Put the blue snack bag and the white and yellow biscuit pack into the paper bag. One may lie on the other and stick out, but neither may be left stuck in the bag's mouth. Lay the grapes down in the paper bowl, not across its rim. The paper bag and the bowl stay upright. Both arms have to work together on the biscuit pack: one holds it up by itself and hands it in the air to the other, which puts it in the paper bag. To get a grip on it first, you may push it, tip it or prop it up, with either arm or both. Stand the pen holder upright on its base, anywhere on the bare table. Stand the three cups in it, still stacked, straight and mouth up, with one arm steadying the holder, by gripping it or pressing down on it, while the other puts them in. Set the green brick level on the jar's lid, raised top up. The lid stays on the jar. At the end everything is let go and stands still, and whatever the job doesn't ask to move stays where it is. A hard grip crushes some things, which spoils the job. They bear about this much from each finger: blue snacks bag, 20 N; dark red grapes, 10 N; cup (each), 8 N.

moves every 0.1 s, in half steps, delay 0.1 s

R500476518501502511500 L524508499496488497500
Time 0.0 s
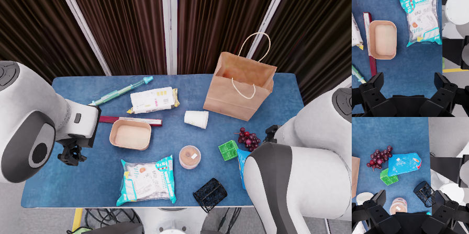C567 R563646279501600498492498400085e550560162 L438646293501600500490500400085e426560175

R500452536503502519500 L548516498492478493500
R499438546504502525500 L563522497491472491500
R498428553500502531500 L577530497488468490500
R496428558498502535500 L583536500487464488500
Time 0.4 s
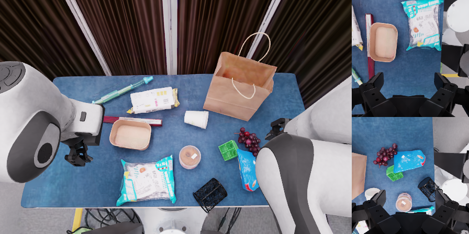C567 R563639282494600503490502401085e551560163 L443647292504600499500499400085e426560176

R493436557497500533500 L581536501487466488500
R494436564496500531500 L582536503485464488500
R492436564497500533500 L584536502485462488500
R493438562496498531500 L581532504486464487500
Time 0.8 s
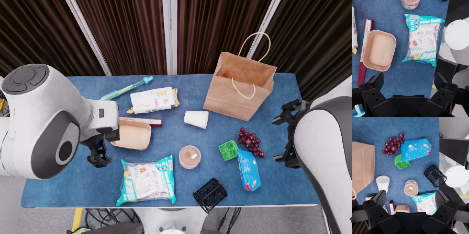C567 R564627290479598506487503401085e554558168 L454651292509599495517493402085e428558180

R494434564497498533500 L582532503487464488500
R495432565497498533500 L585532504486464487500
R495436561498498530500 L582530503486466489500
R496432563498498530500 L584530502486464489500
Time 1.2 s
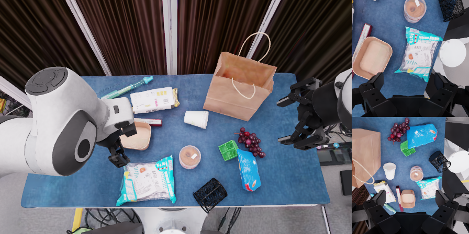C567 R563617298465593508485502401085e557555176 L464655291516598492533487407085e429556184

R497430564498500532500 L587532503485462488500
R498434562500498531500 L582530503487464488500
R499456547499498521500 L589534502485462488500
R500480531497496513500 L595536501484458486500
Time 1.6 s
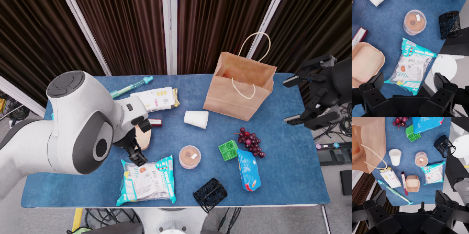C567 R563606305452587510483502401085e559553184 L475658291523597490548480415085e430555189

R496496518496496506500 L579530500486466489500
R491502509496494506500 L583534500486464489500
R492502506496496506500 L589534502485460488500
R494500505498496505500 L577530501487466488500
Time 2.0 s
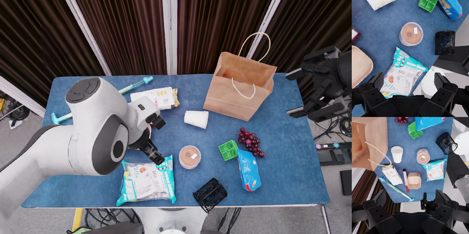C567 R563604307450586510483501401085e559553187 L486662291530595490562473426085e431554194

R496500506 L583532500485466488500
R499500507 L589534499485462488500
R500500504 L577530501487466488500
L583534500486464489500
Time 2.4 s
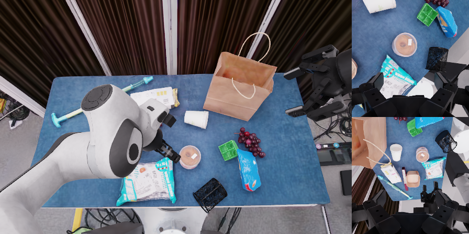C567 R563604308448585509484500401085e560553189 L496665291537592491572465439085e433553199

L589536499485462488500
L579532500486466489500
L584536498486466489500
L589538498486466489500
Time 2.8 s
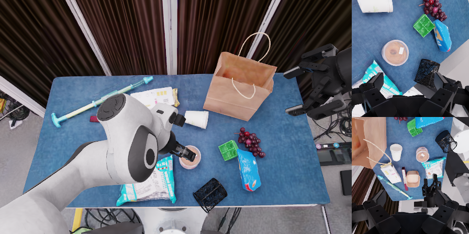C567 R563604309448585508485500401085e560553190 L507669290543590493579459454085e435553204

L582536499488468490500
L589542495487468491491
L594546495486468489491
L592546496487470491492
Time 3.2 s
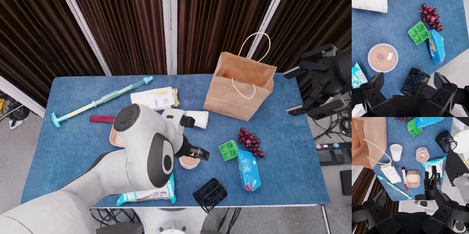C567 R563604309448585508485500401085e560553190 L518673290549587496582453469080e438553210

L596550494487472491500
L597552493487472491500
L601554491488470490500
L576542495490478494500
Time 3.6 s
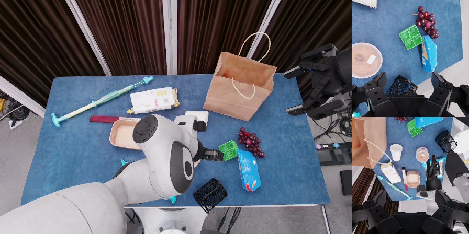C567 R563604309448585508485500401085e560553190 L530678288553585499583448482076e443554219

L575544493490480494500
L578544494490478494500
L584546493490476494500
L577544492493480495500
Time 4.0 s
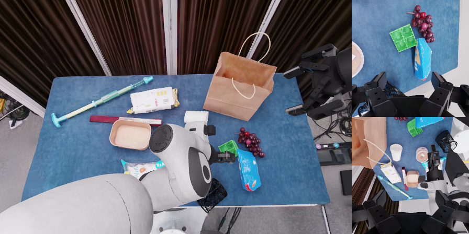C567 R563604309448585508485500401085e560553189 L541683287555583502583445492076e449556228

L571544491491482496500
L563540495494484496500
L555536499494486496500
R499504498 L548532498496488497500
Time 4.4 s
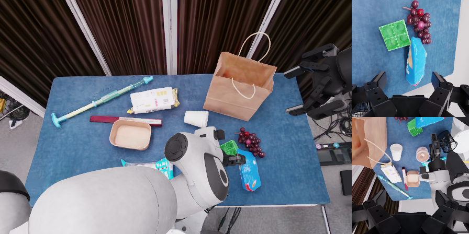C567 R563604308448585509485501401085e560553189 L550688285557582504582443501076e455560235

R499504498 L542530499496490497500
R499504498 L535526498496492497500
L530524498497492499500
L528522497499494498500
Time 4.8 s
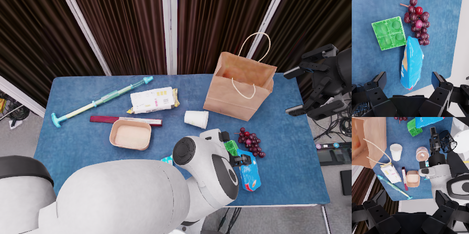C567 R563604308448585508485500401085e560553189 L555690285558581505581442505076e458563239

L527520495499494498500
L527520495499494498500
L522518495
L517516498
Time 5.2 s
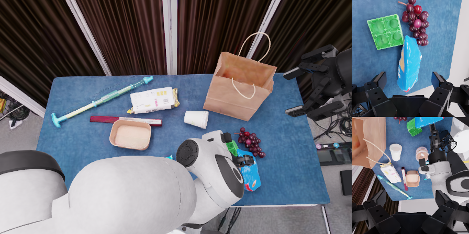C567 R563604308448585508485500401085e560553189 L558691285559581506580441508076e460565241

L513514498
L508514498
L505512497
L505512497
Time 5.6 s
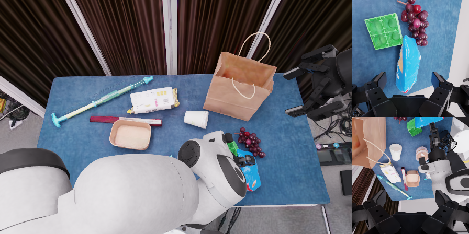C567 R563604308448585508485500401085e560553189 L559692285559581506580441508076e461565242

L507510496
L506508499
L504504500
hold
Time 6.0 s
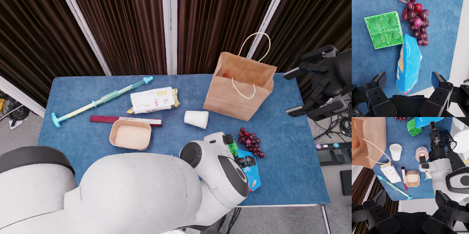C567 R563604308448585508485500401085e560553189 L559693284558581506580441509076e462566243

hold
hold
hold
hold
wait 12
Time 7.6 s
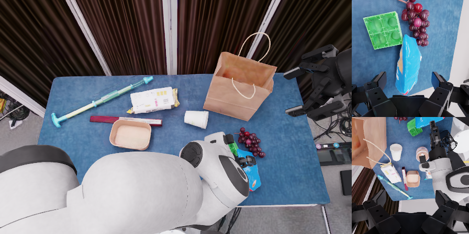C567 R563604308448585508485500401085e560553189 L560693285559581506580441509076e462567243

hold
L496502497
L496502497
L496502497
L516526501
L531548504498498501500
L544558507
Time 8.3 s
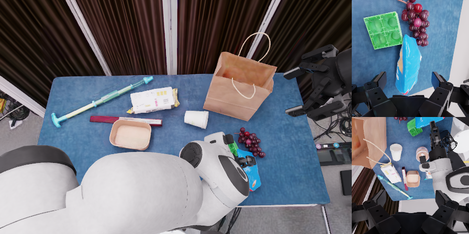C567 R563604308448585508485500401085e560553189 L560694284559581507580441509076e462567244

L555568510
L558570513501496502500
L553568516
L544554516
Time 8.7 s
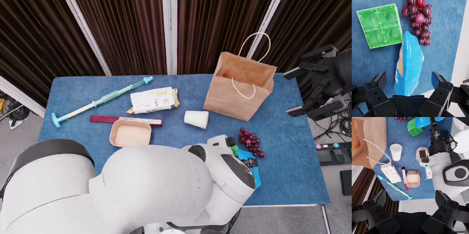C567 R563604308448585508485500401085e560553189 L564700284559580506580440510076e467571247

L539546516
L534538514
L530536514
L529534512
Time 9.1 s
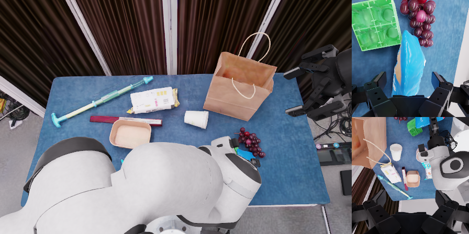C567 R563604308448585508485500401085e560553189 L567704285559580507580441510076e471576249

L528536511
L528536511
L526536511
L523532511
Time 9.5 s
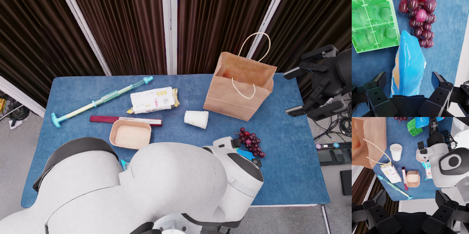C567 R563604308448585508485500401085e560553189 L569706285559580507580440510076e474578250

L519526511
L516522510
L513520509
L513520509501498502475
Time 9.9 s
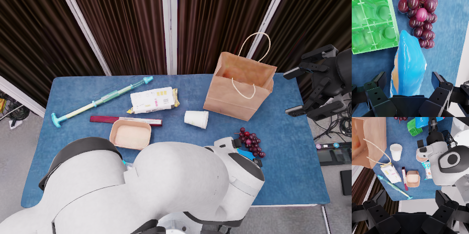C567 R563604308448585508485500401085e560553189 L570708285559580507580440510076e475579250

L513520507501498502475
L513518507501498502478
L509516504501500502493
L505512502
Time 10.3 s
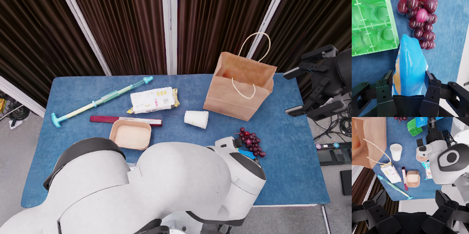C567 R563604308448585508485500401085e560553189 L571709286559580508580441510051e476580250

L498512501
L496508502
L494506501
L492506502
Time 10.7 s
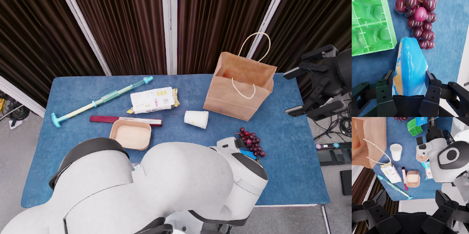C567 R563604308448585508485500401085e560553189 L573709286559580508580441510051e477581251

L492506502
L491506500
L491506500
L491506500
L491504500
L491504500
L491504500
L491504500
L491504500
L491504500
L487476500
L481446498498500496500
L479436499
L473410496498502492500
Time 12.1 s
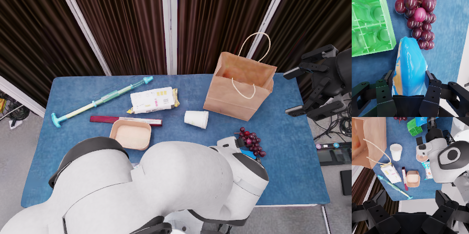C567 R563604308448585508485500401085e560553189 L573708287559581508580441511051e476581251

L467388492497504490500
L466392486498504492500
L458386483492502488500
L450388481486502487500
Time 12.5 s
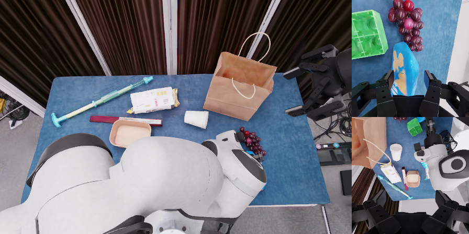C567 R563604308448585508485500401085e560553189 L572698289561579509578438512051e469575250

L437396487476498483500
L425404493469494482500
L414416499461490481500
L408424500457488482500
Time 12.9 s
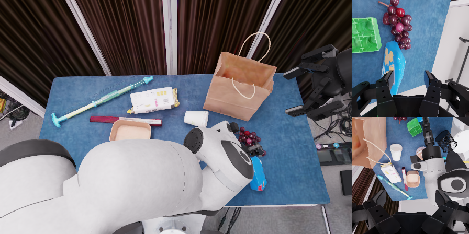C567 R563604308448585508485500401085e560553189 L568685292569573503570432522051e460567245

L408430500453486483500
L408434500452486484500
R473514500 L414440494456486489500
R447526502 L420444489461486493500
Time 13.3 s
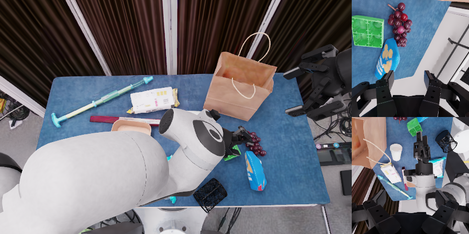C567 R563604308448585509485500401085e560553189 L558675298577563496558432544051e451561241

R430536500 L428452483464490496500
R415540496 L434454480465490498500
R407540493 L432454481464490500500
R410532492 L433456483465490502500
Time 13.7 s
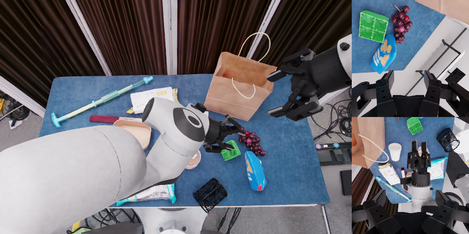C567 R554611310450586507485499401085e558553189 L552669302582557492550438560051e447559237

R408530491503500505500 L431456483465488502500
R405530490504500507500 L428454483464486505500
R410528492502502508500 L429458480465488507500
R435518491502502508500 L424452483461486507500
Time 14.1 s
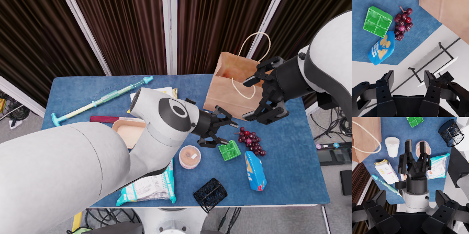C567 R542617310451587507485500401085e557553187 L546663306584554491542447574051e444557234

R461506490502502508500 L417446486456482507500
R480494492504502507500 L411442489453480508500
R489488492504502507500 L408440491451478509500
R489488492504502507500 L428458478463486510500
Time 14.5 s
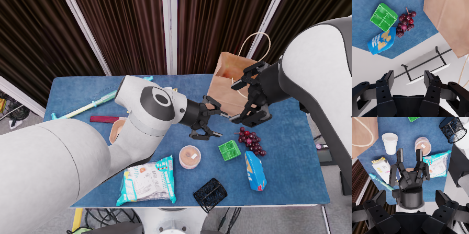C567 R537620310451587507485499401085e557553187 L537655311585552490533463587051e441556231

R488488490502502508500 L434462475464486509500
R489492492501500506500 L440468470465488511500
R493496495 L442472469464490509500
R496498497 L450478467473494509500
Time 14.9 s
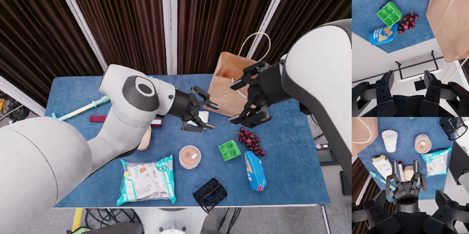C567 R536618309449586508485500401085e557553185 L531649314585551491523478595051e439554227

L454480467477496507500
L459482467479496508500
L460482466479496508500
L460482466479498508500
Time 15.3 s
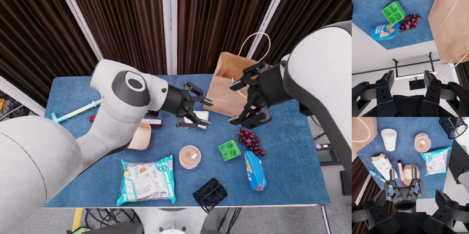C567 R535618309448585508485500401085e557553185 L527646316586551491518487597051e438554226

L462484465481498507500
L464484464482500509500
L465484466482500509500
L467484465482500509500
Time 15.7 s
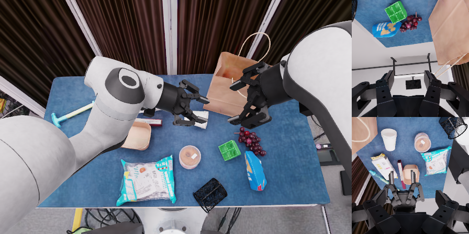C567 R535618309448585508485500401085e557553185 L524644317586550491515493599051e437554225

L471486465486502507500
L477490464490504507500
L481494463490504507500
L482496460490504507500
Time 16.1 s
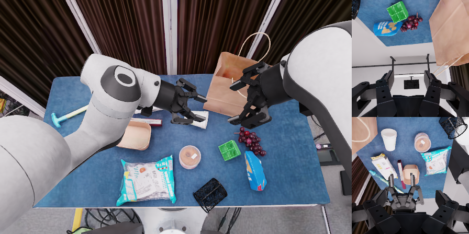C567 R535618309448585508485500401085e557553185 L523643318586550491513496599051e437554224

L482496460492506506500
L482496460492506506500
L483496466495504507500
L485498474496502506500
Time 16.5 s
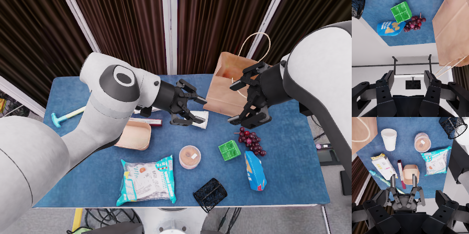C567 R535618309448585508485500401085e557553185 L522643316585551488515499599051e437553223

L490502480
L495504487
L500506496
L503504501
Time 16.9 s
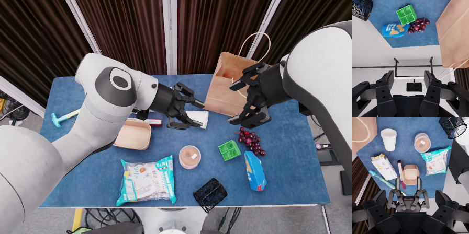C567 R535618309448585508485500401085e557553185 L520642312584553487515500599051e436553220

L503502505
L502500508
L502500508
L504500507
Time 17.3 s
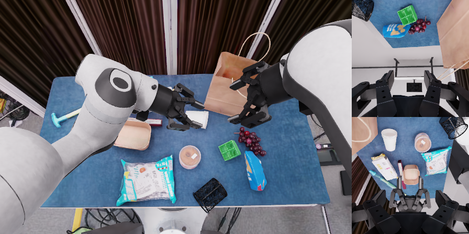C567 R535618309448585508485500401085e557553185 L520642312584553487515500599051e436553219

L504500507
L504500507
L504500507
L504500507
L504500507
L503502505
L503504505
L502504504
hold
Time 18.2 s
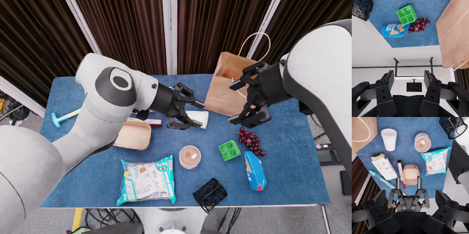C567 R535618309448585507485500401085e557553185 L520642313584553487515500599051e436553220

hold
hold
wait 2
L518520486510504506508
L534542474519506511508
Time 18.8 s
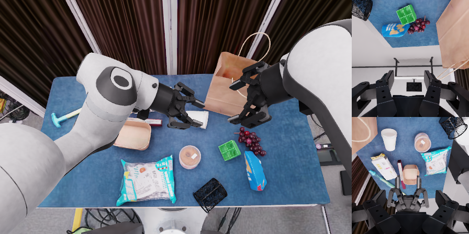C567 R535618309448585507485500401085e557553185 L520643313584553487515500599052e437553221

L547556465523508515507
L555570454526510516508
L555574450527510518508
L548570453526510516507
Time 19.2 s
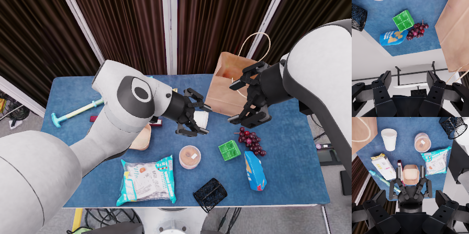C567 R535618309448585507485500401085e557553185 L527650310579561489521490597064e439553221

L549570455528510515500
L548570458528510515500
L544566459525508514500
L548568458525508514509
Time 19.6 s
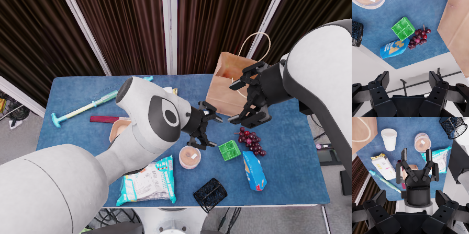C567 R535618309448585507485500401085e557553185 L535660304572569494530478593067e441554222

L550570457528510515509
L540560464524508512507
L544562462525512514500
L546562463527514518500
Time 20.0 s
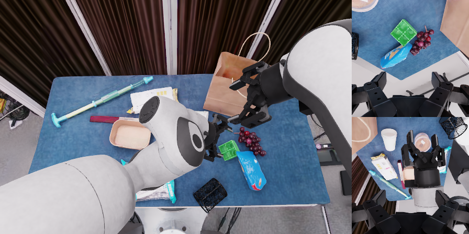C567 R535618309448585507485500401085e557553185 L543668298565576499539467586076e445555226

L534548474521510514500
L540546473522514516500
L544546476523518520500
L549546477528522524500
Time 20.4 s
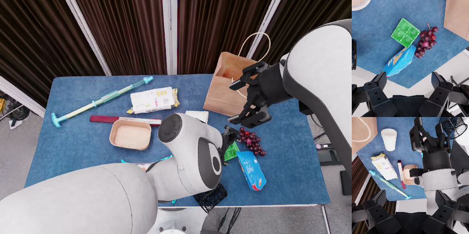C567 R535618309448585507485500401085e557553185 L549675293559581504549461578076e449557230

L554544475526524525500
L553542473526524525500
L549540477526524525500
L545538479529524526500
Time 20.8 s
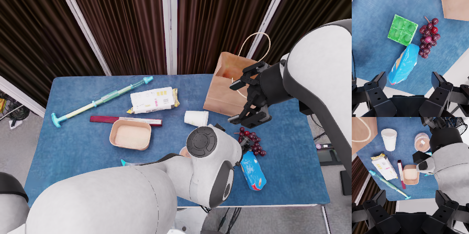C567 R535618309448585507485500401085e557553185 L557681288548587508566458562076e455560234

L545534479529526526500
L545530479525524523500
L542526481522520520500
L534522487518516518500
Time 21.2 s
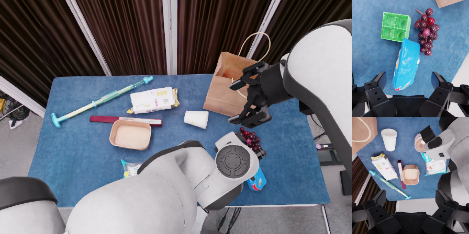C567 R535618309448585507485500401085e557553185 L564686284538591516580459544076e463563232

L521516496511508512500
L513512500508506512500
L510510502508504512500
L509508500508504512500
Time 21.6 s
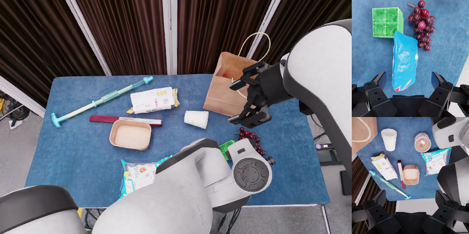C567 R535618309448585507485500401085e557553185 L569689282534592520586461534076e468565230

L510508497508502512500
L513508495507502510500
L513510495507502510500
L510508497505502509500
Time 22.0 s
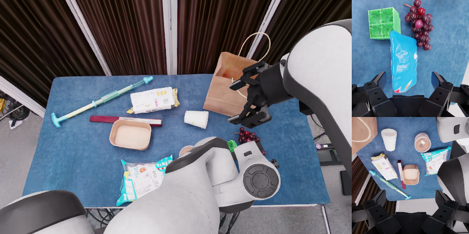C567 R535618309448585507485500401085e557553185 L571690281531593522589464528076e471566228

L503506501504498507500
L500502504502496504500
L496500506501494502500
L494498505499494503500
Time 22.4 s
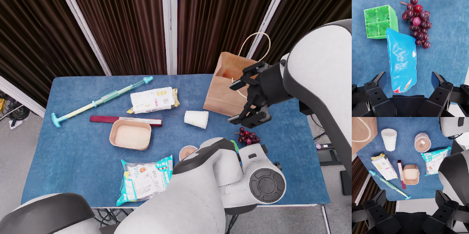C567 R535618309448585507485500401085e557553185 L572691281529593524591465525076e472567228

L496498505499494503500
L496498502
hold
hold
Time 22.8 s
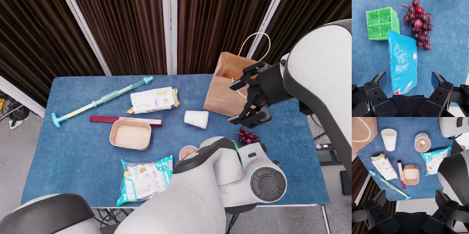C567 R535618309448585507485500401085e557553185 L572691281528593524590466526076e473567228

hold
hold
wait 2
L488510504499500485506
L479520506496500471506
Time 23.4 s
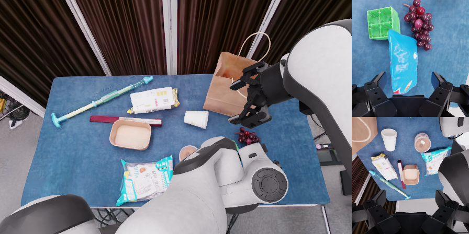C567 R535618309448585507485500401085e557553185 L572691281528593524590466527076e473567228

L469534509494500458506
L454546510493500454500
L463558516493500459500
L480562519495500464500
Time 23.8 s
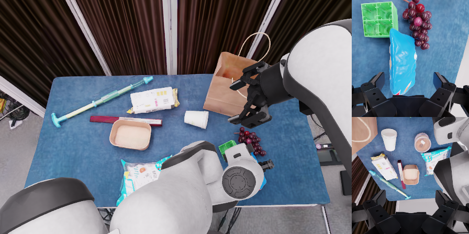C567 R535618309448585507485500401085e557553185 L570695282544587522583451528082e472568234

L496546513497500477500
L515542508499500485500
L527532504500502491500
L536524509503502492500
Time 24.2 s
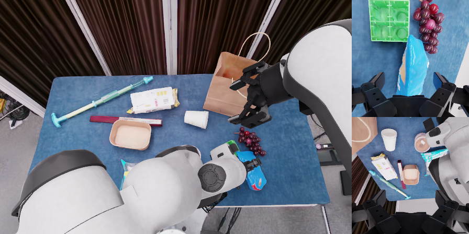C567 R535618309448585507485500401085e557553185 L567704284552583520577444530082e474574244

L531516513504502494500
L528516515504500494500
L522516513504500494500
L520516512504500495500
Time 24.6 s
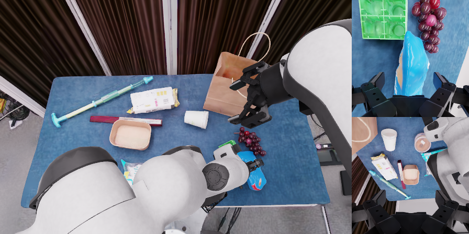C567 R535618309448585507485500401085e557553185 L570707284553583519577444530082e477577246

L519516511504500495500
L520516512504500495500
L518516513504500495500
L514512515504498495500
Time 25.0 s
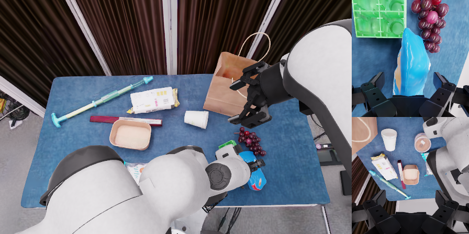C567 R535618309448585507485500401085e557553185 L572709284553583519577444529082e478580247

L510506515504498495500
L506502512504498495500
L505498511504498495500
L505498511506498495500
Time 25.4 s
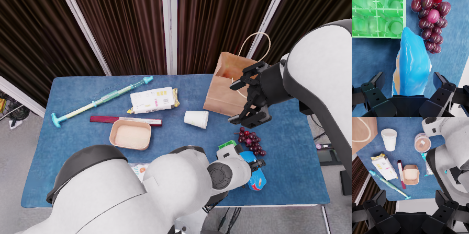C567 R535618309448585507485500401085e557553185 L573711285553583519577444530082e480581247

L504498512504498495500
L502500508
L501502506
L500500504
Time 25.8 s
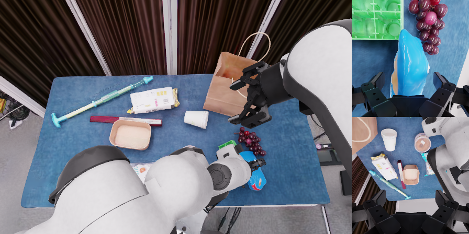C567 R535618309448585507485500401085e557553185 L574710286554582520576442529082e480582247

hold
hold
hold
hold
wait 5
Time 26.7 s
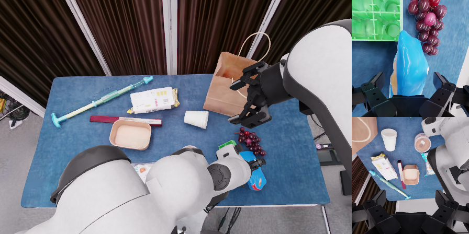C567 R535618309448585507485500401085e557553185 L574710286555581521576442529082e480582247

hold
L498500501500500500470
L498500501500500500470
L498500501500500500472
L498500501500500500487
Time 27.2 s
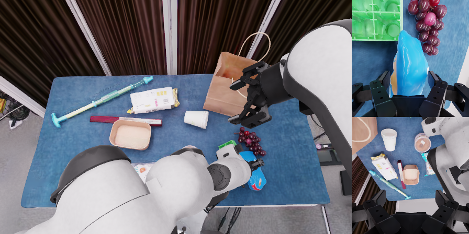C567 R535618309448585507485500401085e557553185 L574710286555581521576441529058e480582247

L497502499
L497504499
L497504499
L497504499
L497504499
L497504499
L497502499
L497502499
L497502499
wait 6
L497502499500500500508
L497502499500500500508
L497502499500500500507
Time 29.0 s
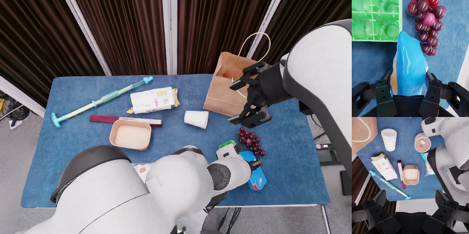C567 R535618309448585507485500401085e557553185 L574711286555581521576442529056e480582247

hold
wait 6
L500498500500500500495
L500498500500500500495
hold
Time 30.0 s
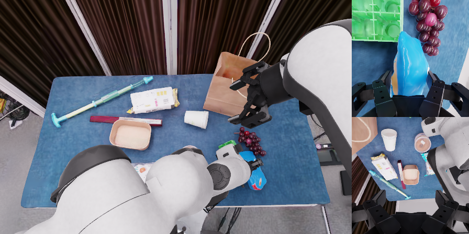C567 R535618309448585507485500401085e557553185 L574711286555581521576442529057e480582247

hold
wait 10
L499500498500500500505
L499500498500500500505
L499500498500500500505
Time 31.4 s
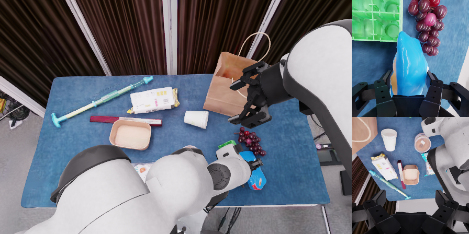C567 R535618309448585507485500401085e557553185 L574711286555581521576442529057e480582247

hold
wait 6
L502498499500500500493
L502498499500500500493
L502498499500500500494
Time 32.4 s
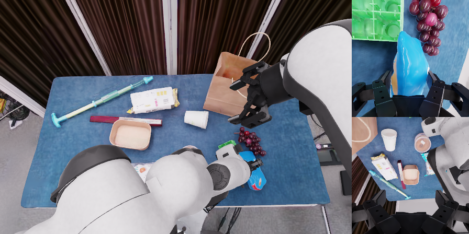C567 R535618309448585507485500401085e557553185 L574711286555581521576442529056e480582247

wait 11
L495466498
L489432496500502504500
L482398496
L477372498500502504500
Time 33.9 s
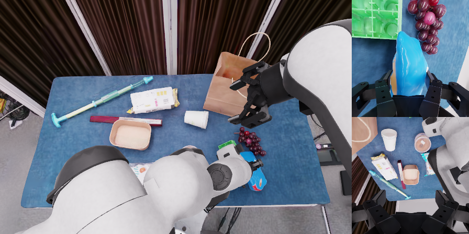C567 R535618309448585507485500401085e557553185 L574708285554582520577443529053e478579246

L464366505496498502500
L452376511494494501500
L438398523485486497500
L430420534477478494500
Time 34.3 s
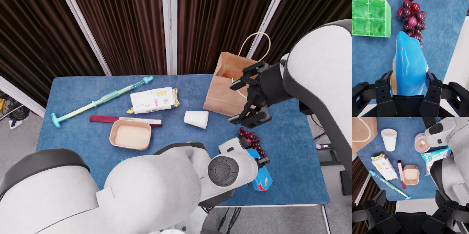C567 R535618309448585507485500401085e557553185 L571691285552583517577445532053e466569243

L429440541471472492500
L443458538476476492500
L444460540473474491500
L446456539469472487500
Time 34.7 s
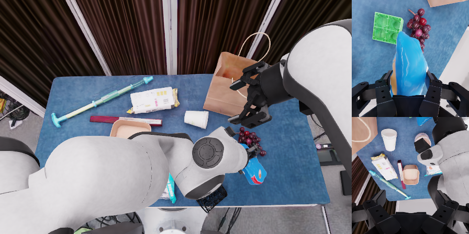C567 R535618309448585507485500401085e557553185 L561683289552585512572449547053e450564247

L444448540465468484500
L443440547463468481500
L446438552463466476500
L450432552463466472500
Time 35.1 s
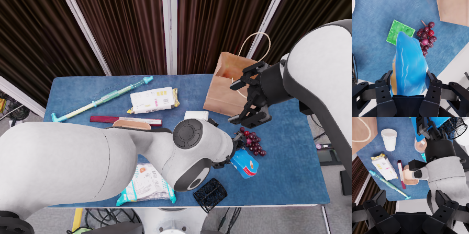C567 R535618309448585507485500401085e557553185 L551677293554584506562456566053e436562249

L453428549461466468500
L456422545460466466500
L456416545461466464500
L456412545461466464500
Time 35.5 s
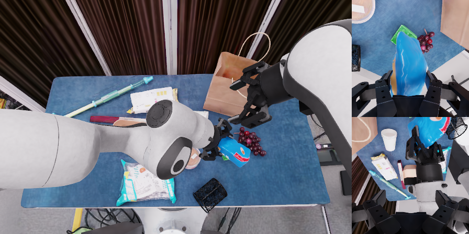C567 R535618309448585507485500401085e557553185 L542670298561579500546464582053e420564251

L454410546463464463500
L451410545463464463500
L449408546463464463500
L447408545461464464500
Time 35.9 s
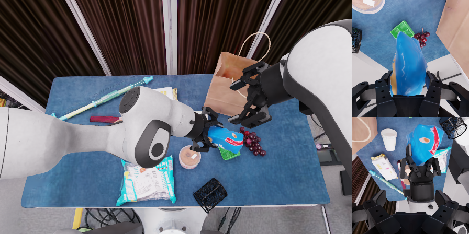C567 R535618309448585507485500401085e557553185 L534660303571570498527475593053e404568252

L443408547461464464500
L441406548462464465500
L440406549464462464500
L456426538475472472500
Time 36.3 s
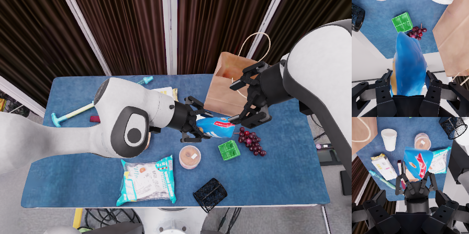C567 R535618309448585507485500401085e557553185 L527651308580559498508492599053e391573249

L473446527486482480500
L487464518494490488500
L495472516495492491500
L496476518497492495500
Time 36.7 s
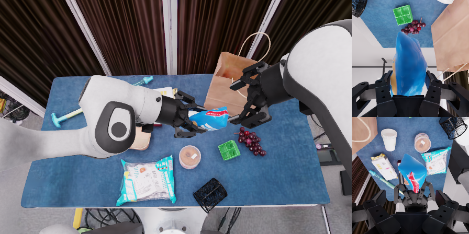C567 R535618309448585507485500401085e557553185 L523646310585553499501499600053e384576247

L495476521499492494500
L493478522500494496500
L493480522502494495500
L493486517
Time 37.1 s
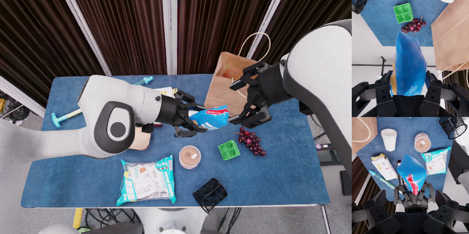C567 R535618309448585507485500401085e557553185 L523644311585552500499501600053e383577247

L496492511
hold
hold
L502504499
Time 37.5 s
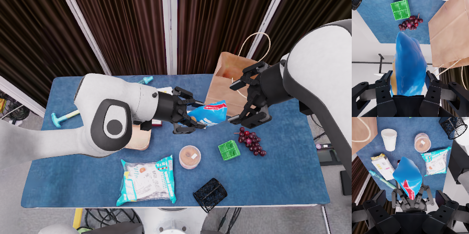C567 R535618309448585507485500401085e557553185 L522642313587550502497501600053e382578246

L502504499
L502504499
L502504499
L502504499
L502504499
L502504499
L502504499
L502504499
L502504499
L500504500
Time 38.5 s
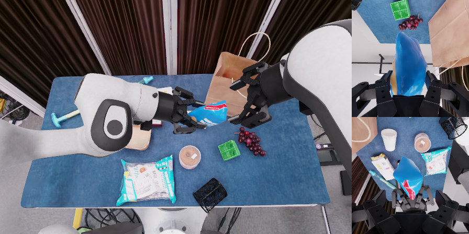C567 R535618309448585507485500401085e557553185 L522642312586550502498500600053e382578247

L500504500
L498504501
L498504501
R490520503500494500500 L498504501
R480540506502488499500 L498504501
R475554508501482497500 L498504501
R471558515502482499500 L498504501
R472556521502484499500 L498504501
R479540524502488499500
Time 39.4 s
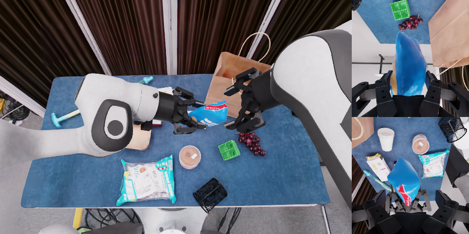C567 R533624308449586504492500400085e557553186 L522642312586550502498500600053e382578247

R480534523500488500500
R482528522501490502500
R482524522503490501500
R483524524503490501500
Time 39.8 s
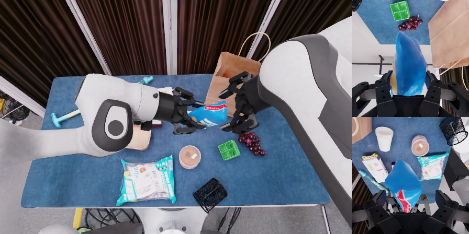C567 R531629308449586501496499400085e557553189 L522643312586551502498500600053e382577247

R482524522503492501500
R482526522501492502500
R482526522501492502500
R484520522501494502500
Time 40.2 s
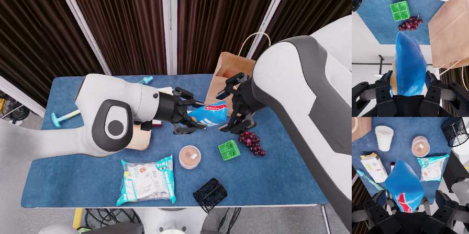C567 R530631308450587500499499400085e557552191 L522643312586551502498500600053e382577247

R486516521
R488510520
R489508519
R489508519504496503465
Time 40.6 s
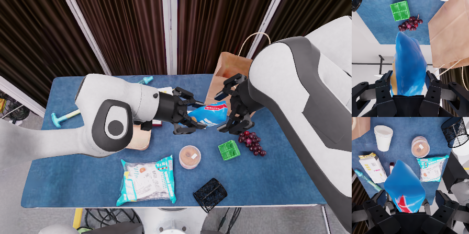C567 R530632309450587499500499400085e557552192 L522643312586551502498500600053e382577247

R489508519504496503465
R489506519502498504466
R491504513499498503482
R492502506 L500496504
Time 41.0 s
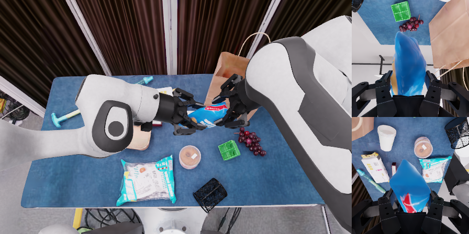C567 R529633311450587500501501400052e557552193 L522644312586551502498500600053e382577247

R493500504 L502492504
R496498500 L503492501
R496498497 L503492501
R498496496 L504492500
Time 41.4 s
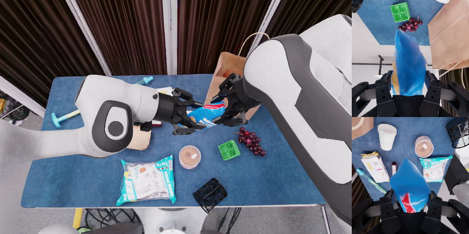C567 R528634312450587499502500400050e556552195 L522644312586551502497500600053e382577247

R498496496 L504492500
R500496496 L503492501
L503494501
L501496502
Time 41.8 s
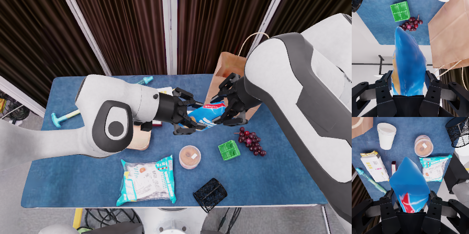C567 R528633311449586499502500400050e557552195 L522643312586551502498500600053e383577247

hold
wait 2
R501500497500500500505
R501500497500500500505
R501500497500500500505
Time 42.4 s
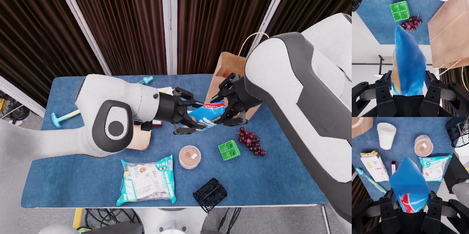C567 R528633311449586499502500400053e557552195 L522643312586551502498499600053e383577246

hold
hold
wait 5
R502500499500500500494
R502500499500500500494
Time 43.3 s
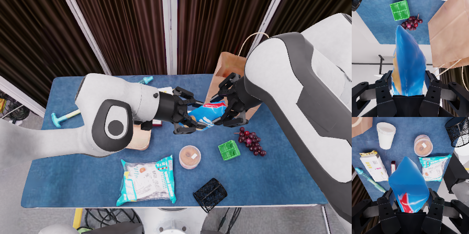C567 R528633311449586499502500400055e557552195 L522643312586551502498500600053e383577246

R502500499500500500494
hold
hold
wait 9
L473484500500500500532
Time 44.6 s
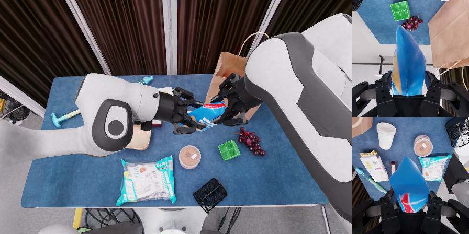C567 R528633311449586499502500400049e557552195 L522643312586551502498500600053e382577246

L448470499500500500532
L444466499500500500530
L428456494500500500518
R502498504 L423452485500502500506
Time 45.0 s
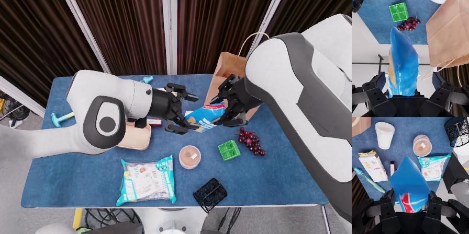C567 R528634311449586498503499400049e557552195 L517640314586551503497500600082e380577242

R502498504 L439462477
R502498504 L435462475
R502498504 L431462470
R502498504 L442472469
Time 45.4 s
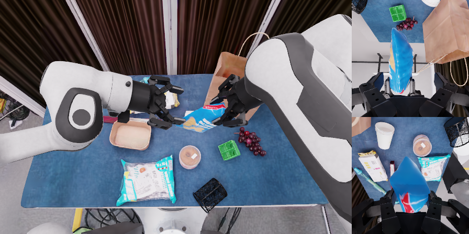C567 R528634311449586498503499400049e557552195 L507633316587550503496500600085e375576232

R502498504 L460484471
R502498504 L481498472500504504500
R504492534500510496500 L496506471500504504500
R505488563495520491500 L502510470501506506500
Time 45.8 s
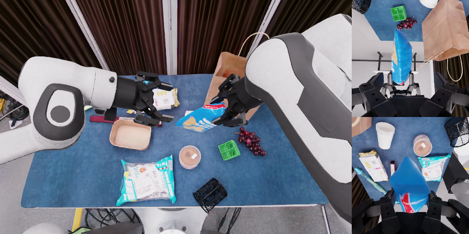C567 R528633311449586499502500400049e557552195 L500629316587549504496500600085e373577226

R502482584492526488500 L502510470501506506500
R502484602488528486500 L502510472501504506500
R502490614485530483500 L500506478e503494483
R503496617484528481500 L496504484e503494485
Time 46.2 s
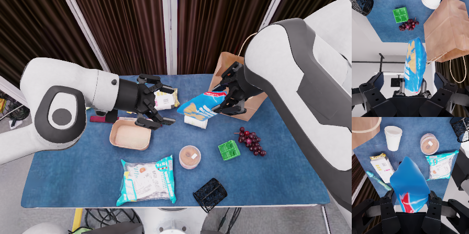C567 R529629319451587504490499400049e556552199 L501630313587550502497500600085e372577225

R506498618483530480500 L494502492
R507498620483530480500 L495502498
R507496615484530481500
R506492614484530481500
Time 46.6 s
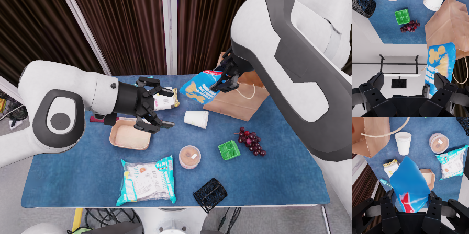C567 R529626334458591506475495403049e554553211 L500630312586551502498500600085e372576223

R506492614484530481500
R506490609482528482500
R507490611482528482500
R508492613482530482500
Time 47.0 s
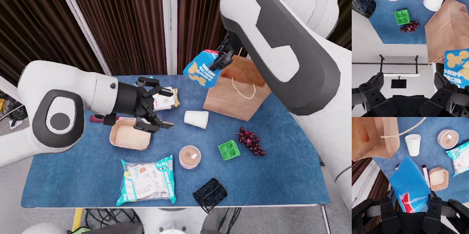C567 R530623348465594507461493408049e552557224 L500630312586551502497500600085e372576223

R508494608484530481500
R520494605483532480500
R530496599483534480500
R556498579482536478500
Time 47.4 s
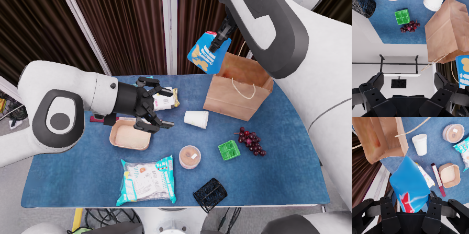C567 R532621361472596506447490416049e551562237 L500630312586551502497500600085e372576223

R578500561485538479500
R593506533486534480500
R597508509486530482500
R591510494487524484500 L502502504
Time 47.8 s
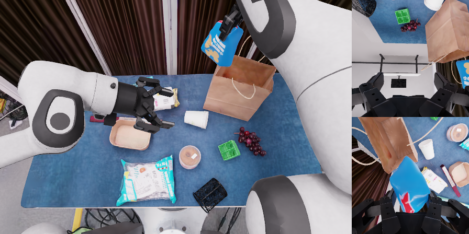C567 R542620369481598504433490426049e551568246 L500630312586551502497500600085e372576223

R563508491491518487500 L500502504
R549508491492516488500 L500502504
R541508488493514490500 L498502505
R537508485493512490500 L498502505
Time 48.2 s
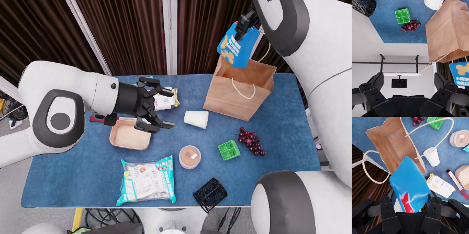C567 R553620368485599503427491432049e553569247 L501630311586551502498500600085e372576223

R537508484493512490500 L498502505
R533508481491510491500 L498502505
R528508479492510493500 L498502505
R524508481492510493500 L499502503
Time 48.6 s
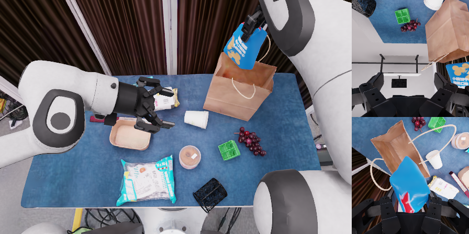C567 R557620367487599503425492435049e554569247 L501630312586551502498500600085e373576223

R524508481494510492500
R522508482494508492500
R520508481494508492500
R514508484495508494500
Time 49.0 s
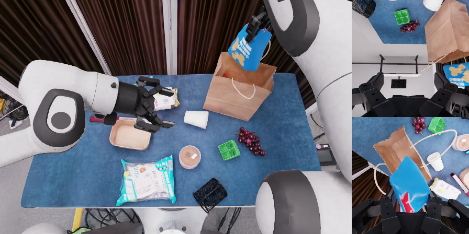C567 R560620366488599502423492436049e555568247 L501630312586551502497500600085e373576223

R511508486495506494500
R507508487495506494500
R505508488495506494500
R504508491495504494500
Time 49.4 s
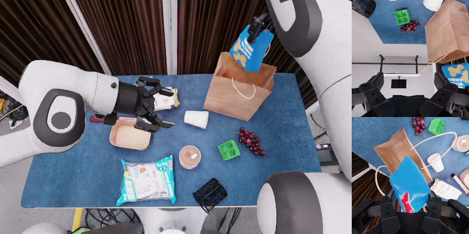C567 R561620365488599502423492437049e555568246 L501630312586551502497500600085e373576223

R504508491495504494500
R502506490495504496500
R499504494
R495502496
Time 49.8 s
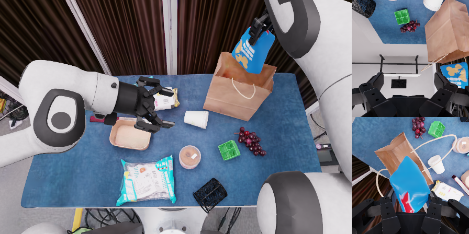C567 R563621365490600500421492439049e555568246 L501630312586551502498500600085e373576223

R495500498
R495498498
R496498500
hold
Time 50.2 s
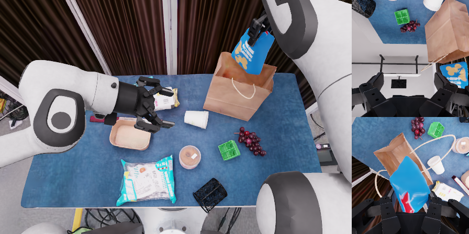C567 R562621364491600500421492439049e555568246 L501630312586551502498500600085e373576223

hold
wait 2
R518524500502500499500
R535548498505500497500
R538572499508500498500
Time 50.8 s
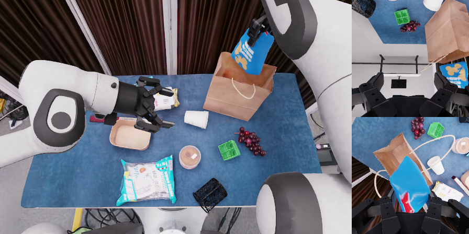C567 R562622364491600500421493439049e555568246 L501630312586551502498500600085e373576223

R536588495506500499500
R525594492
R517594494
R508594498503510505500
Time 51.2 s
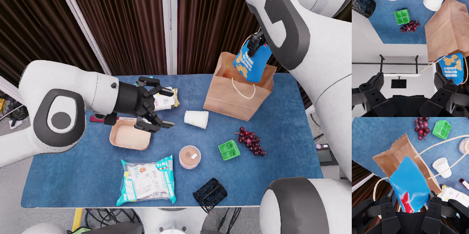C567 R566635363492600501420494441049e555566244 L501630312586551502498500600085e373576223

R501592502503522510500
R496572505503526510500
R489574510503532514500
R487578514502538517500
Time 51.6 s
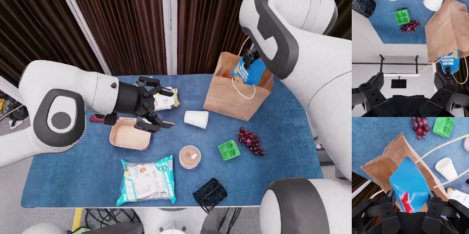C567 R566649362491600500415493448049e555566244 L501630312586551502498500600085e373576223

R488570517501534515500
R489580519501532515500
R489588522501534515500
R491578522503530514500
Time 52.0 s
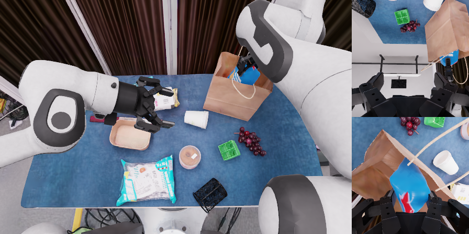C567 R564659361486599501408487462049e555567245 L501630312586551502498500600085e373576223

R491582522502528513500
R489580522502526513500
R489574522504526512500
R491554522503520510500
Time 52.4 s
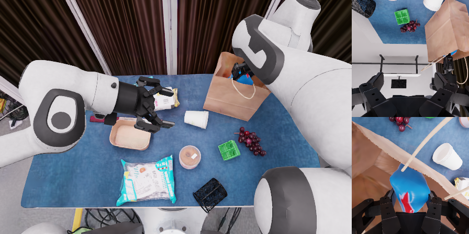C567 R562670361482598502405483474049e555569248 L501630312586551502498500600085e373576223

R493548522505516509500
R496540522505516509500
R496538522505514509500
R497536521505514509500
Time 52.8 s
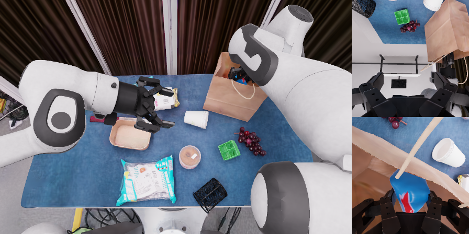C567 R561677361480598502404480481049e554571250 L501630312586551502498500600085e373576223

R497534521505512509500
R500530522504512507500
R500530522504512507500
R500528522504512507500
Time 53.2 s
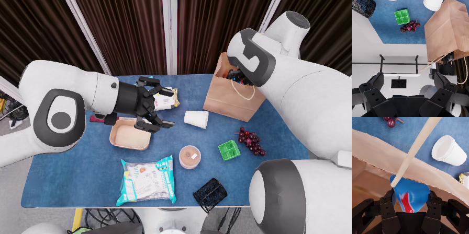C567 R560681361478598503404479484049e554572251 L501630312586551502498500600085e373576223

R500528522505510506500
R502522521505510506500
R502518521505508506500
R504512521505506506500
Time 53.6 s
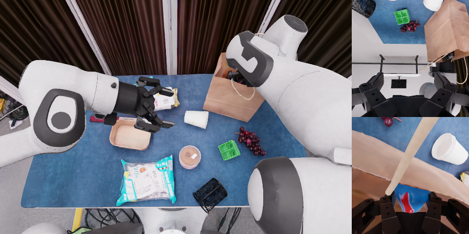C567 R559683361477597503403478487049e554573252 L501630312586551502498500600085e373576223

R505510522505506504500
R505508522505506504500
R505508522505506504500
R506508520505504504500
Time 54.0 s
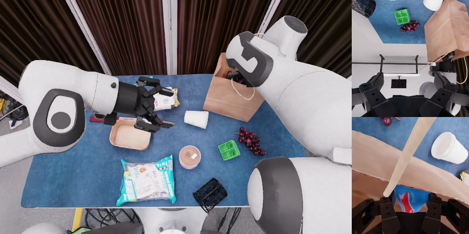C567 R559684362477597504403477488049e554573252 L501630312586551502498500600085e373576223

R506508517
R505504513
R503500510
R499498507
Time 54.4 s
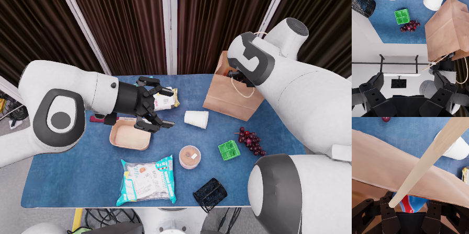C567 R560685363475597506403476490049e555574253 L501630312586551502497500600085e373576223

R497496504
hold
hold
R500500496
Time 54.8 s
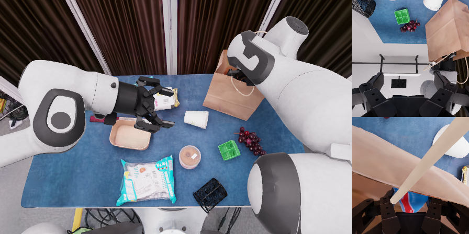C567 R560685364475597507404476489049e555574254 L501630312586551502497500600085e373576223

R500500496
R500500496
R500500496
R500500496
R500500496
R500500496
R500500496
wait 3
R501500497500500500511 L484502499508512507500
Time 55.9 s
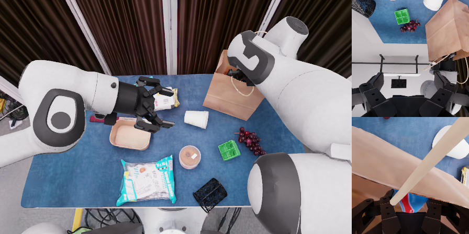C567 R560685364475597506404476489049e555574254 L501630312586551502498500600085e373576223

R501500497500500500511 L466504499514524515500
R501500497500500500511 L449504501523532522500
L434506507526534529500
R504470500497500495500 L433508509526530529500
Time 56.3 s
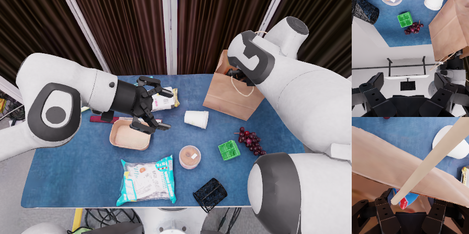C567 R560685364475597506404476489060e555574254 L498630310584554495510494599085e373576223

R509440500495500491500 L437512509524528530500
R513412503494500488500 L445514510522524529500
R513420504494502488500 L458516510517516525500
R513414504494502483500 L458518510517516525500
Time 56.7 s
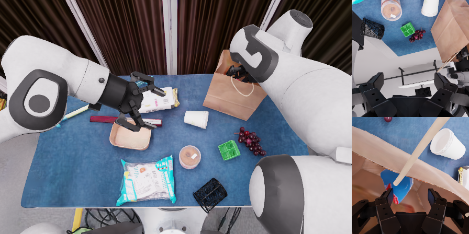C567 R560678364475597504404476488060e555573252 L491629310579561489526484595085e372576221

R513414504493502481500 L455520509519518528500
R515410503492504479500 L449520510520520530500
R512430505493504481500 L454518512516514528500
R511426504495504482500 L453516513517514529500
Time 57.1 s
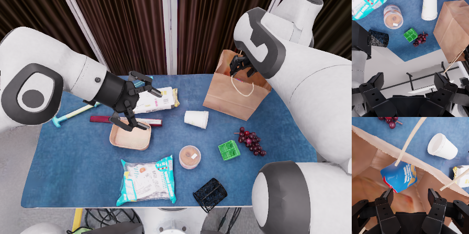C567 R562666364480598502403480488060e555571250 L487629309574566486536479591085e372576221

R511422504494504480500 L450518512520516530500
R511410504494504480500 L447518511521520532500
R508428503495504482500 L455518514517514529500
R508422503497504481500 L454518515517514529500
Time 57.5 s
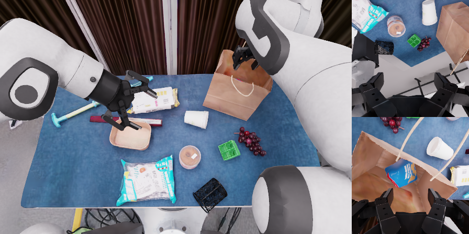C567 R562655365484599500402484488060e554569248 L483630309568572484546475585085e373576220

R510418502496506479500 L451518514520516530500
R509408500496506479500 L444518513521518532500
R508428503497506481500 L453514513517512529500e535466480
R515434481499506485500 L448514513518514531500e535466480
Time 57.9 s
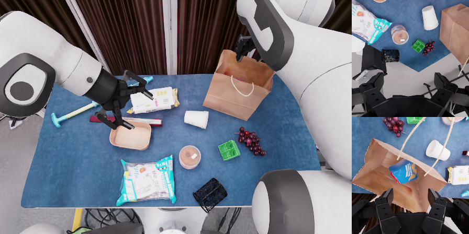C567 R562643364488599499401488488060e554568246 L479630309562577484556472578085e373575220

R522440460499504485500 L444516513521518532500
R527446448497504486500 L442518514522520534500
R531462428498496487508 L440516515522522534500
R533484411501488488508 L437514514524522535500
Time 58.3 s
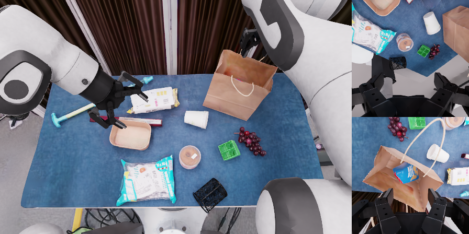C567 R564635361491600498401491487060e554566243 L474631309554583484566470569085e374574218

R532500412502484490507 L440512515523520533500
R532516408504474489500 L439512513523520533500
R533526407506468490500 L437512512524522535500
R529528416506468490500 L439510513521520532500
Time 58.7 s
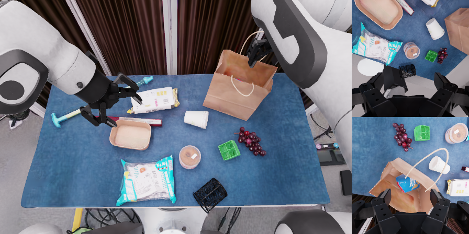C567 R568634350493600497403493478068e555560233 L469632309545589487577470557085e374574217

R530532413506466490508 L439508513523522531500
R531532410507464492508 L437508512523522533500
R529528420507466492508 L441506512523520531500
R533532418507466492500 L437504509523522531500
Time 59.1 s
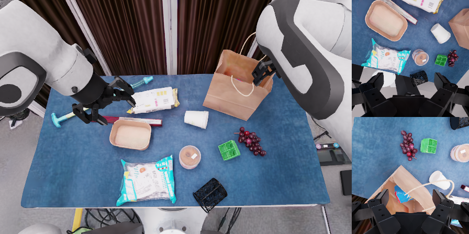C567 R572639338494600497408494461075e556556223 L463633309534593491586473543085e375573215

R534538417507466492500 L435506509525524532500
R529534429507472492500 L441506508523520528500
R527548435507474492500 L439506504523522528500
R527558439507476492500 L437508500525524528500
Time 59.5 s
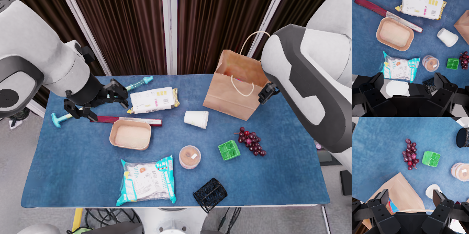C567 R575645328495600498416495446076e558554214 L457633311524597496593479529085e375573213

R523554452507480492500 L445508497522520525500
R521564458505484493500 L445506494521520523500
R520572465505486493500 L444506495523522524500
R519570472504488491500 L446506496523522524500
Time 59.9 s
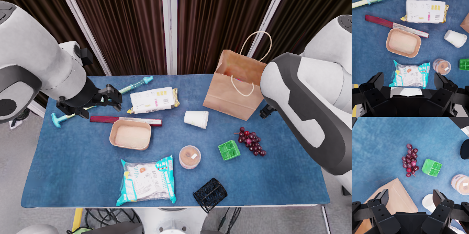C567 R577654321495600499421496438076e558553210 L451633311514599503598485515085e374573210

R516578478504492491500 L446504496523522522500
R515584486504494491500 L445504494523522522500
R514594493503496492500 L444504495523522524500
R515572499503496492500 L454502494519514520500e491514455
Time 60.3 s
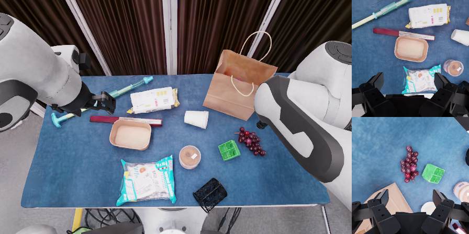C567 R577665317496600501424497435076e558553210 L445634311507599510600493501085e372575206

R515578503502498495500 L468502494514506513500
R514582506 L476502497510500511500
R513588507 L478502500510498511500
R510576506 L481502503510498511500
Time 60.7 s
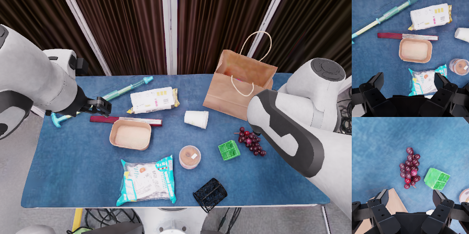C567 R578676316497600501424498435076e558554215 L443634310505599514600495496085e371577203

R510570506 L481502503509498509500
R508560507 L485502501506498508500
R507552510 L491500500505498504500
R506546508 L496500500
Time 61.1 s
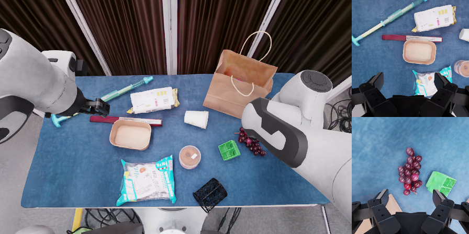C567 R578686316498600500424498435076e558556221 L441634310501599516600500496085e371577202

R506538508
R505532509
R505528509 L504500503
R503528510 L504500503
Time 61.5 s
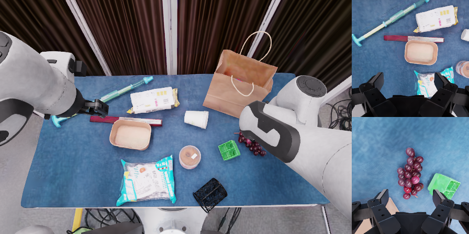C567 R579691315498600500424498435076e557557225 L440634310500598517600501496085e371577201

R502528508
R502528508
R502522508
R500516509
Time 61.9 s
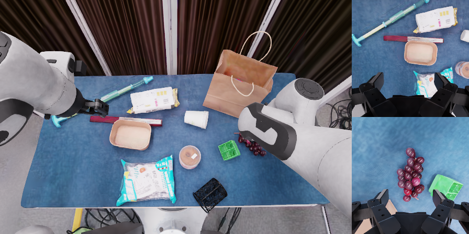C567 R579694315498600500424498435076e557558227 L440634310500598518600500496085e371577201

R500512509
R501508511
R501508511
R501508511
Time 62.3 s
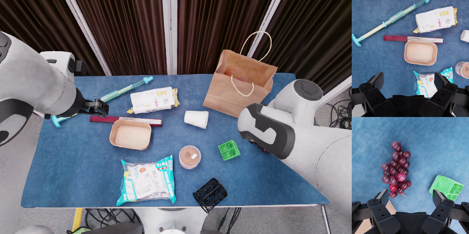C567 R579695315498600500424498435076e557558228 L440634310500598518600500496085e371577201

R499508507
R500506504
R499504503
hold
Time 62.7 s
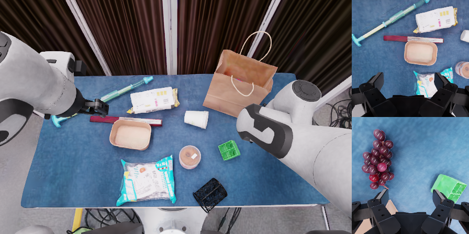C567 R579696316499600501424500435076e557558229 L440634311500598517600500497085e371577201

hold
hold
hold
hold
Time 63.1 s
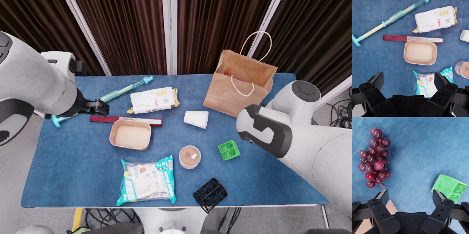C567 R579696316499600501424500435076e557558229 L440634310501598517600500496085e371577201

hold
R522498507499502498500 L484502526498512501500
R540498513499506498500 L467506550498524501500
R546498515 L464504557498528501500
R559500519497506499500 L455502570496534502500
R565504521497506499500 L451500576496538502500
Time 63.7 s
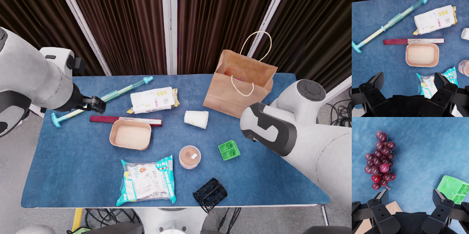C567 R583695317499600502423501436076e558559230 L437636316503599517599500487085e370578204

R556504518496506500500 L458496568497534504500
R559506519495506498500 L455496575497534504500
R561504518493506499500 L453496580496538506500
R554504518493506499500 L458496571497534508500
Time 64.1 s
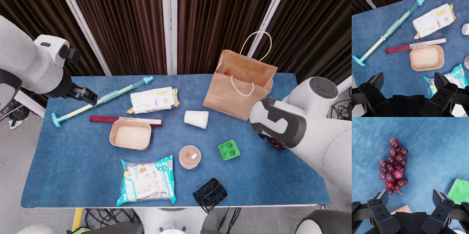C567 R592695320500600503421501439076e560560233 L431638325507599515595498470085e368580211

R558502517493506499500 L451496576497536508500
R562502520495508498500 L446494579496538511500
R554502518496506500500 L449492568496532511500
R538502512496504500500 L444492571496534511500
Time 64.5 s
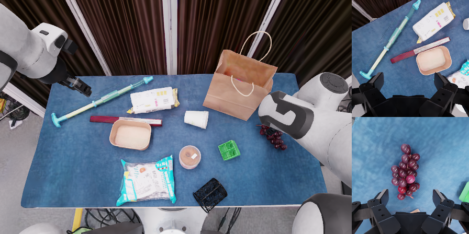C567 R600696322500600502419501442076e561562236 L426640335509599514588498453085e367582219

R522502507 L439490574495536512500
R509500504 L445488564496532511500e528482551
R503500501 L441488570496534511500e531484556
L439486574496538511500
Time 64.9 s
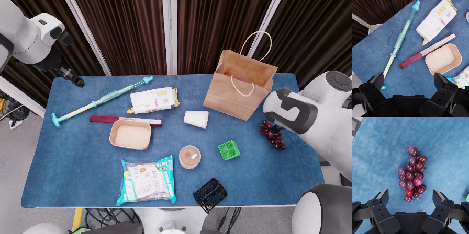C567 R603696324500600502418501443076e562563238 L420642345511599511579498439085e367583227

L442484563495534512500
R503500501 L441482566495534512500
R503500501 L443480565496534509500
L444480562496532509500
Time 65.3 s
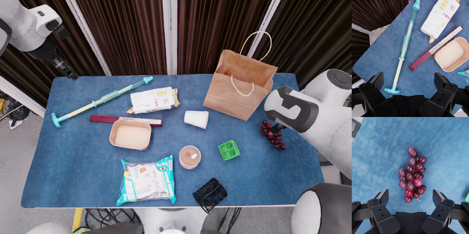C567 R604696324500600500418500443076e562563238 L414644355510599508568499426085e369585236

L456478545496524506500
L461476538498520505500
L464476532498518505500e519496528
L465478529499518503500
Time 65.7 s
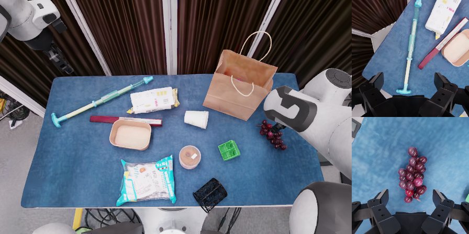C567 R603696324500600500418500443076e562564239 L409644362509599506559500419085e371586243

L466478526497518504500
L469478523497516504500
L472476519499514503500
L474476520498512501500
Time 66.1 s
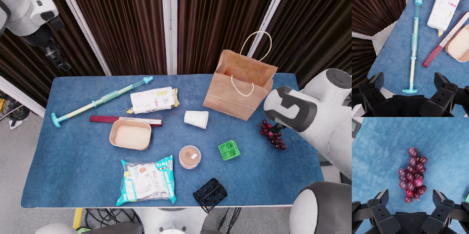C567 R604696324500600500418500443076e562564239 L406645366508600505553500415085e373587246

L473476518498512501500
L473476518498512501500
L478478514500510500500
L482478509500508500500
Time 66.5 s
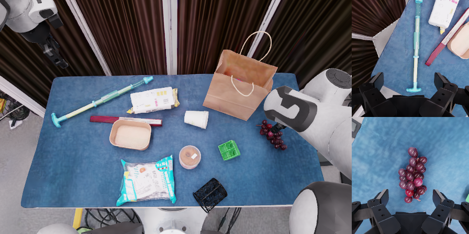C567 R604696324500600500418500443076e562564239 L405645368507600504549500413085e374587248

L484478504
L486478503
L485478501
L485476501
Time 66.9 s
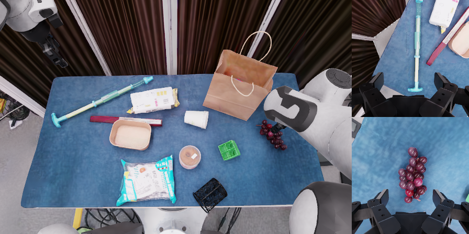C567 R604696324500600500418500443076e562564239 L404645369507600504548500412085e374587249

L487478502
L494482501
L502490499
L506498499
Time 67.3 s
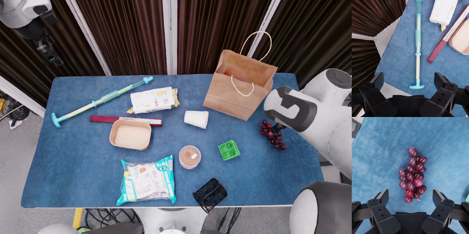C567 R604696324500600500418500443076e562564239 L402642369507600504547501412085e374587249

L506502499
L504504500
L502502499
hold
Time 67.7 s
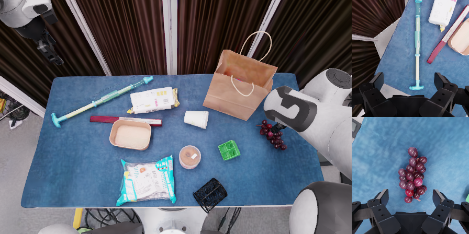C567 R604696324500600500418500443076e562564239 L402642369507600504546500411085e374588250

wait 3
Le519474493
Le537452488
Le556430483
L495496498e576412482
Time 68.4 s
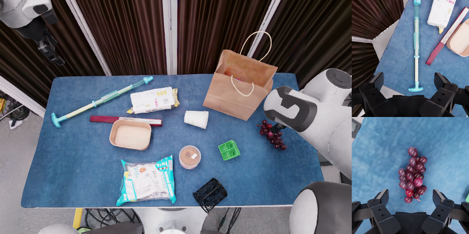C567 R604696324500600500418500443076e562564239 L403643369510599504546498411085e375586249

L491492496500498509500e591406481
L492490493500498509500e598408481
L496494493500498509500e600418485
L499502494e596434489
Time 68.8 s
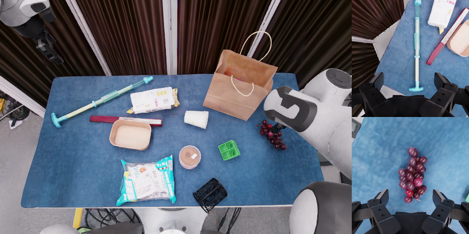C567 R604696324500600500418500443076e562564239 L402641370509600504547499412085e386575248

L503510496e590448497
L506516499e585462504
L508516503499502494500e583472509
L509512504501502493500e585478513
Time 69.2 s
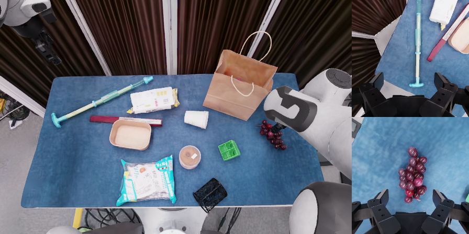C567 R604696324500600500418500443076e562564239 L401641369505600504548501412085e401566246

L509506504e585482513
L509498504
L508492503
L507490501
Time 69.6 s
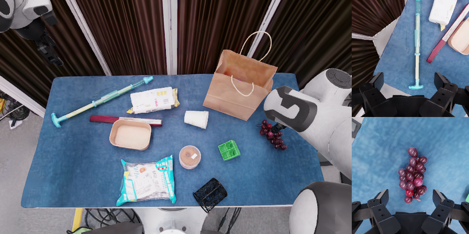C567 R604696324500600500418500443076e562564239 L402643369507600503547500412085e412564248

L500494500
L493498499
L495500498
hold
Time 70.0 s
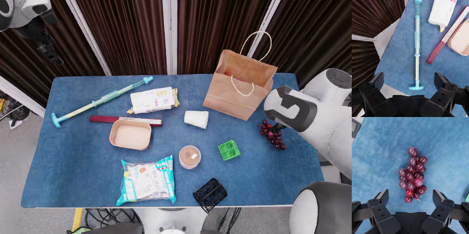C567 R604696324500600500418500443076e562563239 L402642369508600504547500412085e413563248

L507498501
L507498501
L504498500
hold
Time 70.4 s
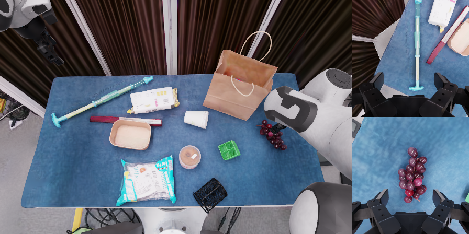C567 R603696324500600500418500443076e562563238 L403642369508600504546500411085e413563248

hold
hold
hold
hold
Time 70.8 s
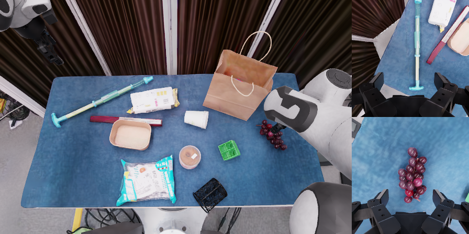C567 R603696324500600500418500443076e562563238 L403642369508600504546500411085e414563248

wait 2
R504518498512498510500
R506536495525496519500
R509558491527494518500
R514574488522494513500
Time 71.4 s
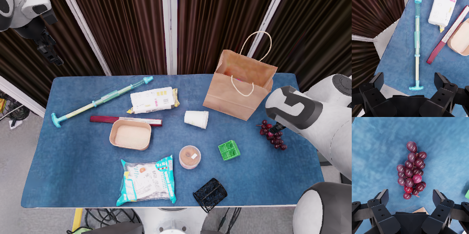C567 R603698324493599508418499442076e563564239 L403642369508600504547500411085e414563248

R507586496513496507500
R497596513
R496578518
R497556521
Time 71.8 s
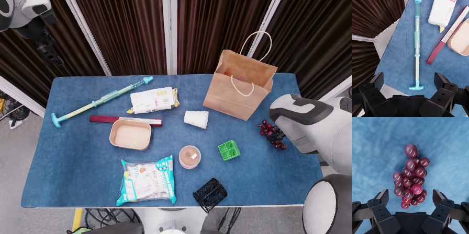C567 R603707321488598516419500442076e567566241 L403642369508600504547500411085e414563248

R504532521
R509516522
R512510519499498498474
R511510517499498498474
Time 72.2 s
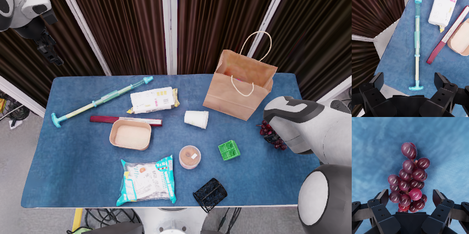C567 R602711322488598515419500441075e568568244 L403642369508600504547500412085e414563248

R509512513499498498475
R506514508497498499490
R504514503
R502510499
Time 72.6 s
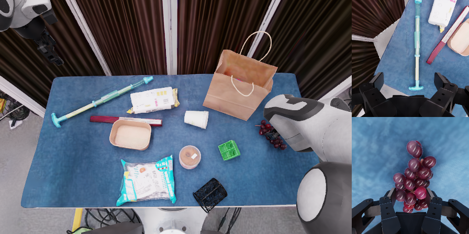C567 R603712324489598516419500441050e568569245 L403642369508600504547500412085e414563248

R501506497
hold
hold
R498498496
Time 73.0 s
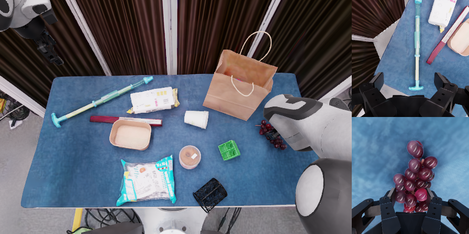C567 R603713324489598515419500441050e568570247 L403642369508600504547500412085e413563248

hold
hold
hold
R502464495
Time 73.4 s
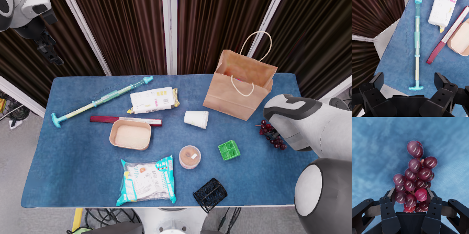C567 R603713324489598515420500441050e568570246 L403642369508600504547500412085e413563248

R504432491
R505400488
R503374487
R497360486504506503500
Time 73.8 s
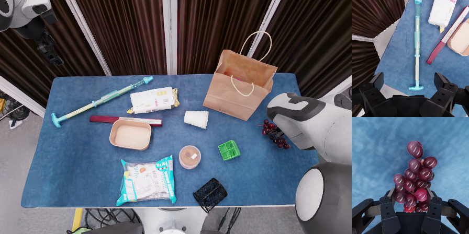C567 R605708324489599513421500439050e567568243 L403642369508600504547500412085e413563248

R494358480504506503500
R489396479504506503500
R486436478
R486472480
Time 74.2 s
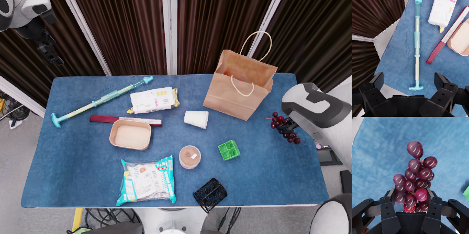C567 R607690324488598515420500439050e565561233 L403642369508600504547500412085e413563248

R486492482
R488496486
R491492491
R494486496
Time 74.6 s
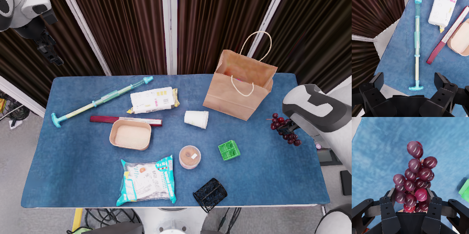C567 R605690322488598514420498440050e565560231 L403642369508600504547500412085e413563248

R497484499
R500488500
R501494502
hold
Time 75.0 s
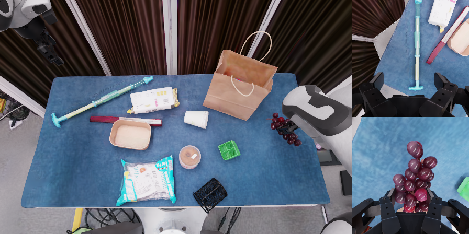C567 R605688321488598515419499441050e564559229 L403642369508600504547500412085e413563248

R501506502
R501506502
R501506502
R502504504
R502504504
R502504504
R502504504
R504504503
R504504503
R504504503
R504504503
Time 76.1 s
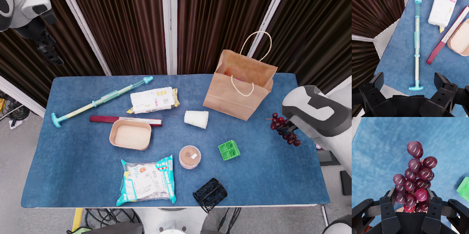C567 R605688321488598515419500441050e564559229 L403642369508600504547500412085e413563248

R504502503
R504500503
R504498503
R502498504
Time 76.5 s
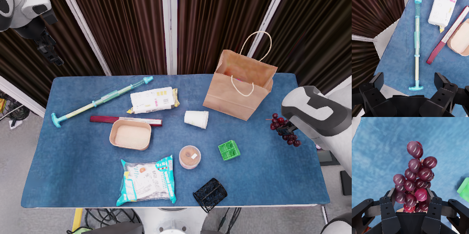C567 R605688321489598515419500441050e564559229 L403642369508600504547500412085e413563248

hold
hold
hold
hold
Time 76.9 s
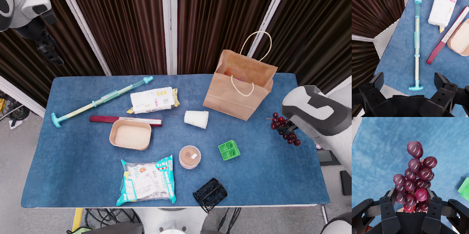C567 R605688322489598515419500441050e564559229 L403642369508600504547500412085e413563248

hold
R470494495500496500500
R441488490500490500500
R416482484500488500500
R425480480500490500500
R417474473502490499500
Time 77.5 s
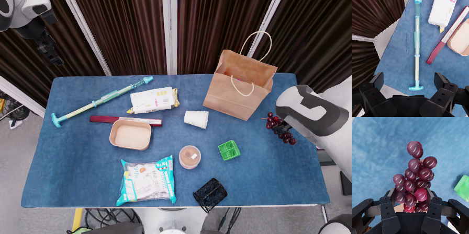C567 R599689323488598514422499438050e563559229 L403642369508600504547500412085e413563248

R412470468502490499500
R403468464502488499500
R423472467503490501500
R418472467503490501500
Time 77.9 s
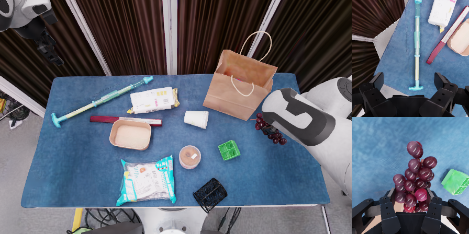C567 R588686321487598513425499434050e561557225 L403642369508600504547500412085e413563248

R417474468502490499500
R405476468502488499500
R422480470502490499500
R418480472503490501500
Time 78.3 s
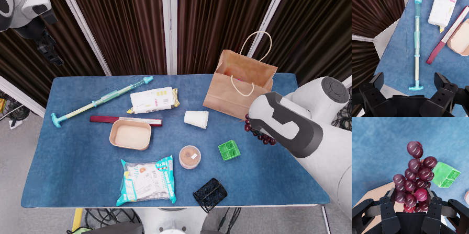C567 R576684320487598512429499429050e558555220 L403642369508600504547500412085e413563248

R417482473503488501500
R408482473504486498500
R426484475502490499500
R421486477504490498500
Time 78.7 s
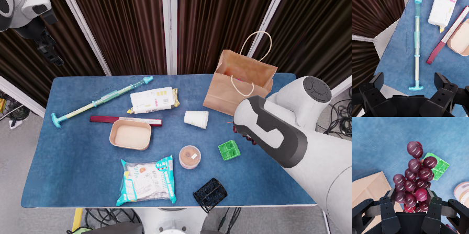C567 R565683319486598511434499425050e556555217 L403642369508600504547500412085e413563248

R419486478504490500500
R409488479504488500500
R428490478503490501500
R425490480502490499500
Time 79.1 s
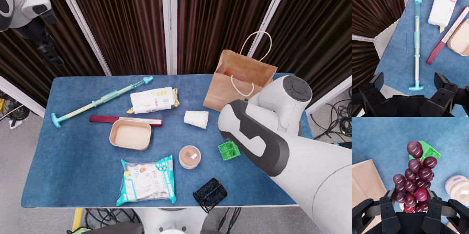C567 R553682318485598510438499421050e554554216 L403642369508600504547500412085e413563248

R421490482502488499500
R410490483503486501500
R429490484504490500500
R427490488504490500500
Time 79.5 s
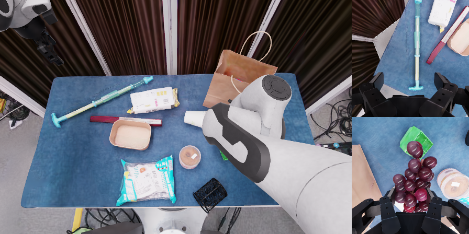C567 R542682318484598509443499418050e552554216 L403642369508600504547500412085e413563248

R423492490503490501500
R412492491503486501500
R431492492503490501500
R426494495502490499500
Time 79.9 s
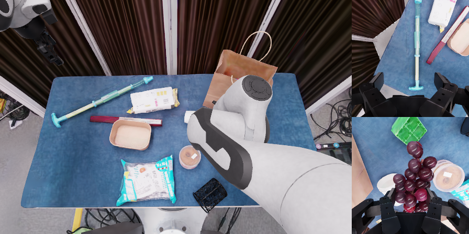C567 R530681317484598509449499414050e551554215 L403642369508600504547500412085e413563248

R421496500502490499500
R411498501502486499500
R429502502500490500500
R425504502500488500500
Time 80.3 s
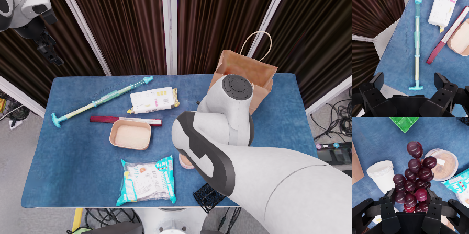C567 R519680317483598509454500411050e549554216 L403642369508600504547500412085e413563248

R423506503500488500500
R412506504500486500500
R430506504500490500500
R426506504500490500500
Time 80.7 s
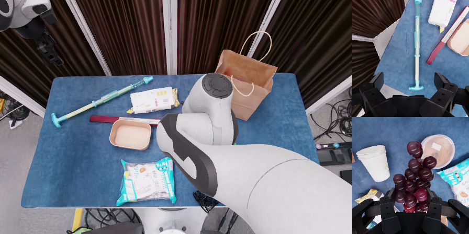C567 R508680317482598508459500409050e547555218 L403642369508600504547500412085e413563248

R421506504499488498500
R411504505499486498500
R429504502499490498500
R425506502499490498500
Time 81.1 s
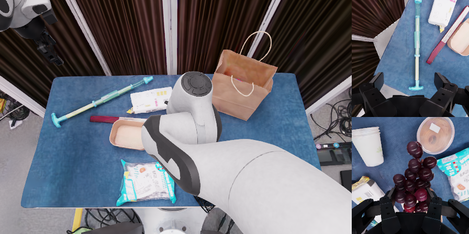C567 R496680318482598507465500406050e544556222 L403642369508600504547500412085e413563248

R424510501499488498500
R411510502499486498500
R431510501497490499500
R428512503497490499500
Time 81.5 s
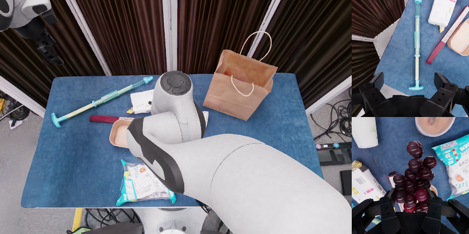C567 R485681319482598506470501405050e541558226 L403642369508600504547500412085e413563248

R424516505497490499500
R413518506499488498500
R432516503499492498500
R428520503499492498500
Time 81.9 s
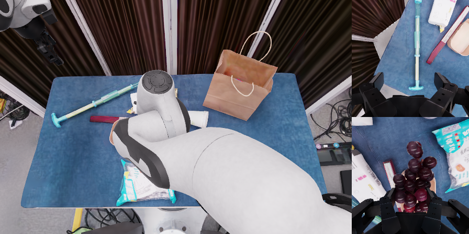C567 R474683319481598505475500403050e538561231 L403642369508600504547500412085e413563248

R424522505499490498500
R414524508499490498500
R431518506499492498500
R429530507498492496500
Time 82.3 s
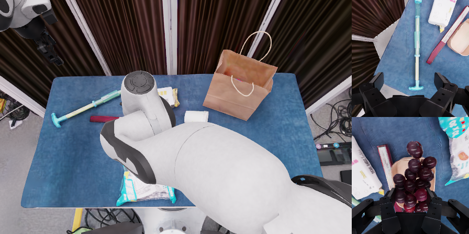C567 R463685320480598505479500402050e534564236 L403642369508600504547500412085e413563248

R429538507498492496500
R436538506498492496500
R451558505499494498500
R470570502
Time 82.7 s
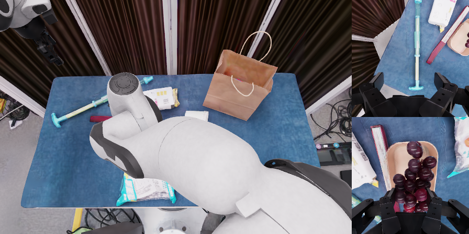C567 R454690321480598503482500402050e530569241 L403642369508600504547500412085e413563248

R484564504
R493562504
R493552504
R496544505
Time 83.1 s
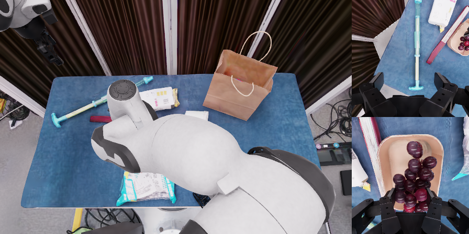C567 R451700321480598502483498401050e527574246 L403642369508600504547500412085e413563248

R496532505
R496526505
R496522505
R497520504
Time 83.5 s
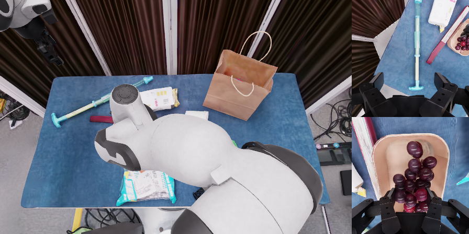C567 R451705321480598501483498401050e526576249 L403642369508600504547500412085e413563248

R497520504
R497522504504498495500
R497522504504498495500
R497520504
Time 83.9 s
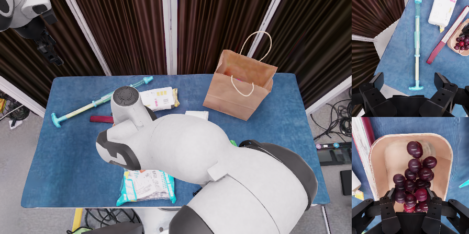C567 R451708321480598501483498401050e525578250 L403642369508600504547500412085e413563248

R496514505
R496508505
R497504504
R497502504
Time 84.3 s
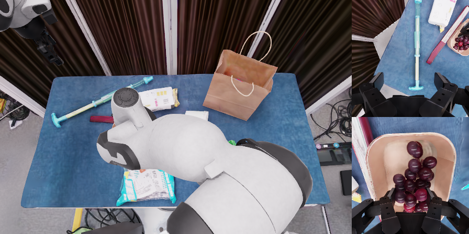C567 R451710321480598501483498401050e524579251 L403642369508600504547500412085e413563248

R497502504505498497510
R498502501504498498510
R498500501502500499510
hold
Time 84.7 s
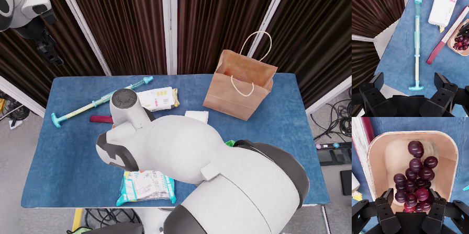C567 R451710321481598503484500401059e523579250 L403642369508600504547500412085e413563248

hold
hold
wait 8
R501470497
R501440497
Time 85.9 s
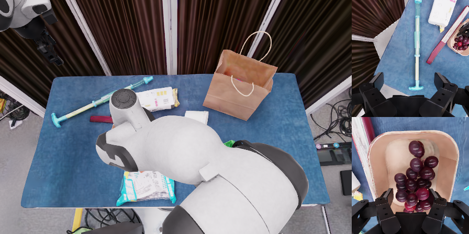C567 R451710322481598503484500401060e523579250 L403642369508600504547500412085e413563248

R501410497
R504414494
R508406489
R512404483
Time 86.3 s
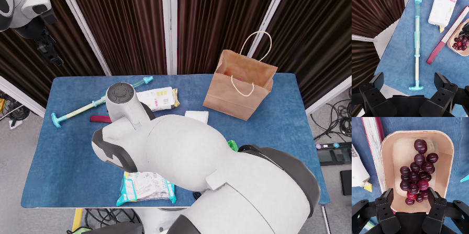C567 R450701323481598505484502401060e525575247 L403642369508600504547500412085e413563248

R514402479494500501500
R532406470491502505500
R551412463488504508500
R560426458488504508500
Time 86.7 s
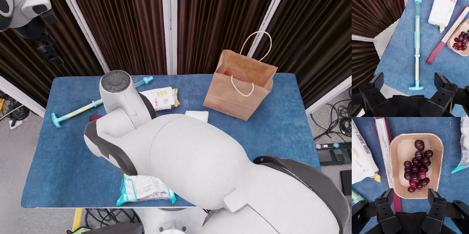C567 R451687323481598504482501402060e528569241 L403642369508600504547500412085e413563248

R576442450487504509500 L523508484501500497493
R585454443486504512500 L547518465504502494493
R592460438484504513500 L568526448504502489494
R576470446488502511500 L560524447506500490500
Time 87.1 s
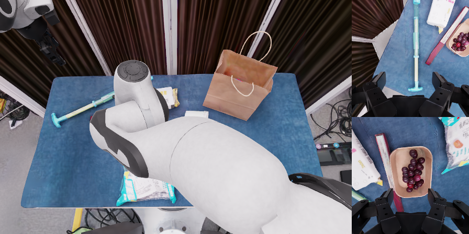C567 R460679321476597500478495403060e534563235 L406643368509600503546499411078e414563248

R577470445489502510500 L561522435508500489500
R577466443488502513500 L562520428510500488500
R581464439487504514500 L567522421512500487500
R569468447490502512500 L550518430509498491500
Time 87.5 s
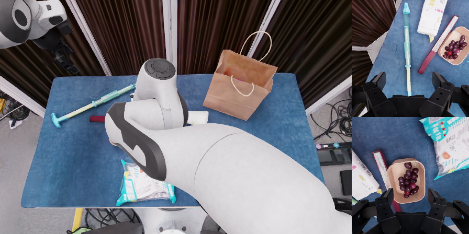C567 R471675316472596496474488404060e540559228 L416647363515599504543497410078e418560243

R572468448490502512500 L548520426509496491500
R574468447488504513500 L550522425511496490500
R582466445488504515500 L558526424512498487500
R570472453488504513500 L544524433509496491500
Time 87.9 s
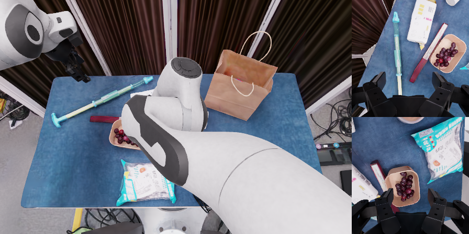C567 R482671312467594492472482406060e543556221 L426650356521598506542497409078e423557236

R571472455489504514500 L543524431510496493500
R569472454488506517500 L548524431511496490500
R573472454486508521500 L557528426512496489500
R560478458488506517500 L542524436510494493500
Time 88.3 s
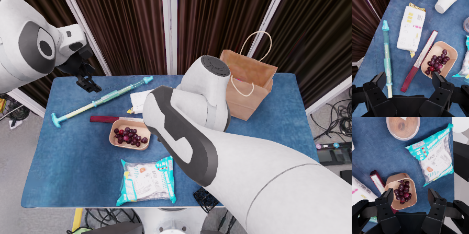C567 R492668308461591488469474409060e547554215 L436653348527596507540496408078e428555230

R561480462488506517508 L542524434511494495500
R560480463488508520508 L547524433512494492500
R564480463485508523508 L556528429513496491500
R553482467488506520500 L540524437511494495500
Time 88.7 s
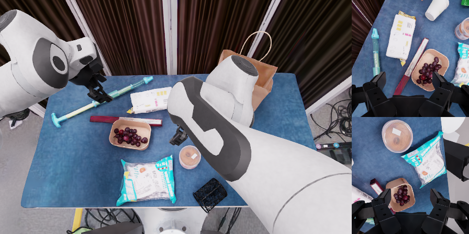C567 R502666305455588484466466412068e549553212 L445656341533594509538495408078e433553225

R553484471489508522500 L539526435511494495500
R551484472488510524500 L541526434512494494500
R555486472484512526500 L548528431513494491500
R544488476488510524500 L532526439511492495500
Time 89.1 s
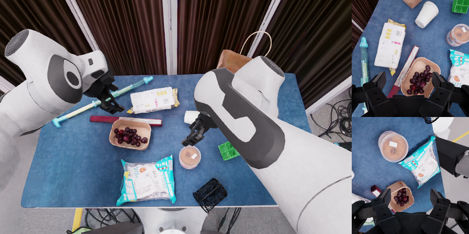C567 R512664303448583480464457418068e552553212 L455659334538592510536495407078e438553219

R545490479488510524500 L533526436511492495500
R545492482486510525500 L535526437512492494500
R547494483483512529500 L542528434512492494500
R537496488486510525500 L527526443512492496500
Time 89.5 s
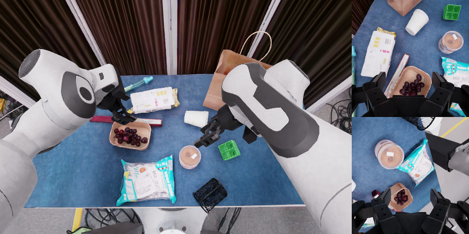C567 R521663301440576477462447424068e554553212 L465663327544589511535495406078e441553214

R541498493487510527509 L528526441512492496500
R543498496485512528509 L530526440512492494500
R549494500484512531508 L536530434512492492500
R538494505489510526500 L521526444512492496500
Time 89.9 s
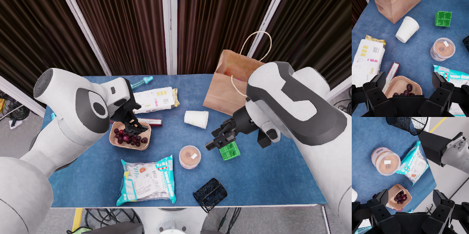C567 R529663299432569476462438432077e556554215 L475666319549586512533495406078e443553209

R541494506487510527500 L521528444512490496500
R543494505485512528500 L526528444512490496500
R549492504484514531500 L533532441512490494500
R539492507489512526500 L518528451510490497500
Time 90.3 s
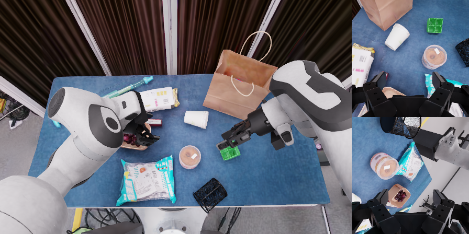C567 R537663298424560475463429441076e559555220 L485669312554583514531495405078e444554206

R545492509489512528500 L519530454511490499500
R547492508488512529500 L524532459511490499500
R555490506485514532500 L535536458512490496500
R542492508490512525500 L516532465509490500500
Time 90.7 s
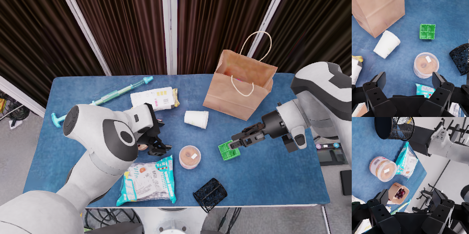C567 R545663297417551476466420450076e563557225 L495672306558580515530496405078e444554204

R546494510489514526500 L517540471507490501500
R547492510488514529500 L523546479505490502500
R556488508485516532500 L536554482504490500500
R543490510490512525500 L521548489503490501500
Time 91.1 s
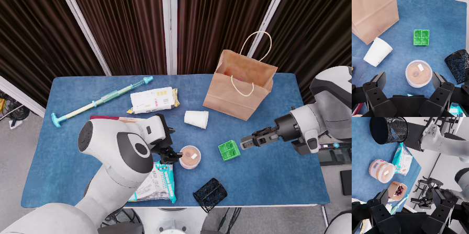C567 R554663296412541478471414459076e567560230 L504675300560578518530499405078e445554204

R548492511489514526508 L530548498503490501500
R549490513487516527508 L537550506503490501500
R556486512483518529508 L549554509503490501500
R545488513488514524500 L532550506499490503500
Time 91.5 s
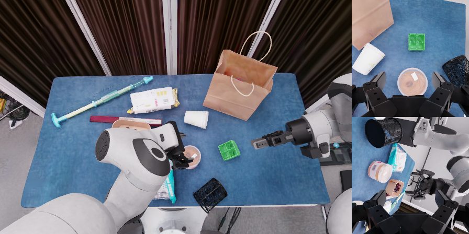C567 R562663295407531481476408468084e572564236 L513679298561577519529500404078e445554212

R549488513488516524500 L536554509498490505500
R552488514486516525500 L539558514498488505500
R559486515485518528500 L548560514499488507500
R550488515488516524500 L534556510497490508500
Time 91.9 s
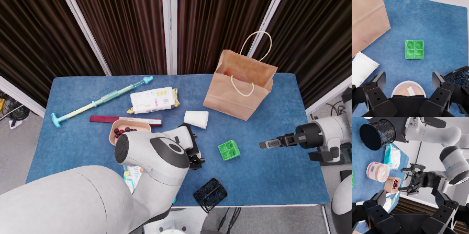C567 R570663295403521485483404478084e578568240 L524683299563575520530500405078e444555227

R556490514488516524500 L538562508496490509500
R558488513486516525500 L539564510496490509500
R561486514485518528500 L541566510496492511500
R552486514489516523500 L530558507496492511500
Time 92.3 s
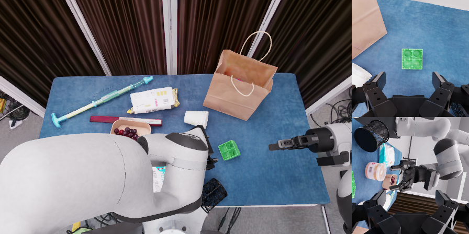C567 R578663294401511491490401487084e584573243 L535689300564574520531500405078e446561242

R549488513491514522500 L525554505496492511500
R543488514492512520500 L516548505497492513500
R539486514494512519500 L508540507497492513500
R535486516495510516500 L503536505497492513500
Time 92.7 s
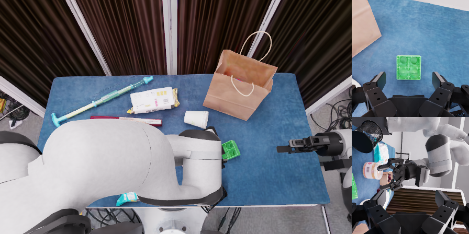C567 R585663294400503496497400495084e589577245 L544694300564574519530499405078e453566250

R530486514497510515500 L497532504499492512500
R525486514498508514500 L490530503499492512500
R522486513499508512500 L487526500499492512500
R521486514499508512500 L487524500499492512500
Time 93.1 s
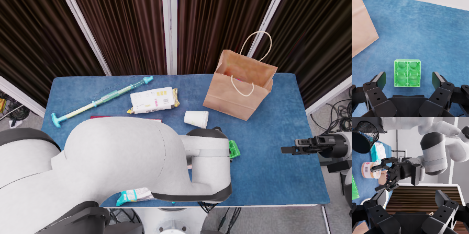C567 R588663294400499499501400499084e592580246 L549697301564575520531499405078e457569252

R521486514499508512500 L485524501497492513500
R522486513500508513500 L485524501497492513500
R518486513501508511500 L480522501496492511500
R515486512503508510500 L475520499498492510500
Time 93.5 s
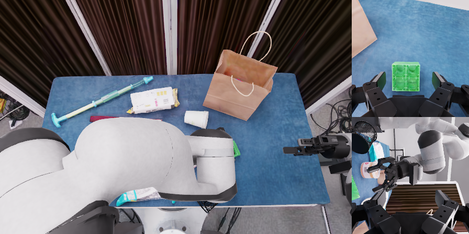C567 R590663294400497501503400502084e593581246 L552698301563575520531499405078e460570252

R511486512505506509500 L469518500498492510500
R509484513505506509500 L468516498498494510500
R507484514506504508500 L468512498498494510500
R507486514505504506500 L468512498498494510500
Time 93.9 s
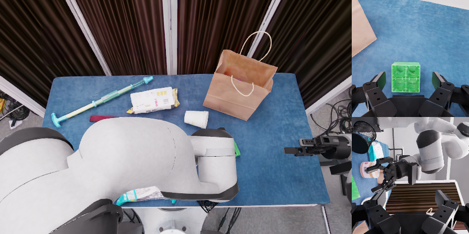C567 R591662294400496502504400502084e594582246 L552699301563575520531499405078e460571253

R507490510503504505500 L472512498497494508500
R505494506 L479508499498496505500
R504498503 L487504497
L494502496
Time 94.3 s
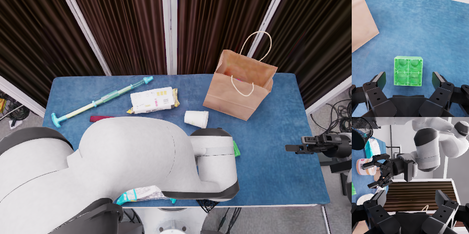C567 R592661296400493503507400500084e594582246 L549700301560577521533500406078e460571253

L496500497
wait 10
L515518508500504500500
L525534514500508500500
L531538516500508500500
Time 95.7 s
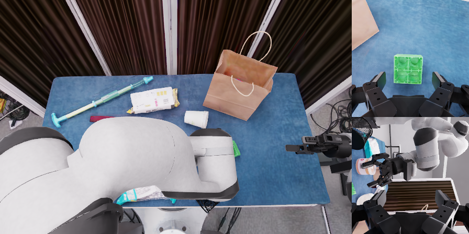C567 R592661296400493504507400500084e595583246 L548701301559578521533500406078e461572253

L539546520500508500500
L544546520
L544544520
L539536519
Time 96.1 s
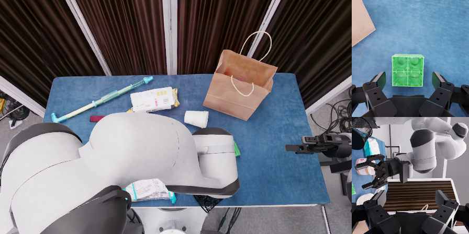C567 R592661296400493504507400500084e595583246 L551705302559578519532499405078e462575256

L535530516
L532526515
L531524516
L531524516
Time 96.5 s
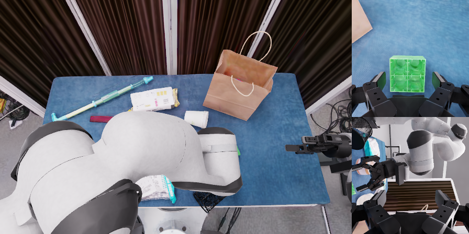C567 R592661296400493504507400500084e595583246 L553709303559578518531499405078e465578258

L531524516
L530526514
L527522513
L524518512
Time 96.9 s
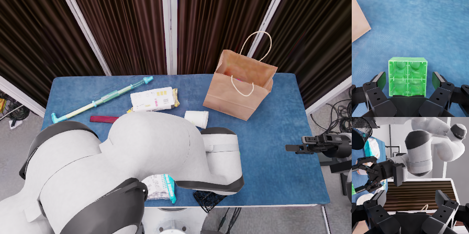C567 R592661296400493504507400500084e595583246 L555711304559578518531499405078e467580259

L522512511
L519510511
L517508512
L516508510504502498472
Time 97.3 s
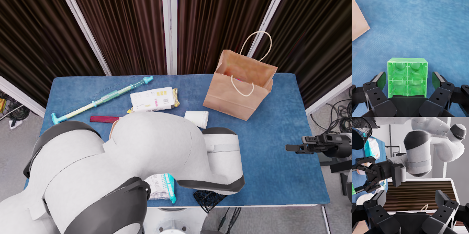C567 R592661296400493504507400500084e595583246 L556712304559578518531499405078e468581259

L515508508502502499472
L512508505502502499474
L505506502500500500489
L500506500498500501491
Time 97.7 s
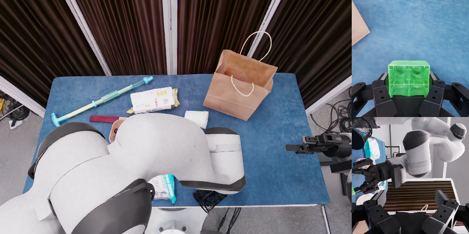C567 R592661296400493503507400500084e595583246 L558712305560578519530500405059e469582259

L497506499498500501491
L497506499498500501491
L496506497
L496506497
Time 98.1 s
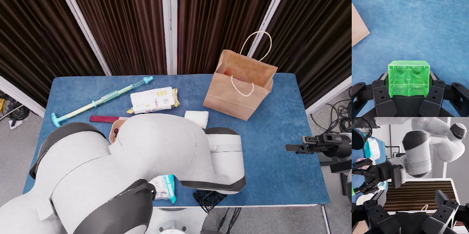C567 R592661296400493503507400500084e595583246 L558712305560578519529501404059e470582259

L496506497
L496506497
L496506497
L496506497
L496506497
L496506497
L496506497
L496506497
L496506497
L496506497
L484478495
L473452491
L468442489
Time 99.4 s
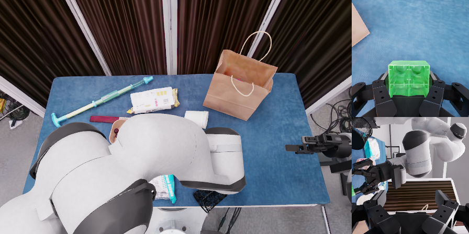C567 R592661296400493504507400500084e595583246 L558712305560578519529500404059e469582259

L452420486
L438402484
L435400482
L421400482503500496490
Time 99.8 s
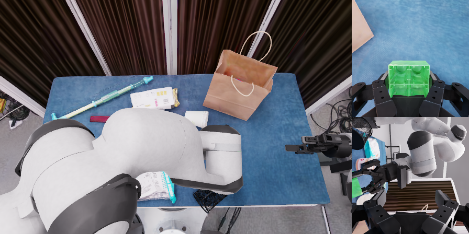C567 R592661296400493504507400500084e595583246 L556705305560578518529499404059e463578260

L411404480504500495490
L410418478503502496490
L422426475504506482490
L434434471507512470490
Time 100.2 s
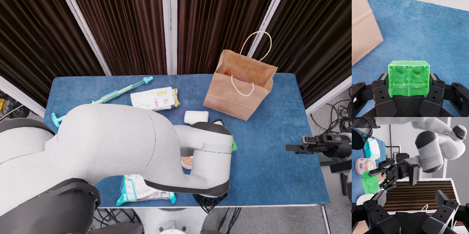C567 R592661296400493504507400500084e595583246 L548693306563575518529498404059e452570256

L438440471509514460490
L437442469512516458490
R470504499 L440448470512516462490
R440506501 L444454470511514470490
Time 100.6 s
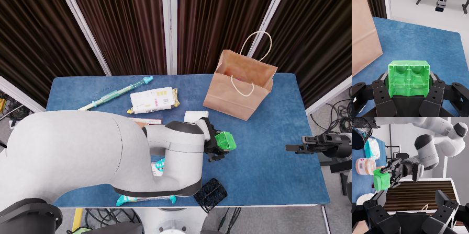C567 R592661296400493504507400501084e594582246 L545684305580558515523493403059e443563249

R413508501 L450458472511512472490
R420504502 L460470475511508481490
R417502504 L462470479511508481490
R416500507505504502500 L461470481510508479490
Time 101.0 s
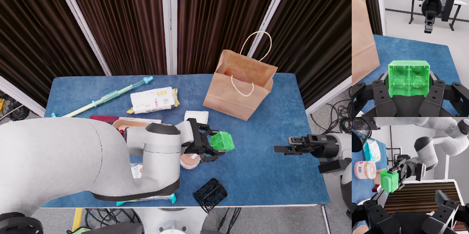C567 R581663295400494502506400503084e590579246 L541679303589544511516492402059e440560245

R411502507506506504500 L460466482511510477490
R429500507506506504500 L457474486511506481490
R425502507505504502500 L457476486511506481490
R421504509505504502500 L459472485511508478490
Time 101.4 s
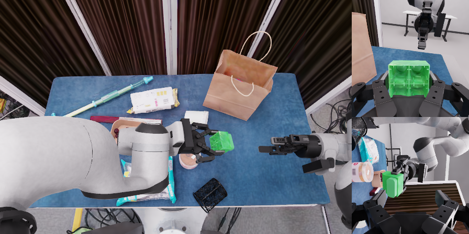C567 R569664296400494501506400503084e585575245 L540675302595532508511492401059e437560245

R412504511505504502500 L460468482511508474490
R427502510505504502500 L464476487511506481490
R428502508505504502500 L464480487509504482490
R435500509505506502500 L469482487509504482490
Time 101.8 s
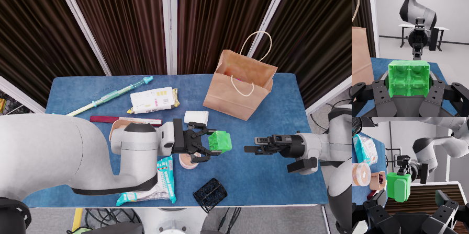C567 R557665296400494501506400503084e581573245 L537670301598520504505494400059e435560245

R439500508505506502500 L471482488508504480490
R446500509505506502500 L472486489508504480490
R455500509507506501500 L473490491507502483490
R463498510507506501500 L476494492506502486490
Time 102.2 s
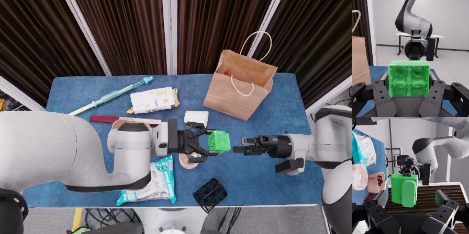C567 R548666296400494501506400503084e577571244 L535667300599511501502495400059e433561247

R476498510505504502500 L478496493506500490490
R488496511505504502500 L478492493507502487490
R495496512505504502500 L478486493508502485490
R499496512505506502500 L477482494507502483490
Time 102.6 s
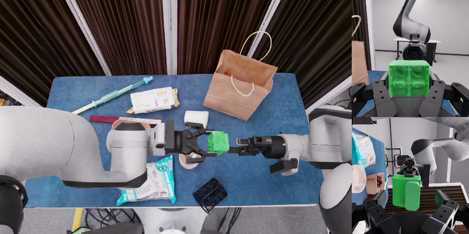C567 R545666296400494501506400502084e576570243 L534666299600505499499496400059e431562250

R499496512505506502500 L474482497508502480490
R499496512505506502500 L474482497507502478490
R500498509505504502500 L477486498507502483490
R499498507 L483490502505498488490
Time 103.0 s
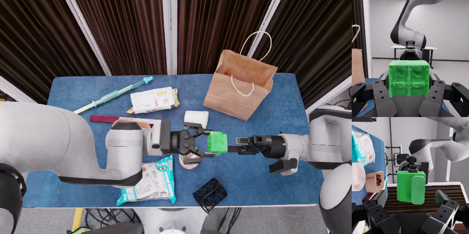C567 R544666297400494503506400501084e576570243 L532664298600496496496497400059e429564252

R500500504 L487494505505498493490
L490494503506498495490
L490492503507498496490
L488492504507496496490
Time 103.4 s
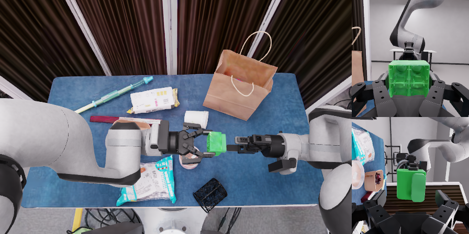C567 R544666297400493503507400500084e576570243 L532663298600493495495497400059e428565254

L490494503505498497490
L491498500
L495500496
L499500494
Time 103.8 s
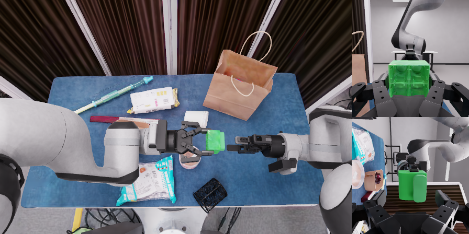C567 R544666297400493504507400499084e576570243 L531662299600492496496500400059e427565254

L501500493
L501502493
L500502496
hold
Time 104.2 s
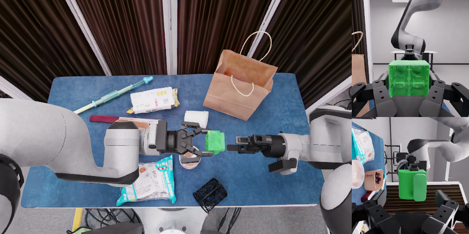C567 R544666297400493504507400499084e576570243 L531662298600492496496500400059e427565254

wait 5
R477498503
R455496505
R438494507
R432494503
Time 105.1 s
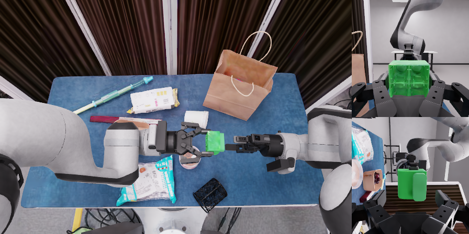C567 R542666298400492504508400499084e575570243 L531663298600492496496500400059e427565254

R436492501
R454490499
R465488498
R472488498
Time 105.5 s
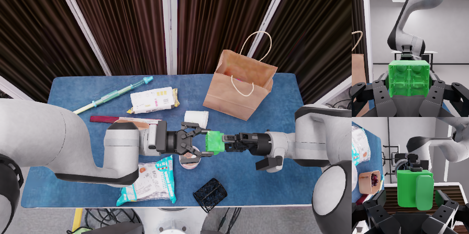C567 R534666299400491503509400500084e573569244 L531663298600492496496500400059e427565254

R472488498
R470490499
R469490500
R469490500
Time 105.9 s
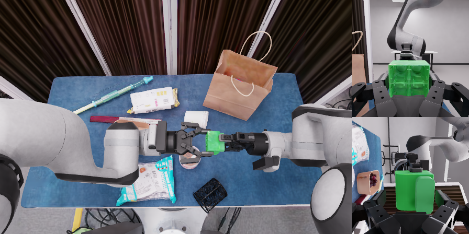C567 R531665299400492503508400499084e572568243 L531663298600492496496500400059e427565254

R470490499
R477490498
R483492497
R487492497
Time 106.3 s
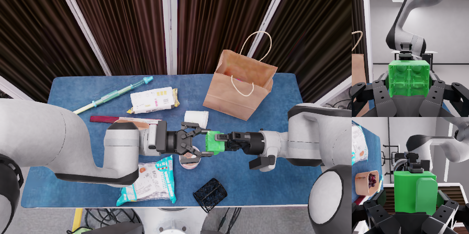C567 R528665300400492503508400499084e571568243 L531663298600492496496500400059e427565254

R489492496
R489492496498500496465
R490492498498500496465
R492492497498500496466
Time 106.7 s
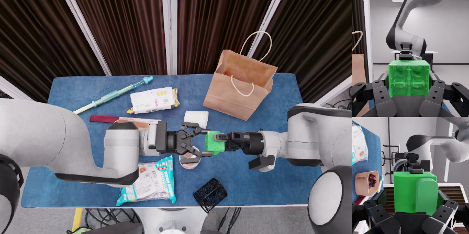C567 R528665299400492503508400499076e571568243 L531663298600492496496500400059e427565254

R495492498496500497482
R496496497497500499490
R496498497498500501490
R496498497498500501490
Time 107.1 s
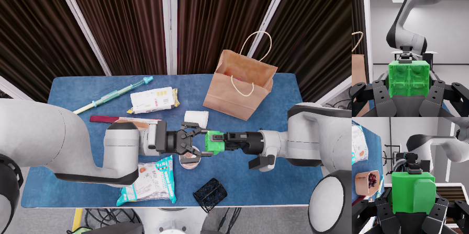C567 R528664300400493504507400499060e570567241 L530662298600492496496500400059e427565254

R496498497
R496498497
R496498497
R496498497
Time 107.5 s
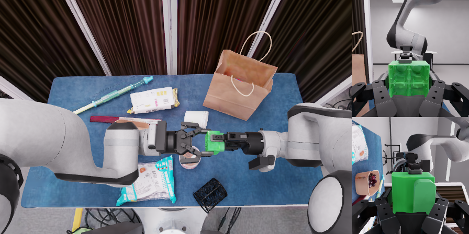C567 R528664299400493504507400499060e569566241 L530662298600492496496500400059e427565254

R496498497
R496498497
R496498497
R496498497
R496498497
R496498497
R496498497
R496498497
R496498497 L471504501501500502520
R496498497 L443506502501500502520
L412508504501500502520
R503498501 L419504503500498500510
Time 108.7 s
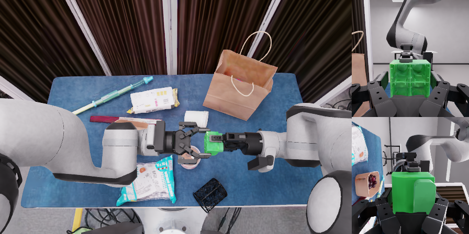C567 R526664299400493503507400500060e569566241 L528663298600492496496500400074e426565254

R512498505 L411494501500498504500
R513498507 L410488494498500510500
R513500507 L406482492501504515500
R512500505 L398474494499504525500
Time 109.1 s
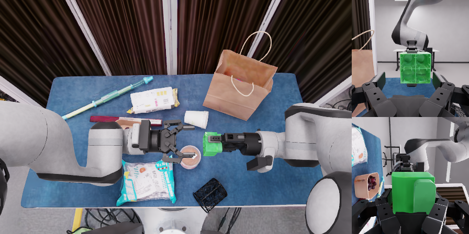C567 R526664298400493503507400500060e569566241 L516665300600494498498500400079e423564252

R510500506 L394468495500502531500
R506500504 L398464494500502536500
R496504502504496489490 L399462491501502538500
R487508497505494479490 L398462489500502540500
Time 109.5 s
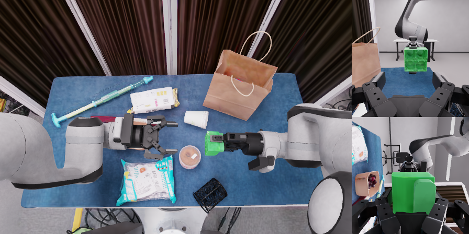C567 R527664299400493504507400500060e569566240 L502663303600507497497500400079e425558240

R481512494507492470490 L402464489499502538500
R474512489508488462490 L403466491499500538500
R468512481506486459490 L402466492499500538500
R467512474506484459490 L406468492498500537500
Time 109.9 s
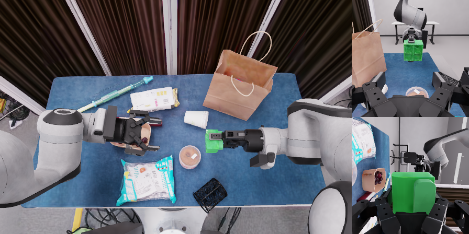C567 R527665301400504503495400497060e567564237 L488660304596527497496501400079e432554226

R468514472505486457490 L404468493498500537500
R471518470505486457490 L403466495498500537500
R474518471504488460490 L409464497498500535500
R474518471506486459490 L407462502498500537500
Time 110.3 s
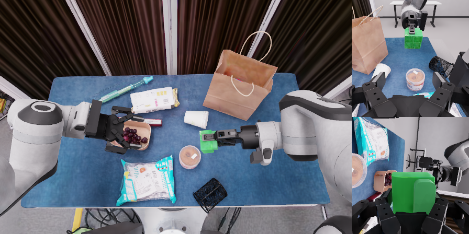C567 R523666301403523499477403493060e562559229 L474657304590544497496501400079e438553216

R475520472506486459490 L405460503498500537500
R477520473506488459490 L410462503499500534500
R477520473506488459490 L408462504500498536500
R477520473505488457490 L405462503498498537500
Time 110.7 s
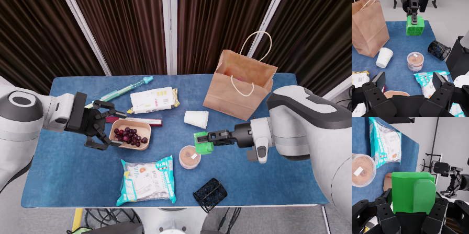C567 R520668300408540497461409488060e559556222 L460654306580560497496501400079e442553211

R479518472506488459490 L410464503498498537500
R480518474506488459490 L408464504498498537500
R483518475506486459490 L404464506499498538500
R484518477506488459490 L407466507498498537500
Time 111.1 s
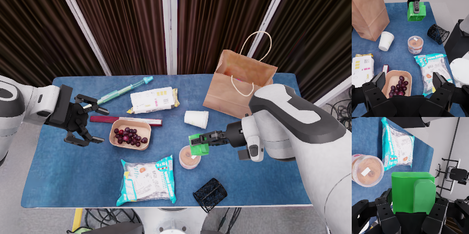C567 R518670299417556494446418484060e555554214 L447650307568573497495501400079e445554208

R485520479509486455490 L435474504500496527500
R485524479510486450490 L462480501499496516500
R485524479510484445490 L482488496497496508500
R486524480511484443490 L489492492496498506500
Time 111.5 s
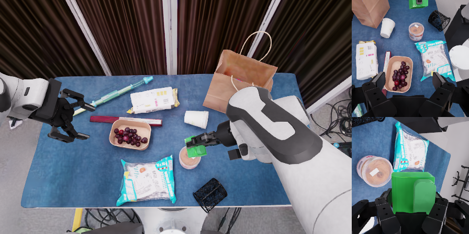C567 R516672298431572493431431478060e553553209 L438647309559580498495501400079e446554207

R489524483513484442490 L490494494498498505500
R493524486514486444490 L490492494498498505500
R498524487514486444490 L493492495
R502526490513484446490 L494492496
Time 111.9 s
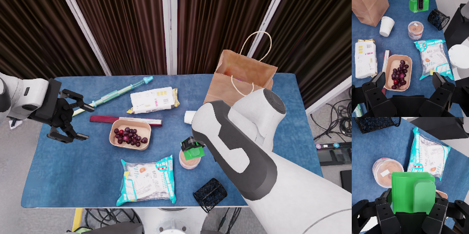C567 R514675297454589493416454471060e550552204 L437647308558581498496500400079e446554207

R502526495513484446490 L498494496
R503526496513484446490 L501496497
R501530497514484448490
R499536498514486452490 L503502496
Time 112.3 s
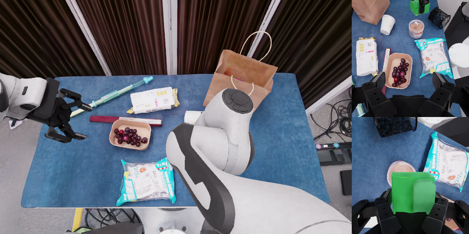C567 R514678296481598495409480464060e547552202 L437646308557582498497501400079e447554206

R500560500510488466490 L503502496
R502576504505490479490 L503502496
R503582505502492490490 L503502496
R504580507500494496490
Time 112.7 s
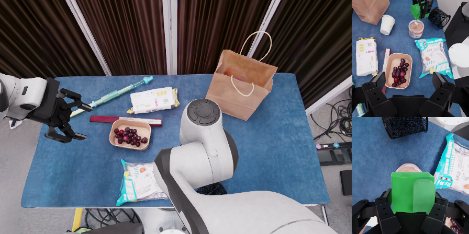C567 R514684295498600500408498460060e545553204 L437646308557582498496500400079e447554206

R499570507501494497490
R496560506
R493548504
R492540502
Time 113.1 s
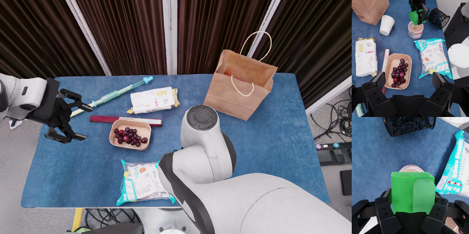C567 R515692296499600500408499460060e546554213 L437646308557582498496500400079e447554206

R492534502
R494532501
R494534501
R494534501
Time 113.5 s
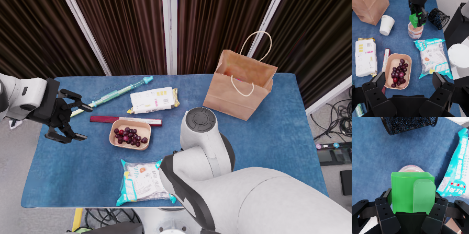C567 R515696296499600500408499460060e546555216 L437646308557582498496500400079e447554206

R494530501
R494526501
R494520501
R494516501
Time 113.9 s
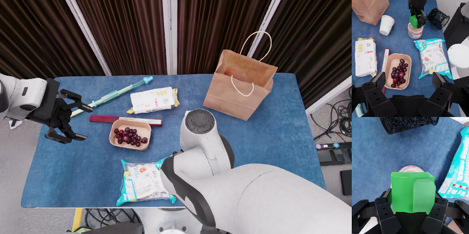C567 R515698296499600500408499460060e546555218 L437646308557582498496500400079e447554206

R494514501
R495514503502494499525
R494512501500496500525
R495510498500498500525
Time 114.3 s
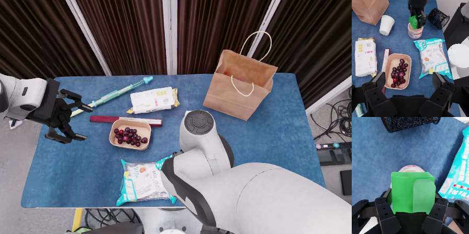C567 R515699296500600500409500458065e546555219 L437646308557582498496500400079e447554206

R497506499500498500515
hold
hold
hold
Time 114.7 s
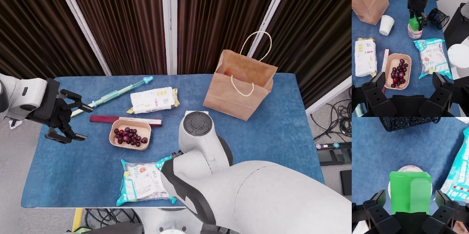C567 R514700296500600500409500458085e546556220 L437646308557582498496500400079e447554206

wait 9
R500462500
R500428500
R502408495497496499500
R503398487495490498500
R501422475491478496500
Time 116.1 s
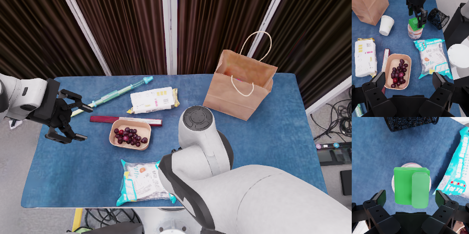C567 R515693298501600500410501457085e546554215 L437646308557582498496500400079e447554206

R497450463488466495500
R493478456484458495500
R489494452482454496500
R490500454481452494500
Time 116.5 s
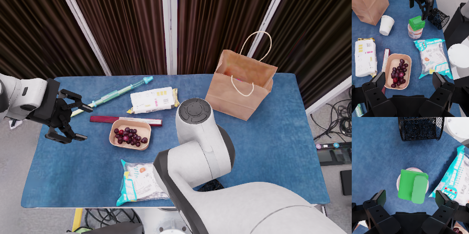C567 R516685294506600496418503443085e545553207 L437647308557582498496500400079e447554206

R491498455480450492500
R493496459482448491500
R493494461482448491500
R493494461482448491500
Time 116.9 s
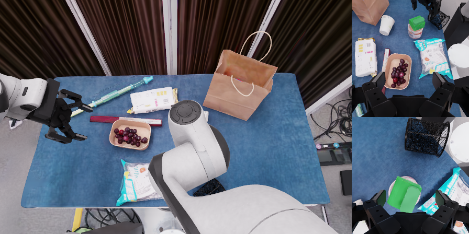C567 R516685289512599490434500425085e545553206 L437647308557582498496500400079e447554206

R493494461482448491500
R493494461481446489500
R494494458481446489500
R494494458479448490500
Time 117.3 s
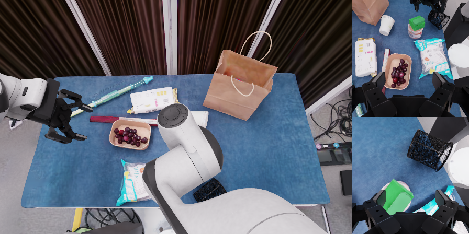C567 R516685284520597486455497411085e544553206 L437647308557582498496500400079e447554206

R495494460479448490500
R495494460482448491500
R495494460482448491500
R495494460481448489500
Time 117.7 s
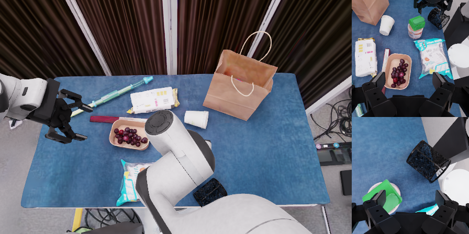C567 R516685279529594485479491403085e543553205 L437647308557582498496500400079e447554206

R499494458481448489500
R501494457481446489500
R501496457481446489500
R501496454481448489500
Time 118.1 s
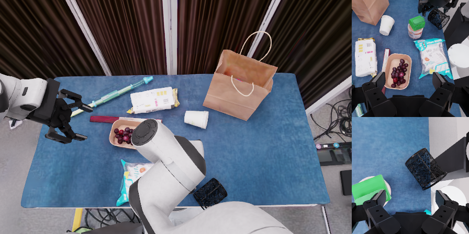C567 R516685275538591486504483402085e543553204 L437647308557582498496500400079e447554206

R503496453481448489500
R505496453481448489500
R508494453483446488500
R510492453483446488500
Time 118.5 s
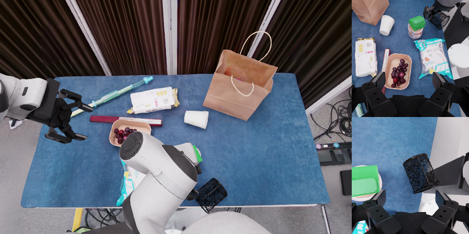C567 R515685270546588488527474407085e542553203 L437646308557582498496500400079e447554206

R510492453483446488500
R517496458486450489500
R527502464486454489500
R538510478489468492500
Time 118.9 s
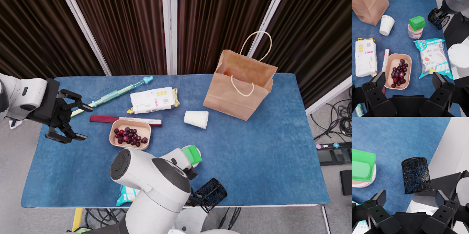C567 R516685266552585494548465419085e541553200 L437646308557582498496500400079e447554206

R544516489493480495500
R541520497495488498500
R538520503496492502500
R534518505496496502500
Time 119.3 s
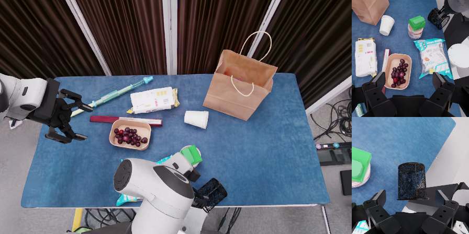C567 R521687265556583497554461426085e542553199 L437646308557582498496500400079e447554206

R529516503
R523516502
R521516501496496505500
R521518501496496505500
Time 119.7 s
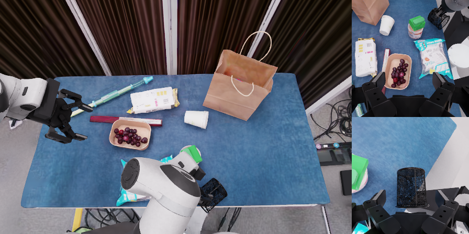C567 R524689266556583498554461426085e542553200 L437646308557582498496500400079e447554206

R521518501495496503500
R515514499
R510512497
R504512495
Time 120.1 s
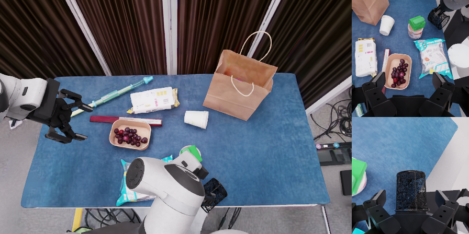C567 R526690267556583499555461426085e542553200 L437646308557582498496500400079e447554206

R504512495495498503500
R504512494495498503500
R504510494
R502508495
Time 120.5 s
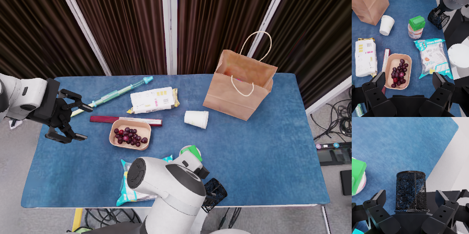C567 R527690267556583498556461427085e542553200 L437646308557582498496500400079e447554206

R498506496
R496502497
R495500498
R495498498
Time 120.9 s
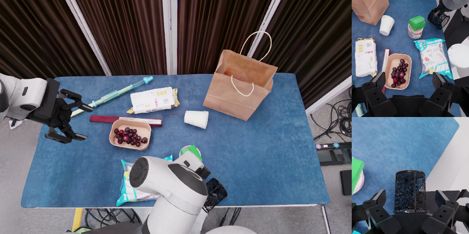C567 R527691266555583497556460427085e542553201 L437646308557582498496500400079e447554206

R496498500
R497498499
hold
hold
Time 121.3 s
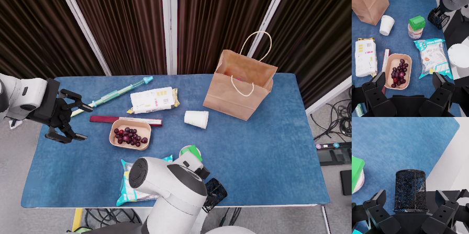C567 R527691266555583497556460428085e542553201 L437646308557582498496500400079e447554206

hold
R505522493
R512548485
R519566479
R525578474
R527580473
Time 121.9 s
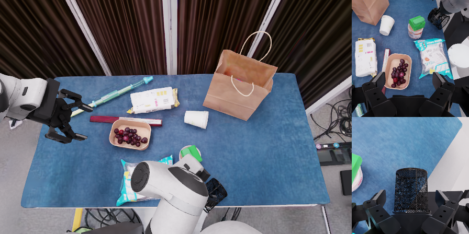C567 R528696265555583498557460428085e542553205 L437646308557582498496500400079e447554206

R527576477
R520554486
R512534494
R506516499
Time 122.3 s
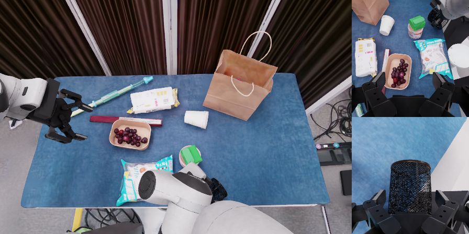C567 R531706261556583497557459429085e541555214 L437646308557582498496500400079e447554206

R505506504
R509468509503504501475
R514432511503504501475
R523400527503502501475
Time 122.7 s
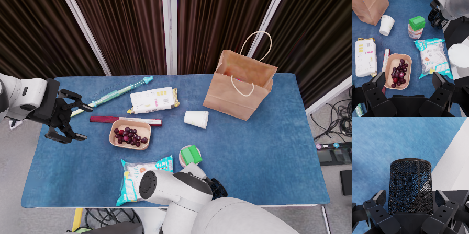C567 R531706261555583496556459428084e541555213 L437646308557582498496500400079e447554206

R534372541504500500477
R532394536506500499477
R524426521506500499477
R515462503
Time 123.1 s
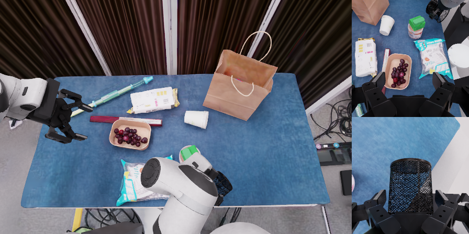C567 R533693266555584497557460428083e543553201 L437646308557582498496500400079e447554206

R511486490
R510496484
R508496485
R508494489
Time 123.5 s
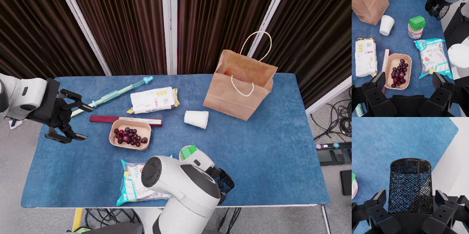C567 R534690267555584498557461428083e544553197 L437646308557582498496500400079e447554206

R504490495
R504490500
R503490501
R503494501
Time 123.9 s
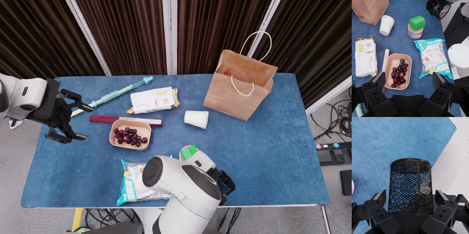C567 R535690266555584496556460428083e544553196 L437646308557582498496500400079e447554206

hold
hold
hold
hold
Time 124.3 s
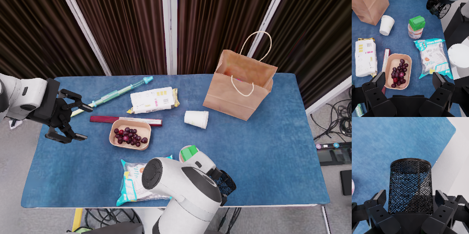C567 R535689266555583498556460428083e544553194 L437646308557582498496500400079e447554206

hold
hold
R496502502
R496502502
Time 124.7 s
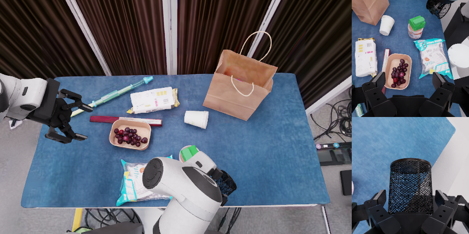C567 R536689266555583497556460427083e544553194 L437646308557582498496500400079e447554206

R496502502
R496502502
R496502502
R496502502
R496502502
R496502502
R510500520498508514490
R522498538497516529490
R537494555496522540490
R550488567496524545490
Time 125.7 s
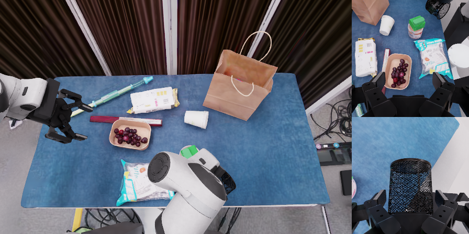C567 R536690268548587494556463426083e545553195 L437646308557582498496500400079e447554206

R552484568499524546490
R549484565499524546490
R543486559499524543490
R540490556498524544490
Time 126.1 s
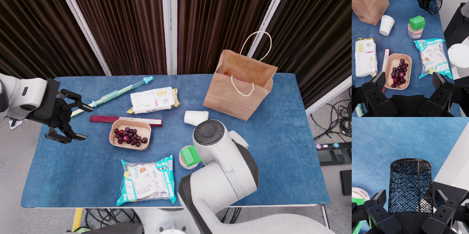C567 R544688277524596486554475419083e549552197 L437646308557582498496500400079e447554206

R538496553498524544490
R538504553495524543490
R541512549495524543490
R539516545492524542490
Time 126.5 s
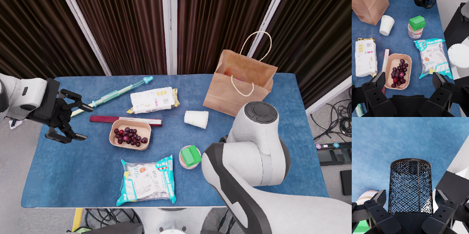C567 R549686285498599484548487413083e552552200 L437646308557582498496500400079e447554206

R536520536490520539490 L527512509
R531520527490518534490 L551524517499504498500
R527518522491516531490 L575536525498506496500
R524516517491516531490 L587546530500506496500
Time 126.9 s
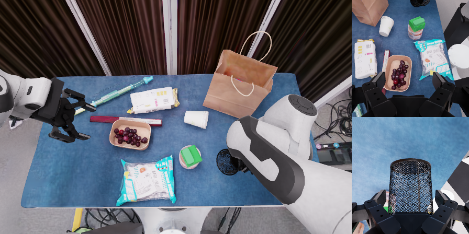C567 R555687290476596484539495408083e556553208 L440647309557582497495500400079e447554206

R522516513491514531490 L590550531500506496500
R523516511491514531490 L585550531500504496500
R526518507490514530490 L584550529499504494500
R526520507490514530490 L582548530499504494500
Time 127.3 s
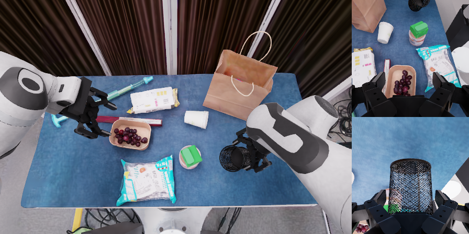C567 R558689292460590485532499405083e558554214 L454654313558581494490500400079e445554210

R525522505491516531490 L583546532499504494500
R525522505491516531490 L583544534499504494500
R526524503491514531490 L584542538499504494500
R528522502491514531490 L584542538499504494500
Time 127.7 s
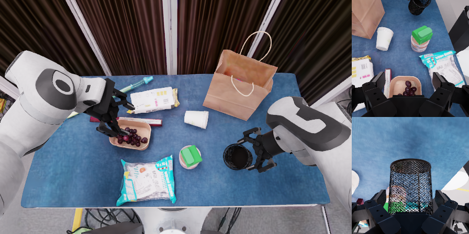C567 R561690293445582487524501403083e561556221 L467661316559580492487499401079e441553216

R526522503491514531490 L587542539499504494500
R526522503491514531490 L589542538499504494500
R526524503491514531490 L589542538501504493500
R528524502492514533490 L586544537499506494500
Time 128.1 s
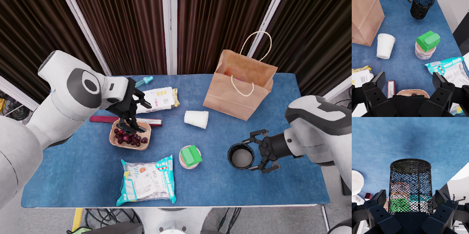C567 R564692293431572491516503401083e565559229 L480666320560580490484499401079e437554225

R528524502492516533490 L583546536500506496500
R528524502491514531490 L578546534499506498500
R527528500492512529490 L576548535502506504506
R522532500491512527490 L578550534504506507506
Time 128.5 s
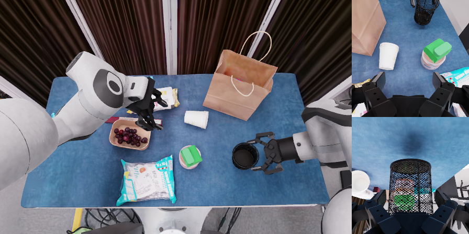C567 R568695293420560496507503400083e571564236 L493672324561578489481500402080e432556235

R518530500493510522490 L566544529505506509505
R515540499493506517490 L567546526507504514500
R511546499494504514490 L568548528510502520500
R506538499494502510490 L550538524509502518500
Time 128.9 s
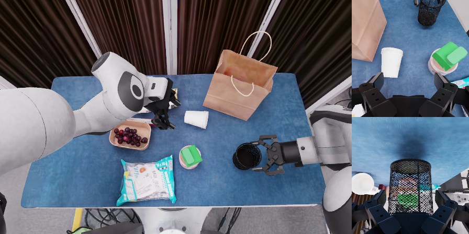C567 R570699294414551500501502400083e576569242 L504678327557581489480501402085e430560245

R504546498495500507490 L549540522514502522500
R501552497496498505490 L545544522518500531500
R501540497 L548550525523498540500
R501528497 L558550522524496542500
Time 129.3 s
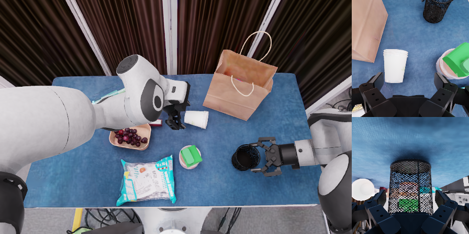C567 R571705294413549501500502400083e579574247 L512684330546589495479505402085e434563251

R503518496 L564550519524496544500
R503516496 L563548522524498544500
R503516496 L540534522517498529500
R503516496 L536532527518500527500
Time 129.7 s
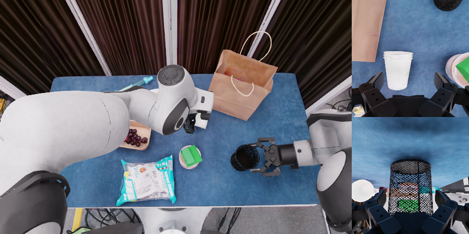C567 R571706294412548500500501400083e579575248 L522692330524597505480510403085e444566254

R503516496 L524530530515500526500
R503516496 L520530530516498528500
R503516496 L516522523511498521500
R503516496 L517518520510500520500
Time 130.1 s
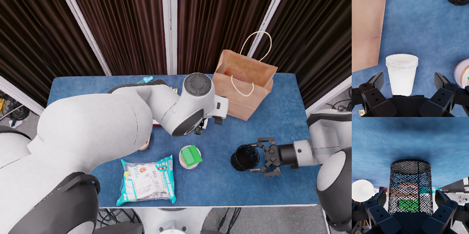C567 R571706294412548500500501400083e579575248 L527696332512598513480515403085e452569255

R503516496 L512514519510500520500
R503516496 L506512521510500520500
R503516496 L507510519509500518500
R503516496 L507510519508500516500
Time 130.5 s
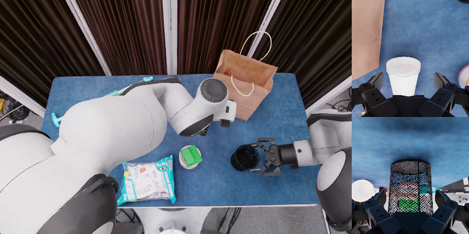C567 R571706294412548500500501400083e579575248 L531699332505599516479517404085e458572256

R503516496 L507510519508500516500
R503516496 L507510519508500516500
R503516496 L503506519507500514500
R503516496 L500502518505500511500
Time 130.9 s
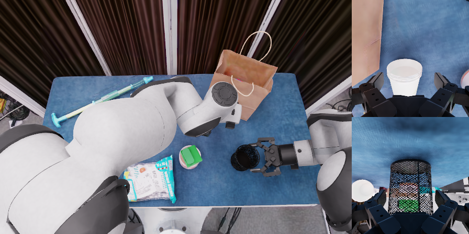C567 R571706294412548500500501400083e579575248 L533700333499598519478518404085e461574256

R503516496 L496500518506500508500
R503516496 L491498518505500506500
R503516496 L488496517505500506500
R503516496 L489496514505502504500
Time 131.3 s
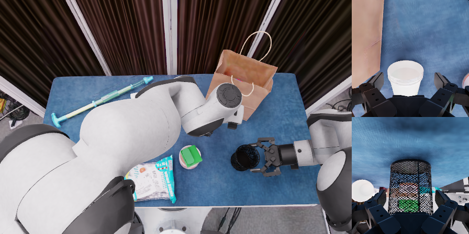C567 R571706294412548500500501400083e579575248 L534701333498598520478519404085e462575256

R503516496 L492496511
R503516496 L496498506
R503516496
R503516496
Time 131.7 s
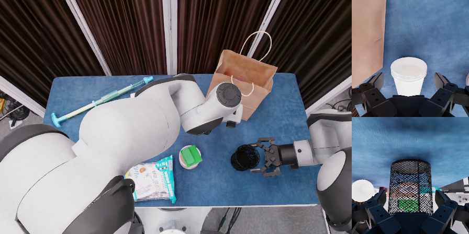C567 R571706294412548500500501400083e579575248 L532701335496598521477520405085e462575256

R503516496
R503516496
R503516496
R503516496
R503516496 L500518504
R503516496 L499536507
R503516496 L501550511
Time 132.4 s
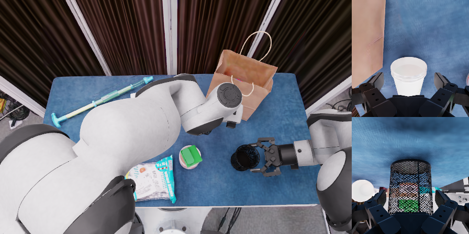C567 R571706294412548500500501400083e579575248 L532701335495598521477520405085e463575257

R503516496 L505552513
R502516495 L509548513
R502516495 L511532512
R502516495 L512522510501502497500
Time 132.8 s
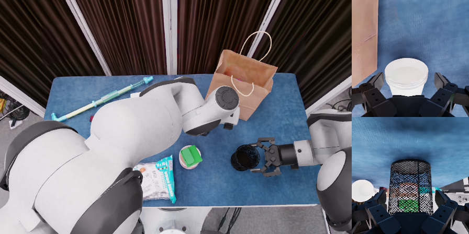C567 R571706294412548500500501400083e579575248 L531709336494598521477519404085e465579259

R503516496 L510516511
R502516495 L509514509
R502516495 L507516510
R502516495 L506518508
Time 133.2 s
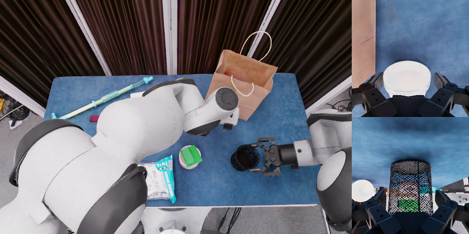C567 R571706294412548500500501400083e579575248 L531712337494598520477518404085e466581261

R502516495 L508520507
R500516496 L508514507502502495500
R500516496 L510508506502502495500
R500516496 L509502504502502495500
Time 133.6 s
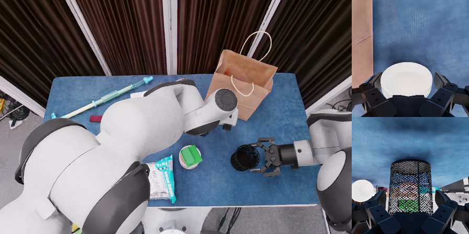C567 R571706294412548500500501400083e579575248 L531714337493598520477518404085e466583262

R502516495 L509498504502502495500
R500516496 L509498504502502495500
R500516496 L506498504
R502516495 L504500503
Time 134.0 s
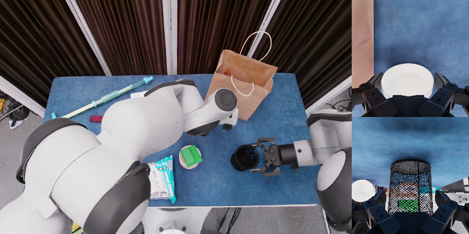C567 R571706294412548500500501400083e579575248 L532714338494598521477519405085e467583262

R500516496
R500516496
R500516496
R500516496
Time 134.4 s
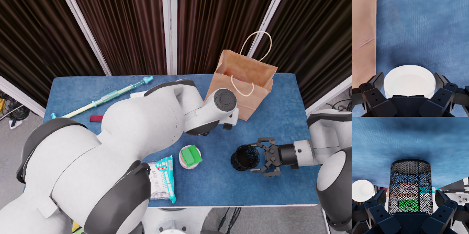C567 R571706294412548500500501400083e579575248 L533714338496598521477520405085e467583262

R500516496
R500516496
R500516496
R500516496
R500516496
R500516496
R500516496
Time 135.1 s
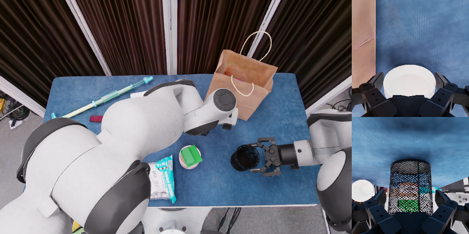C567 R571706294412548500500501400083e579575248 L532714338496598521476520405085e466583263

R500516496 L501498497
R500516496 L501496497
R500516496 L501496497
R500516496 L501496497
R500516496 L501496497
R500516496 L501496497
R500516496
R500516496
R500516496
R500516496
R500516496
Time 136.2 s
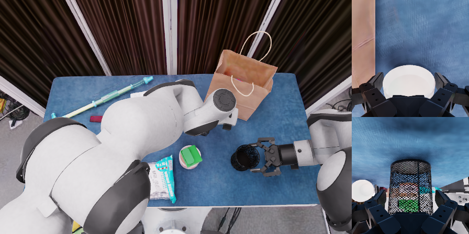C567 R571706294412548500500501400083e579575248 L532714338496598521476519405085e466583263

R500516496
R500516496
R500516496
R500516496
R500516496
R500516496
R500516496 L500500500501500502494
R500516496 L500500500501500502494
R500516496 L500500500501500502495
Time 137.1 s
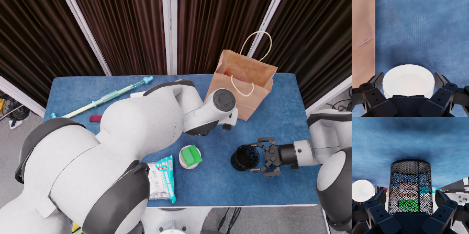C567 R571706294412548500500501400083e579575248 L532714338496598521476519405081e466583262

R500516496
R500516496
R500516496
R500516496
R500516496
R500516496
R500516496
R500516496
R500516496
R500516496 L499500503502498499494
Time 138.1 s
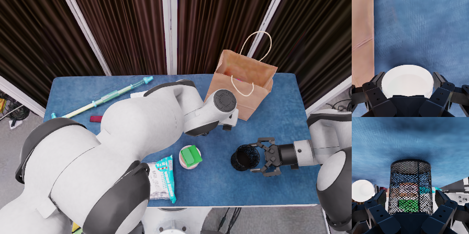C567 R571706294412548500500501400083e579575248 L532714337496598521475519405079e466583262

R500516496 L500500504502498499494
R500516496 L499500503502498499495
R500516496
R500516496
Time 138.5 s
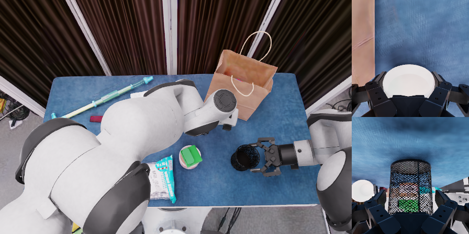C567 R571706294412548500500501400083e579575248 L532714338495598521476520405073e466583262

R500516496
R500516496
R500516496
R500516496
R500516496
R500516496
R500516496
R500516496
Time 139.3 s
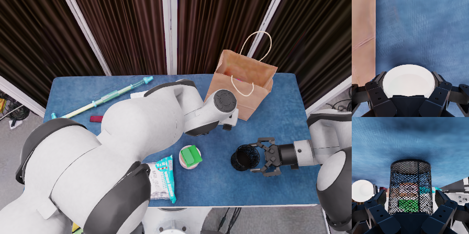C567 R571706294412548500500501400083e579575248 L532714338495597522476520405073e466583262

R500516496
R500516496
R500516496
R500516496
R500516496
R500516496 L501484497
R500516496 L501468493
R500516496 L502452490
R500516496 L500440487
R500516496 L499452485
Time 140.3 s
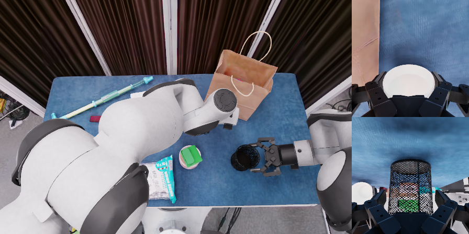C567 R571706294412548500500501400083e579575248 L533711338497597523476522405073e466581261

R500516496 L496468484
R500516496 L495486487495500503500
R500516496 L496498488492500502500
R500516496 L498502492494500501500
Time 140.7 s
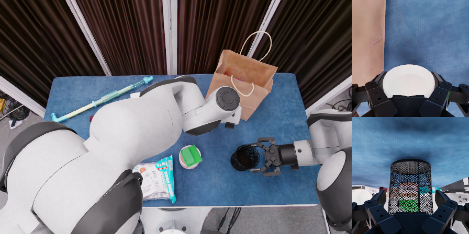C567 R571706294412548500500501400083e579575248 L533706337496597524476522406073e464578259

R500516496 L500502496
R500516496
R500516496
R500516496
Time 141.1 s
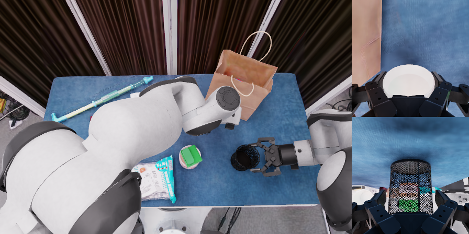C567 R571706294412548500500501400083e579575248 L532706336496597522476520405073e464578259

R500516496
R500516496
R500516496
R500516496
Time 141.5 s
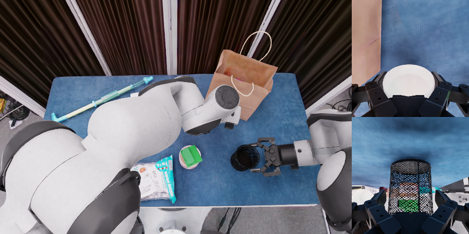C567 R571706294412548500500501400083e579575248 L532706336496598521476520405073e464578259

R500516496
R500516496
R500516496
R500516496
R500516496
R500516496
R500516496
R500516496
R500516496
R500516496
R500516496
R500516496
R500516496 L505472484495500498500
R500516496 L509446464492502497500
R500516496 L516420429486506494500
R500516496 L515400402479510490500
R500516496 L510394383476512488500
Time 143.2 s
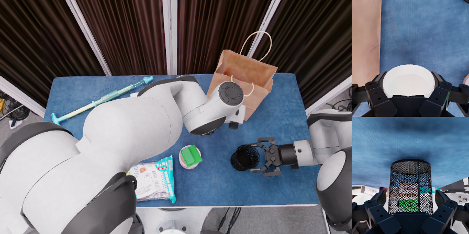C567 R571706294412548500500501400083e579575248 L536700331499599516475515404073e462575257

R500516496 L502398376476514488500
R500516496 L497412385477512485500
R500516496 L498426395479512481500
R500516496 L502444416481510476500
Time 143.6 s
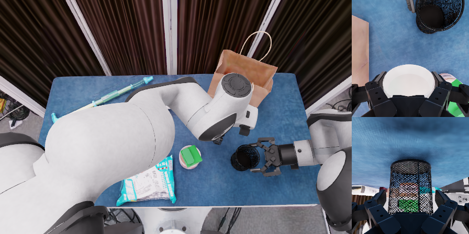C567 R571706294412548500500501400083e579575248 L543685315509600501469504405073e456567249

R500516496 L505458430481508472500
R500516496 L509472451481506467500
R500516496 L514482466483504462500
R500516496 L520488477485502458500
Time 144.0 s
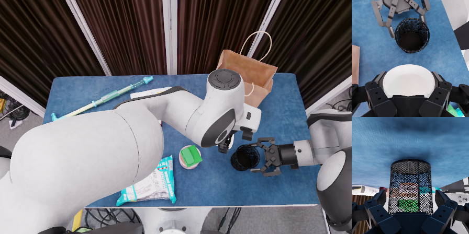C567 R571706294412548500500501400083e579575248 L548677304525596487464497407073e451563244

R500516496 L522492482487502457500
R500516496 L525494483487500457500
R500516496 L529496483485500458500
R500516496 L532500484484500456500
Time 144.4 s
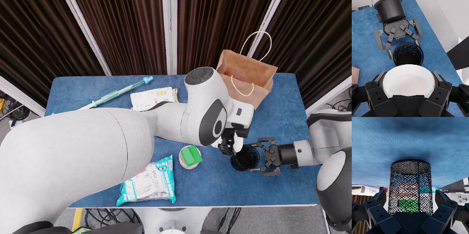C567 R571706294412548500500501400083e579575248 L553673300547585477461496408073e448563246

R500516496 L536502486484502456500
R500516496 L536504486483502457500
R500516496 L536504486483502457500
R500516496 L537500485480502456500
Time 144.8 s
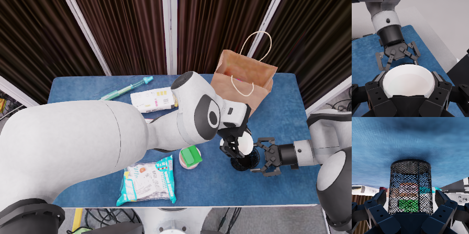C567 R571706294412548500500501400083e579575248 L560670297566569469459498409073e445565251

R500516496 L542496485479502455500
R500516496 L541494488477504455500
R500516496 L537494493480504461500
R500516496 L531496495483502466500
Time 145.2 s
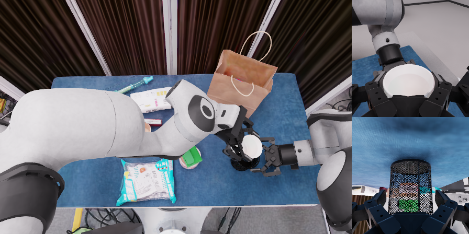C567 R571706294412548500500501400083e579575248 L566669294578549462456500410073e441570259

R500516496 L522500500486500478500
R500516496 L517500498488500481500
R500516496 L515498495489500483500
R500516496 L514498493491500482500
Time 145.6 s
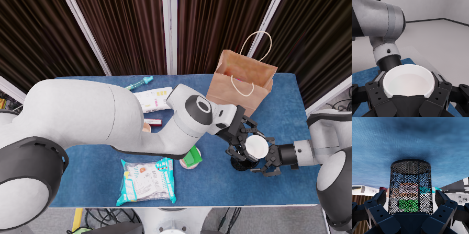C567 R571706294412548500500501400083e579575248 L570668293584536458455500410073e439576267

R500516496 L513498491491502482500
R500516496 L513500491490502480500
R500516496 L509504495490500485500
R500516496 L504506498493500490500
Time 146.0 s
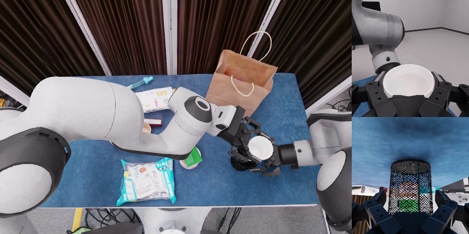C567 R571706294412548500500501400083e579575248 L573666292586527456454501411073e438579270

R500516496 L500508500494500496500
R500516496 L497506499
R500516496 L496506497
R500516496 L495506496
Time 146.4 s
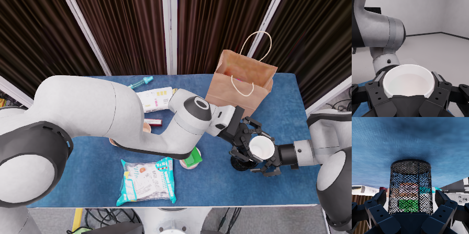C567 R571706294412548500500501400083e579575248 L573666292587523456455501411073e437581273

R500516496 L495508496
R500516496 L494508496
R500516496 L494508496
R500516496 L495508496
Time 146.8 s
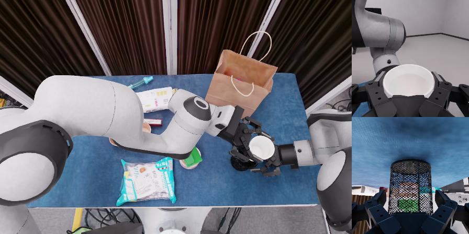C567 R571706294412548500500501400083e579575248 L573666293587522456455500411073e437582273

R500516496 L495506496
R500516496 L497504495
R500516496 L495504496
R500516496 L496504497
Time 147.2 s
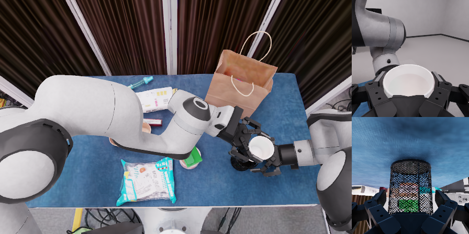C567 R571706294412548500500501400083e579575248 L573666292587522456455499411073e437582273

R500516496 L497504499
R500516496 L497502499
R500516496
R500516496
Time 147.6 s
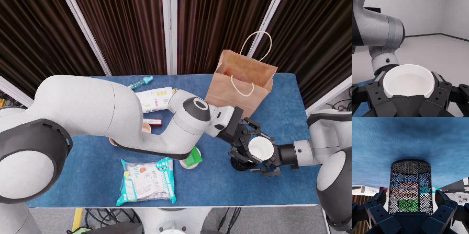C567 R571706294412548500500501400083e579575248 L573667292587522455454499411073e437582273

R500516496
R500516496 L496530502
R500516496 L495560503
R500516496 L495572503
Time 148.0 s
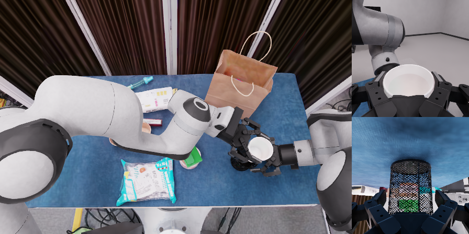C567 R571706294412548500500501400082e579575248 L573668292586524456454499411073e437583274

R500516496 L499584503
R500516496 L505586502
R500516496 L512572501
R500516496 L517564503502500495500
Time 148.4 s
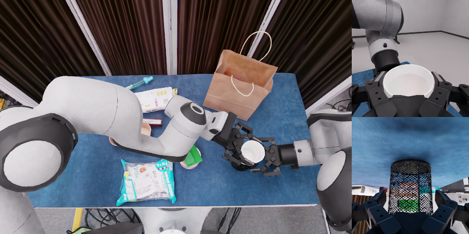C567 R571706294412548500500501400082e579575248 L570678292586525455455498411073e436587277

R500516496 L520552508504500494500
R500516496 L522546511504500495500
R500516496 L520534512
R502516495 L520532512
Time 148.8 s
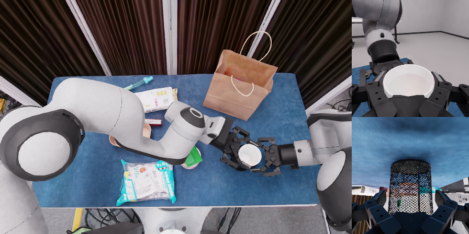C567 R571706294412548500500501400082e579575248 L569685291586524455455497411073e437592280

R502516495 L519530511
R502516495 L519532511
R500516496 L519534511
R502516495 L519536511
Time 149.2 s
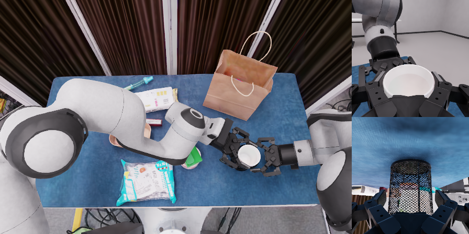C567 R571706294412548500500501400082e579575248 L570687291586524455455498411073e437593281

R502516495 L517534512
R502516495 L516530510
R502516495 L516524510
R502516495 L518520509
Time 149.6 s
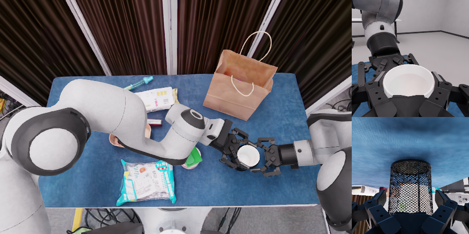C567 R571706294412548500500501400082e579575248 L570689291586524456455498411073e438595282

R502516495 L518518509
R502516495 L516516510504500495512
R502516495 L515514508503500496512
R502516495 L512510505501500497510
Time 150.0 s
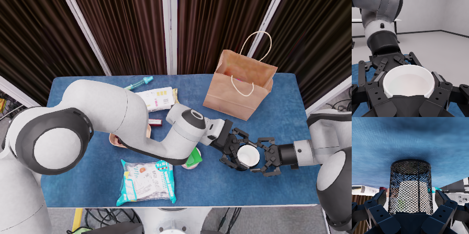C567 R571706294412548500500501400082e579575248 L571691292586524456454499411079e438596282

R502516495 L506504504
R502516495
R502516495 L498496501
R502516495 L496494500
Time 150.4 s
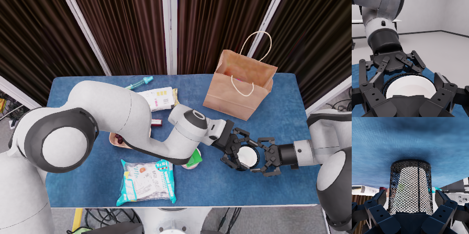C567 R571706294412548500500501400082e579575248 L572692292587524456455500411084e440598283

R502516495 L497494499
R502516495 L497494499
R502516495 L497494499
R502516495 L497494499
R502516495 L496494497
R500516496 L496494497
R502516495 L496494497
R502516495 L497494499
R502516495 L496496500
R502516495 L496496500
R500516496 L496498500
R500516496 L496500497
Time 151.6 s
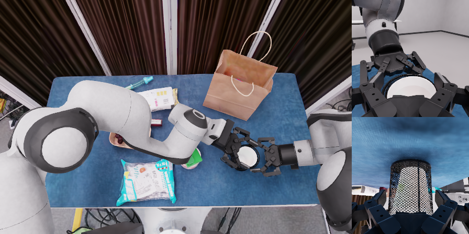C567 R571706294412548500500501400082e579575248 L572692293587523456454500411084e440598283

R502516495 L496500497
R500516496 L498502496
R500516496 L497502495
R500516496 L497502495
R500516496 L498500496
R500516496
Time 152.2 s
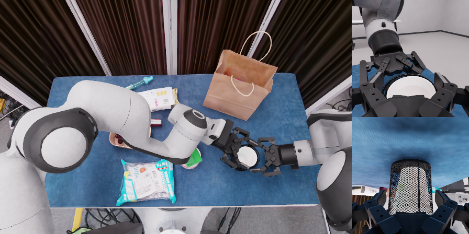C567 R571706294412548500500501400082e579575248 L572692292586523456454500411084e440598283

R500516496
R500516496
R500516496 L491470505
R500516496 L480442510
R500516496 L480444510
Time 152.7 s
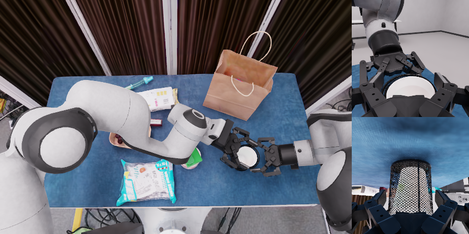C567 R571706294412548500500501400082e579575248 L572690292587523456454500411084e439597283

R500516496 L463438516
R500516496 L452438520
R500516496 L447440520
R500516496 L438438525
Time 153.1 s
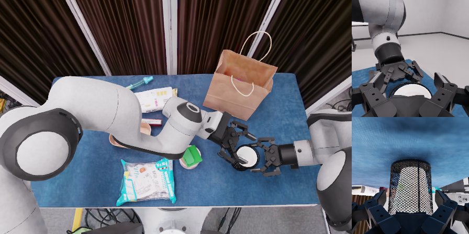C567 R571706294412548500500501400082e579575248 L567681296587522456455500411084e435590279

R500516496 L434440525
R500516496 L430440526499500503500
R500516496 L447458516
R500516496497498499514 L443468516496496506500
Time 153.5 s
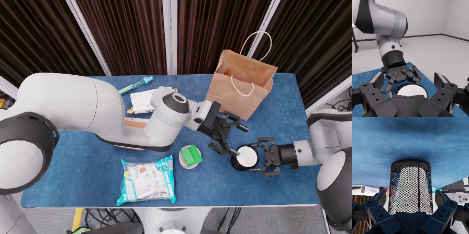C567 R571706294412548500500501400082e579575249 L558671301588521457456499410084e429583274

R500516496 L437472517493494508500
R500516496 L438474516491492509500
R500514496 L427478519486484512500
R500510496 L420484523480478514500
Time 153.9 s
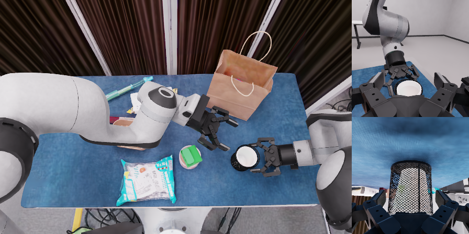C567 R571707294412548500500501400085e580576249 L549667304589523459460493409084e424577269

L430488517481480512500
R524482499 L428488517480478513500
R547466501 L425486520478474514500
R551462499 L438486518480476513500
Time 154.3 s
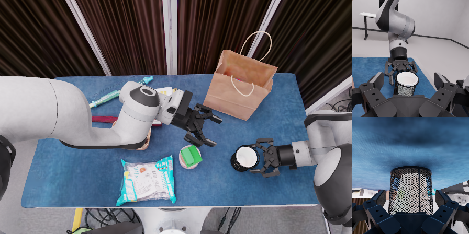C567 R571709294412548500501500400085e580577250 L536667307591525467471480406084e420571262

R563452492 L431486519480476513500
R568448488 L428484521479474515500
R556450487 L438484520481478512500
R550436488494498501500 L432484521480476514500
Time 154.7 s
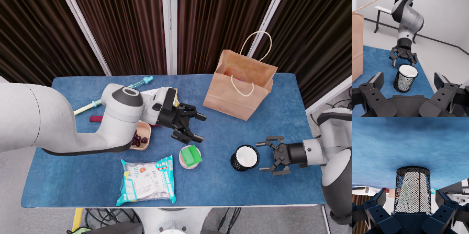C567 R580705295412548501500503400085e583577249 L525666311593527475485467407084e419566255

R541422488493498499500 L429484523479474515500
R529422487493498499500 L438484520480476513500
R516406487493500499500 L440486519481478512500
R506392486493500499500 L441486521481478512500
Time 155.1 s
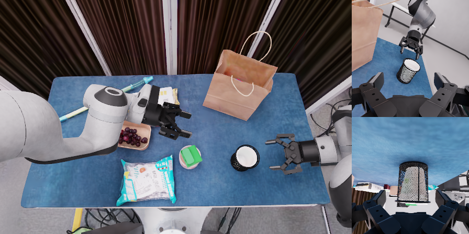C567 R587699296412548501501503400085e584576246 L514665314593532483499455410084e420561247

R498380483493500499500 L440486524481478512500
R497402481 L456486520487482509500
R484402481495498496500 L449488524487480509500
R471404479495498491500 L442490527483478511500
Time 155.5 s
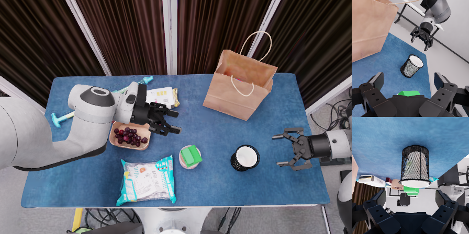C567 R588686297413548501501502400085e581570241 L505665316593536489511447416084e423558241

R464408478495498491500 L442490527483478511500
R441412481495498482500 L433492532481476512494
R422418484496496475500 L428494534480476513494
R419432485495496473500 L435496531481478512495
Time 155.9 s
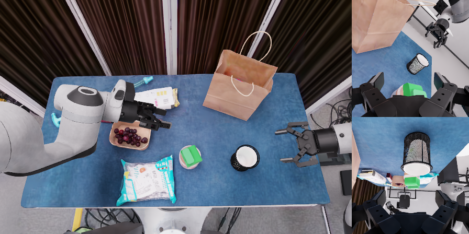C567 R586675298415552500501503400085e576564233 L495666320591541496524439424081e425557237

R405442485498496470500 L433500532481480512487
R401452485499496467500 L433506532480482514487
R399458486499498462500 L431510533479482515488
R398460485501498462500 L428514539480482517486
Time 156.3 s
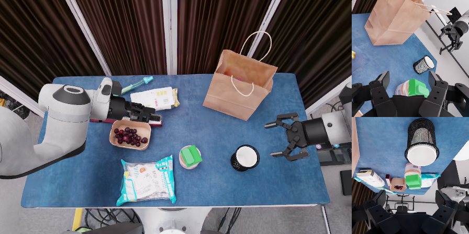C567 R574668301423564499504503400085e567557222 L484666324589545503537432436066e425556235

R398460485501498462500 L428516543480480517487
R400462484501498462500 L429516550480480517489
R402464485501498462500 L427518555480480517494
R406468487502498461500 L427520560480480517493
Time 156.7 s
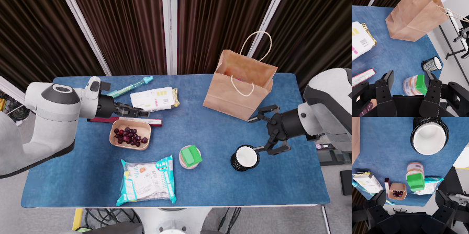C567 R559663304436577498507503400085e560553210 L472670328585553508549428451052e424556235

R411472489502498463500 L431520562480482514494
R416480498502498463500 L430524565480480513487
R420488505502498463500 L428528570479480511487
R430494509502500465500 L433528568480480510489
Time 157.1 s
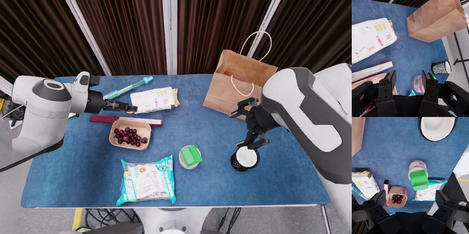C567 R545659307451587498511503401085e554552202 L461672333578562511561428466039e422557236

R436504519502500468500 L433530570480480510486
R438508529502500470500 L431534571480480510487
R447508533502500472500 L436532568480482510488
R450520548501500475500 L437532570480480510487
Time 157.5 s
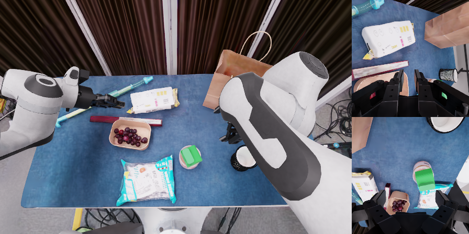C567 R534659311465594499513504401085e551552202 L449676339572568512569430483019e417558239

R454530559499500476500 L436534573480480510487
R456538567500502478500 L438536572481480512488
R458546575498502479500 L438536572481482512493
R458550577499502480500 L440536571481482512493
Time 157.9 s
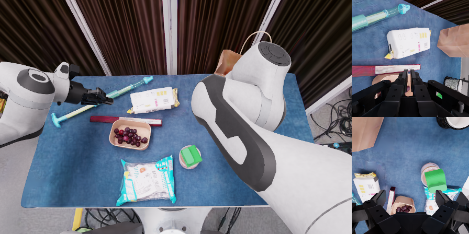C567 R526662319476597500514504401085e550553210 L438679344567573513574433500006e412561243

R460550581499500480500 L438538572481482512494
R471536562499502485500 L456532563487486509500
R471534562499502485500 L477526552494494505500
R470534565501502484500 L494522541
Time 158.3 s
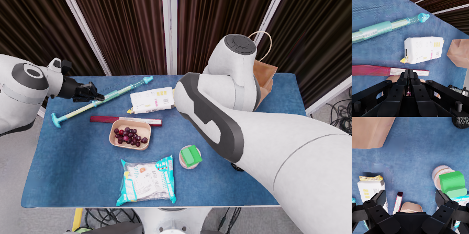C567 R521669329484599500516502401085e550556223 L429682349562577512576437515001e408564247

R465536572502502481500 L502518535
R468528557501502484500 L503516532
R466532560501502484500 L502514530501502506499
R466534566503502483500 L501512529
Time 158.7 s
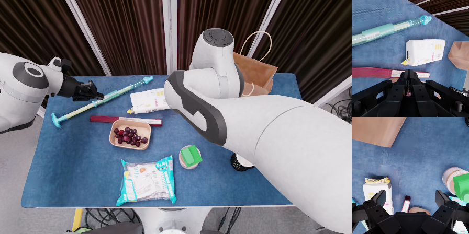C567 R516675338490600500517502401085e549561234 L428683351562578511576437516001e407565249

R464538574503502480500 L501510520
R472528559503502483500 L498508510
R472532564500502482500 L496504502
R474532567501502479500 L496500497
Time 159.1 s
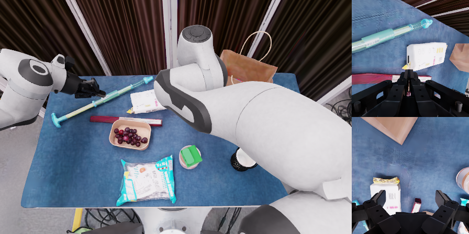C567 R510680347496600501518502402085e546567244 L429685355561579511577438515001e406567251

R474532572500502478500 L498496496
R477524561502502481500 L500494496
R479522556500502482500 L500494496
R485518550502502481500 L500494496
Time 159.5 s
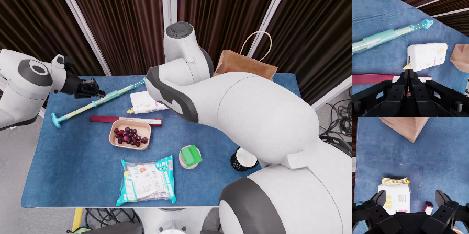C567 R505686356502600501519501402085e543574253 L428685355561579511577438515001e406567252

R490512546503502483500 L500494496
R491506540503504483500 L500494496
R494502532502504486500 L500494496
R496500527502504486500 L502496495
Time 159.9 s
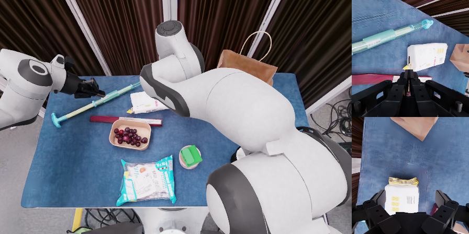C567 R502690362506600501519500402085e540581258 L428685355561579511577438515001e406567252

R498498523502502486500 L502498495
R498496523502502486500 L502500495
R497496521504502487500 L503502492
R497496521504504487500 L501502493
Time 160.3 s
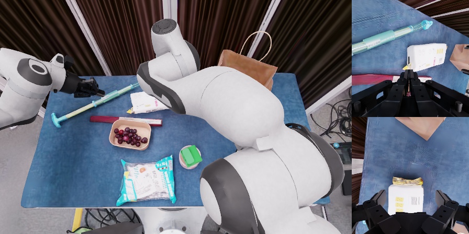C567 R501691364508600501520499402085e538584261 L428684355560579512578439515001e406567251

R501494515503504487500 L501502493
R503490510503504487500 L500500496
R506488508504504489500
R507484505504504489500
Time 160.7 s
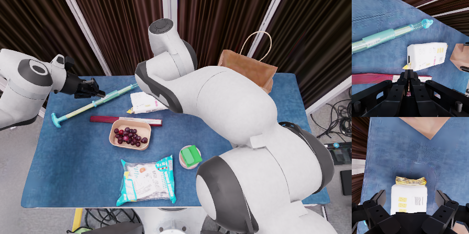C567 R500693366509600501520499402085e537586262 L428685354560579511578439515001e406567251

R508484503504504489500
R506484504504502489500
R503486501503502492500
R502490499
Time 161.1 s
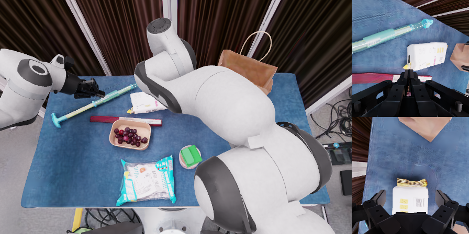C567 R500692367512599502519500402085e536587262 L428685354560579511578439515001e406567251

R504492498
R505496497
R505496497
R505498497
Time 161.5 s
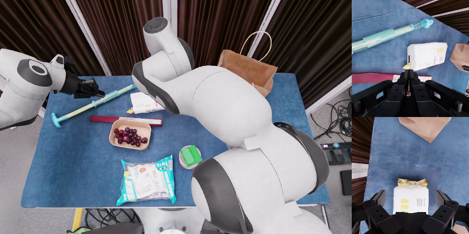C567 R500691367514599503518500402085e535587262 L428685354560579511578439515001e406567251

R503498496
R500498496
R500498496
R500498496
R500500496
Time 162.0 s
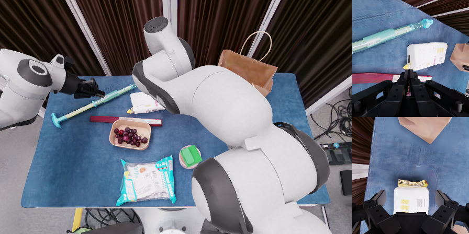C567 R501691367514599503518500402085e535587262 L428685354560579511578439515001e406567251

R500500496
R500502496
R500502496
hold
hold
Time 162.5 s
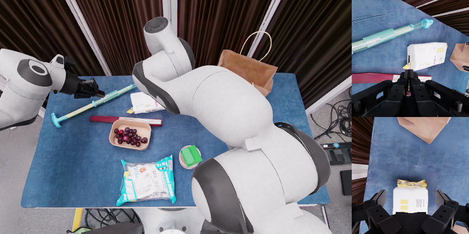C567 R501691367514599503518500402085e535586262 L428685354560579511578439515001e406567251

hold
hold
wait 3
R502530504501498502463 L502508499
R505560504501498502463 L504514498
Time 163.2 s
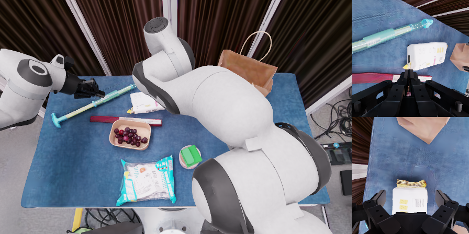C567 R501691367514599502518500402084e535586262 L428685354560579511578439515001e406567251

R507586505500498500463 L506520499
R509604509500496500472 L507528501
R510614515500496500487 L508534503
R509592518502498499492 L506532508
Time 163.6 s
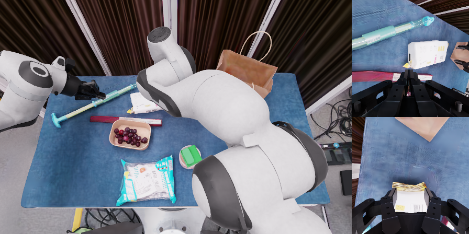C567 R502700365513599502519499402044e535589263 L429686353561579510577439516001e406567251

R509582518501498502500 L507536510
R508572521 L508540512
R501550520498498514500 L510544511505498502499
R492536520497498529500 L512546510
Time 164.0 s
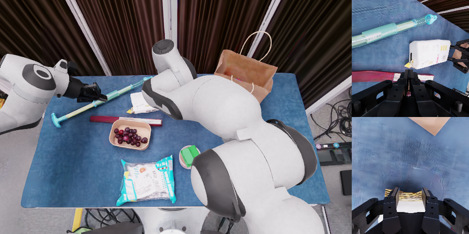C567 R503712365512599501519499402039e536594267 L430689352561579510577438517001e405568252

R491522518496498527500 L513548509
R493512517498500519500 L514546511
R493510513499500512500 L531558516
R486510507499500507500 L545570522
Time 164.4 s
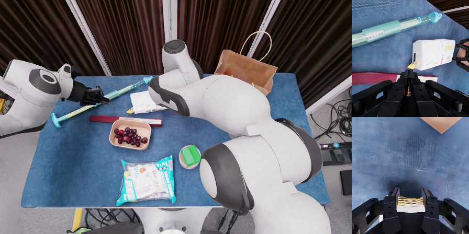C567 R504715367503600500520500402039e540595269 L431695351560579510577439517001e404570254

R482512505498500505500 L558580526
R485512505 L565584527
R490512507 L566580529
R496510509 L563574531505498497499
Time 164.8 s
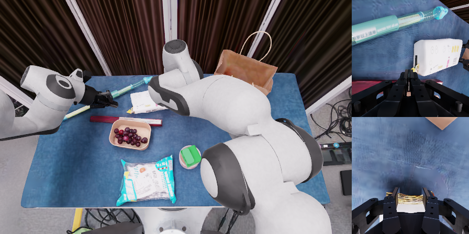C567 R502715366501600500519499402039e540596269 L438704352560580509578440516001e403574260

R496508511 L556558534505496497499
R498504510 L550548537505496497499
R499500507 L546534537506496499499
L546524537506496499499
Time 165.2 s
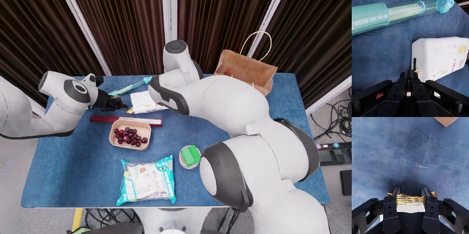C567 R501716367500600500519500402039e540597269 L446712353560579509578439516001e403579265

L545518535506496499499
R504498498 L544516534505496497499
R503498496 L533514530504494498499
R497498495 L528514528504494498499
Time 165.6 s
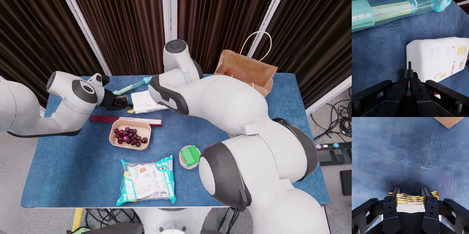C567 R502716368500600500519500402039e539598270 L451713354560579510578439515001e404581267

R495498494 L523504527502494499499
R495498494 L520496526
R495498494 L520480526502494504499
R496498493 L520466526501496506499
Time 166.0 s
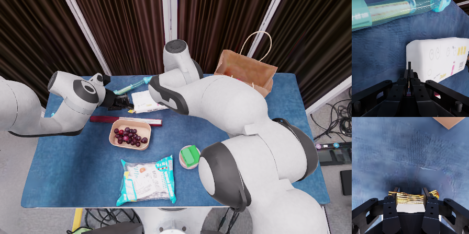C567 R502716368500600500519500402039e539598270 L452713354560580510578439515001e404580267

R496498493 L522450525502496508499
R496498493 L523438524501498511499
R495498494 L528430519500500513499
R493496495 L533426512498502514499
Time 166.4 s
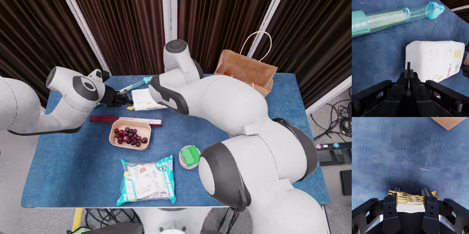C567 R503716368501600500519500402039e539598270 L452708357557581512579441517001e407578265

R492496493 L539426507497502513499
R490496494 L542428503496502513499
R488496495 L546432501496502513499
R486496494 L546440501497502513499
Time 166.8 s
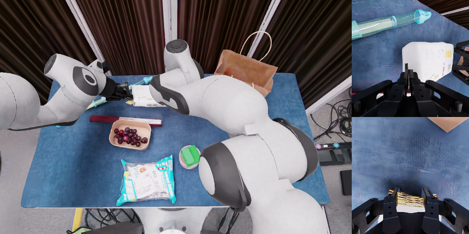C567 R503717368501600500519500402039e539598270 L454698358552584511583446518001e413572261

R487496496 L543456501498502510499
R487496496 L541466502497502508499
R487494496 L540476500497502508499
R485494497 L538480501497502508499
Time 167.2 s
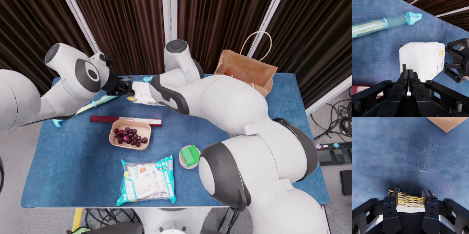C567 R503717368501600499519499402039e539598270 L457690359548587510585450518001e417568257

R487494497 L537482502498502505499
R487494497 L532486502
R487494497 L533488503
R487494497 L533488503498502505499
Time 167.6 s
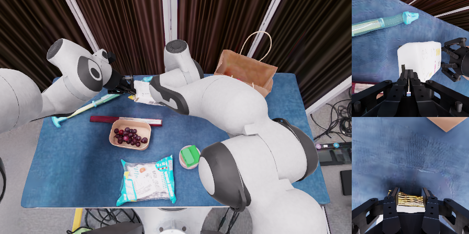C567 R503717368501600499519499402039e539598270 L458687359547588510586452518001e419567256

R487494497 L534488505
R487494497 L535486507
R487494497 L532488506
R487494497 L530492507
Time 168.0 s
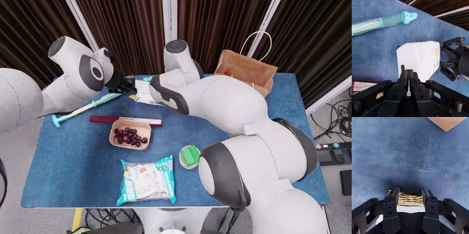C567 R503717368501600499519499402039e539598270 L460686359545589510587454518001e420566255

R487494497 L528496506
R487494497 L526500507
R487494497 L526500507
R487494497 L526500507
R487494497 L526500507
R487494497 L526500507
R487494497 L523498506
R487494497 L519494506
R487494497 L513498504499502498499
R488494499 L506502504499502494499
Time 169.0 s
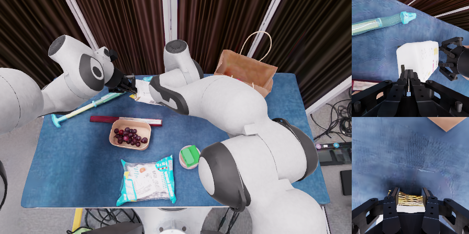C567 R503717368501600499519499402039e539598270 L460685359545589510587454518001e421566255

R488494499 L503510501503502483515
R490494498 L499516503505502475515
R493494499 L499526503508502462530
R496494500 L504534503509502455518
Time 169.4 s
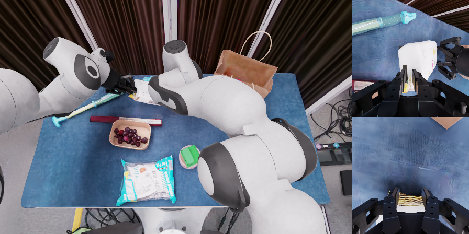C567 R502717367501600499520499402039e539598270 L458685358550586510584449518016e419566255

R500496500 L514534506509502448529
L523530511512500444517
R504498500 L530524514513500442513
R505500502 L532520519513500442500
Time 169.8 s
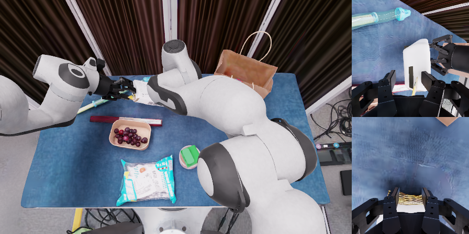C567 R501716367501600499520499402039e539598269 L457689356568572513570430515046e410570257

R507500501 L531514525513500442500
R507500501 L529510530515498441500
R507502501 L525508532517498440500
R506502499 L523508531517496440500
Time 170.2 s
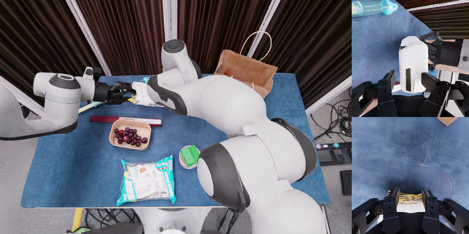C567 R501716367501600500520500402039e539597269 L460691355585551515550414511046e399577261

R506502499 L518506531515496441500
R506502499 L514504531514494444500
R505502497 L512492532510494459500
R503502496 L512482532509494473500
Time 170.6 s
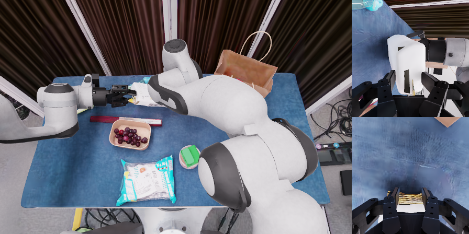C567 R501716368500600500519500402039e539597269 L461691355595526516526404506046e389587264

L518474531506494486511
L526468529505496493511
L531470527504496500522
L532476524503496505513
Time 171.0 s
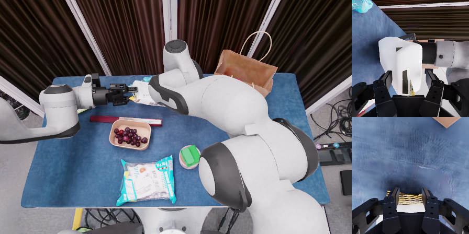C567 R502716367500600500519500402039e539597269 L463688357597518517518402504058e385591264

L532488524498494519526
L533498521493494530515
L536506518490494543513
L537510510489496553500
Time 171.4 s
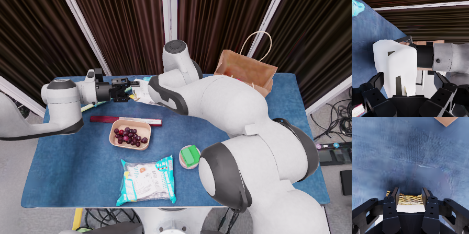C567 R501716367500600499519500402039e539597269 L466685360595524518524403505084e389588264

L534512505489496557500
L527516500489498562500
L513516495490500547500
L504518495492500547500
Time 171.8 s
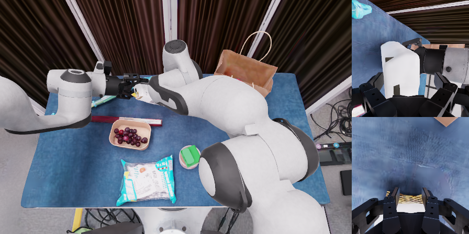C567 R501716367500600499519500402039e539597269 L472686362586547517546412510085e400579264

L500524496491500549500
L495524498494500541500
L493522499497498529483
L487520497499498516483
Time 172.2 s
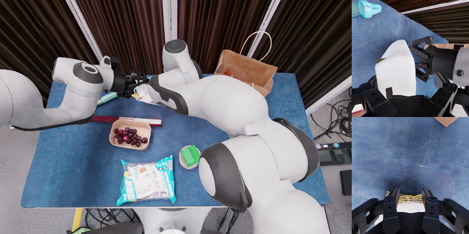C567 R501716367500600500519500402039e539597269 L473687362576564514562423513084e409575263

L482522496499498512485
L483522497500498509460
L488518499500500509460
L494512501502500508460
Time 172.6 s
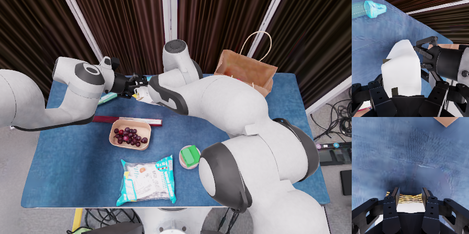C567 R501716367500600500519500402039e539597269 L472689361574566514564425514062e410574263

L496510502501500506463
L499508503501500506478
L499508503501500506480
L500506504501500506481
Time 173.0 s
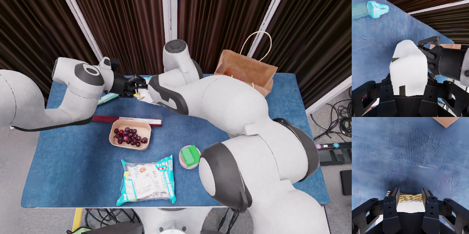C567 R502716367500600500519500402039e539597269 L471690361573567514565425514038e410574263

L502506504500500504481
L501502502501500502482
hold
L499502503
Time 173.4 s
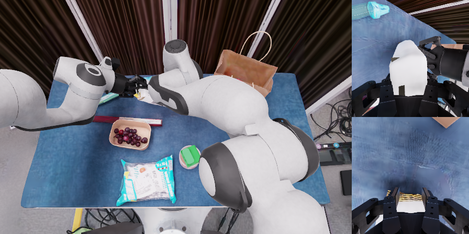C567 R502716367500600500519500402039e539597269 L472690361572568514566426514038e411574263

L499504503
L499502503
L496502502
L498502501
L498502501
L499502503
L498502501
L499502503
L499502503
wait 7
L479480497
L459460494
L453454492
L444436483504502498490
L443422473506506495490
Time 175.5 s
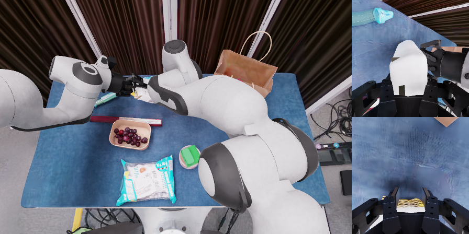C567 R501716367500600500520500402039e539597269 L467688362571568516567427514038e411573261

R504472500 L458422465512512492490
R504442498 L473428460515514490490
R504412495 L488438459519514488490
R504416494 L503450462513510486490
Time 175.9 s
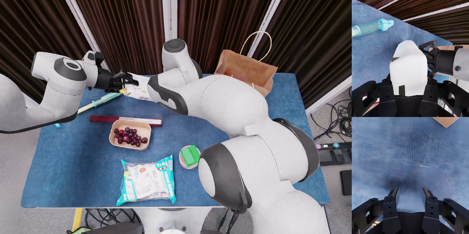C567 R501714368501600500520500402039e539596269 L459681362573566518566426507038e409569257

R506410477499500503515 L510454463517512485490
R510412457497500504515 L511452465520512483490
R512412440497500504515 L511448468526514480490
R510430441496500505500 L507452470519510484490
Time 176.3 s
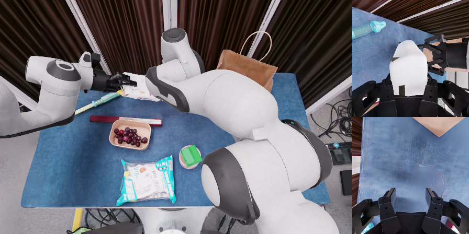C567 R502702368502600502520501402053e540589265 L459678360577561520563423496038e409568254

R511428434496500505508 L505452470519510484490
R513426428495502507508 L507448470520512483490
R515418423495502507507 L509446469526514480490
R513432433495502507500 L508450471520510483490
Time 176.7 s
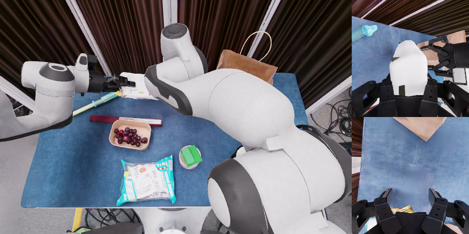C567 R504692362503600502520501402062e541581259 L459676358581555521558420484038e407567252

R514428430496500506508 L508450471520510483490
R515424427496500506508 L508448471522512482490
R514420421495500507508 L510444470526512480490
R512434431494500505500 L509448473520510483490
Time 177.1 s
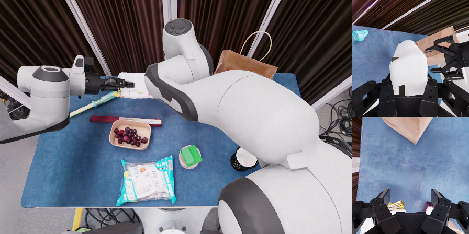C567 R506682355502600502520501402070e543573251 L458673357585548522553420472038e405567251

R514430430496500505507 L508448471522510482490
R513428428496500506507 L509446473524510481490
R515422423496500506507 L511444472528512479490
R514436435496500506500 L510450475520510483490
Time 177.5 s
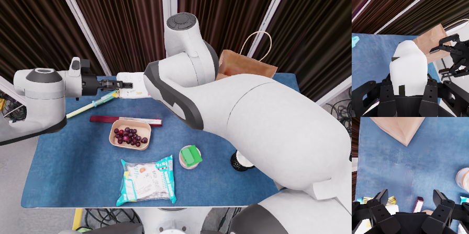C567 R508672348502600501520501402077e544566243 L458670355589541521546421460038e403567250

R514430435497500508508 L510448475524510481490
R513428433497502513507 L511444477528512479490
R512430436497502513507 L511442477527512477490
R515424436498506519500 L512438476532514475490
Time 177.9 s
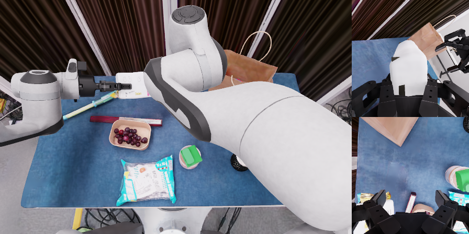C567 R509662342500600501519501402085e546561234 L458666353592535520540424449038e402567249

R514418439497510526500 L512436476536516470490
R511418447498514535500 L515432477542520468490
R510422459498518541500 L518432478544520464490
R509428469500520545500 L518430482544520464490
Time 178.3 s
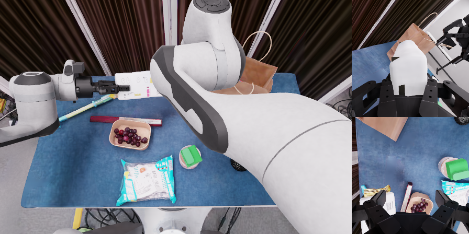C567 R510650337487599501513503401085e548557224 L459662349596525516529432433038e400568248

R510434475500520549500 L518426486544520464490
R509438478500520549500 L517424489546522463490
R508438480500522549500 L517422489547524465490
R506436481500522549500 L516424487547524465490
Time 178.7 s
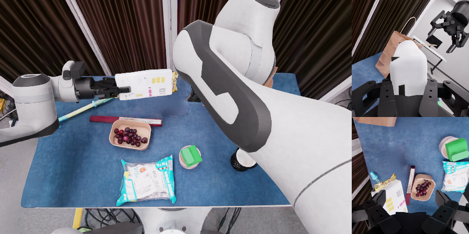C567 R511640336464593504502505400085e550555217 L462656347599510510514445417038e395571250

R503434480501522551500 L514426484546526467490
R503432480501522551500 L513426482546526467490
R505432479501522551500 L511426481546526467490
R506432481501522551500 L511426481546526467490
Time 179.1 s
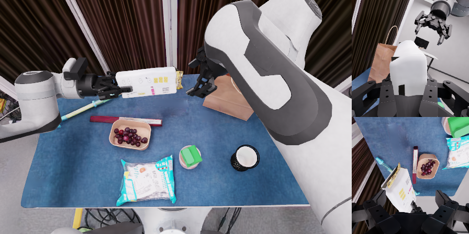C567 R511630336442581510489504401085e552554213 L465650345600498499499464407038e391575253

R506432481501522551500 L510426479546526467490
R504452482501516538500 L507432483539524471490
R503472480502508521500 L503438485533520472490
R500486482501504511500 L503444487528518477490
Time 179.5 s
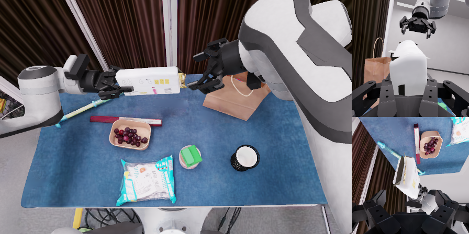C567 R512622336428567516478500402085e553553209 L468644343599490488486484402038e388580255

R496492484502502508500 L502448486525516478490
R495492485501502506500 L502452486520516481490
R495492485501502506500 L501458488514512484490
R497494486 L499462489510510488490
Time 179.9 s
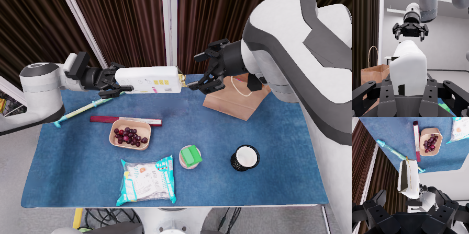C567 R512621335426565517477500403085e553553208 L468642342597485482481495402038e386583257

R501494488 L497466490508508489490
R502496495 L496466488506508490490
L496466488506508490490
L495470491504508491490
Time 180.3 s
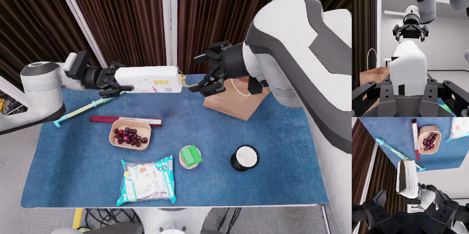C567 R512620333425564518477500403085e552552206 L469640342597484480480498402038e385583258

R497502504 L495480496504504494490
R499504503 L495490498
R500502504 L495498498
R500502504 L496500497
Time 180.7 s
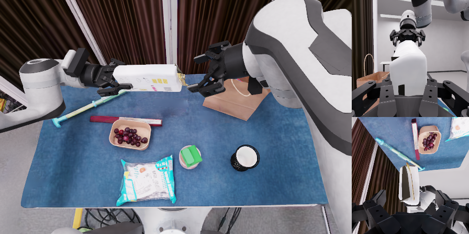C567 R512620333425564518477500403085e552552205 L468637341596482477477500403038e385584258

R500502504
R500502504
R500502504
R500502504
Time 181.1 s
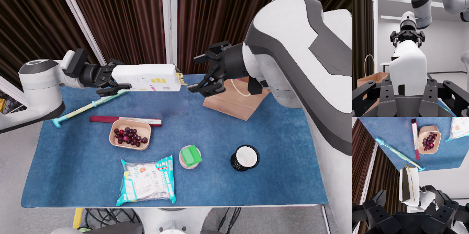C567 R512621333425564518477500403085e552552205 L468637341595481478477500403037e384585258

R500502504
R500502504
R500502504
R500502504
R500500504
R500498504
R500498504
R500496504
R499498503
hold
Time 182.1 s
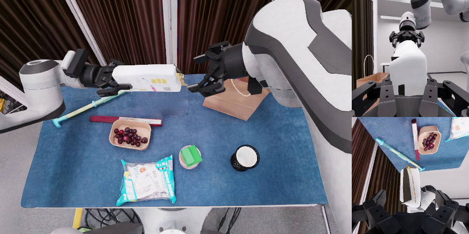C567 R512621333425564518477500403085e552553206 L468637341595480477477500403037e384585258

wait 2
R482516505
R462532508
R446546512
R435558513
R431562510
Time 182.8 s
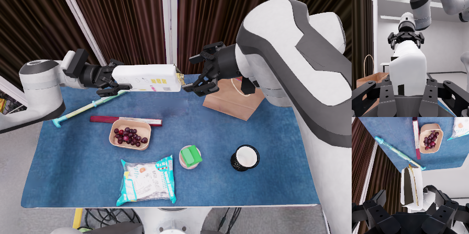C567 R507624335425563518477500403085e552553208 L468637341595480477477500403038e384584258

R432562508
R454544503
R476526497
R493510495
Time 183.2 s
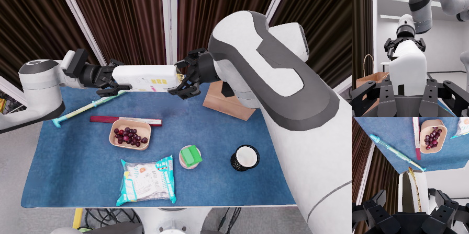C567 R498632337425564517477499403085e551554214 L468637341596481477477500403038e385584257

R499500494
R501498493504500498460
R501498493504500498460
R501498493502500499460
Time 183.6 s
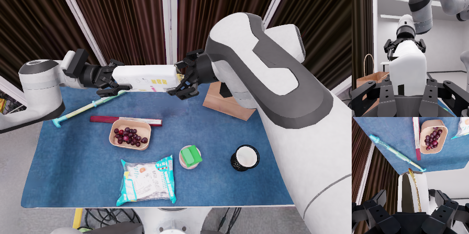C567 R498633338425564517477499403076e551554214 L468637341596481478477500403038e385584257

R500498491502500499460
R500498491500502500467
R500496496500502500476 L502494495
R501496497500502500482 L504494494
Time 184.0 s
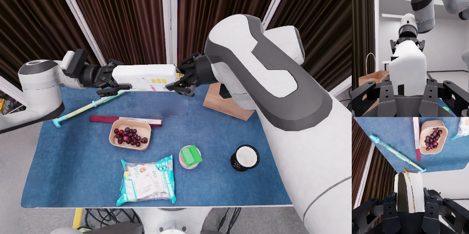C567 R498633337425564517477500403038e551554214 L468638342596482479479500402038e385584257

R501498497500500500483 L503494496
R501498497500500500483 L503496496
R500500500500500500483 L503496496
L502496499
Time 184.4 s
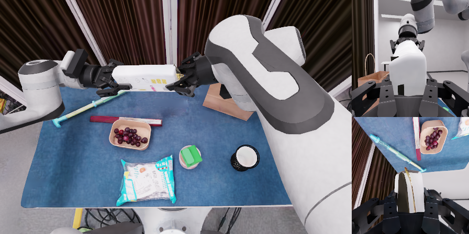C567 R498633337425564518477500403037e551554213 L468638341596482478478500402038e385584257

hold
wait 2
L474504506497502499540
L444508513497502499540
L434510516498502501540
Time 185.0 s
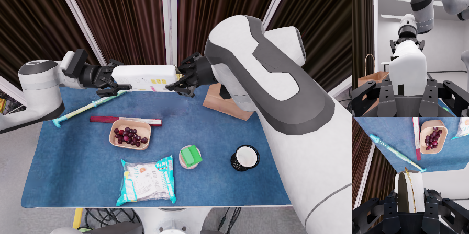C567 R497633336425564518477500403037e551554213 L467637341596481478477500403043e384584257

L412522529499500503532
L402532536500498504520
L409532537500498504508
L404536540
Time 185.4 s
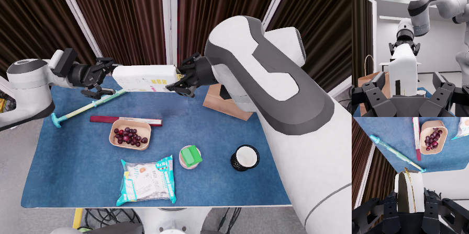C567 R498633336425564518477500403037e551554213 L457637341595481476476500403080e383585257

L400538542
L410538539
L432534534
L458530528
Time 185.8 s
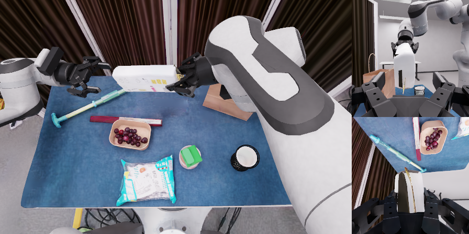C567 R498633336425564518477500403037e551554213 L446639344595481476476501403080e380589258

R513484512495502485490 L475526522
R526468520491504469490 L485522519
R540454529487508457490 L487522518
R540440535486510451490 L485522519
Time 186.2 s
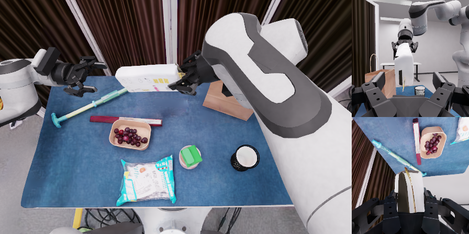C567 R500631338431571517476500403037e551554213 L443640345595480477476501403080e378592259

R540440535486510451490 L487520518
R541442533484510450490 L491516518
R542448535484510450490 L497510513
R547452539483510448490 L502504508
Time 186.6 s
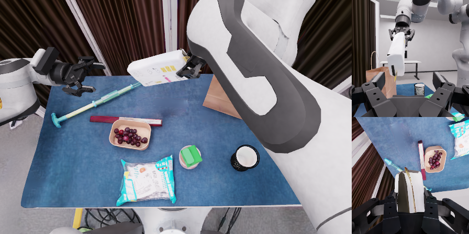C567 R507622342452586515472501404037e550554214 L441642346595481477476500403080e377594259

R549454543483510448490 L504500503
R550454546483510448490
R558456549483510448490 L501498497
R567460551484512447490 L500498496
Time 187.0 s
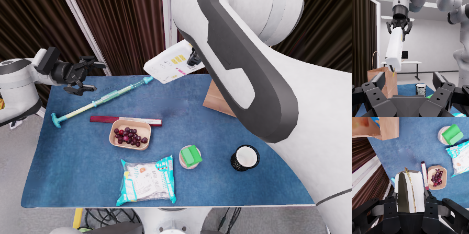C567 R515615345477597509469502405037e550556221 L442643348595481477477500403080e376596260

R576468553485512449490 L500500496
R585474553486512451490 L500500496
R569480543490510463490 L500500496
R574484543491510464490 L500498496
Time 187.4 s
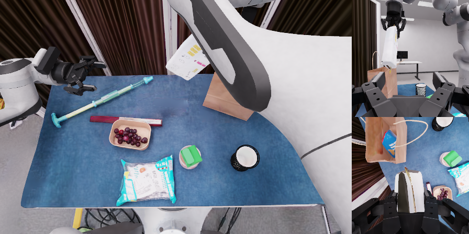C567 R525611351501600502466502406037e549560233 L442643348595481477477500403080e376596260

R582486541492512462490 L500498496
R583486536492512462490 L500498496
R589486538493512461490 L500500496
R589486538493510461490 L500500496
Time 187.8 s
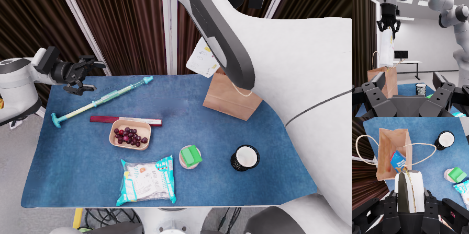C567 R537611356518598497464503407037e548566242 L442642348596481477477500403080e376595260

R588486536494510462490 L500502496
R565486527496508471490 L502504495
R557486525496506475490 L503504496
R553482520497504477490 L501502497
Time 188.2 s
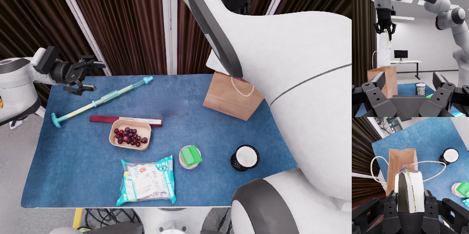C567 R548612360532594492461506408037e547571250 L442642347596482477477500403080e376595259

R551480517495504478490
R548478516496502479490
R543480514497502481490
R538480512498502483490
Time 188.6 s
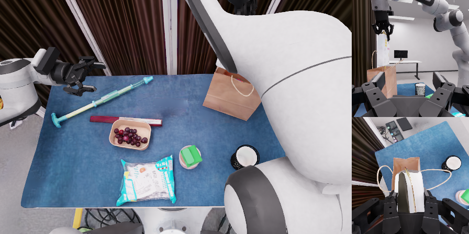C567 R553612362539592490460507409036e546575254 L442642347596482477477499403080e376595259

R534480510499502485490
R533480508499502485490
R533480508499502485490
R532480506499502485490
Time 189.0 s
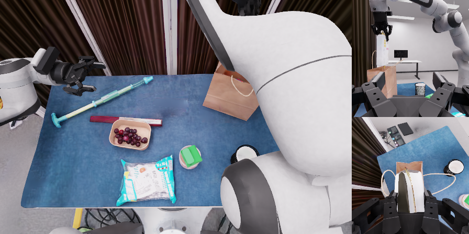C567 R556612364542590489460507409036e545578257 L442642347596482477477500403080e377595259

R525480505500502487490
R520480503499500489490
R516480501499500489490
R515478499499500489490
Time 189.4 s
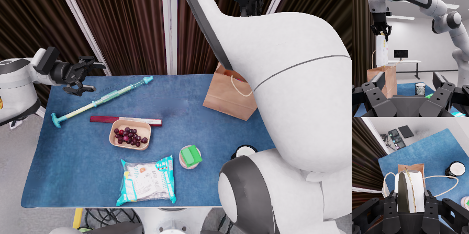C567 R558612364544589488460508409036e545580258 L442642347596482477477500403080e377595259

R517478498500500491490
R517480498500500491490
R513484500501500493490
R509490500
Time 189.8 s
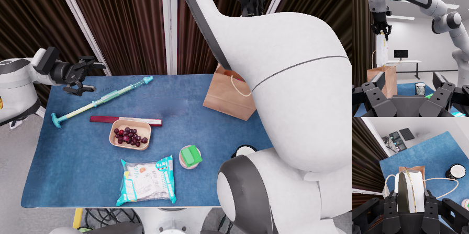C567 R559610364546588488460509409036e544580259 L442642347596482477477500403080e377595259

R504496500
hold
hold
hold
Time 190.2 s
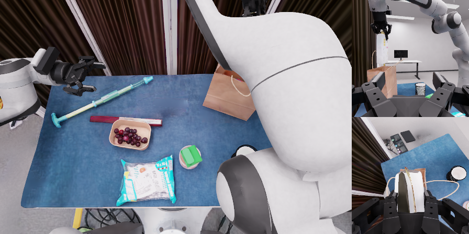C567 R560609364548587488460510409036e544580259 L442642347596482477477500403080e377595259

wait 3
R497530499496496502490
R494560496495494503490
R494562496495494503490
R496578497495494503490
R499580494496498505490
R501578493496500506490
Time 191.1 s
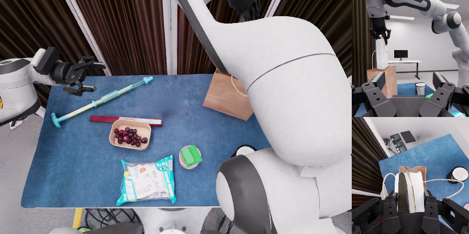C567 R559619365549586487464506407036e544580259 L442642347596482477477500403080e377595259

R502558490499502507490
R502552490500504509490
R497546490502504508490
R495542489502506508490
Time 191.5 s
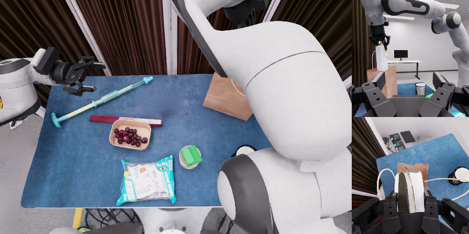C567 R560628366550585485465504406036e545580259 L442642347596482477477500403080e377595259

R493540490503506510490
R493536490503506510490
R493534490503506510490
R493532490503506510490
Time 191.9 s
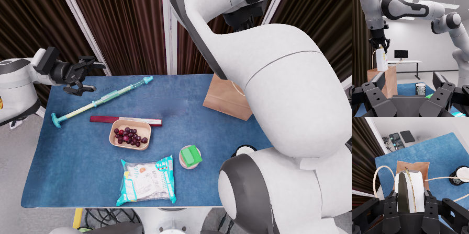C567 R561632366550585484466503406036e545580259 L442642347596482477477500403080e377595259

R493530490503506510490
R491530491503506510490
R491528491503508510490
R491522491503508510490
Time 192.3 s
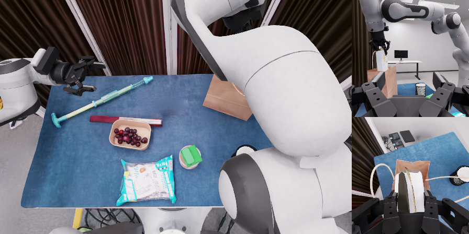C567 R561635366550585484466502406036e545580259 L442642347596482477477500403080e377595259

R492518493503506510490
R492516493503506510490
R492516493503506510490
R492516493503506510490
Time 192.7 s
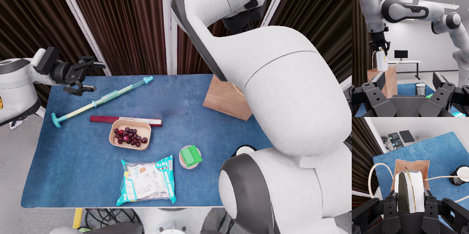C567 R561636366550585483466502406036e545580259 L442642347596482477477500403080e377595259

R495512494505506509490
R495506494503504505490
R496498493
R494494492
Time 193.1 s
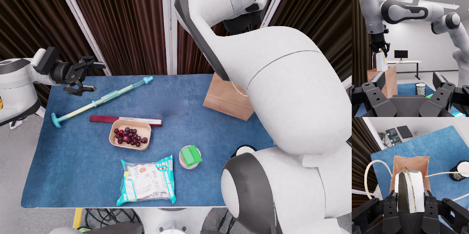C567 R560638366546587483463502407036e546580259 L442642347596482477477500403080e377595259

R495494494
R495496496
hold
hold
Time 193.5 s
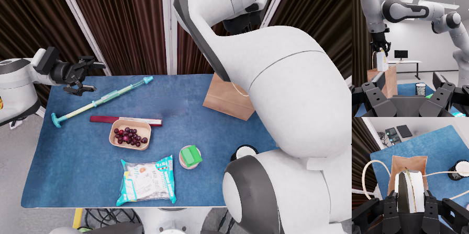C567 R559637365546587484463502407036e546579258 L442642347596482477477500403080e377595259

R504504503
R502504504
R502502504
hold
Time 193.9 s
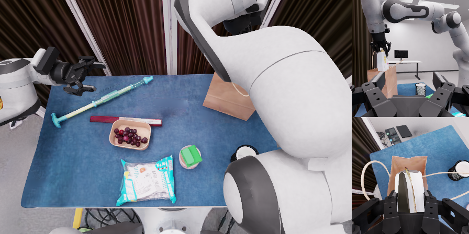C567 R560637365546587483463502407036e547579258 L442642347596482477477500403080e377595259

R500500504
R500500504
hold
R499500503
R500500504
hold
R500500504
hold
R499506503
R499512503
R499518503
R499522503
R500522500
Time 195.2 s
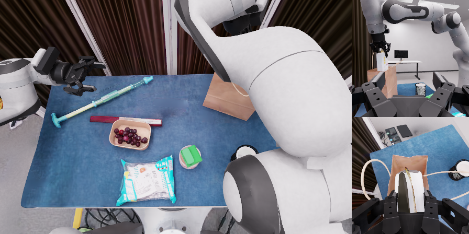C567 R560639365546587484463502407036e547579258 L442642347596482477477500403080e377595259

R501522497
R502522495
R501522493
R503522492
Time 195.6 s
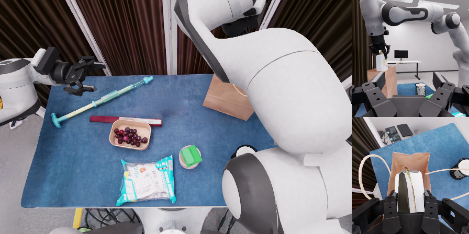C567 R559641366546587484463502407036e547580259 L442642347596482477477500403080e377595259

R503524492
R504524491
R504520491
R504520491
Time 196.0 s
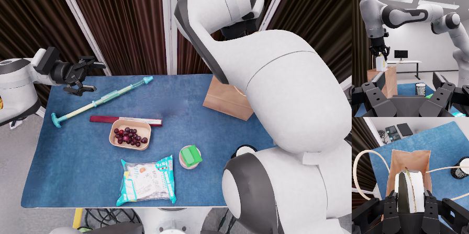C567 R559644366546587484463502407036e547580259 L442642347596482477477500403080e377595259

R504520491498502501490
R504520491
R503524492
R502526490
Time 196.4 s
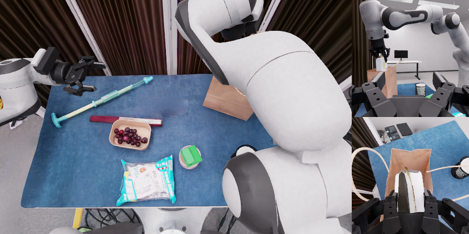C567 R560646366546587483463502407036e547580259 L442642347596482477477500403080e377595259

R500528491
R499532489
R499534489
R498538487
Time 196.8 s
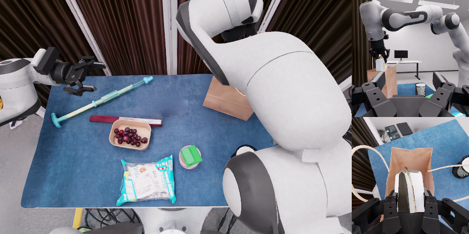C567 R560648367545588484463502407036e547580259 L442642347596482477477500403080e377595259

R498542487
R497544486
R497544486
R500500500500500500490
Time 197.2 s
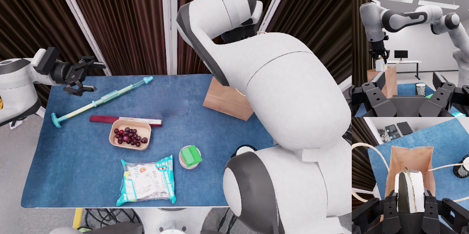C567 R560649367545588484463502407036e547580259 L442642347596482477477500403080e377595259

R500500500
hold
hold
hold
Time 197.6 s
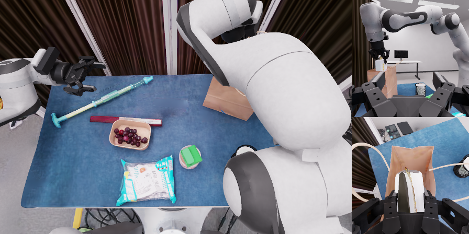C567 R560649367545588484463503407036e547580259 L442642347596482477477500403080e377595259

R504506494497500495490
R505510488496500488490
R506510486495500487490
R509512482494500480490
R512514476493502477490
R514514475493502477490
R516516474493502477490
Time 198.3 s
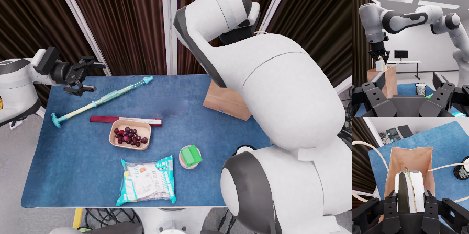C567 R560650366549585483463503407036e546581260 L442642347596482477477500403080e377595259

R516516474493502477490
R514514475493502477490
R514512479492500479490
R516510483495500482490
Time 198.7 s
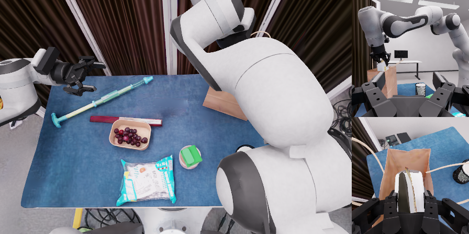C567 R560653364554582481463503407036e545582260 L442642347596482477477500403080e377595259

R518506486496500484490
R519502488496500484490
R518502491497500486490
R516504492495500487490
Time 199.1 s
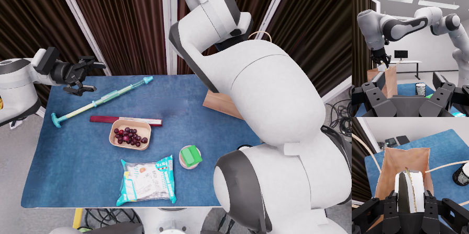C567 R561656363556580479463502407036e544583261 L442642347596482477477500403080e377595259

R514506493495500487490
R514506493495500487490
R514502493495500487490
R513504495495500487490
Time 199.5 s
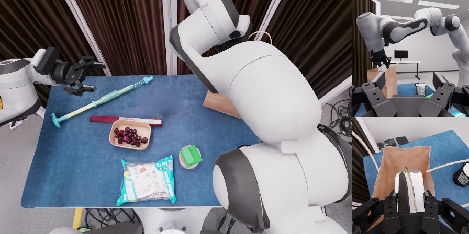C567 R561659363557579478463501407036e544584262 L442642347596482477477500403080e377595259

R513506495496500488490
R513508495495500487490
R516512496495500487490
R516510496496500488490
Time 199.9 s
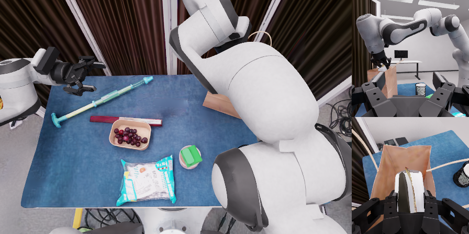C567 R562660363558578477463500407036e544585263 L442642347596482477477500403080e377595259

R516514496496500488490
R500500500500500500490
hold
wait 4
R501502497500500500515
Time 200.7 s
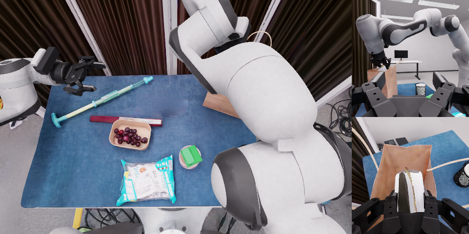C567 R562660363558578477463500407036e543585263 L442642347596482477477500403080e377595259

R502502499500500500515
R502502499500500500515
R502502499500500500508
hold
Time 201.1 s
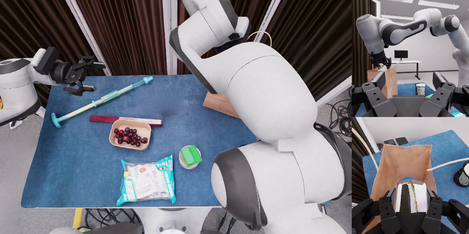C567 R562660363558579477463500407051e543585263 L442642347596482477477500403080e377595259

hold
hold
hold
hold
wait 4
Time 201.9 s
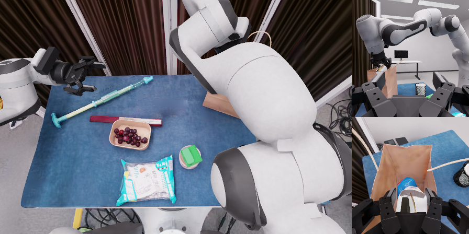C567 R562661363558578477463500407051e543585263 L442642347596482477477500403080e377595259

R488478504499500498500
R475456508500500496500
R467432510503500496500
R463414510504500495500
R464396505513500500507
R471382497521498505507
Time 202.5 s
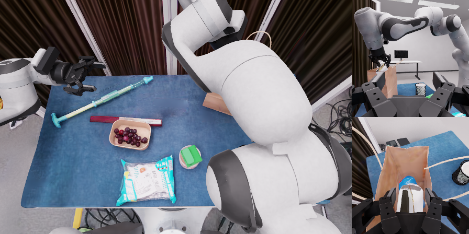C567 R557653365558579480463503407051e541584262 L442642347596482477477500403080e377595259

R478368487528500511534
R479362477531500513527
R486402473523502511526
R493446472514502506514
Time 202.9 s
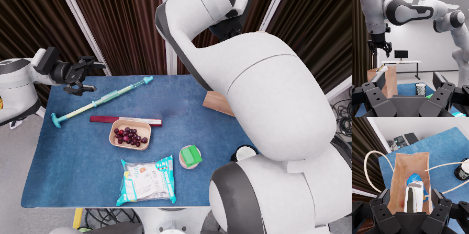C567 R553635366555583491465514407077e541578256 L442642347596482477477500403080e377595259

R496486479506502504500
R498510487
R498516492
R499510494
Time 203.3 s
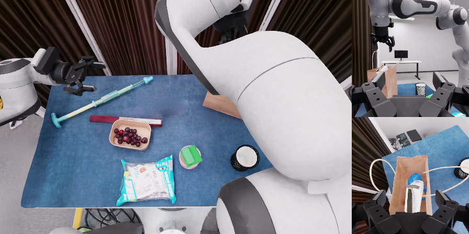C567 R552630364554584495465517408085e542572251 L442642347596482477477500403080e377595259

R499500494
R500494496
R501490497
R501492497
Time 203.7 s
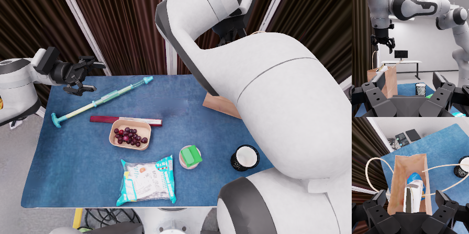C567 R552632363553584494464517408085e543572250 L442642347596482477477500403080e377595259

R501494497
hold
hold
hold
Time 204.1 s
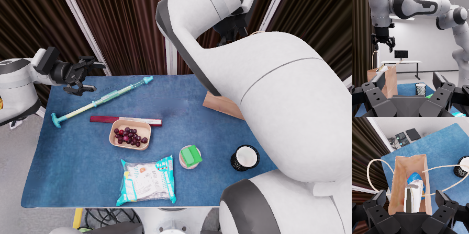C567 R552630363553585495464517408085e543572250 L442642347596482477477500403080e377595259

hold
hold
hold
hold
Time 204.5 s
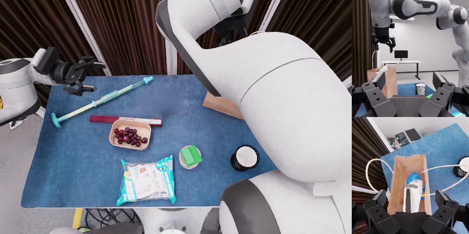C567 R552631363553585495464517408085e543572250 L442642347596482477477500403080e377595259

hold
hold
hold
hold
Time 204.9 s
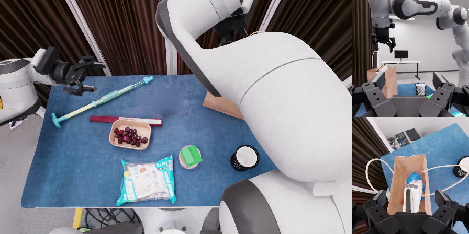C567 R552631363553585495464517408085e543572250 L442642347596482477477500403080e377595259

hold
hold
hold
hold
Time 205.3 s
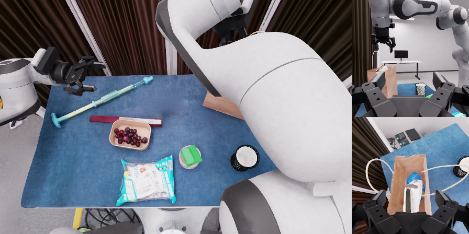C567 R552631363553585495464517408085e543572250 L442642347596482477477500403080e377595259

hold
hold
hold
hold
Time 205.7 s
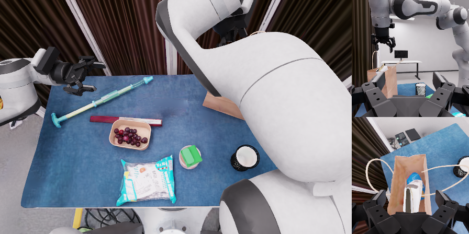C567 R552631363553585495464517408085e543572250 L442642347596482477477500403080e377595259

done
